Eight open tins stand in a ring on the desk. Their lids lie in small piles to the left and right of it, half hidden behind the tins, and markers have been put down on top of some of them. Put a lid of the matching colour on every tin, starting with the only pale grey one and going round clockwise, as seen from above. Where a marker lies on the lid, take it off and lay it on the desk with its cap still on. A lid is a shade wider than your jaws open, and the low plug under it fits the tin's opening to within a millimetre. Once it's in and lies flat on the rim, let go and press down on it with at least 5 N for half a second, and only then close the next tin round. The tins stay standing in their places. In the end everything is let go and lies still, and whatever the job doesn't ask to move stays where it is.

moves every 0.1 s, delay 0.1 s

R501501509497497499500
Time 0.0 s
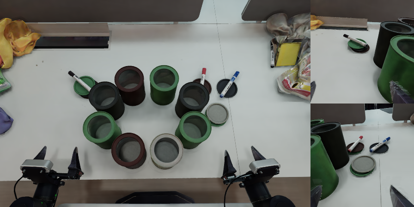C569 R569663275482523596598510516088 L428661276505520598600496496087

R501503518495495498500
R499500526492488496500
R499496530491483493500
R499500532488479490500
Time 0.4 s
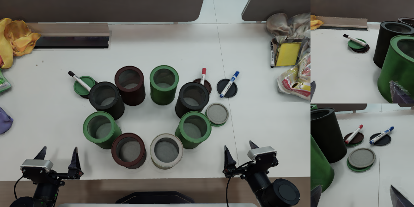C569 R571667281477538590597510521088 L428661276505520598600496496087

R499505532486477489500
R499510531484478487500
R499514528483478487500
R498515524485481487500
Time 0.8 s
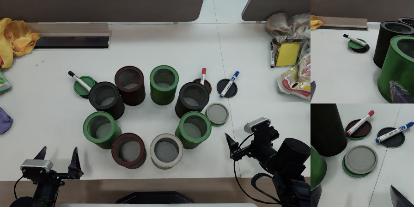C569 R572670294463559572590504543088 L428661276505520598600496496087

R496516520486483489500
R495518517490487491500
R495520516492491492500
R494516511496495496500
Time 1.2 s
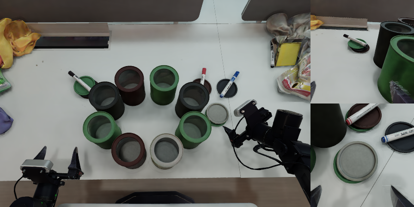C569 R571676303460574554581501559088 L428661276505520598600496496087

R495511508498497498500
R497504504
R498499503
R498497502
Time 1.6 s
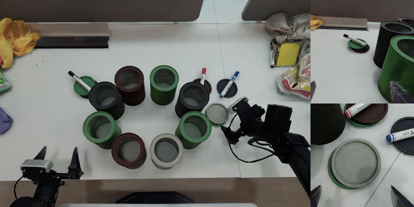C569 R570681305461577550578500562088 L428661276505520598600496496087

R498498501
R499498500
R499498500
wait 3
R497504501
R496508503
R495514504
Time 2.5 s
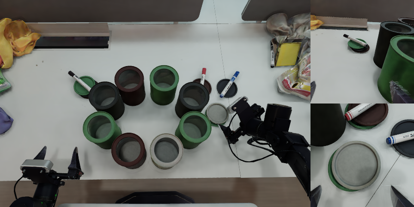C569 R569681306460577550578500563088 L428661276505520598600496496087

R495517504
R496516504
R498513504
R499510503
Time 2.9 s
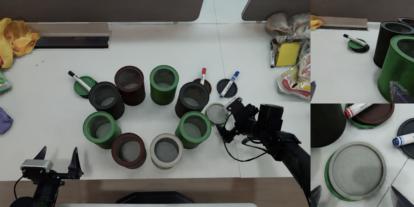C569 R567686307460577550577500563088 L428661276505520598600496496087

R499508502
R500505500
R501504499
R501503499
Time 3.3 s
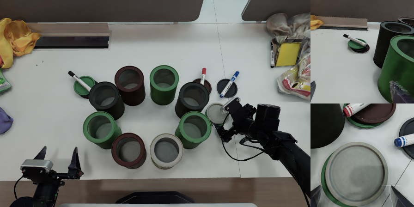C569 R566687308460577550578500563088 L428661276505520598600496496087

R501503499
R501503499
R501503499
R501502500
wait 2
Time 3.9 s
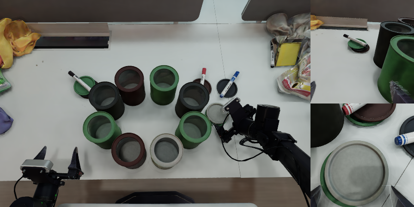C569 R567688308460577550578500563088 L428661276505520598600496496087

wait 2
R499500502
R497500505
R496499506
R496499506
R498499504
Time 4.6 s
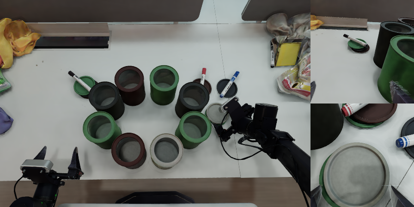C569 R566689309460577550578500563088 L428661276505520598600496496087

R499499503
R500499502501500500495
R500499501501500500495
R500499501500500500490
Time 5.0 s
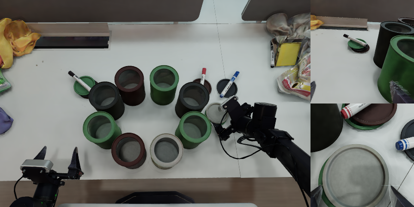C569 R565688310460577550578500562086 L428661276505520598600496496087

R500499500500500500495
R500499500500500500495
R500488498500500500495
R500477496500500501505
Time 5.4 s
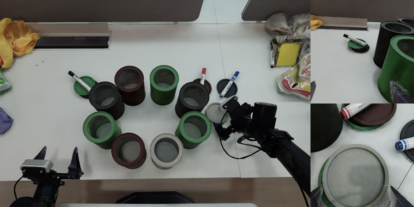C569 R565688310460577550578500562086 L428661276505520598600496496087

R501457490
R500447483499501502500
R497439475498501502500
R494439470497501503500
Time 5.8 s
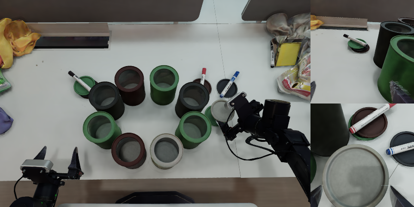C569 R566672306461576551579499561086 L428661276505520598600496496087

R487442465496501502500
R481445462495501502500
R470455458494501500500
R464463457493501499500
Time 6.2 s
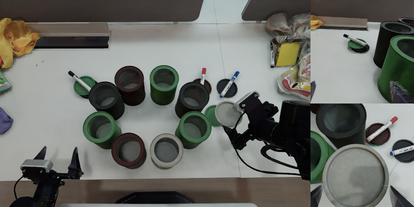C569 R560649295460577550579501561086 L428661276505520598600496496087

R456478455492501497500
R454487455492501496500
R453500456492502494500
R454508458492503493500
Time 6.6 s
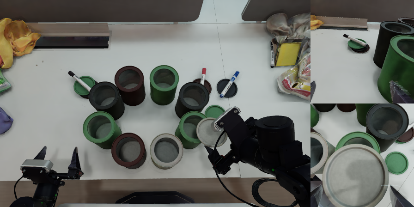C569 R542640277462582542577503564086 L428661276505520598600496496087

R459514465493503493500
R463515472493504493500
R469514484496504494500
R473512493497503496500
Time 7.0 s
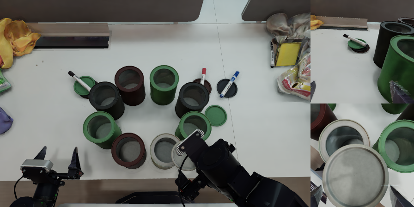C569 R525645263470589534577502564086 L428661276505520598600496496087

R482508503499502498500
R487504508
R494501507
R497499505
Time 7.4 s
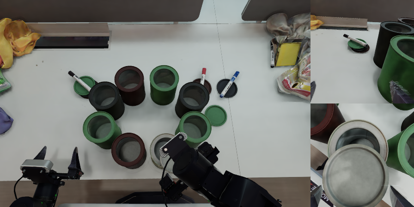C569 R518649263473591531578501563086 L428661276505520598600496496087

R500498503
R500498503
R500498503
R500498503
R500499502
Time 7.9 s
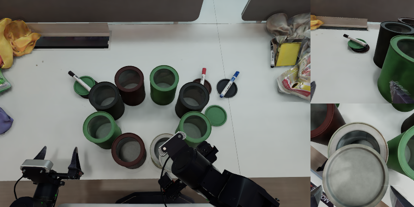C569 R518649264473591532578501563086 L428661276505520598600496496087

hold
hold
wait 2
R496500505
R492501511
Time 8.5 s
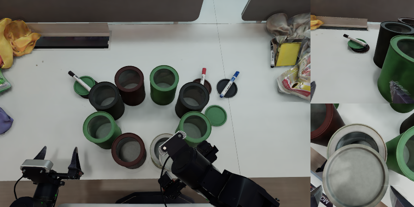C569 R518649264473591533578501563086 L428661276505520598600496496087

R489502515
R488502515
R492504508
R497505502
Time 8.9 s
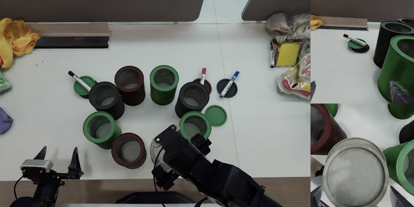C569 R514649269474591533579500562086 L428661276505520598600496496087

R499506499
R500507498
R500507498
R501507498
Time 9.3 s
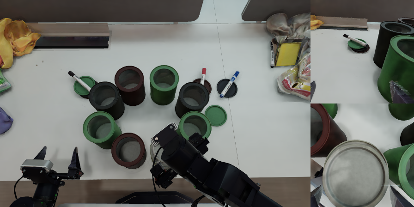C569 R513651270474590534579500562086 L428661276505520598600496496087

R500506499
R500505499
R499504500
R499504500
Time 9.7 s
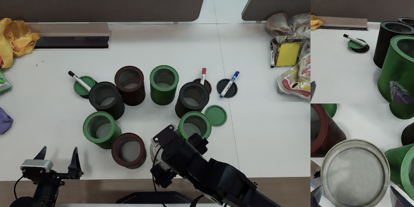C569 R513653270473590534578500562086 L428661276505520598600496496087

R499505500
R499506501
R500507499
R502508497
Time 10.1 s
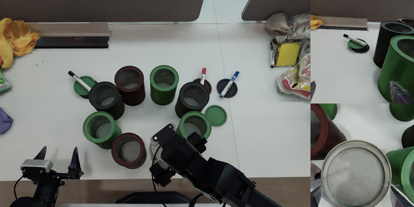C569 R513653271472590534579500562086 L428661276505520598600496496087

R503509495
R504509494498499498500
R504508494498499498500
R504507494498500498500
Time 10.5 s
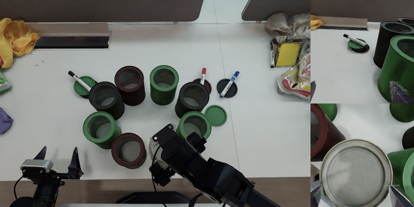C569 R512654271472589535579500562086 L428661276505520598600496496087

R504506495497500498514
R503505495497499498500
R503505496
R502503497
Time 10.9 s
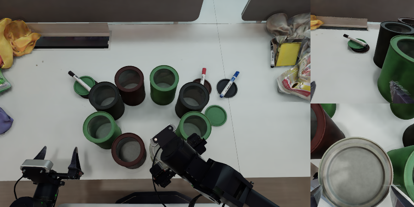C569 R513655270473590534578500562087 L428661276505520598600496496087

R501502498
R501501498
R502496498
R503490497
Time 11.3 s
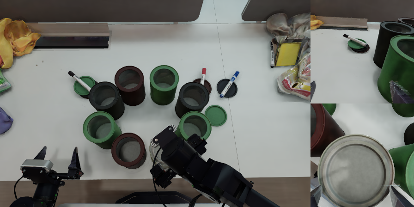C569 R513656270474591533578500562087 L428661276505520598600496496087

R502488497
R500488499
R500493499
R500496499
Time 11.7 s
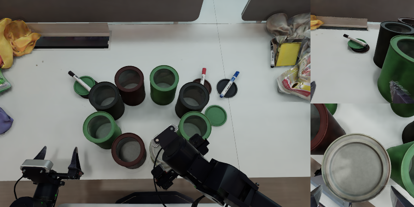C569 R514653269474591532578500562087 L428661276505520598600496496087

R500497500
R499497500
R499497500
R499498500
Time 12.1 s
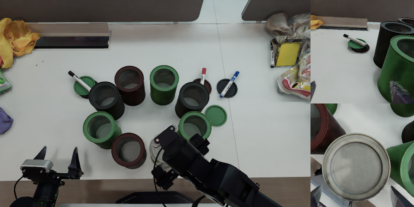C569 R514652269474591532578500563087 L428661276505520598600496496087

hold
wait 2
R500497500503500502500
R500495500505501504500
R501497500510501507500
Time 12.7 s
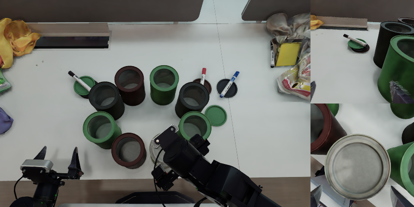C569 R514651268472590534578501563087 L428661276505520598600496496087

R501501501514501509500
R500501502515501511500
R499499504515501511500
R498499504513501509500
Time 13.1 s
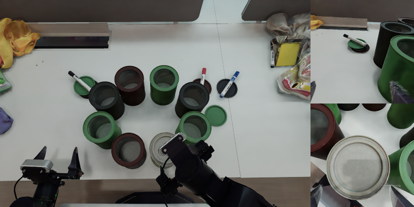C569 R515652267462580546578500563087 L428661275505520598600496496087

R498500504511501508500
R497503505507501505500
R497506507504501502500
R496507507
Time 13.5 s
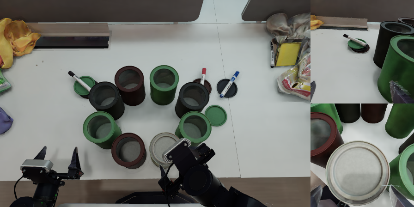C569 R514652268456571555578500562087 L428661275505520598600496496087

R497508507
R498506506
R498505505
R499504504
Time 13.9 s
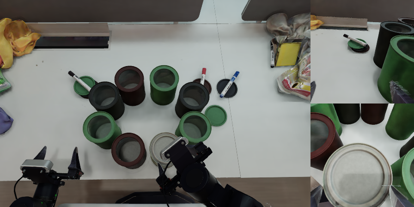C569 R513654270456570555578500562087 L428661275505520598600496496087

R500503503
R500503502
R500502502
R500502502
R500502501
R500502501
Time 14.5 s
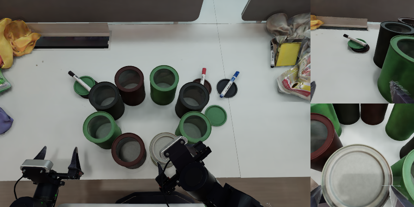C569 R513655270456570556578500562087 L428661275505520598600496496087

hold
hold
R501500501500500500495
R501500500500500500495
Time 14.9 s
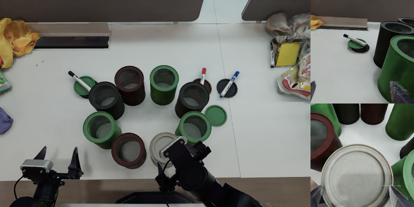C569 R513655270456570556578500562086 L428661275505520598600496496087

R500500500500500500490
R500500499500500500490
R500500499500500500495
R500500500500500500495
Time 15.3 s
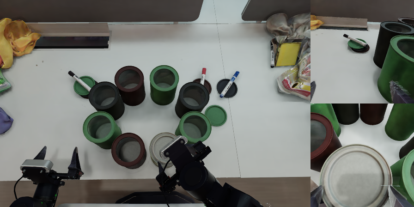C569 R513655271456570556578499562085 L428661275505520598600496496087

R500495500500500500495
R500490500500500500505
R501484499
R501480498499500500500
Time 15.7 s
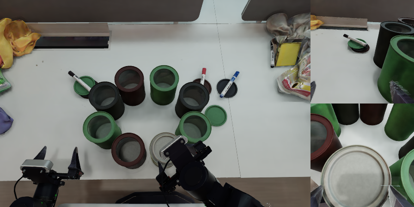C569 R513653271456570556578499562085 L428661275505520598600496496087

R504486494495500497500
R507493490491500494500
R509499486488499492500
R510501485488499492500
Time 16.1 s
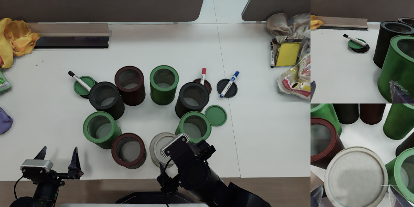C569 R514648269460575552578499562085 L428661275505520598600496496087

R508501488490500493500
R506501492493500495500
R503501495496500498500
R501500497
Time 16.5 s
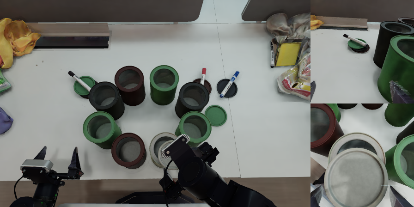C569 R517648265466583544578499562085 L428661275505520598600496496087

hold
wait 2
R496499504
R492500510
R488500515
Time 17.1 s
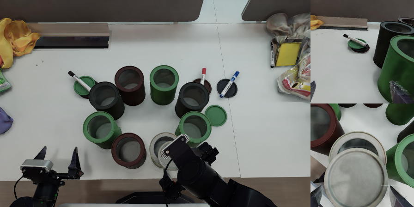C569 R517648266466584543578500562085 L428661275505520598600496496087

R487499516
R490501510
R495503505
R498504501
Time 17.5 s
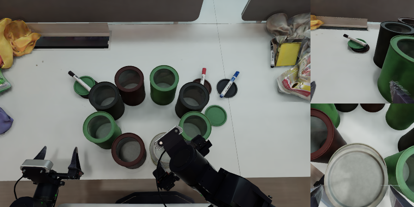C569 R513649270466584543579500562085 L428661275505520598600496496087

R499507500
R500507500
R499506500
R499505501
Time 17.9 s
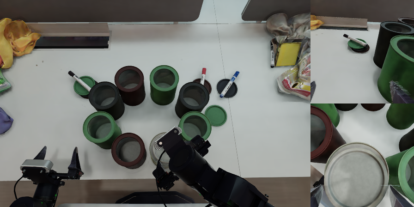C569 R513651270466584542579500562085 L428661275505520598600496496087

R499504501
R498503502
R498504502
R498505502
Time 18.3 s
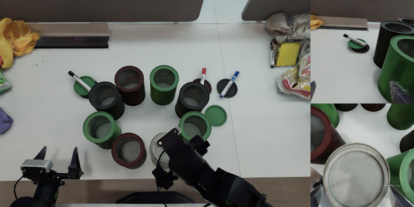C569 R513652271466583543579500562085 L428661275505520598600496496087

R499505501
R500507499
R501509498
R502510497
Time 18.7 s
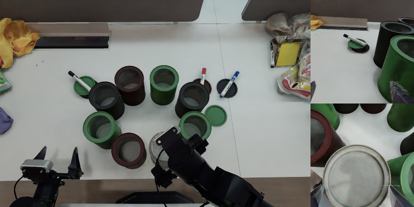C569 R512653272465582544579501562085 L428661275505520598600496496087

R504511495
R504510495498499497500
R503508496498499497500
R503506497498499498514
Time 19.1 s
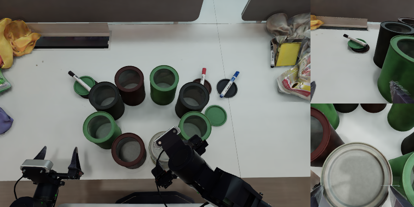C569 R512654272465582544579501562084 L428661275505520598600496496087

R503506497
R502505498
R501503499
R500502499
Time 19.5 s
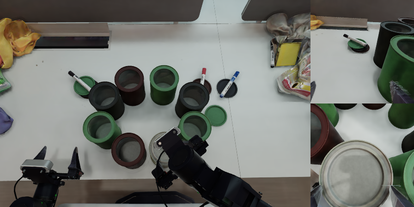C569 R513655271465584543578501562087 L428661275505520598600496496087

hold
R502496498
R503490496
R502487497
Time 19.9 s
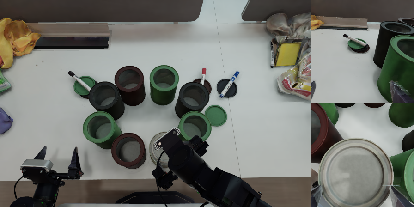C569 R513655270466584542578500562087 L428661275505520598600496496087

R500487499
R500492500
R499495500
R499496500
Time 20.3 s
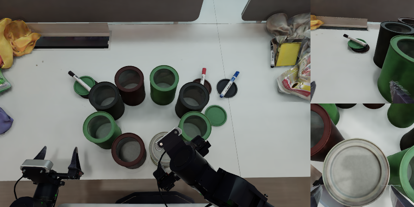C569 R514653270466584542578500563087 L428661275505520598600496496087

R499496500
R499497500
R499496500
R499497501
R499498501
hold
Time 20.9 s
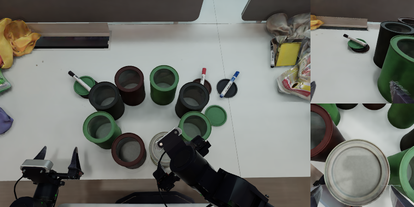C569 R513652270466584542578500563087 L428661275505520598600496496087

hold
R498500502501501500460
R497500504501501500460
R495500508500500500460
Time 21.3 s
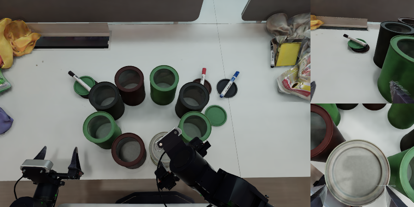C569 R513652270466584542578500563065 L428661275505520598600496496087

R493501510500500500460
R493502510500500500460
R494503508500500500473
R496505505500500500493
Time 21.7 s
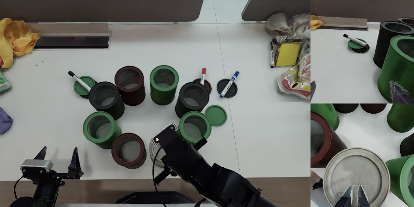C569 R511652273466584543579500562004 L428661275505520598600496496087

R497506502
R500508500
R502511498498499499500
R506515494496499496500
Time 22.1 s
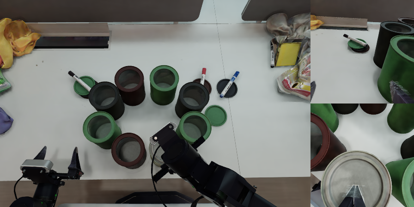C569 R510654274466584543579500562000 L428661275505520598600496496087

R509518490494499494500
R513523487492499491500
R517529483490498489500
R516528483490498489500
R516527484490498489500
R516526484490499489500
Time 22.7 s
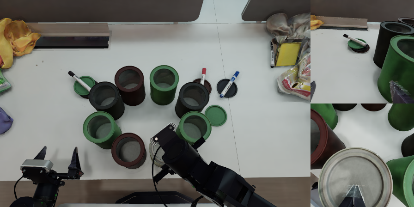C569 R511655273467585542578500562000 L428661275505520598600496496087

R516526484490499490500
R516527484491499490500
R516527484491498490500
R516526484491499490500
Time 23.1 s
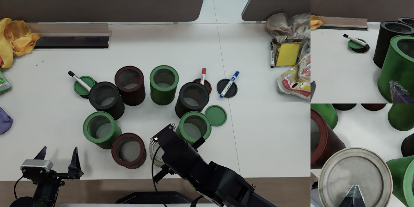C569 R511655273467585542578500562000 L428661275505520598600496496087

R516526484490499490500
R516527484490499490500
R516527484490499490500
R511519489493499493500
R506511494496499496500
R501503499499499499500
R497495503502500502500
R501487509501502502529
R505480516500504502529
R516481533497509501521
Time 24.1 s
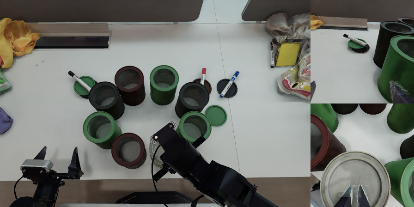C569 R511651275466583544579500561017 L428661275505520598600496496087

R525488545494512499500
R531493555493514499500
R532496557493515500500
R532499558493516501500
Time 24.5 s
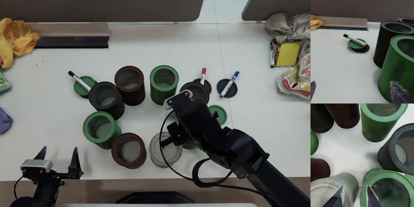C569 R520645295473585545589504545029 L428661275505520598600496496087

R532501558493516502500
R532505558493516502500
R533508558492517503500
R533515557492518503500
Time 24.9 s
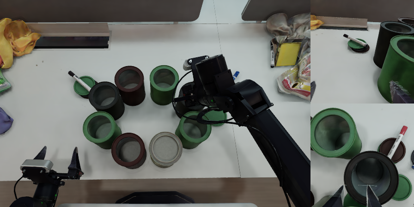C569 R532645319482588544597508524029 L428661275505520598600496496087

R534520554492519503500
R532533547492520502500
R530542541493520502500
R525548530494517501500
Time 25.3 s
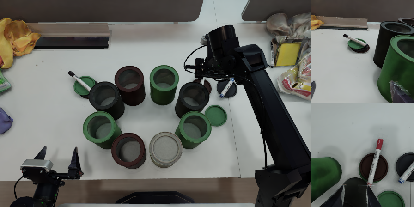C569 R544654340490591541599512499029 L428661275505520598600496496087

R522548522495515500500
R516540516498512500500
R511536512499509500500
R506526508500505500500
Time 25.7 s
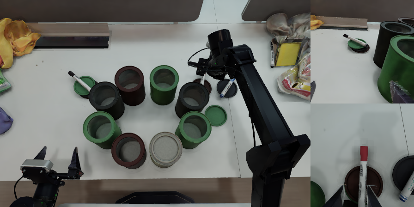C569 R551670348496593536598511481029 L428661275505520598600496496087

R504519506
R503510503
R503506501
R503504500
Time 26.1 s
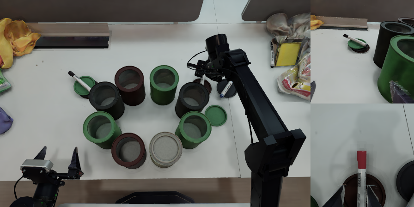C569 R551676350497593537597512479029 L428661275505520598600496496087

R503503500
R503503500
R503503500
R503502500
hold
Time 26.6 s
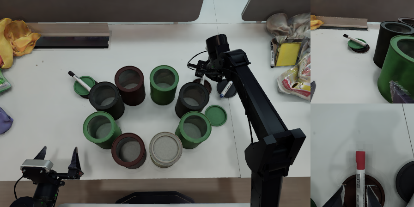C569 R552676350497593537597512479029 L428661275505520598600496496087

hold
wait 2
R500505498
R500510496
R499513495
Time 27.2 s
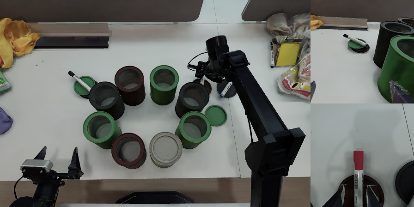C569 R552679349498593535597511478029 L428661275505520598600496496087

R498510497
R498507500
R498505502
R498501503
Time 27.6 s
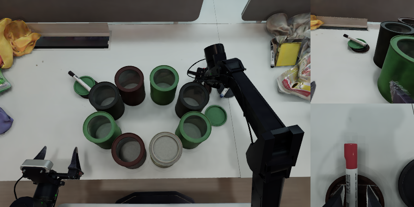C569 R553686347498594535597510478029 L428661275505520598600496496087

R497500503
R498499502
R498498501
R498498500
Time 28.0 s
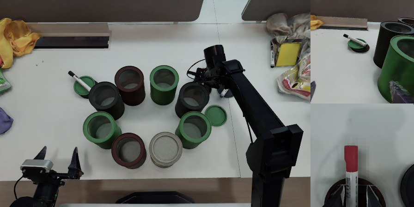C569 R552687348498593536597511478029 L428661275505520598600496496087

R498498500
R498498500
R498498500
R498498500
R498498500
R498498500
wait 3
R500499500500500500492
R500500500500500500492
R500500500500500500482
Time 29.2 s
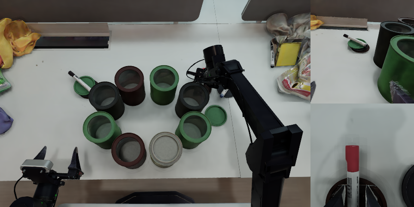C569 R552686348498593536597511478024 L428661275505520598600496496087

R500500500500500500486
R500500500500500500493
R500500500500500500494
R500500500500500500494
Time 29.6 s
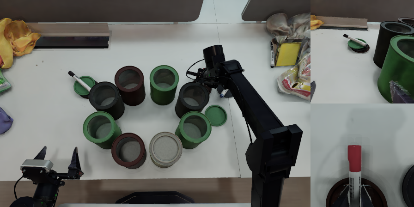C569 R552686348498593536597511478014 L428661275505520598600496496087

R501500500500500500495
R504492499
R508485497
R523484493500500499490
R537488491500500497490
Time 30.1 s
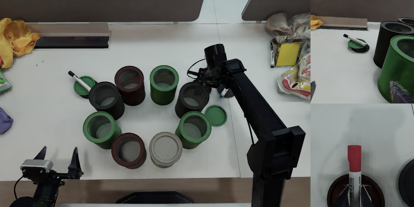C569 R553684347497593536597511478014 L428661275505520598600496496087

R551498486499500496490
R556503484499500495490
R557504485500499496490
R556503487501499496490
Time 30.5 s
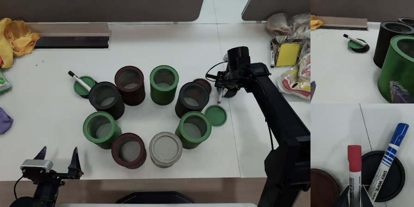C569 R572682341502594534597507476014 L428661275505520598600496496087

R550505488500498496490
R545506488500498496490
R538507490500498497490
R533507492
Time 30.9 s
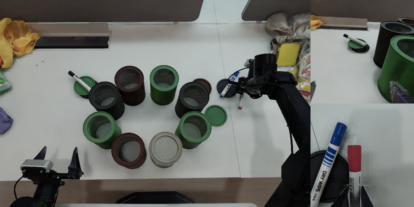C569 R591684336506594534597502476014 L428661275505520598600496496087

R525510495500498498490
R519512496
R510512498
R505513499
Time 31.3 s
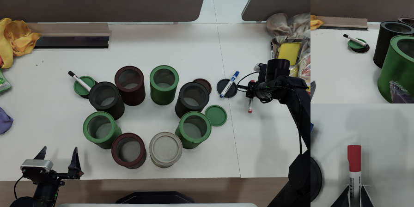C569 R600687334508594534597500477014 L428661275505520598600496496087

R502510500
R501507500
R501505500
R501505500
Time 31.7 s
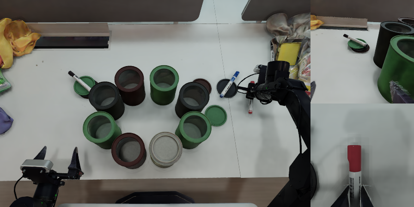C569 R601688334508594534597500477014 L428661275505520598600496496087

R501505500
R501505500
R501504499
R500502500
hold
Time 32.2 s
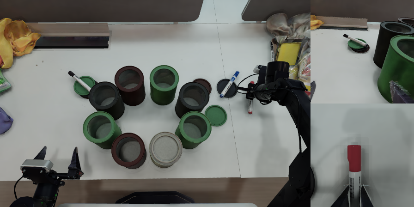C569 R601689334508594534597500478014 L428661275505520598600496496087

hold
hold
hold
R500500500500500500519
R500500500500500500519
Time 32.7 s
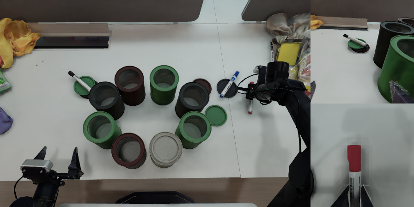C569 R601690334508594534597500478015 L428661275505520598600496496087

R500500500500500500515
hold
hold
hold
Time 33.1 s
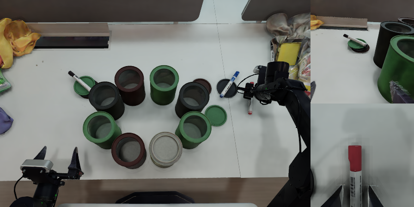C569 R601690334508594534597500478031 L428661275505520598600496496087

hold
R499494499
R499489497
R496480498501496500500
R494473500502493499500
R487475502505484499540
R481480502506477499540
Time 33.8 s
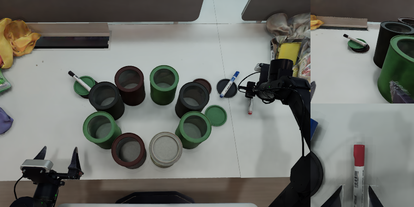C569 R600684333506593535599500484038 L428661275505520598600496496087

R474486503507470499540
R471489504509467499524
R470490504510465501512
R470490505510465502500
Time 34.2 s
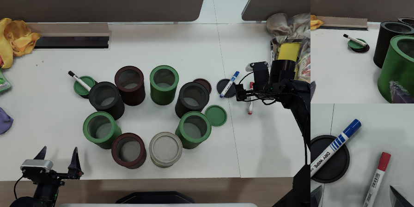C569 R591680334491590543598500519086 L428661275505520598600496496087

R470490505510465503500
R470491504509464503500
R470493503508464504500
R469496500507464505500
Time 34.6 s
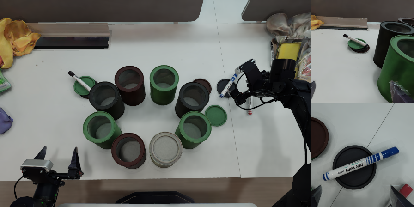C569 R581677336469584544581499559087 L428661275505520598600496496087

R468496499506465507500
R468496499505465508500
R469498498503467508500
R469500496502470507500
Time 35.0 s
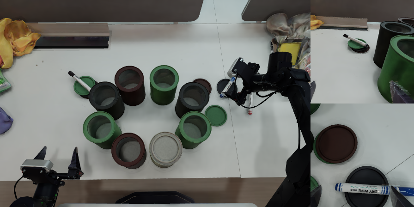C569 R571676338446578532550499587087 L428661275505520598600496496087

R470503495501475507500
R472506495501480506500
R478508496500487505500
R484508497499493504500
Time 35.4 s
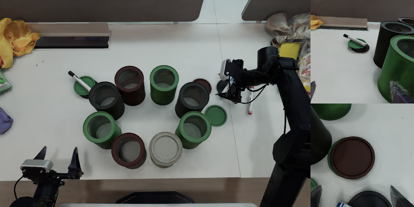C569 R562679338435574517523498597087 L428661275505520598600496496087

R490503498499497503500
R495499498
R496497499
R496497498
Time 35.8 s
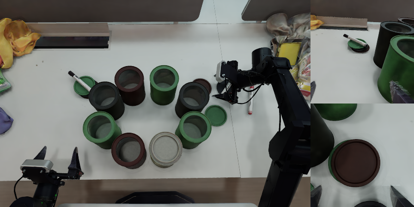C569 R560681338434574514519499598087 L428661275505520598600496496087

R496497498
R496497498
R497498498
R499499499
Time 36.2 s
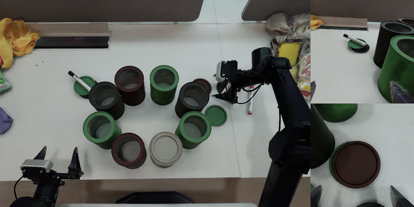C569 R559680338433573513519499598087 L428661275505520598600496496087

hold
hold
hold
R498504500
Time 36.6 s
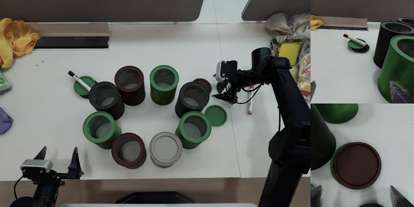C569 R559680338432572513519500598087 L428661275505520598600496496087

R495509501
R492514501
R491516502
R493514502
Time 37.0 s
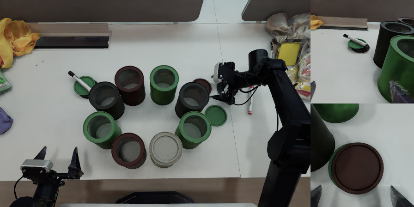C569 R557683338432572513518500598087 L428661275505520598600496496087

R495512502
R497509502
R498507501
R500505501
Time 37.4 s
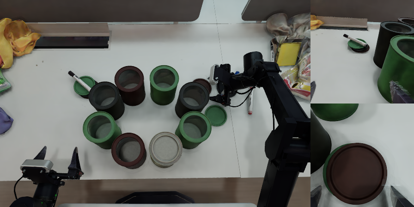C569 R555687338432572513518500598087 L428661275505520598600496496087

R500503500
R501502500
hold
hold
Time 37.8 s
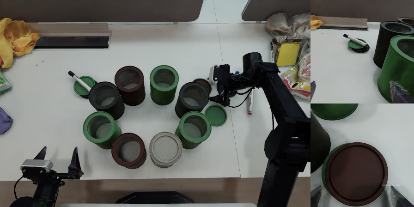C569 R554688338432572513518500598087 L428661275505520598600496496087

hold
R498501501
R496501502
R495501502
R495501501
R498501501
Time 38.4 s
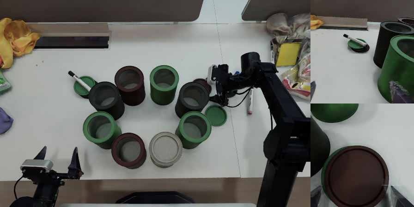C569 R553688338432572513518500598087 L428661275505520598600496496087

hold
R501501501500501499495
R501501501500501499495
R502501500500500499490
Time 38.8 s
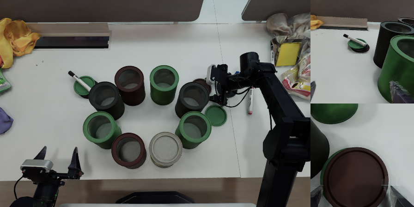C569 R552688339432572513519500598086 L428661275505520598600496496087

R502501500500500499495
R501501500500500499495
R502488501500501499495
R503475502500502500505
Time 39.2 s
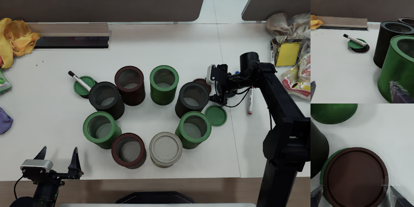C569 R552688339432572513519500598085 L428661275505520598600496496087

R504451506501505501500
R504432509502507503500
R502423506501509503500
R499424501499510504500
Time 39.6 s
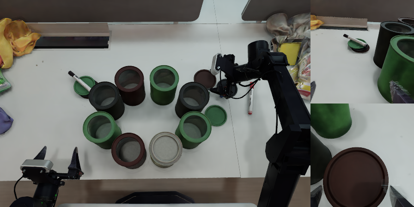C569 R554671342433572519525498597085 L428661275505520598600496496087

R490434488498509503500
R482444477498508502500
R468457462498506499500
R461468453498505498500
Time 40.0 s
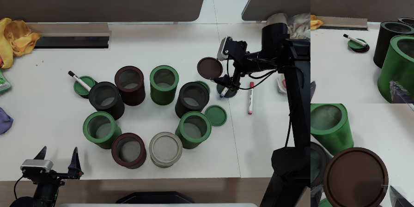C569 R550648336435572525535500594085 L428661275505520598600496496087

R456479448499504496500
R456487447499503496500
R456495447499502496500
R456499447499502496500
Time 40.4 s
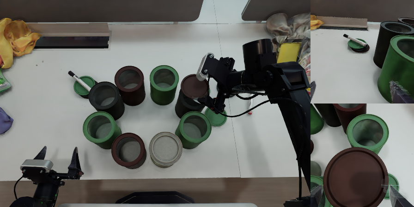C569 R534641314441577524538501593085 L428661275505520598600496496087

R456501447499502495500
R455502447498501495500
R455505447498501495500
R455507447498501495500
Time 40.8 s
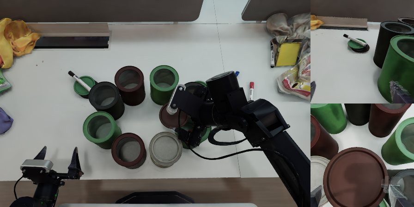C569 R517643292447582521537500593085 L428661275505520598600496496087

R457507453498502496500
R459507459498502497500
R464507471499502497500
R467507479
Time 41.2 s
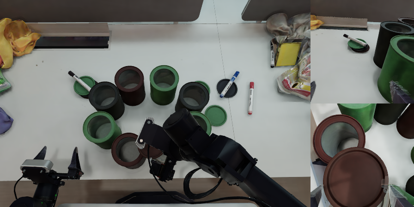C569 R501646272453587517535501594085 L428661275505520598600496496087

R474505492
R479501500501502501500
R488499504
R493498503
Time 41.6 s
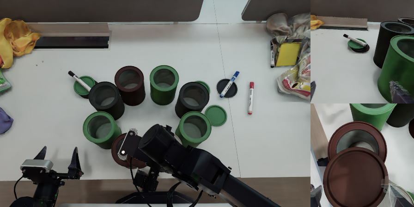C569 R493649268456588517536500593085 L428661275505520598600496496087

R496497503
R496497503
R496497503
R496497503
R497497502
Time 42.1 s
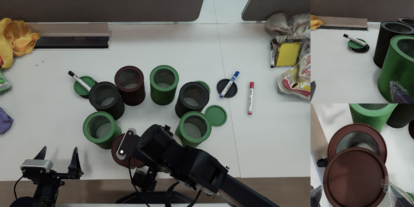C569 R493649268456588518537500593085 L428661275505520598600496496087

R498498501
hold
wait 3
R492500503
R485500505
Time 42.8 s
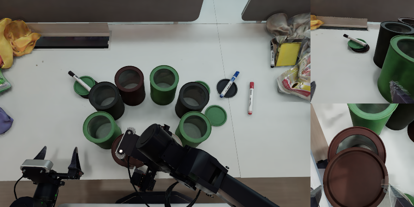C569 R491648269455587518537500593085 L428661275505520598600496496087

R482502506
R482501507
R488503505
R496505501
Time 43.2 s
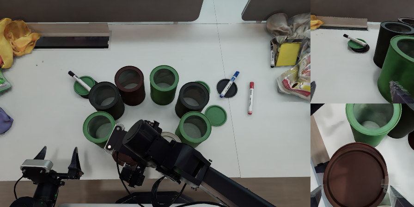C569 R485649271454587518537500593085 L428661275505520598600496496087

R500506500
R501507500
R501508499
R501507499
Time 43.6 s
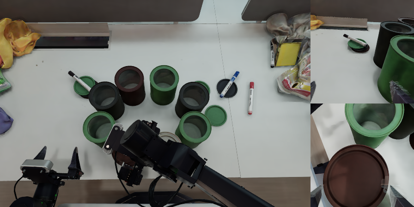C569 R484651272455587518537500593085 L428661275505520598600496496087

R501505500
R500505500
R500504500
R499504501
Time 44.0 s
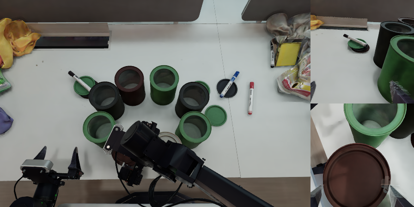C569 R484652272454587519537500593085 L428661275505520598600496496087

R499505500
R499506500
R502508499
R503509499
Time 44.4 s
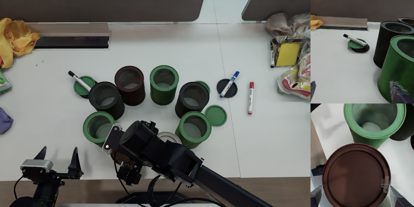C569 R483652272453586519537499593085 L428661275505520598600496496087

R505510498
R507512496498500497500
R507511496498500497500
R507509496498500497500
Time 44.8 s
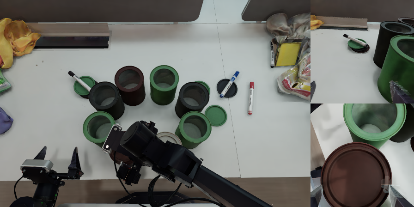C569 R482653273452586520537499593085 L428661275505520598600496496087

R507508496498500497514
R507507497498500497500
R506506497498500497500
R504503499
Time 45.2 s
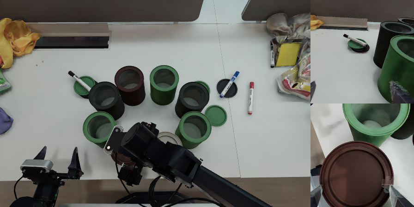C569 R483655272454587519537499593087 L428661275505520598600496496087

R502503499
R501502500
R503496499
R504491498
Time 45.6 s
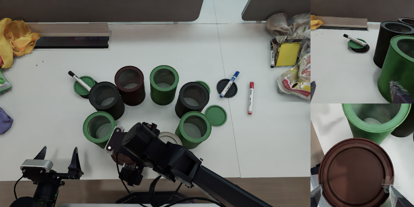C569 R484655272455587518537500593087 L428661275505520598600496496087

R504488498
R501486500
R500490500
R500494500
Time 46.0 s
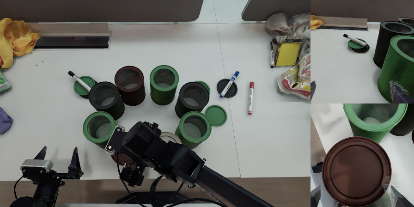C569 R485653271456588518537500593087 L428661275505520598600496496087

R500496500
R500496500
R499496500
R499496500
R499496500
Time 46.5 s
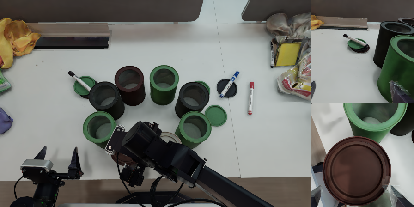C569 R485653271456588518537500593087 L428661275505520598600496496087

R500497500
hold
hold
hold
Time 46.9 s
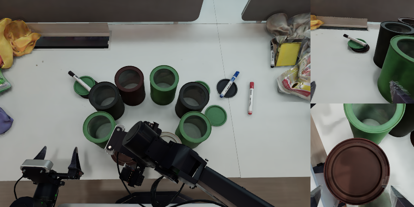C569 R485652271455587518537500593087 L428661275505520598600496496087

hold
R497501501500500500460
R495501502500500500460
R491501503500500500460
R489503504500500500460
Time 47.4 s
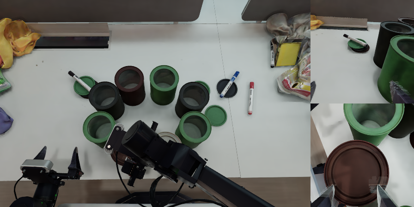C569 R484651272454587519537500593049 L428661275505520598600496496087

R490504504499500499460
R491505504499500499474
R495507502500500500493
R498508500
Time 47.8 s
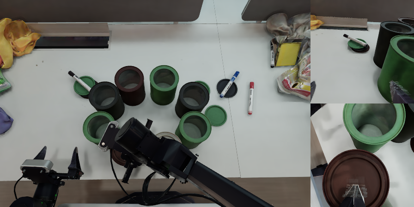C569 R481652273455587518537500593000 L428661275505520598600496496087

R499509499499500499500
R500508499
R505514496497500495500
R510520493496500492500
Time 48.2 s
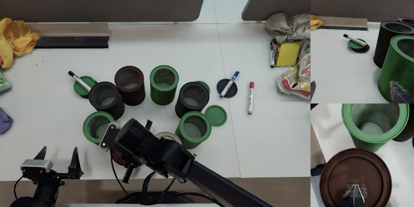C569 R481654273455588518537500593000 L428661275505520598600496496087

R514524491494500490500
R519531489493500487500
R518530489493500488500
R518529489493501488500
R517529489493501488500
R518529489493500488500
R518528489493500488500
R517528489493500488500
R518529489493500488500
R518529489493501488500
R517528489493501488500
R517528489493500488500
R512520493495500492500 L497495512497498499460
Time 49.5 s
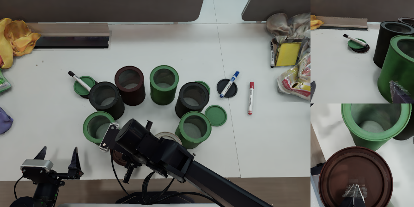C569 R481655273456588517537500593000 L428661275505520598600496496087

R506512496498500496500 L494490524494495499460
R501504499500500499500 L488476542490489497460
R496496502501500502500 L482468554485483496475
R503489503501502502540 L481474564481479494487
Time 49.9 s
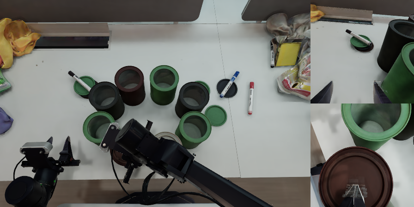C569 R481655273456588517537500593000 L426658286499535594600494504038

R511482504501504503540 L482486565478477492500
R531482508502510504540 L487503565476476490500
R547487512502514505540 L490511564476475489500
R560495516502518505540 L498524561478475488500
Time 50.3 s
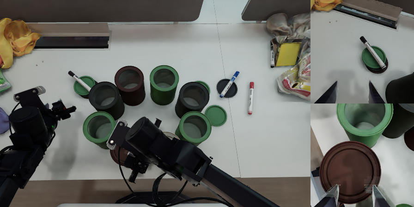C569 R488649274454586522543500590051 L421652314480560577594489533031

R563498518504519506530 L504530557480474488500
R565499519505520506514 L510536546483475489500
R564498519505520507500 L514536537486476490500
R565499519505520506500 L512533525490481493500
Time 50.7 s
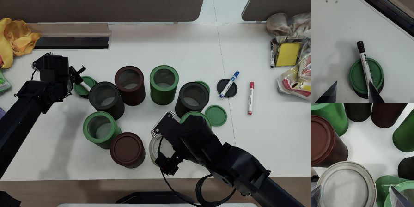C569 R514648281455581537564500577087 L424664337471580553578487561031

R564500518506519506500 L508529517493485495500
R564502517506519506500 L502520508495490498500
R564502518507519505500 L498514504497494500500
R563503518507519504500 L497506500499497501500
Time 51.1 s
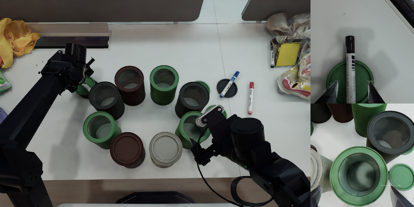C569 R540648287462575554583501556087 L428675345470586542567487573031

R563504519508518503500 L497501499
R556506518507516503500 L497498499
R551506517507515502500 L497499497
R540504514506511501500 L497499497
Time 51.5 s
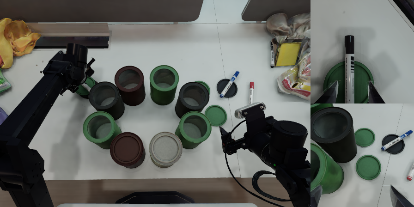C569 R564650293475569568594501534087 L428676345470586541566487574031

R533503512506509501500 L497499498
R522502509504505501500 L498498499
R515502507502503501500 L499498499
R507501505 L499498499
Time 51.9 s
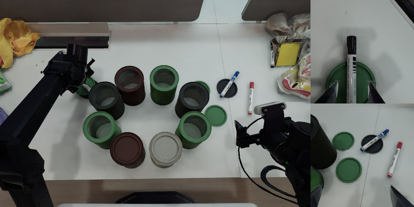C569 R576651297483565574597500522087 L427676345469586541565488575031

R502500503 L499498499
R499500502
R499500502
R500500502
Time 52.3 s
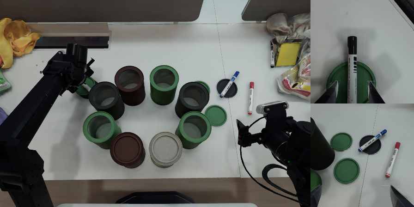C569 R577651297483565574598500522087 L427676344468586541565488575031

hold
hold
hold
hold
hold
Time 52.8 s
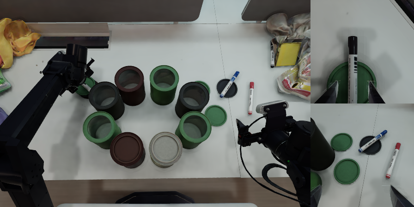C569 R577651298483564575597500522087 L427676344468586541565488575031

hold
L499507501
L498514501500499500500
L498518503
L498520505
L498518504
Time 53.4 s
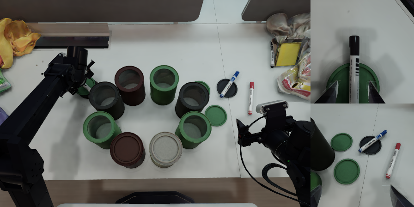C569 R577651298483564575597500522087 L426679344468586541565488575031

L498514504
L499508503
L501506502
L501505501
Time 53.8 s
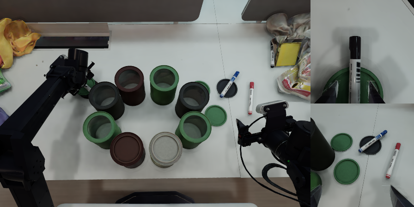C569 R577651298483564575597500522087 L425682345468585541564488576031

L501505501
L501505501
L501505501
L501503501
L501502501
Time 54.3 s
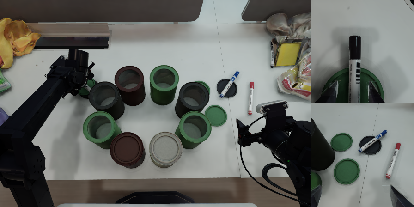C569 R577651298483564575597500522087 L425683345468585541564488576031

hold
hold
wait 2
L501500500500499500490
L501500500500499500490
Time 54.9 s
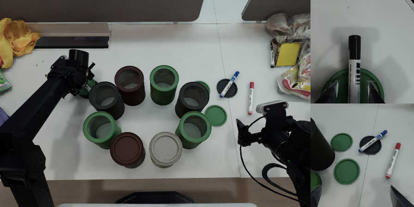C569 R577651298483564575597500522087 L425684345468586541564488576029

L501501499499500500482
L500500499499500500486
L500501499499500500493
L500500499500500500494
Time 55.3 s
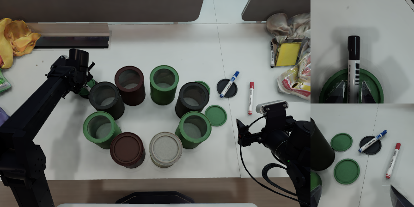C569 R577651298483564575597500522087 L425684345468586540564489576014

L500500500500500500494
L500500500500500500494
L498493497
L496485495
L488486487498500501490
L479489481498500502490
L470500472497500503490
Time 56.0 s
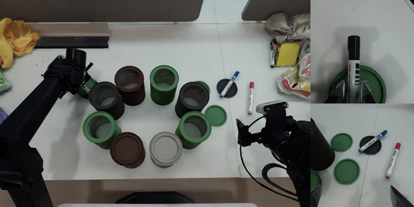C569 R577651298483564575597500522087 L423681342467586539564490576014

L467505469497500504490
L470507474498500504490
L473506479499501504490
L480508485500501503490
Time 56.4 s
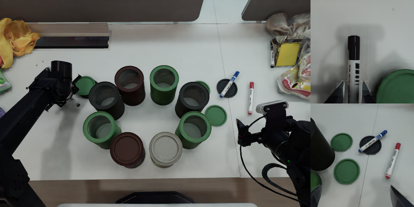C569 R577651298483564575597500522087 L412685330464587533564497577014

L484510490
L492509497
L496507501
L498502503
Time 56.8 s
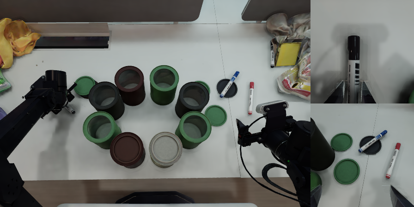C569 R577651298483564575597500522087 L407689326462587532564499577014

L498501502
hold
hold
hold
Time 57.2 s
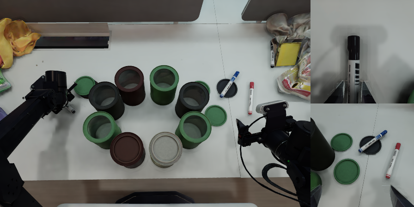C569 R577651298483564575597500522087 L407689326462586534564498577014

hold
hold
L500500500499500500519
L500500500499500500519
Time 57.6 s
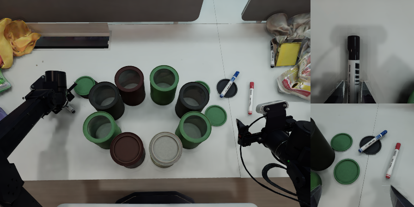C569 R577651298483564575597500522087 L407689327462586534564498577016

L500500499499500500514
hold
hold
hold
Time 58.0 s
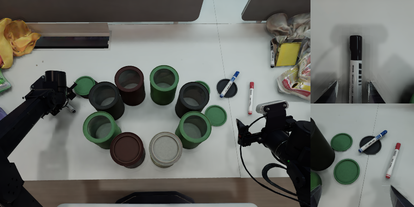C569 R577651298483564575597500522087 L407689326462586533564499577031

hold
L501494500
L502488499
L503481499501503501500
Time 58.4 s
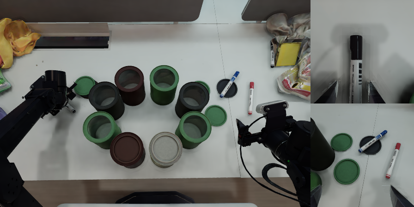C569 R577651298483564575597500522087 L407689326462587532564499577031

L504475500502506501500
L506478502502514502540
L508482503501521502540
L510487504502528503540
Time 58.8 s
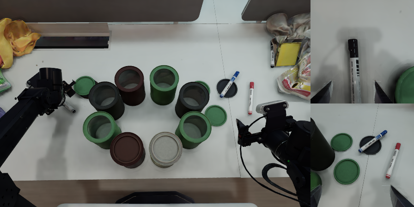C569 R577651298483564575597500522087 L408681326465586538572499569054

L510489506503532503524
L511490507505534503512
L512490508505535502500
L513490508505535502500
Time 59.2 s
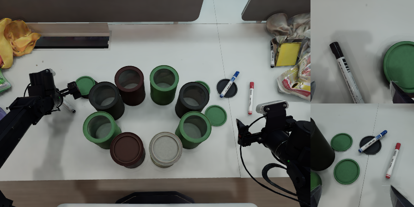C569 R577651298483564575597500522087 L412678327480584551593499537087

L513490508506535502500
L514491507506535502500
L514491507506536501500
L515492506505535500500
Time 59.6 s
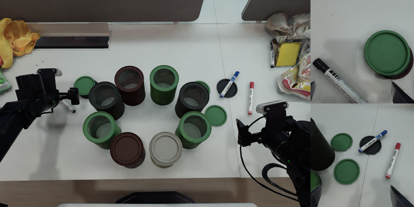C569 R577651298483564575597500522087 L416675329503581559600500496087

L514493506505535500500
L515499504503531500500
L514501504503528499500
L515505506503522499500
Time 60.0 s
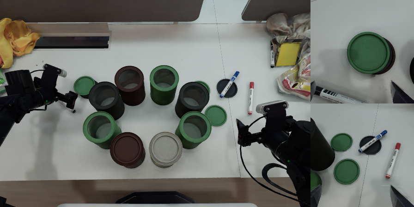C569 R577651298483564575597500522087 L420674332526578557591501458087

L514508507502518498500
L512509507502512498500
L511509506501507498500
L508505504501504499500
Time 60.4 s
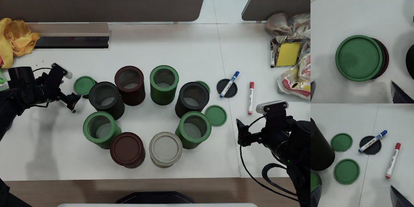C569 R577651298483564575597500522087 L423677334536577552581501442087

L505500504502502499500
L504497503502502499500
L503497502
L503498502
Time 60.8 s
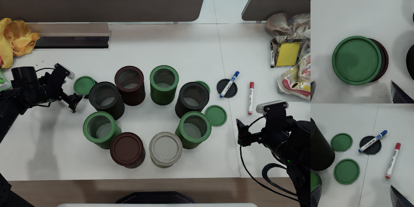C569 R577651298483564575597500522087 L424678335537577552580502440087

L503499501
L503499501
L502499501
hold
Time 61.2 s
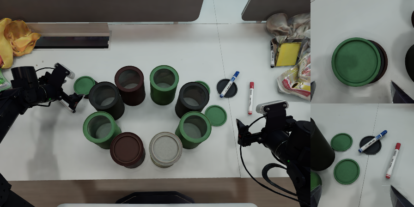C569 R577651298483564575597500522087 L424678335538576552580501440087

hold
hold
L501505502
L502510503
L503514504
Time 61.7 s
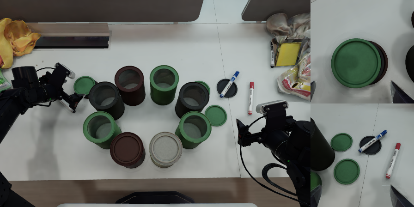C569 R577651298483564575597500522087 L425679335539576552580501439087

L504516504
L504515504
L502513503
L501509502
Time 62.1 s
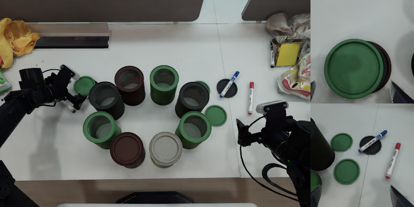C569 R577651298483564575597500522087 L427684337540576552579501438087

L499507502
L499505501
L498503500
L498501500
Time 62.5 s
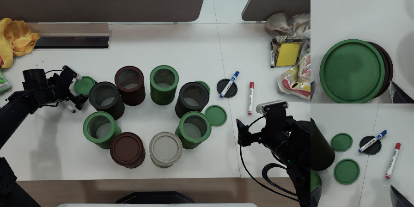C569 R577651298483564575597500522087 L427686338540576552578501438087

L498501499
L498501499
L498501499
L498501499
hold
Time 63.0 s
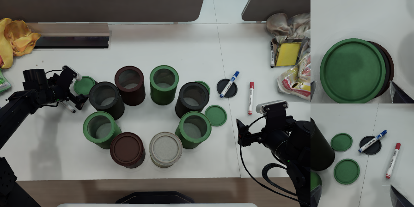C569 R577651298483564575597500522087 L427686338539576552579501439087

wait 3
L501499503
L502499505
L503499506
L504502505
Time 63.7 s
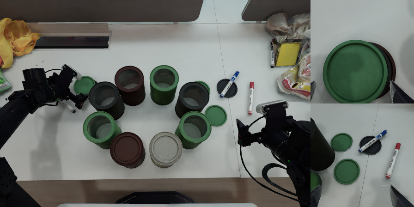C569 R577651298483564575597500522087 L427685339538576553579502439087

L503503502
L501502500
L500502500499500499495
L500502500499500499495
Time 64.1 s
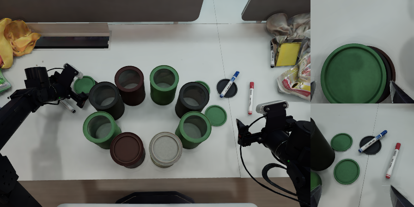C569 R577651298483564575597500522087 L428685340538576552579502439087

L500501500499500499490
L500502499499500499490
L500502499500500499495
L500501499500500500495
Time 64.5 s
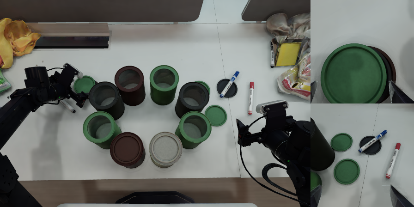C569 R577651298483564575597500522087 L428685340539576552579502439085

L500488497499500500495
L500475495499499500505
L501453489499499501500
L501436485500498502500
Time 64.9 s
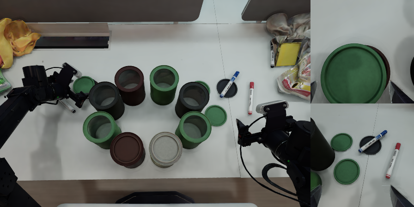C569 R577651298483564575597500522087 L428681338539577551580499439085

L504430475498498502500
L506432466496498502500
L512443453494498502500
L516451445494497503500
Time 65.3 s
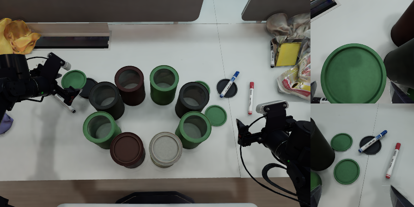C569 R577651298483564575597500522087 L429656329536579550581500442085

L522468437494497504500
L525481432493497504500
L525494431493497505500
L525499434494496505500
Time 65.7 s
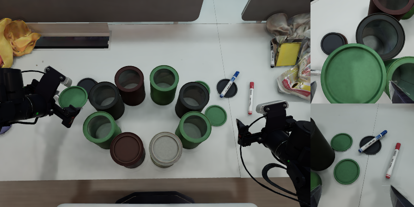C569 R577651298483564575597500522087 L438644305531584545582499443085

L521505443494496505500
L518508452494496504500
L515511468495496504500
L515511480496496504500
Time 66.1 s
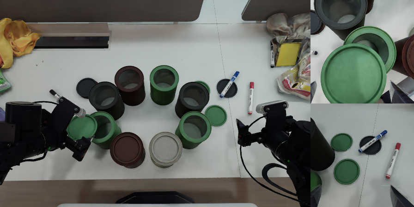C569 R577651298483564575597500522087 L447645284526589539584499445085

L512509496498497503500
L509507506
L504503508
L501500505
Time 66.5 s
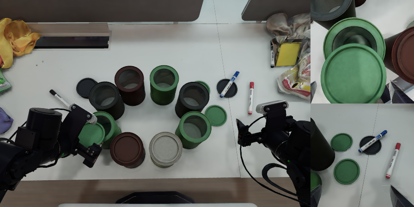C569 R577651298483564575597500522087 L452649282523591535585499447085

L500499503
L500499503
L500499502
L499499502
hold
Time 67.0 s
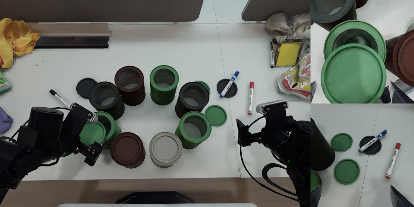C569 R577651298483564575597500522087 L452649282522591536585500448085

hold
hold
hold
L504499506
L508499512
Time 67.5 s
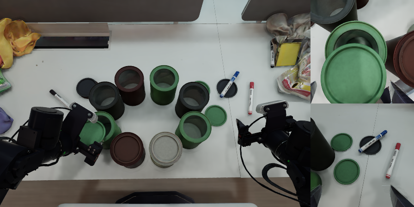C569 R577651298483564575597500522087 L452649283522590537585501448085

L510499517
L510498518
L507500512
L503503506
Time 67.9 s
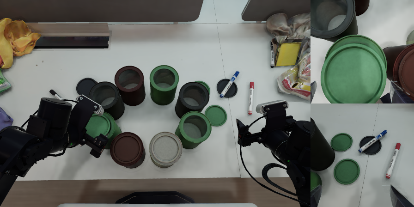C569 R577651298483564575597500522087 L455649288522591537585501448085

L500504502
L500506500
L500507500
L500506500
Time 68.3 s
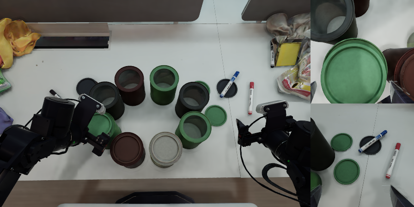C569 R577651298483564575597500522087 L456651289522590537585501448085

L500504501
L500503501
L501504502
L501504502
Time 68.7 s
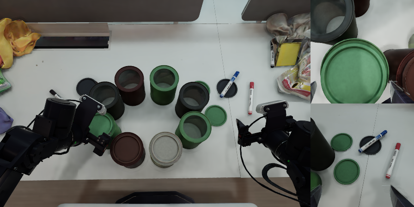C569 R577651298483564575597500522087 L456652289522590537585501448085

L501505502
L501506501
L499507498
L498509496
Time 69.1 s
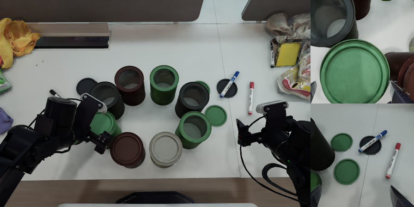C569 R577651298483564575597500522087 L457652291523589539585501448085

L498510495
L498510495
L498507496
L499504498
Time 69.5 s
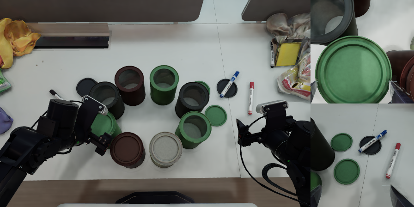C569 R577651298483564575597500522087 L457655290522590538585501448084

L499502498499500500514
L499502498499500500505
L499502499
hold
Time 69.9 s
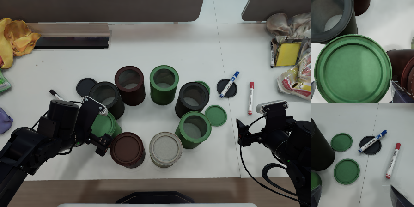C569 R577651298483564575597500522087 L456655289522590537585501448087

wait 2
L499495497
L499490496
L499488497
L500489499
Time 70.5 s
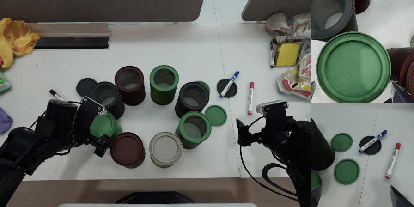C569 R577651298483564575597500522087 L456654288522591536585500448087

L500494499
L500497500
hold
L501498500
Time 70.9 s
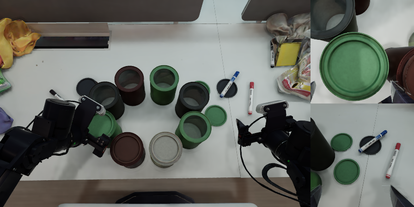C569 R577651298483564575597500522087 L456652288522591537585500448087

L501498500
L501498500
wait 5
L501500503500500500460
L503500505500500500460
L505501508500500500460
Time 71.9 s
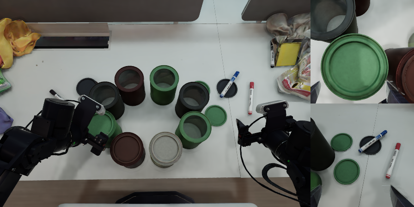C569 R577651298483564575597500522087 L456651289522590537585500448065

L506502511500500500460
L505502512501499500460
L505503511501499500473
L502505507501499500493
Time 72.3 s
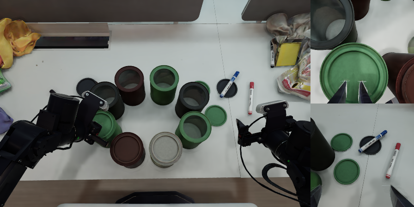C569 R577651298483564575597500522087 L458652292522590537585500448004

L500507504
L499508501499500501500
L498508500
L496512495496500502500
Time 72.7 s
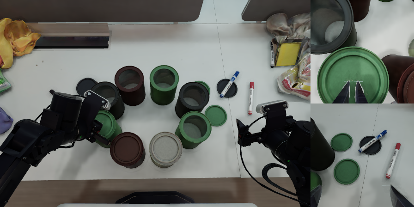C569 R577651298483564575597500522087 L459653293523590537585500448000

L494515490493499503500
L493517487491499504500
L491522482489499506500
L491521483489500506500
L492520484490500505500
L492520484490500505500
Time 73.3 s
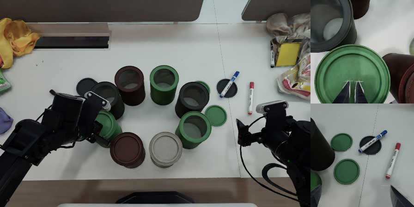C569 R577651298483564575597500522087 L458655292522591535585499448000

L492520484490499505500
L492520484490499505500
L492519484490500505500
L492520484490500505500
L493520484490500505500
L492520484490500505500
L492520484490500505500
L495514489494500503500
L497508495497499502500
L500501500500499500500
L501496504502500499500
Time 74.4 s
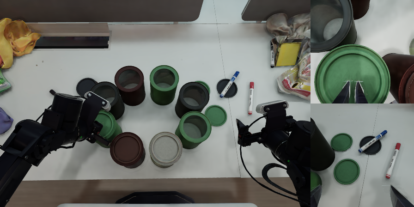C569 R577651298483564575597500522087 L458655292522591535585500448000

L497486507503500499540
L494477510503500499540
L481479520504502498540
L471486527505503498540
L460498538506504497540
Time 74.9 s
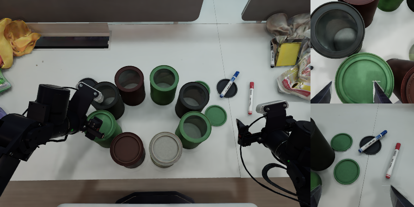C569 R577651298483564575597500522087 L454647298525588540585500448050

L458505545508506496530
L457519547508506496514
L460527546508507496500
L466537541508506496500
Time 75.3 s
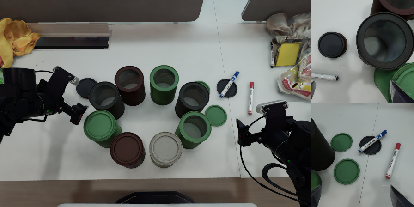C569 R577651298483564575597500522087 L437651313530584545584499445087

L470543537508506497500
L479545531507505497500
L484544527507504497500
L492536521506503498500
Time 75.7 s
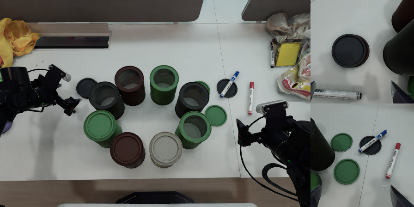C569 R577651298483564575597500522087 L426668326536579549581500441087

L496530518504502498500
L501520514503502499500
L503515509
L502506505
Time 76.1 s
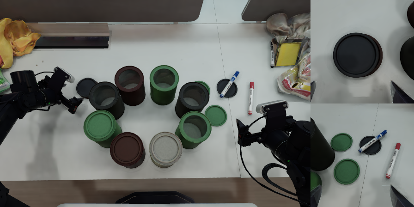C569 R577651298483564575597500522087 L424679331538577551580501440087

L502504502
L502503500
L501503500
L501503500
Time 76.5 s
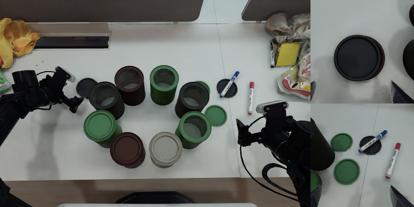C569 R577651298483564575597500522087 L425679333538576552580502439087

L501502500
hold
hold
hold
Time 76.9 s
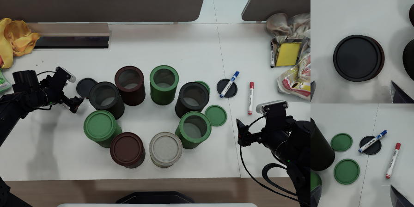C569 R577651298483564575597500522087 L425680333539576552579501439087

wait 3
L502505502
L504510504
L507514507
L508515509
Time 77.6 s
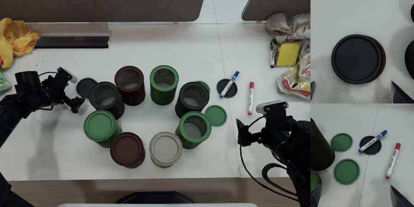C569 R577651298483564575597500522087 L426682333539576552579501438087

L505513509
L503511508
L500507506
L500504505
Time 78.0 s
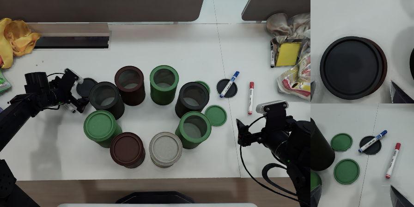C569 R577651298483564575597500522087 L429688335540576551578500438087

L499501503
L498500502
L498500502
L498500502
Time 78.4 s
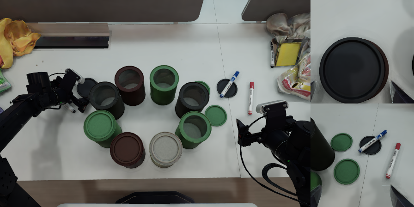C569 R577651298483564575597500522087 L429688336540576551578501438087

L498500502
L498499501
hold
hold
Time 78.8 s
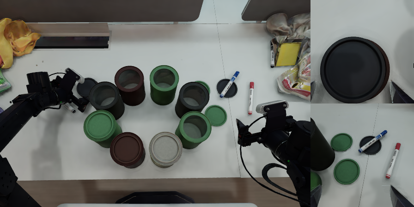C569 R577651298483564575597500522087 L429688336539576552579501438087

hold
L501499503
L503498506
L505499506
L506501503
L503501501
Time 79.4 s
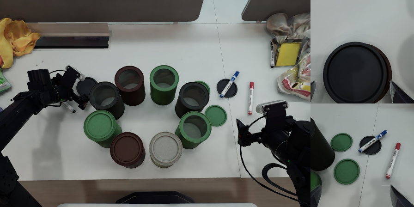C569 R577651298483564575597500522087 L429687339538576553579503439087

L502501500
L500501499499500499495
L500502498499500499495
L501502498499500499490
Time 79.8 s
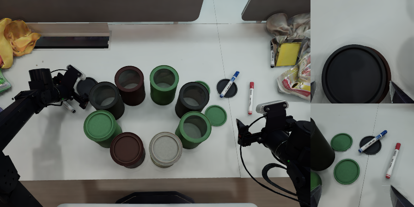C569 R577651298483564575597500522087 L430687339539576552579502439086

L501501498499500499495
L501501498499500499495
L500489497499500499495
L499476496499500499505
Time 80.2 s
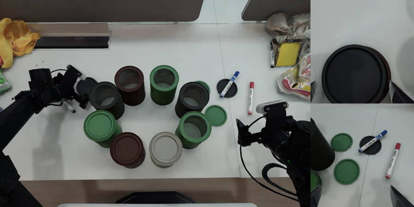C569 R577651298483564575597500522087 L430687339539576552579502439086

L498454491498500500500
L497437489499500500500
L500430481498499500500
L503432474496499500500
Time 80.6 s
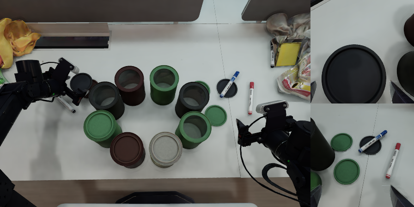C569 R577651298483564575597500522087 L429670336538577551580500440086

L514440465494497502500
L523448460493495503500
L534465454492494505500
L536477452492492506500
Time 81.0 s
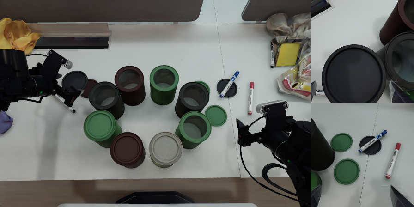C569 R577651298483564575597500522087 L435648324535581547582498442086

L533493455491491507500
L529501462492490506500
L523508477493491505500
L519510489495492505500
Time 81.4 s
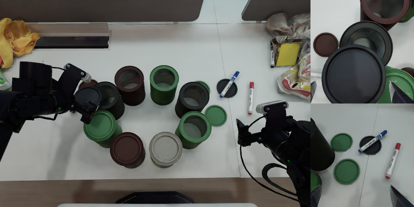C569 R577651298483564575597500522087 L449645308525588540586499449086

L512509502498494503500
L507508508499496502500
L503503508
L501498506
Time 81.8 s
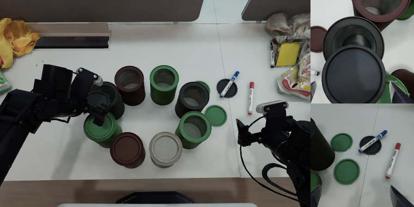C569 R577651298483564575597500522087 L454649308520591537589499454086

L500497503
L500498503
L500498502
L500498502
L500498502
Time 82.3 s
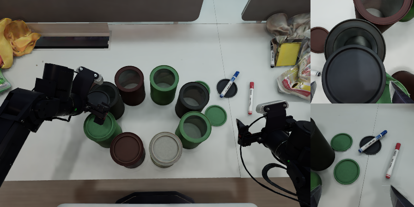C569 R577651298483564575597500522087 L454649308520590538589500455086

hold
hold
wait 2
L503500507
L507500514
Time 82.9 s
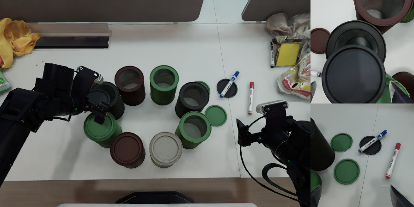C569 R577651298483564575597500522087 L454648309519590539589500455086

L509501517
L510501517
L506503510
L502506503
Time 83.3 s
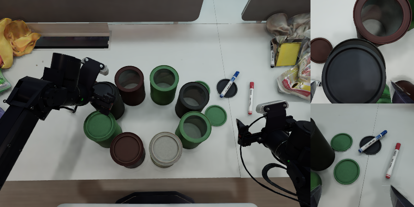C569 R577651298483564575597500522087 L457648316520590540589500455086

L499507500
L499509500
L500509499
L500508499
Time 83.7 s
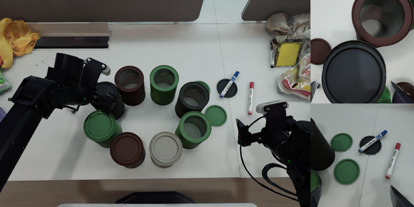C569 R577651298483564575597500522087 L458650316520590539589500455086

L499507500
L499505500
L500505501
L500505501
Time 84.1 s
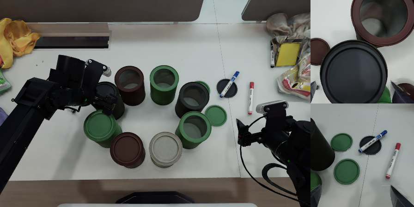C569 R577651298483564575597500522087 L458652316520590539589500455086

L501505501
L501505501
L499508500
L499510498
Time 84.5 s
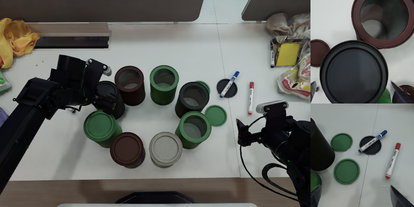C569 R577651298483564575597500522087 L458652317520589540589500455086

L499511496
L498511494
L498508495
L498505496
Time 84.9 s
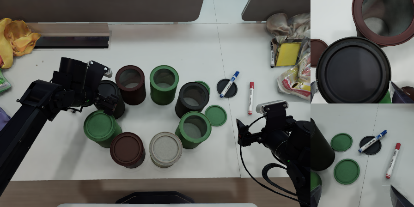C569 R577651298483564575597500522087 L458655317519590540589501455085

L499503497499501500514
L499503497
L499503497
L499502498
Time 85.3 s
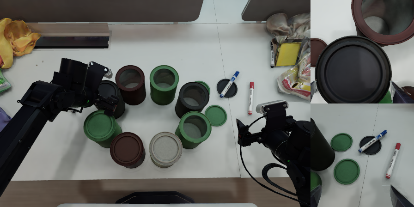C569 R577651298483564575597500522087 L458655317519590540589501455087

L499501498
L500501498
L499496496
L498491494
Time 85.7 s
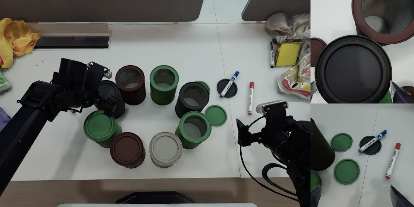C569 R577651298483564575597500522087 L458655317520590539589500455087

L498488496
L499487500
L500492501
L501496501
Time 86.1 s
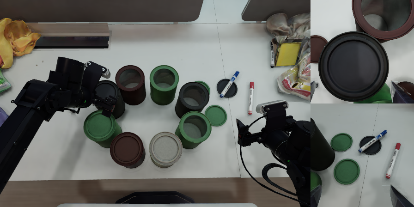C569 R577651298483564575597500522087 L457653315519590538589500455087

L501497501
L501497501
L501497502
L501497502
L501497501
hold
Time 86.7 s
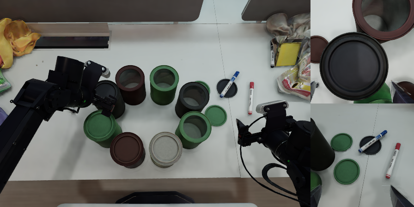C569 R577651298483564575597500522087 L457652315520590538589500455087

hold
L501499503500500500460
L502499506500500500460
L504502509500500500460
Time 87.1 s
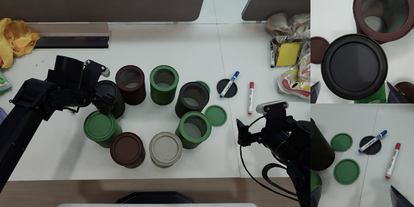C569 R577651298483564575597500522087 L457651316520590539589500455065

L505505510499500501460
L505505510499500501460
L504505509499499501473
L501507505499499501492
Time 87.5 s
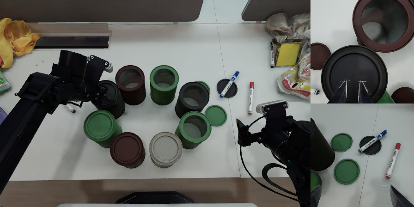C569 R577651298483564575597500522087 L459651320520590539589500454004

L500509502
L498510500
L498512498498499501500
L496514494495499502500
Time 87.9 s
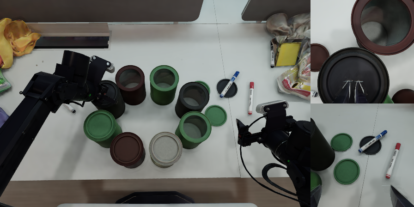C569 R577651298483564575597500522087 L460654320520590538589500454000

L495516490493499503500
L494522486490499504500
L492527482487499505500
L492526482488499505500
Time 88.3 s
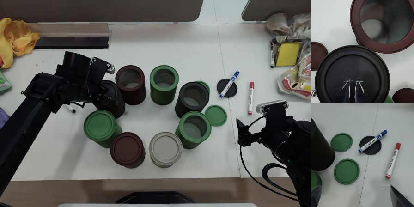C569 R577651298483564575597500522087 L460655320520591537589500454000

L493525483489499505500
L493525483489499505500
L493525483488499505500
L493525483488499505500
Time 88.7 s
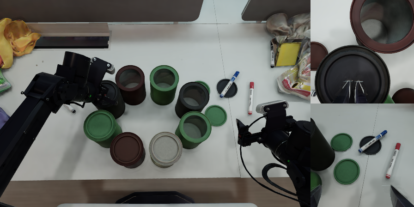C569 R577651298483564575597500522087 L460655320520591537589500454000

L492525483489499505500
L492525483489499505500
L492525483489499505500
L493525483488499505500
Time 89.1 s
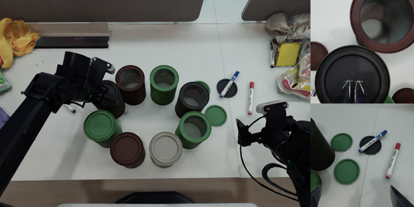C569 R577651298483564575597500522087 L460655320520591537589500454000

L493525483488499505500
L495517489492499503500
L496510494496499502500
L499503500499500501500
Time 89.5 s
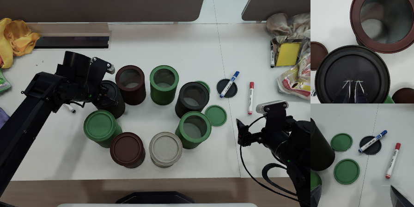C569 R577651298483564575597500522087 L460655320520591537589499454000

L501496504502500500500
L495485505503501499540
L489475505503502499540
L471477507505507497540
L457484509506511495540
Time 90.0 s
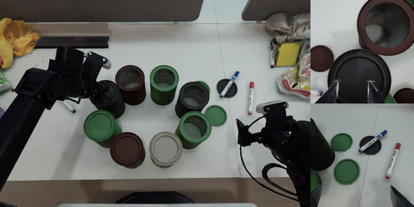C569 R577651298483564575597500522087 L457649322522589540588500453036

L448502513507513495540
L451516514508515495530
L459538514508515495514
L463554515508514495500
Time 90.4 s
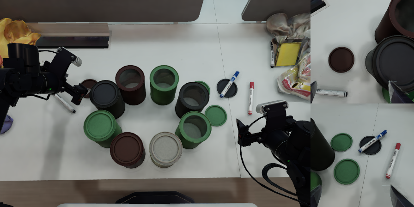C569 R577651298483564575597500522087 L437650326533583544581499441085

L474560514507512496500
L481557514508510497500
L492547513507507498500
L498540512505505498500
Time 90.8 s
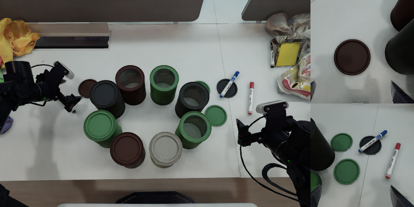C569 R577651298483564575597500522087 L427672330542579545573499432087

L502526511504503498500
L504518508502502498500
L503509504
L503505501
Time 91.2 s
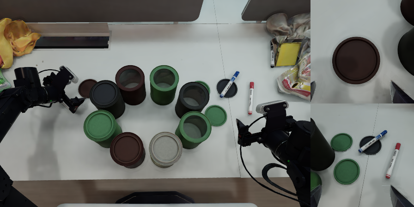C569 R577651298483564575597500522087 L427681334544577547571502430087

L503503500
L503503499
L503503499
L503503499
L502503499
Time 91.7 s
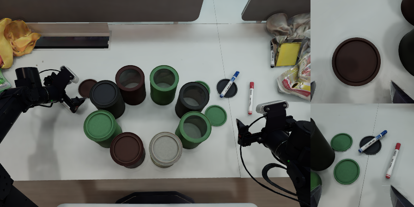C569 R577651298483564575597500522087 L427681334545576547571502429087

L501502499
hold
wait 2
L501505502
L503509503
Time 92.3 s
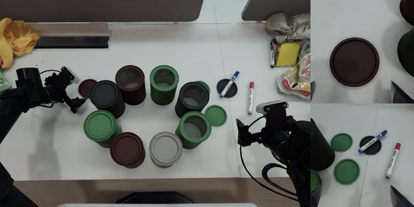C569 R577651298483564575597500522087 L427682334546576546571501429087

L504513505
L504514506
L503513506
L502510505
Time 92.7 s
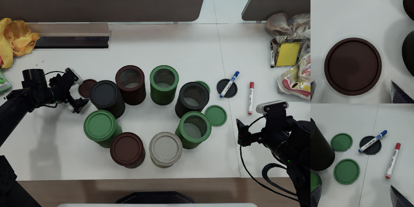C569 R577651298483564575597500522087 L429687335546576546570501428087

L501507504
L500505503
L499503502
L498502501
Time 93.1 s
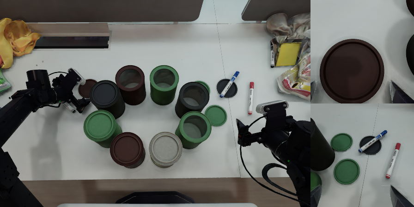C569 R577651298483564575597500522087 L430689336547575546570501428087

L498501501
L498501501
L498501500
hold
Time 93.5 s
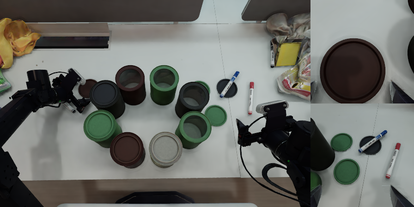C569 R577651298483564575597500522087 L430690336546576546570501429087

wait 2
L501500502
L503499505
L504499506
L504499504
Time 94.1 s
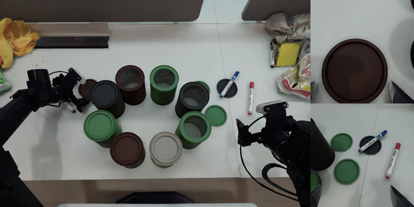C569 R577651298483564575597500522087 L430690338545576546570501429087

L502500502
hold
L500499501500500500495
L500499500500500500495
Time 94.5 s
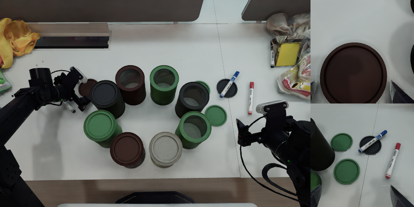C569 R577651298483564575597500522087 L431690338546576546570501429087

L500499500500500500490
L501500500500500500495
L500499500500500500495
L500488500500499500495
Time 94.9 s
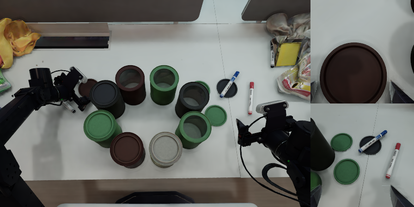C569 R577651298483564575597500522087 L431690338545576546570501429086

L500476500499499500505
L499455500498498501500
L498440499497497501500
L501432495495496501500
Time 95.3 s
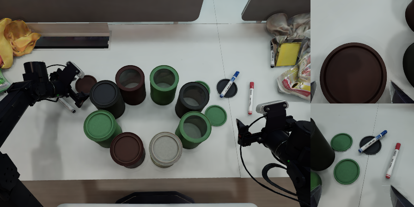C569 R577651298483564575597500522087 L430679339544577546572500430086

L504432492494495501500
L513439486492494501500
L521446483492493502500
L534461477492492503500
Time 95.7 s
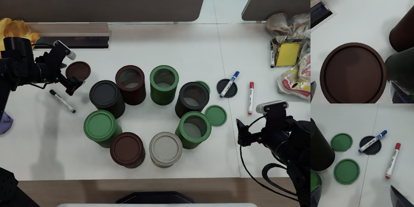C569 R577651298483564575597500522087 L433654338540581544576498435086

L544471474493491504500
L553485473493490504500
L557493473494490505500
L553501477495490505500
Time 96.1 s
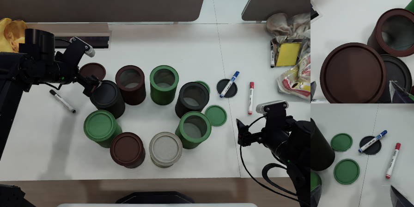C569 R577651298483564575597500522087 L452644329531586540581497442086

L547505482496490505500
L536507492497491504500
L529508500498493503500
L518509506499495502500
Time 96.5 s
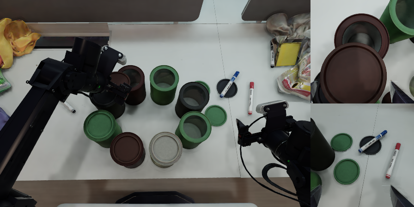C569 R577651298483564575597500522087 L471646323524589538586499449086

L510506509500497501500
L503502507
L500500504
L499499502
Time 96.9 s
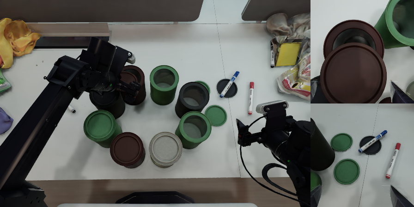C569 R577651298483564575597500522087 L475648325522590537587499451086

L498500502
L498500501
hold
hold
hold
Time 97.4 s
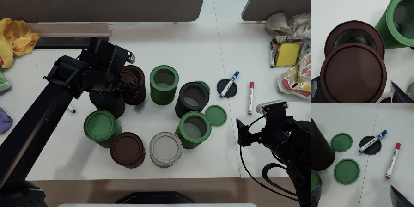C569 R577651298483564575597500522087 L475648325522590538587499451086

hold
L503501507
L506502513
L509503517
L509503516
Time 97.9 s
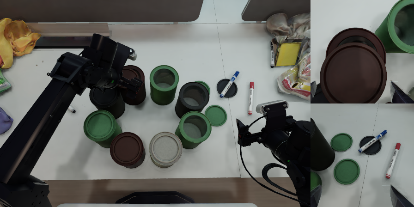C569 R577651298483564575597500522087 L476648329522590539587500452086

L506504509
L503505503
L501505500
L500506500
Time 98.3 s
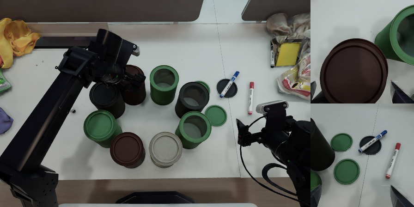C569 R577651298483564575597500522087 L478650332521590538588500452086

L500506500
L500504500
L501502500
L500502499
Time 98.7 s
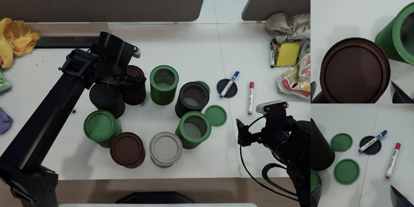C569 R577651298483564575597500522087 L478652333521590538588500452086

L500503500
L500503500
L500504500
L501505500
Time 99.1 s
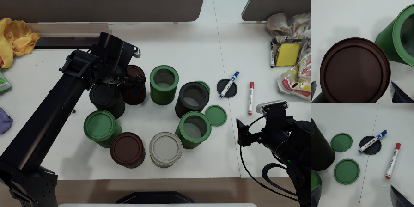C569 R577651298483564575597500522087 L478653333522590539588500452086

L500506500
L499508498
L499509496
L498509494
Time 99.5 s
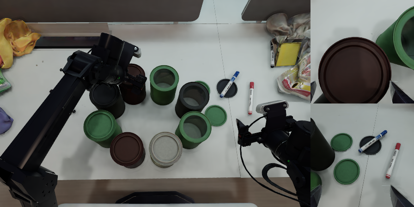C569 R577651298483564575597500522087 L479654334522589540588500452086

L498507495
L498505496
L498503497498500501514
L498503496
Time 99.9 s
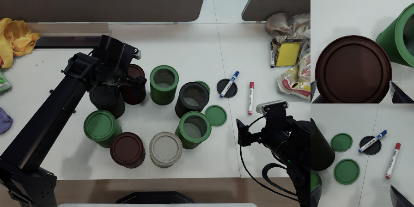C569 R577651298483564575597500522087 L479655333522589539588500452086

L499503497
L499502498
hold
hold
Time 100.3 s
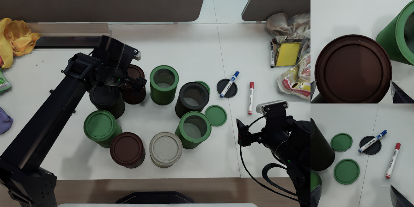C569 R577651298483564575597500522087 L478655333522590538588500452087

L499496497
L498491495
L498489496
L499487499
L500489501
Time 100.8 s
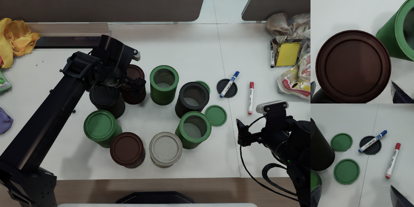C569 R577651298483564575597500522087 L478654331521591537588500452087

L500493501
L500495501
L500496501
L501496501
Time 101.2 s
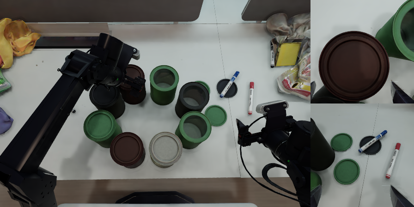C569 R577651298483564575597500522087 L478652331521590537588500452087

L501497501
L500497501
L500498501
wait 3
L502499503501500500460
L503499505500500500460
L504501508500500500460
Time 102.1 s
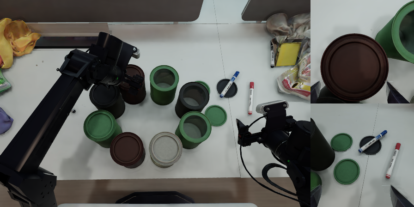C569 R577651298483564575597500522087 L478651332521590539588500452065

L505507508498500501460
L505509507498500501460
L504509506498500501473
L502510503498500501492
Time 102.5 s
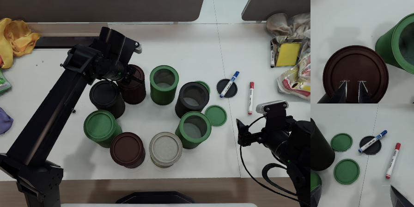C569 R577651298483564575597500522087 L480651336522589540588500452004

L501511500
L500513498
L499514498497500501500
L497515494495500502500
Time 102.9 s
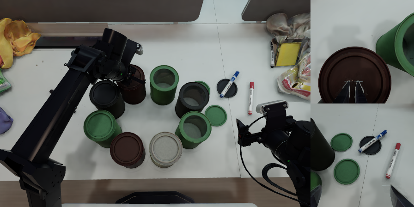C569 R577651298483564575597500522087 L480654336521590538588500452000

L496519490492500504500
L494526485489500505500
L491533481487500506500
L492532482487500506500
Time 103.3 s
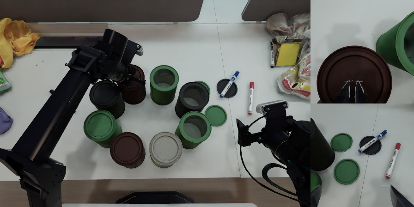C569 R577651298483564575597500522087 L480655336521590537588500452000

L493530482487500506500
L492530482487500506500
L492530483488500506500
L492530482488500506500
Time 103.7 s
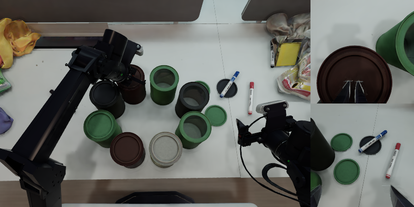C569 R577651298483564575597500522087 L480655336521590537588500452000

L492530482488500506500
L492530483487500506500
L492530483487500506500
L492530482488500506500
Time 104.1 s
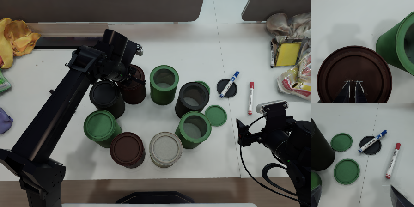C569 R577651298483564575597500522087 L480655336521590537588500452000

L493530482488500506500
L492530483487500506500
L492530483487500506500
L492530482488500506500
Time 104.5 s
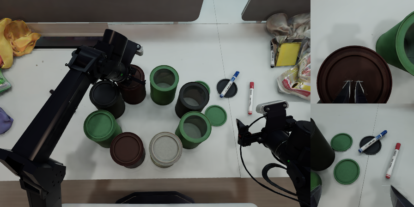C569 R577651298483564575597500522087 L480655336521590537588500452000

L493530482488500506500
L492530483488500506500
L492530483487500506500
L492530483487500506500
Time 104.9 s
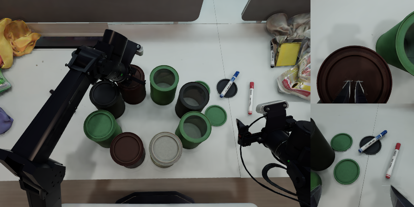C569 R577651298483564575597500522087 L480655336521590538588500452000

L492530482488500506500
L492530482488500506500
L492530483488500506500
L492530483487500506500
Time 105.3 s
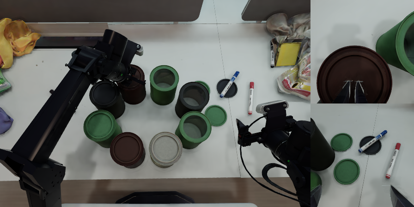C569 R577651298483564575597500522087 L480655336521590538588500452000

L492530482487500506500
L493530482488500506500
L493530482488500506500
L492530483488500506500
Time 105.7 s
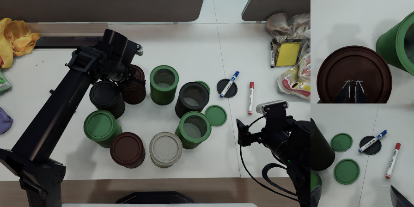C569 R577651298483564575597500522087 L480655336521590538588500452000

L492530483487500506500
R496504509500494499500 L494522488491500504500
R492508519500489499500 L497513493495500502500
R487513528501479499500 L500504498498500501500
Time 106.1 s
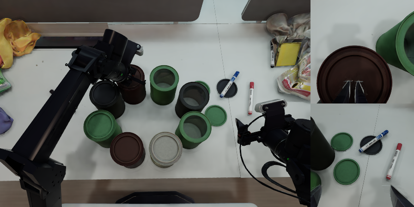C569 R576653300480565573597500526087 L480655336521590537588500452000

R485514533501472499500 L502496502501500500500
R483517535501466499500 L495489498502499499540
R482518534502463499500 L489483494503499499540
R481520531501462499500 L472486482505497497540
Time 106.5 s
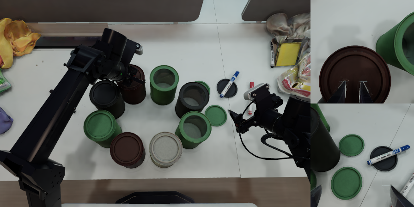C569 R572660313458566562583500556087 L479652335521590539588500452020

R481521529500462499500 L457491476507495496540
R481521528500463500500 L445497472510493495540
R480522526500463500500 L444499471512493495530
R479522522499465500500 L443501468512494495514
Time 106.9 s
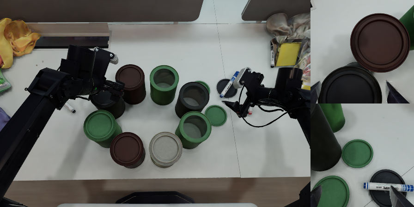C569 R567668327437567538550499586087 L461649324521585548592500460079

R479521518499467501500 L443502469513494495500
R480521511498474502500 L442503469513494495500
R479521507498479502500 L443503468513494496500
R482516501498487502500 L448503471512494497500
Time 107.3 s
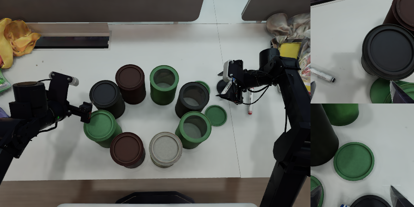C569 R561678337429569513516498599087 L437650310519576562596500471087

R485511497498493503500 L454504473511495497500
R491503496498498503500 L463504478509497498500
R495499497 L470503482507499499500
R496497497 L481501488505501499500
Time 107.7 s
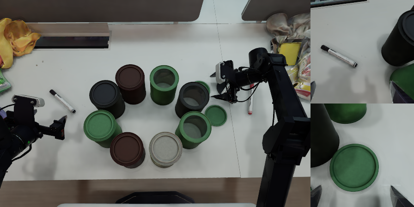C569 R557683338428569506507498600087 L419651299514566573598501480087

R496496496 L488501492503501499500
R496496496 L496502496
R497496497 L500503499
R498496498 L502503501
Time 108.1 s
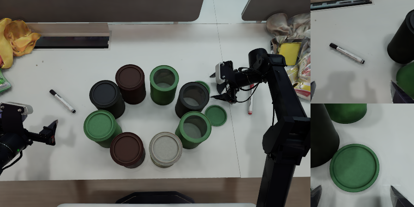C569 R557683338427568506507499600087 L414651296514564576598501481087

R498497498 L502502501
R499498499 L502503501
L502503501
L501503500
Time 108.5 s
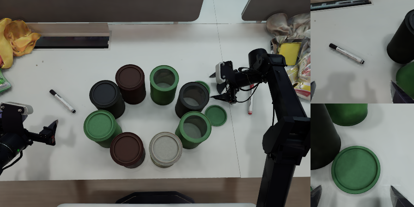C569 R557682337426567505507500600087 L415651296514563576598501481087

hold
hold
hold
hold
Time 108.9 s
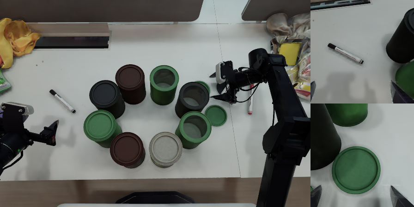C569 R557682337426567505507500600087 L415651296515563576598501480087

R498504500
R496509500
R495513500
R494515501
R495513501
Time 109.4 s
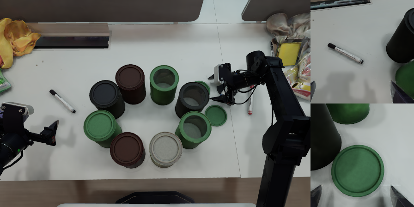C569 R555685337426567505507501600087 L415651296515563576598500480087

R495511502
R497508502
R497506502
R498504501
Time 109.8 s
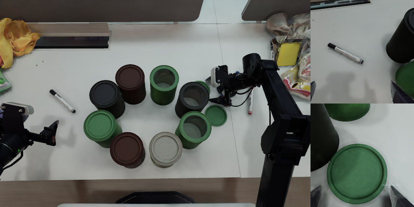C569 R554689337426567505507500600087 L415651296515563576598500480087

R499503500
R500502500
R500502501
hold
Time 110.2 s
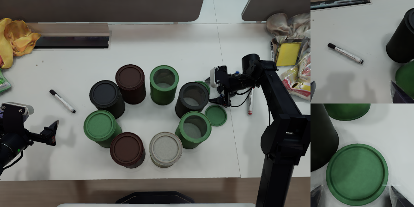C569 R554689337426567505507500600087 L415651296515563576598500480087

hold
hold
hold
hold
hold
hold
hold
R500502499
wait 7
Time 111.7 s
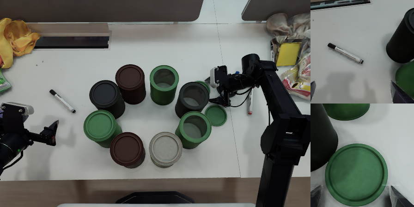C569 R553689337426567505507500600087 L415651296515563576598500480087

hold
R498501501
R495501501
R494501501
R495501500
R498500501
hold
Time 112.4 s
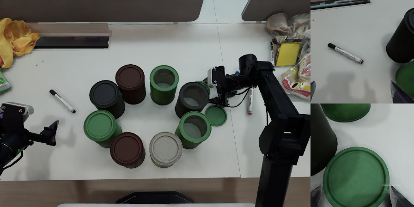C569 R551690337426567505507500600087 L415651296515563576598500480087

R500498501500500499495
R500498500500500499495
R500498500500500499490
R500499500500500500495
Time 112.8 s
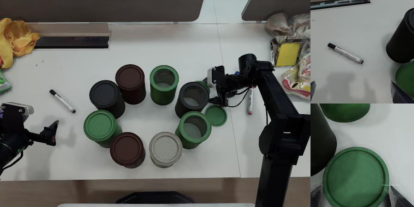C569 R551690337426567505507500600086 L415651296515563576598500480087

R500499500500500500495
R500487501500501500495
R500476502500502500505
R498455506500506500500
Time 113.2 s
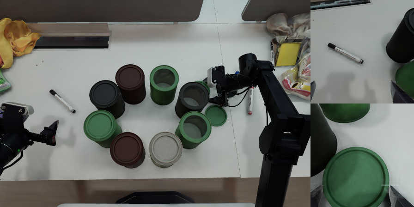C569 R551689337426568505508501600086 L415651296515563576598500480087

R496442509500510501500
R494433510499514501500
R492430510498517501500
R488433506496520499500
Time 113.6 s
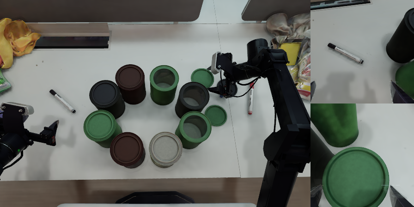C569 R550667341428568515521500598086 L415651296515563576598500480087

R484436502496521499500
R477450494496522497500
R474461489496522496500
R466480480496523494500
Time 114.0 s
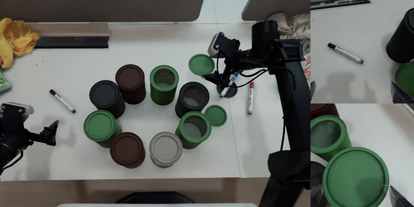C569 R543645339436571529544503590086 L415651296515563576598500480087

R461493473496525492500
R460503473496524492500
R462507477497522493500
R470511489497517494500
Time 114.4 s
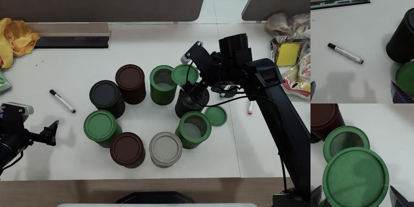C569 R527643326454580538566503575086 L415651296515563576598500480087

R475512498498514495500
R482509507500509498500
R489507512501506499500
R494501512502503500500
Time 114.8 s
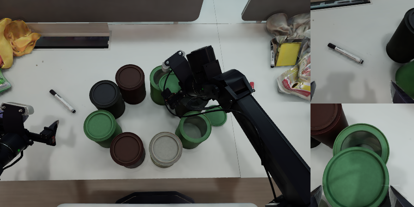C569 R518648323464585540576501565086 L415651296515563576598500480087

R498499510503502500500
R498498506
R499499505
R499499505
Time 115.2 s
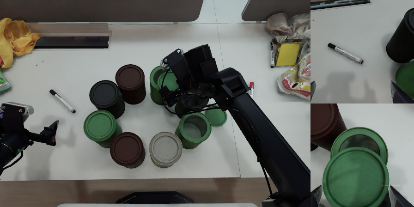C569 R517648324465584541577501564086 L415651296515563576598500480087

R499499505
R499499504
R500499503
R500500501
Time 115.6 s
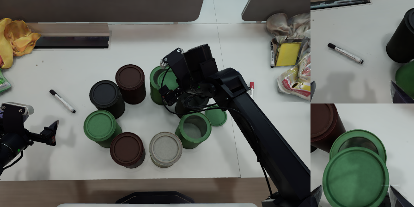C569 R517648325465584542577500564086 L415651296515563576598500480087

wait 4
R496501506
R491503511
R488505513
R488505513
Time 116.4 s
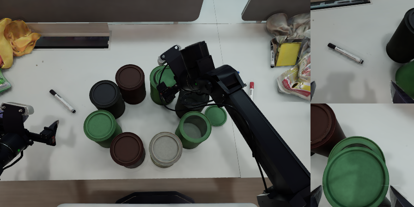C569 R515648329465583543577499564086 L415651296515563576598500480087

R493505508
R498506503
R500505500
R500506499
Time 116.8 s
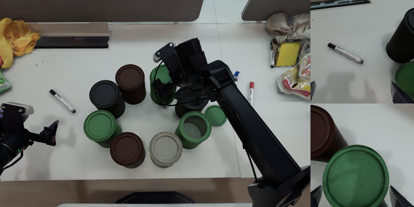C569 R512650332465583543577500564086 L415651296515563576598500480087

R500508499
R500507499
R500504500
R500503499
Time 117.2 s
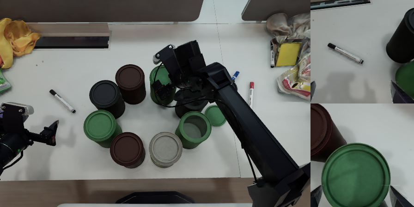C569 R512653332465583543577500564086 L415651296515563576598500480087

R500504498
R500505498
R500505499
R500506499
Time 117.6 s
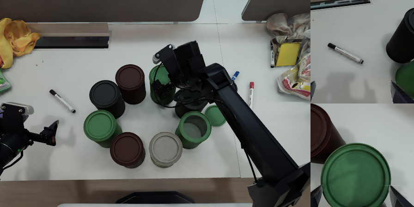C569 R512653333465583544577499564086 L415651296515563576598500480087

R500507498
R501508497
R502509496
R503510494497500499500
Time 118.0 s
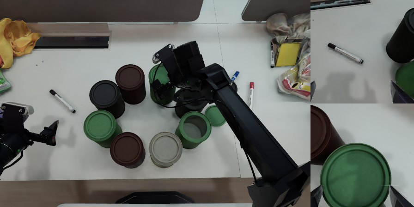C569 R511653333464582545577499564086 L415651296515563576598500480087

R504509493497500498500
R503507494497500498500
R503507495497500498514
R503506494497500498500
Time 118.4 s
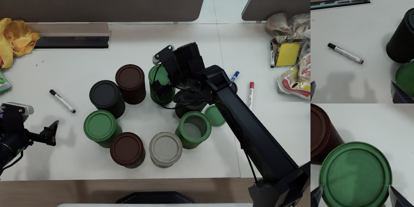C569 R511654333464582545577499564086 L415651296515563576598500480087

R502506495497500499500
R500502498
hold
hold
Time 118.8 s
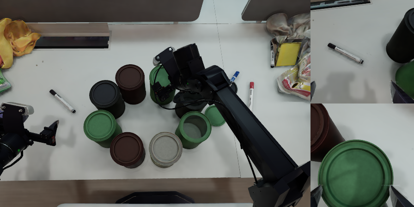C569 R512655332465583543577500563087 L415651296515563576598500480087

R501496497
R503491496
R503489496
R502486499
R500486501
R500490502
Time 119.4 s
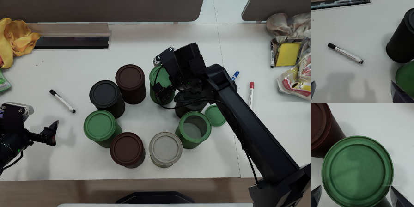C569 R513654330466585541577500564087 L415651296515563576598500480087

R500493502
R500492502
R500492502
R500492502
R500493502
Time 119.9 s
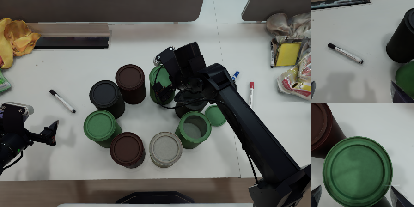C569 R513653330466585541577500563087 L415651296515563576598500480087

R500495502
R499498501
hold
hold
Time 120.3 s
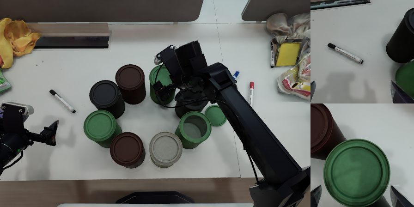C569 R513652331465584542577500563087 L415651296515563576598500480087

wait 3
R499500502500499500460
R497500504500499500460
R495502507500500499460
R494507507498500499460
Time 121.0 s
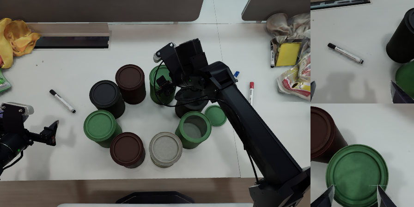C569 R512650332464582544577500564049 L415651296515563576598500480087

R495509506498500498460
R496509506498500498473
R498510503499500499493
R500513500
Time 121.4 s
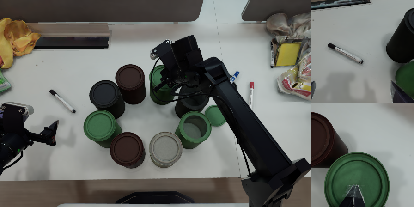C569 R509651335464583543577500564000 L415651296515563576598500480087

R502513499498501498500
R502510499
R505516494495501496500
R508524489491501494500
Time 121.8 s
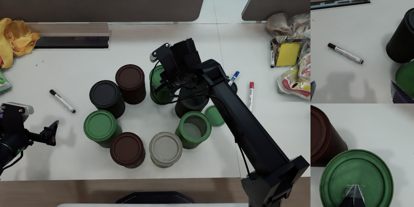C569 R510654334465584542577500564000 L415651296515563576598500480087

R511532484488501492500
R513541481485501491500
R512539482486501491500
R512538482486501491500
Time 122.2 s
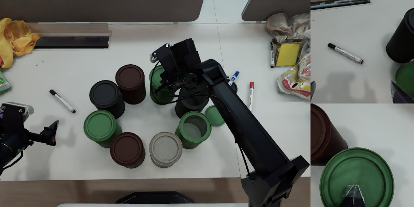C569 R510655334465584541577501564000 L415651296515563576598500480087

R512538482487501491500
R512538482487501491500
R512538482487501491500
R512538482487501491500
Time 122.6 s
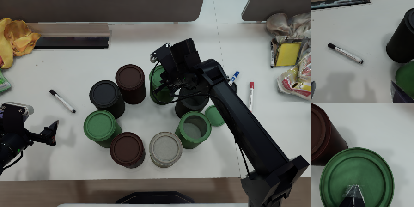C569 R510655334465584541577501564000 L415651296515563576598500480087

R512538482487501491500
R512538482487501491500
R512538482486501491500
R512538482486501491500
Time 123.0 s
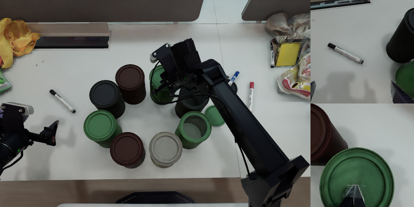C569 R510655334465584541577501564000 L415651296515563576598500480087

R509527487491501494500
R505516493495501496500
R502506499499501498500
R499496504502500501500
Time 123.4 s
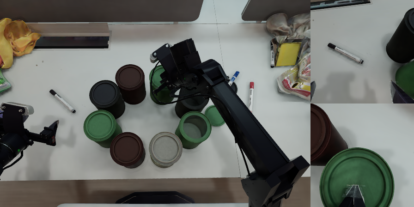C569 R510655334465584541577501564000 L415651296515563576598500480087

R505489504501504500529
R511482504501507500529
R528487504499516499521
R541496504497522499500
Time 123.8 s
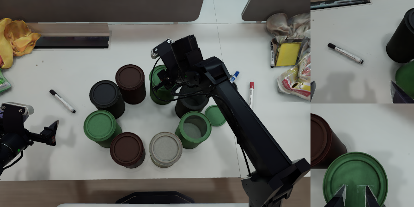C569 R511650335466583544580501561027 L415651296515563576598500480087

R555503507497530499500
R560509507497533499500
R563513509498535499500
R564516510498535500500
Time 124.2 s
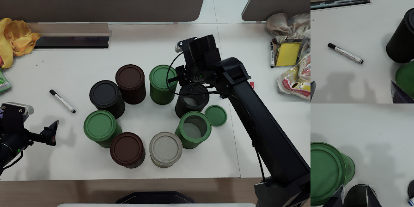C569 R530651337483585550596501530028 L415651296515563576598500480087

R565521510498536500500
R565525509499536500500
R564530508499535499500
R563534507499535499500
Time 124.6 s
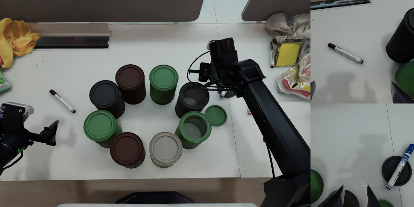C569 R553658341505586551599502487028 L415651296515563576598500480087

R556538507499532499500
R551541505499529499500
R539536505499522499500
R530532505499516499500
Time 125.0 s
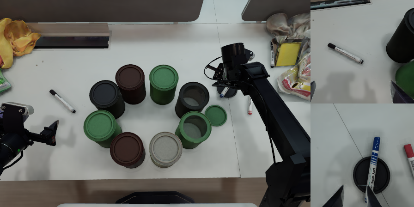C569 R572671343522587545588502452028 L415651296515563576598500480087

R519525504499510498500
R513519503500506498500
R508512500499503497500
R506507499499502497500
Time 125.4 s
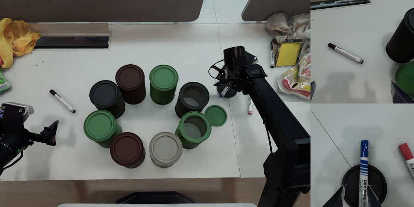C569 R577678345526587542582503443028 L415651296515563576598500480087

R506505498499502497500
R506505498499502498500
R505505498498502498500
R505505498498502498500
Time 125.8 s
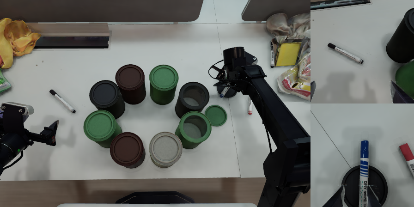C569 R578678345527586543582503443028 L415651296515563576598500480087

R504504498
R503502499
R502501499
hold
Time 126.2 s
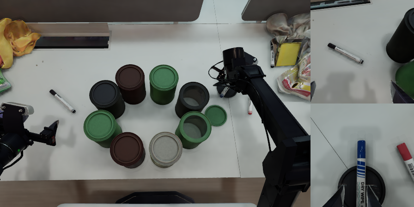C569 R579679345529587541581501441028 L415651296515563576598500480087

hold
hold
R500505499
R501509498
R502514498
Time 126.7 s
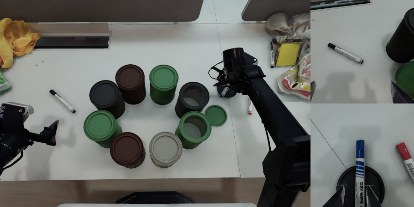C569 R579680344529587541581500441028 L415651296515563576598500480087

R502516499501501500500
R502514501
R502512502
R501508503
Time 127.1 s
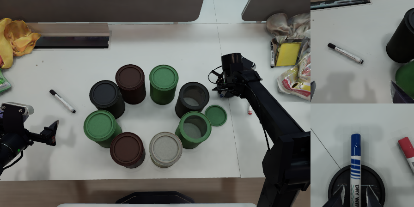C569 R580686344529587540580500441028 L415651296515563576598500480087

R501506502
R500504501
hold
hold
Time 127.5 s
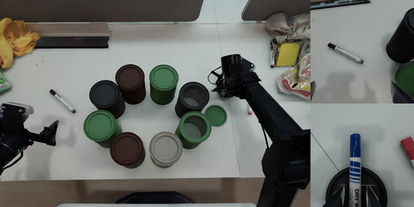C569 R580687344529586541580501440028 L415651296515563576598500480087

hold
hold
hold
hold
hold
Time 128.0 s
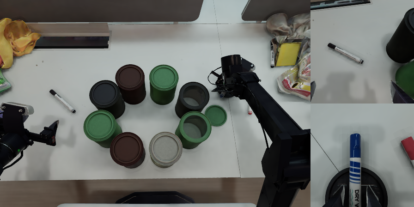C569 R580688344529586541580501440028 L415651296515563576598500480087

R500500500500500500492
R500500500500500500492
R500500500500500500495
hold
hold
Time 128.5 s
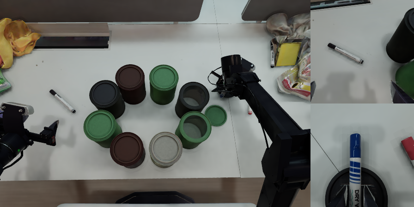C569 R580688344529586541580501440021 L415651296515563576598500480087

hold
R500500500500500500486
R500500500500500500486
R500500500500500500494
R500500500500500500494
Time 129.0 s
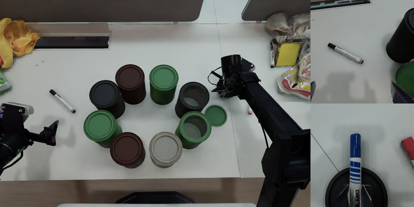C569 R580688344529586541580501440014 L415651296515563576598500480087

R500500500500500500494
R504492500
R508484500
R524482500
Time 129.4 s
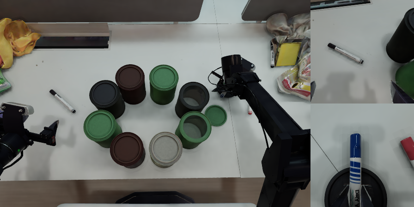C569 R581687344530587540580500440014 L415651296515563576598500480087

R536482502
R550488502
R554493503
R551495504
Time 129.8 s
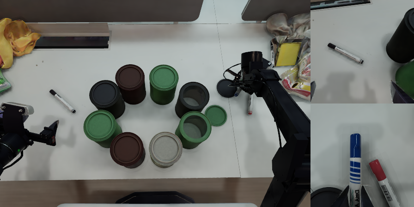C569 R597684344531587539579500439014 L415651296515563576598500480087

R547497504
R539502504
R533504503501497500490
R524506503
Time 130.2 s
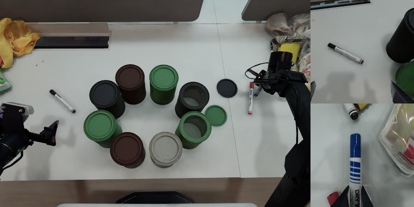C569 R615685344530587539579500439014 L415651296515563576598500480087

R517508504
R508509505
R501509504
R498505503
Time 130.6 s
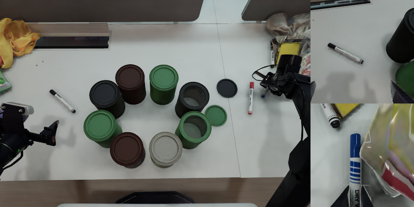C569 R622688344531586540579500439014 L415651296515563576598500480087

R497501503
R497499503
R497499503
R498499502
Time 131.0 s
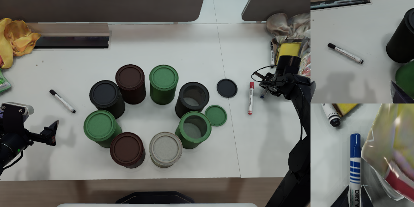C569 R622689344530586540580500440014 L415651296515563576598500480087

R499499501
hold
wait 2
R500499501500500500519
R500499501500501500519
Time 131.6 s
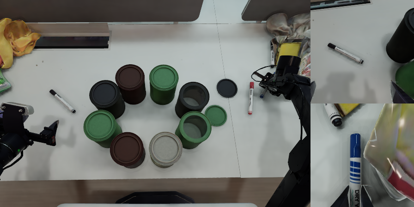C569 R622689345529586541580501440015 L415651296515563576598500480087

R500499500500501500515
hold
R500502498
R500501499
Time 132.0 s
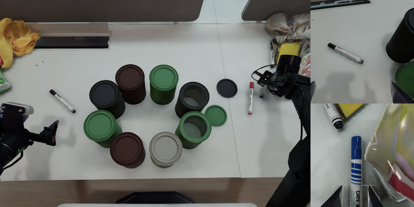C569 R622689345530586541580501440032 L415651296515563576598500480087

hold
R499495498
R499488498
R494478496501497499500
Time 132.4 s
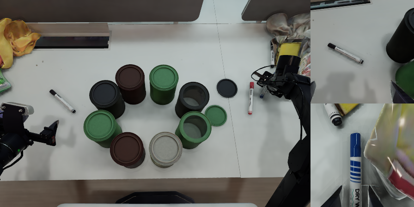C569 R621689344529587540580501440032 L415651296515563576598500480087

R490469497502494498500
R477472493503485498540
R465482488502478498540
R453488485503471499540
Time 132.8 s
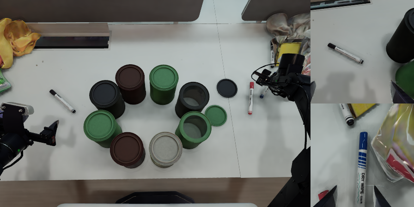C569 R616681341526586544586500449055 L415651296515563576598500480087

R447487486505467498524
R445488487506466498512
R446490488506466499500
R452493490506469499500
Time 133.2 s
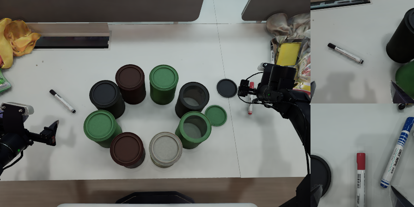C569 R597679334508584553599500484087 L415651296515563576598500480087

R457495491505473500500
R465501497505479500500
R471505502504483500500
R482508507503489500500
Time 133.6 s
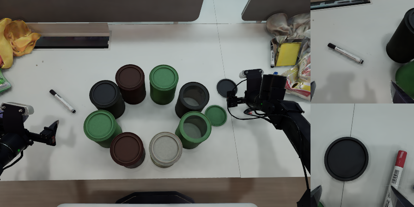C569 R583679330492582556599500514087 L415651296515563576598500480087

R489509509502493501500
R495506506501497501500
R497499504502498501500
R497496504503498501500
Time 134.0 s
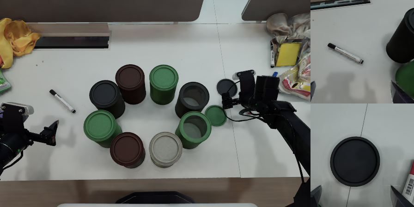C569 R580683331489582556598500521087 L415651296515563576598500480087

R497496503
R497497502
R497498501
R498499501
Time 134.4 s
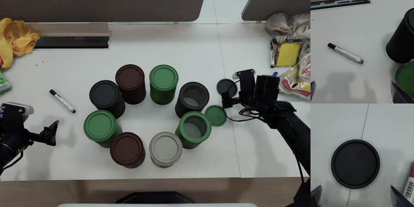C569 R580682332488581557598500521087 L415651296515563576598500480087

hold
hold
hold
hold
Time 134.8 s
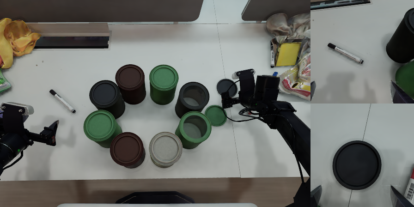C569 R579682332487581558597500522087 L415651296515563576598500480087

R500504501
R499508503
R498514504
R497518505
R497517504
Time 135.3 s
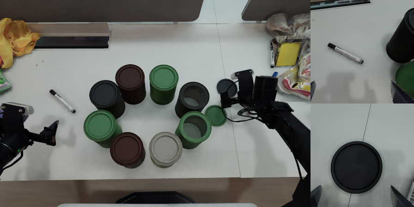C569 R579685334487580558597500523087 L415651296515563576598500480087

R498514504
R500510504
R500508503
R501505502
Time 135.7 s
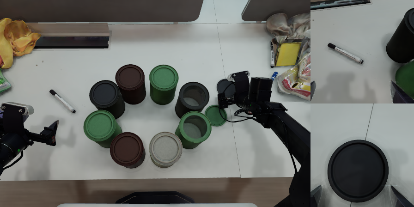C569 R578689335486580558597500523087 L415651296515563576598500480087

R501502501
hold
R501502501
R501502501
hold
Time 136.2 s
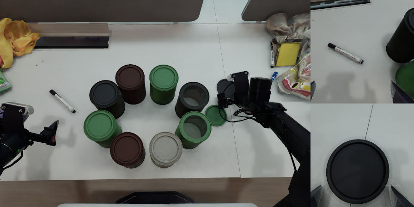C569 R578690335486580558597500523087 L415651296515563576598500480087

hold
hold
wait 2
R500500503
R500500507
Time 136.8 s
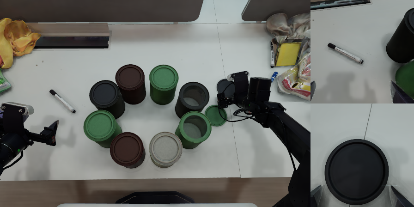C569 R578690335487581558597500523087 L415651296515563576598500480087

R500500507
R499501504
R499502501
hold
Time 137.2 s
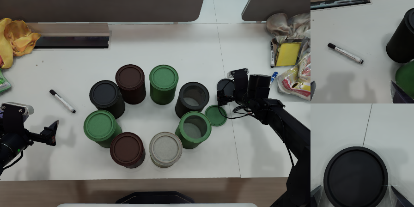C569 R578690338487580558597500523087 L415651296515563576598500480087

R500501498499500500495
R500501498499500500495
R500501498499500500495
R500501498499500500505
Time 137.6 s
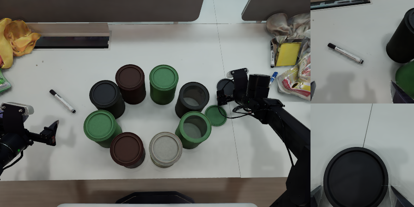C569 R578690338487580558597500523087 L415651296515563576598500480087

R500501498
R499490497
R498479496498500500500
R493460493498500500500
R488445491499500500500
R482439484498500499500
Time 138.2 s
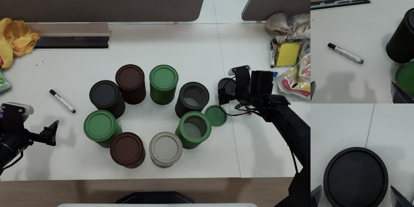C569 R576681336487582555597500523086 L415651296515563576598500480087

R480440478496501499500
R474445472494501499500
R471448468493501499500
R464459462492500499500
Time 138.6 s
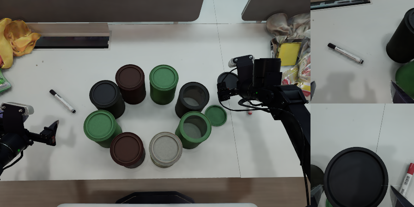C569 R567658328488585552597500523086 L415651296515563576598500480087

R461466459492501499500
R459479458492501499500
R460487460493502499500
R465496466493502499500
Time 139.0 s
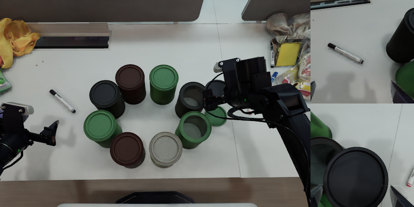C569 R551647313489590543597500524086 L415651296515563576598500480087

R469499473494502499500
R477502486496502499500
R481505497497502499500
R489507507
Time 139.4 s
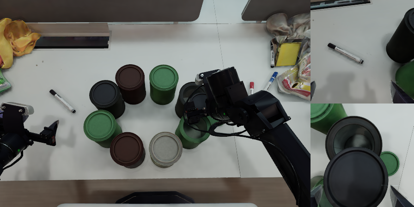C569 R540646304490593536597501524086 L415651296515563576598500480087

R494505510
R498501508
R500500505
R500499504
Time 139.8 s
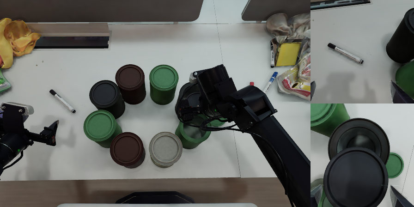C569 R537649306491594534597501523086 L415651296515563576598500480087

R500499504
R500499503
R500499503
R500499503
R500499502
hold
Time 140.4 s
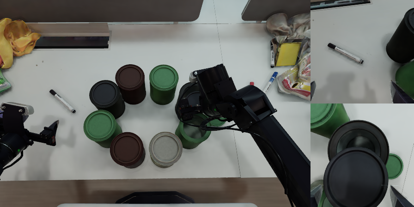C569 R537648307491593535597500523086 L415651296515563576598500480087

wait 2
R499500508
R498501516
R498503520
R498503520
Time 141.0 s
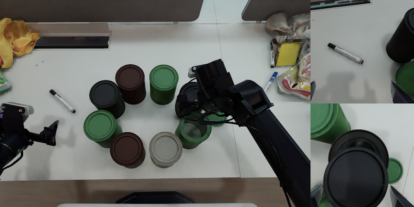C569 R536648311492593536598500522086 L415651296515563576598500480087

R498504511
R498505503
R498506499
R498507498
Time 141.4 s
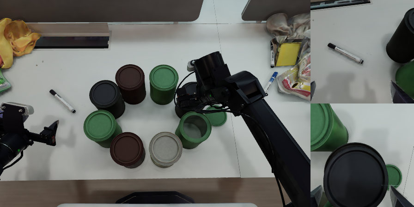C569 R536650316492593536598500521086 L415651296515563576598500480087

R498508498
R498506498
R498505498
R498504499
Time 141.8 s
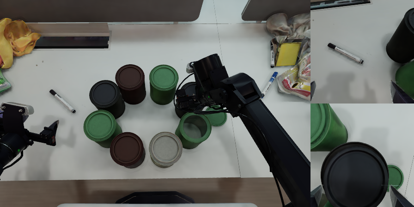C569 R536652316492593536598500521086 L415651296515563576598500480087

R498504499
R499505499
R498505499
R498506499
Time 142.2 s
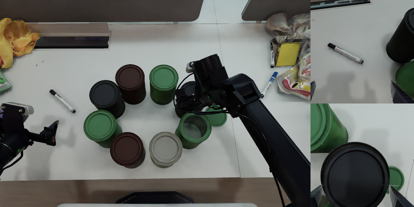C569 R536652316492593537598500521086 L415651296515563576598500480087

R499508498
R500510496
R500511494497499500500
R500512491496499500500
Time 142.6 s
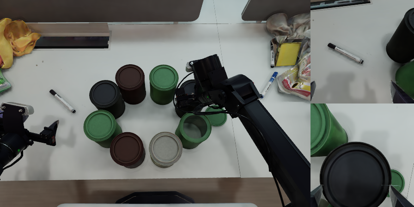C569 R536653318492592539598500521086 L415651296515563576598500480087

R500510491496499500500
R500508492496499500500
R500507492496499499514
R500507492496499499500
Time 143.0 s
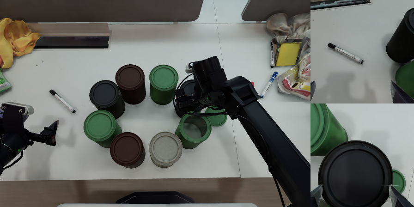C569 R536654317492592538598500521087 L415651296515563576598500480087

R500506493496499500500
R500504496
R499502497
R500497495
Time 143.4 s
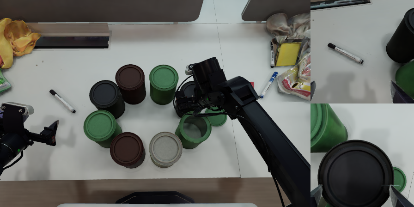C569 R536655316492593536598500521087 L415651296515563576598500480087

R501492493
R501489495
R500486499
R499488501
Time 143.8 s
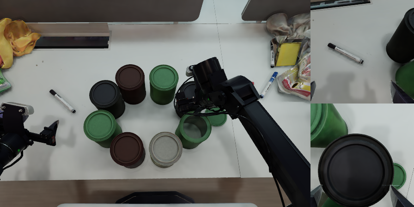C569 R536655314492594533598501522087 L415651296515563576598500480087

R499493501
R499495501
R499495501
R499495501
R499495501
R499495501
R500496501
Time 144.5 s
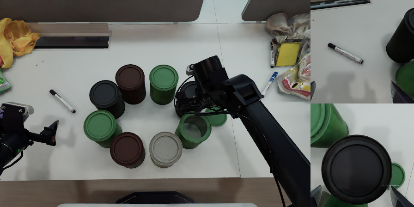C569 R536653314492594534598501522087 L415651296515563576598500480087

R500498501
hold
hold
hold
R500500503501500500460
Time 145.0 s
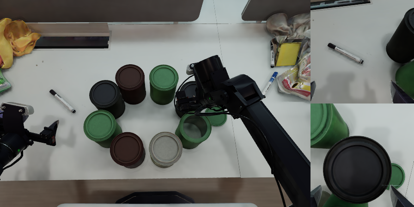C569 R536652314491593534598501522087 L415651296515563576598500480087

R499500505501500500460
R499500509500500500460
R499502511500500499460
R500507508499500499460
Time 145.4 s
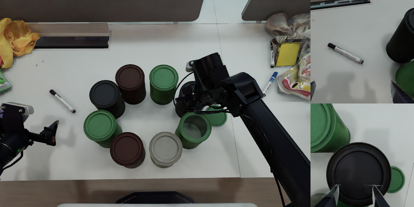C569 R535651317491593536598501522035 L415651296515563576598500480087

R501507507498500499473
R501508505499500499492
R500509501
R501511499498499499500
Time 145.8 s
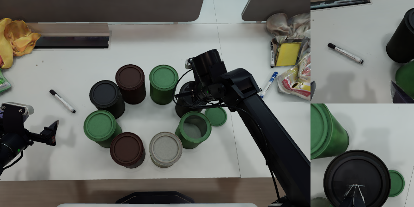C569 R535652319491593536598501522000 L415651296515563576598500480087

R501510498
R502514494495500498500
R504518490493500497500
R504520487491500497500
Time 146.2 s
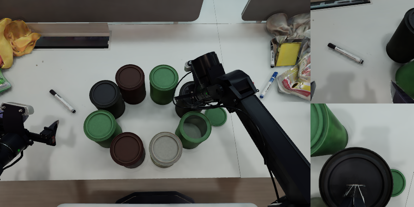C569 R535655318492594534597500522000 L415651296515563576598500480087

R506525483488499496500
R506525483488499496500
R506524484489500496500
R506524484489500496500
R506524484489500496500
R506524484489500496500
R506523484489500496500
R506523484489500496500
R506524484489499496500
R506524484489499496500
R506523484489500496500
R504517489492500497500
R503510494496500498500
R501503499499500499500
R499497503501500501500
R504488500502499501540
R508480497503497501540
R522484488506491501540
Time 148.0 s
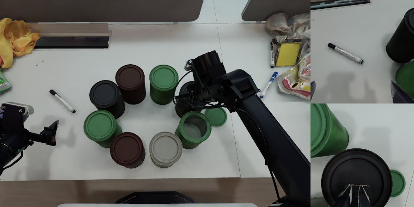C569 R536652318491593536597501523020 L415651296515563576598500480087

R533492482508486501540
R545510478511482502540
R549522477514479504530
R545536479513479505514
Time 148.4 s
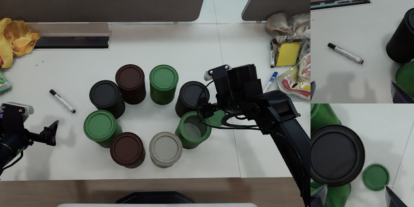C569 R551652310482589543593501538079 L415651296515563576598500480087

R538542483513479505500
R527547488511481505500
R521545491510484504500
R510538498508488504500
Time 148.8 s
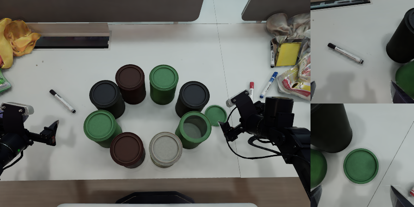C569 R567669303467582548583501555087 L415651296515563576598500480087

R504534502506491503500
R498524505504494502500
R495517505502496502500
R495509503501498502500
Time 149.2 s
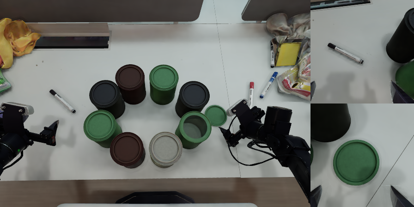C569 R569680303461578549578499563087 L415651296515563576598500480087

R496505500
R496503499
R497503498
R497503498
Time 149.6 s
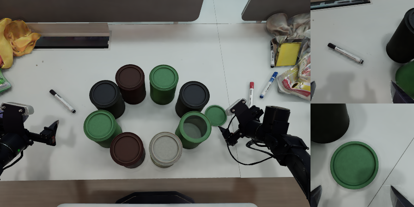C569 R569681304461577550578499563087 L415651296515563576598500480087

R497503498
R498502498
R499502498
hold
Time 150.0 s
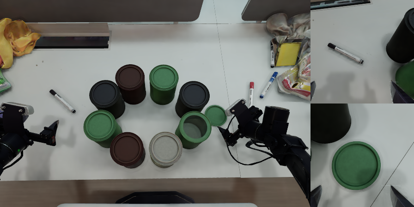C569 R568682304459577549577500564087 L415651296515563576598500480087

hold
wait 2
R498505502
R497509503
R496513504
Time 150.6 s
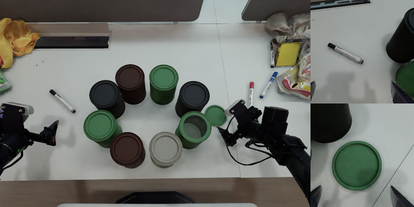C569 R568683304459577549577500564087 L415651296515563576598500480087

R496514505
R497513505
R499511505
R500507505
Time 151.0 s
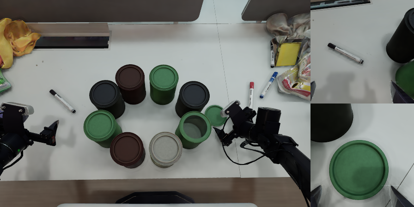C569 R566688305458577549576501565087 L415651296515563576598500480087

R500505503
R501503502
R502502501
R502501501
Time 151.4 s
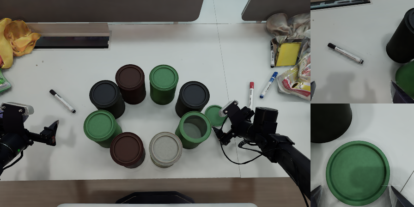C569 R565690306458576549576501565087 L415651296515563576598500480087

R502501501
R502501500
hold
hold
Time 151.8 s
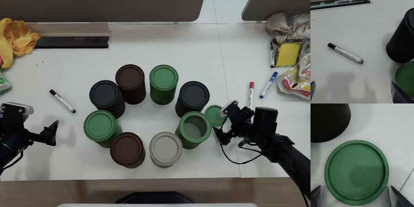C569 R565690306459577549577500564087 L415651296515563576598500480087

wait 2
R499500503
R497500506
R497499507
R497499506
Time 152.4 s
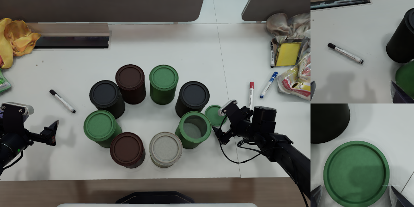C569 R565690307459577549577500564087 L415651296515563576598500480087

R499499504
R499499503
R500499502501500500495
R500500501500500500495
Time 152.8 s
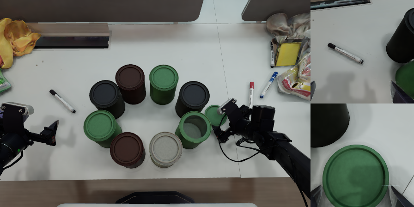C569 R564690308459577549577500564087 L415651296515563576598500480087

R500500501500500500490
R500500500500500500495
R500500500500500500495
R500488499500500500495
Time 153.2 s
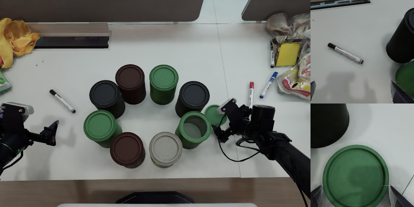C569 R564690308459577549577500564086 L415651296515563576598500480087

R501476498500500500505
R501455492499501500500
R502444486497501500500
R501437479496502500500
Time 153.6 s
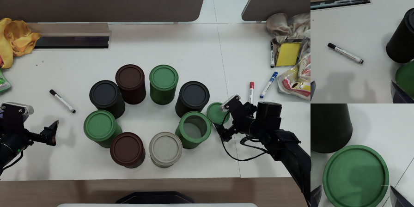C569 R564678307460577550577500564086 L415651296515563576598500480087

R499437474494503500500
R493441468492503499500
R487445464492503498500
R478462460491503496500
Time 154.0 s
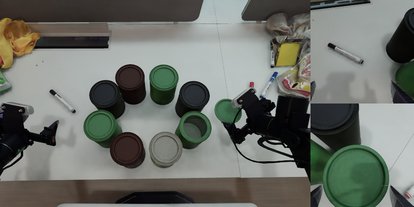C569 R563654299462579547579501561086 L415651296515563576598500480087

R472475459490503495500
R467492460489503494500
R464501463490504492500
R467508476493504493500
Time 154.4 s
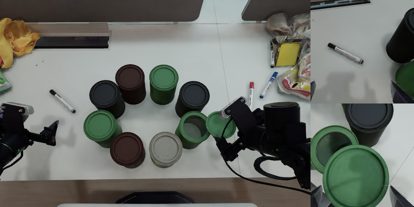C569 R551645284468587538579502561086 L415651296515563576598500480087

R473510490495505495500
R483508503498504497500
R489505508500503499500
R496500508
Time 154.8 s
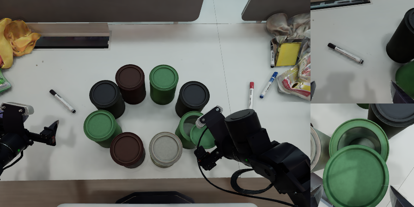C569 R541649280475591533581501559086 L415651296515563576598500480087

R498499505
R500498503
R500498502
R500498502
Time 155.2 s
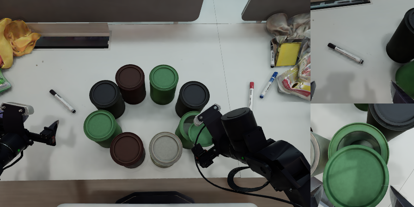C569 R540649281475591534582501558086 L415651296515563576598500480087

R500498502
R500498501
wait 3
R496500506
R493501512
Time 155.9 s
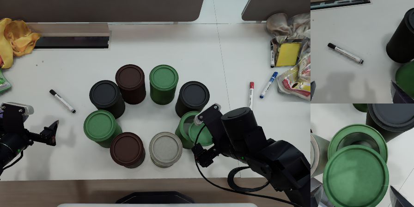C569 R540648282475590535582500557086 L415651296515563576598500480087

R490502516
R490502517
R493503511
R498505504
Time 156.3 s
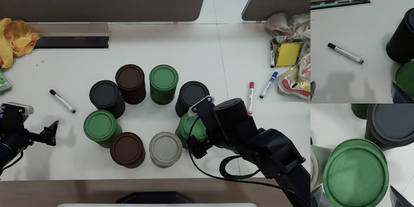C569 R536649287475590535582500557086 L415651296515563576598500480087

R500506500
R501508499
R501508499
R501507499
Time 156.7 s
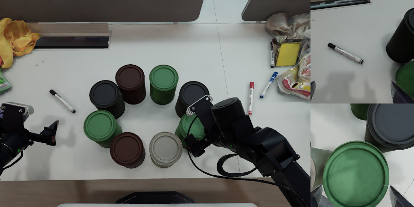C569 R536651288475590535582500557086 L415651296515563576598500480087

R500506500
R500505500
R500505501
R499505501
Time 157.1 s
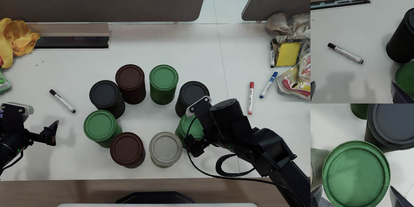C569 R536653288475590535582500557086 L415651296515563576598500480087

R499505501
R499506501
R501507499
R502508497
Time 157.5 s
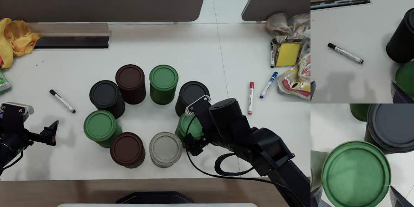C569 R535653289475590536582500557086 L415651296515563576598500480087

R503509496
R503510494497500498500
R503509495497500498500
R503508495497500498500
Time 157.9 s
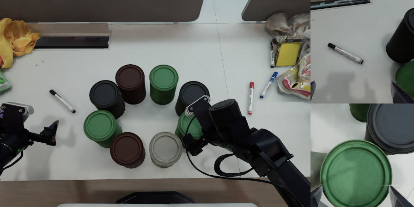C569 R535654289474589537582500557086 L415651296515563576598500480087

R503507495497500499514
R503507495497500499500
R503506496
R501502499
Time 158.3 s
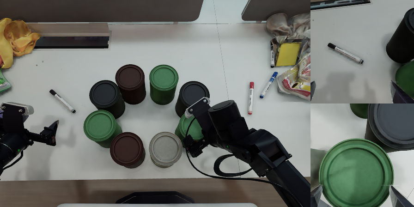C569 R536655288475590535582500557087 L415651296515563576598500480087

hold
hold
R502496498
R503491496
R502488497
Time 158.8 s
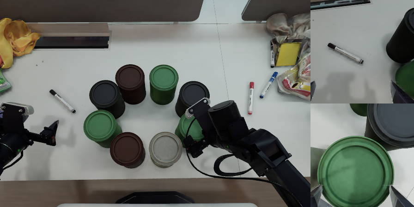C569 R536655288476591534582500557087 L415651296515563576598500480087

R499486499
R499491500
R499495500
R499497500
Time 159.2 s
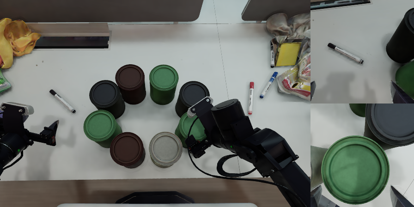C569 R537652287476591534582500557087 L415651296515563576598500480087

R499497500
R498497500
R498497500
R499497500
R499498500
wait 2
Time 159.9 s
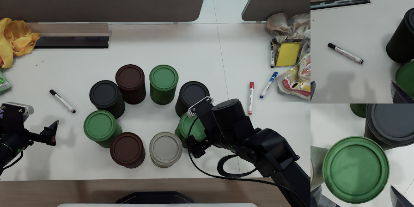C569 R537652287476591534582501557087 L415651296515563576598500480087

hold
R498500502501500500460
R497500504500500500460
R495500508500500500460
R494502510500500500460
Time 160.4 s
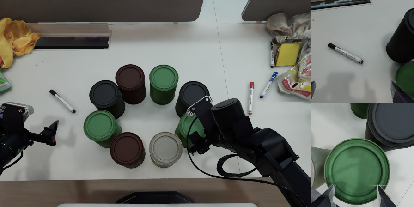C569 R536651288475591534582501557049 L415651296515563576598500480087

R494504509500500499460
R494504509500500500473
R497505506501501500493
R499507504
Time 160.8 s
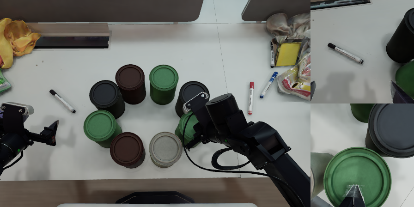C569 R534652291475591534582501558000 L415651296515563576598500480087

R501508501500501499500
R502509499499501499500
R505512495496501497500
R507515491493501495500
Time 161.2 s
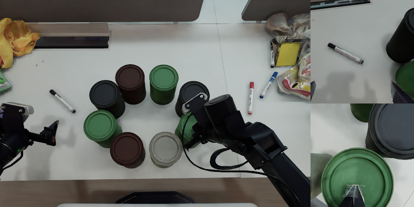C569 R534654291475591534582501558000 L415651296515563576598500480087

R509518488492501494500
R511523483490501493500
R511522484490501493500
R511521485490501494500
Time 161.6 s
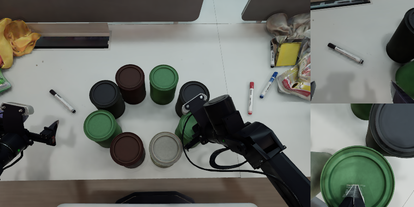C569 R534655290476591533581501558000 L415651296515563576598500480087

R511521485490501494500
R510521485490501494500
R510521485490501494500
R511521485490501494500
R511521485490501494500
R510521485490501494500
R510521485490501494500
R511521485490501494500
R508515490494501496500
R504508495497500498500
R501502500500501499500
R499496505502501501500
R501485501502501501540
R504473498502501500540
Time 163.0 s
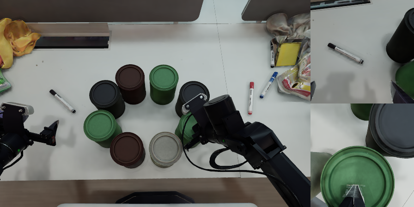C569 R534654291476591533582501558005 L415651296515563576598500480087

R512471485500501500540
R518475476499501499540
R520482473498500499540
R517486476499500499530
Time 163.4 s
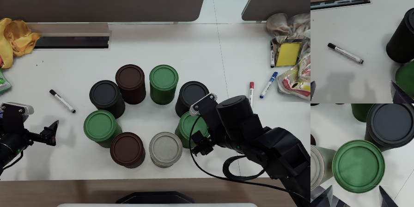C569 R538643285475590535582500557066 L415651296515563576598500480087

R512492482499500499514
R509495487
R506500494
R503502498
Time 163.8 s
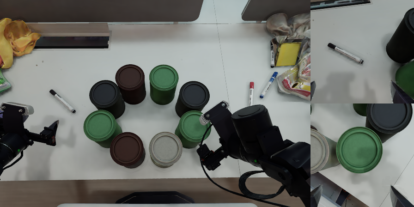C569 R542639279475590535582500558087 L415651296515563576598500480087

R501502500
R501502500
R501502500
R501502500
R501502500
R501502500
R501502500
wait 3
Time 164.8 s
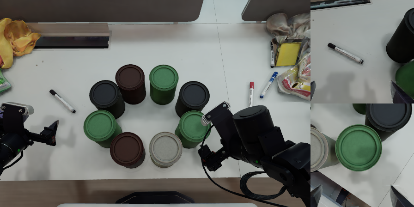C569 R542639279476591535582500557087 L415651296515563576598500480087

hold
hold
hold
hold
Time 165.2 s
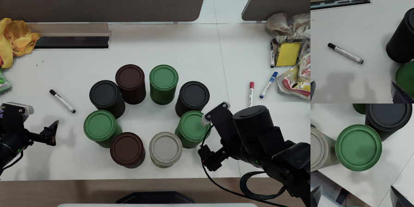C569 R542639279476591535582500557087 L415651296515563576598500480087

hold
hold
hold
hold
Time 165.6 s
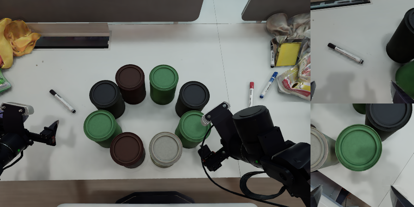C569 R542639279476591535582500557087 L415651296515563576598500480087

hold
hold
hold
hold
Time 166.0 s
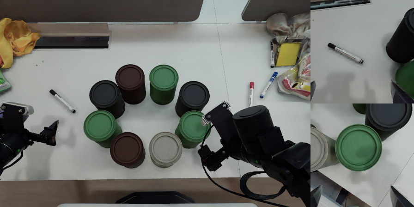C569 R542639279476591535582500557087 L415651296515563576598500480087

done
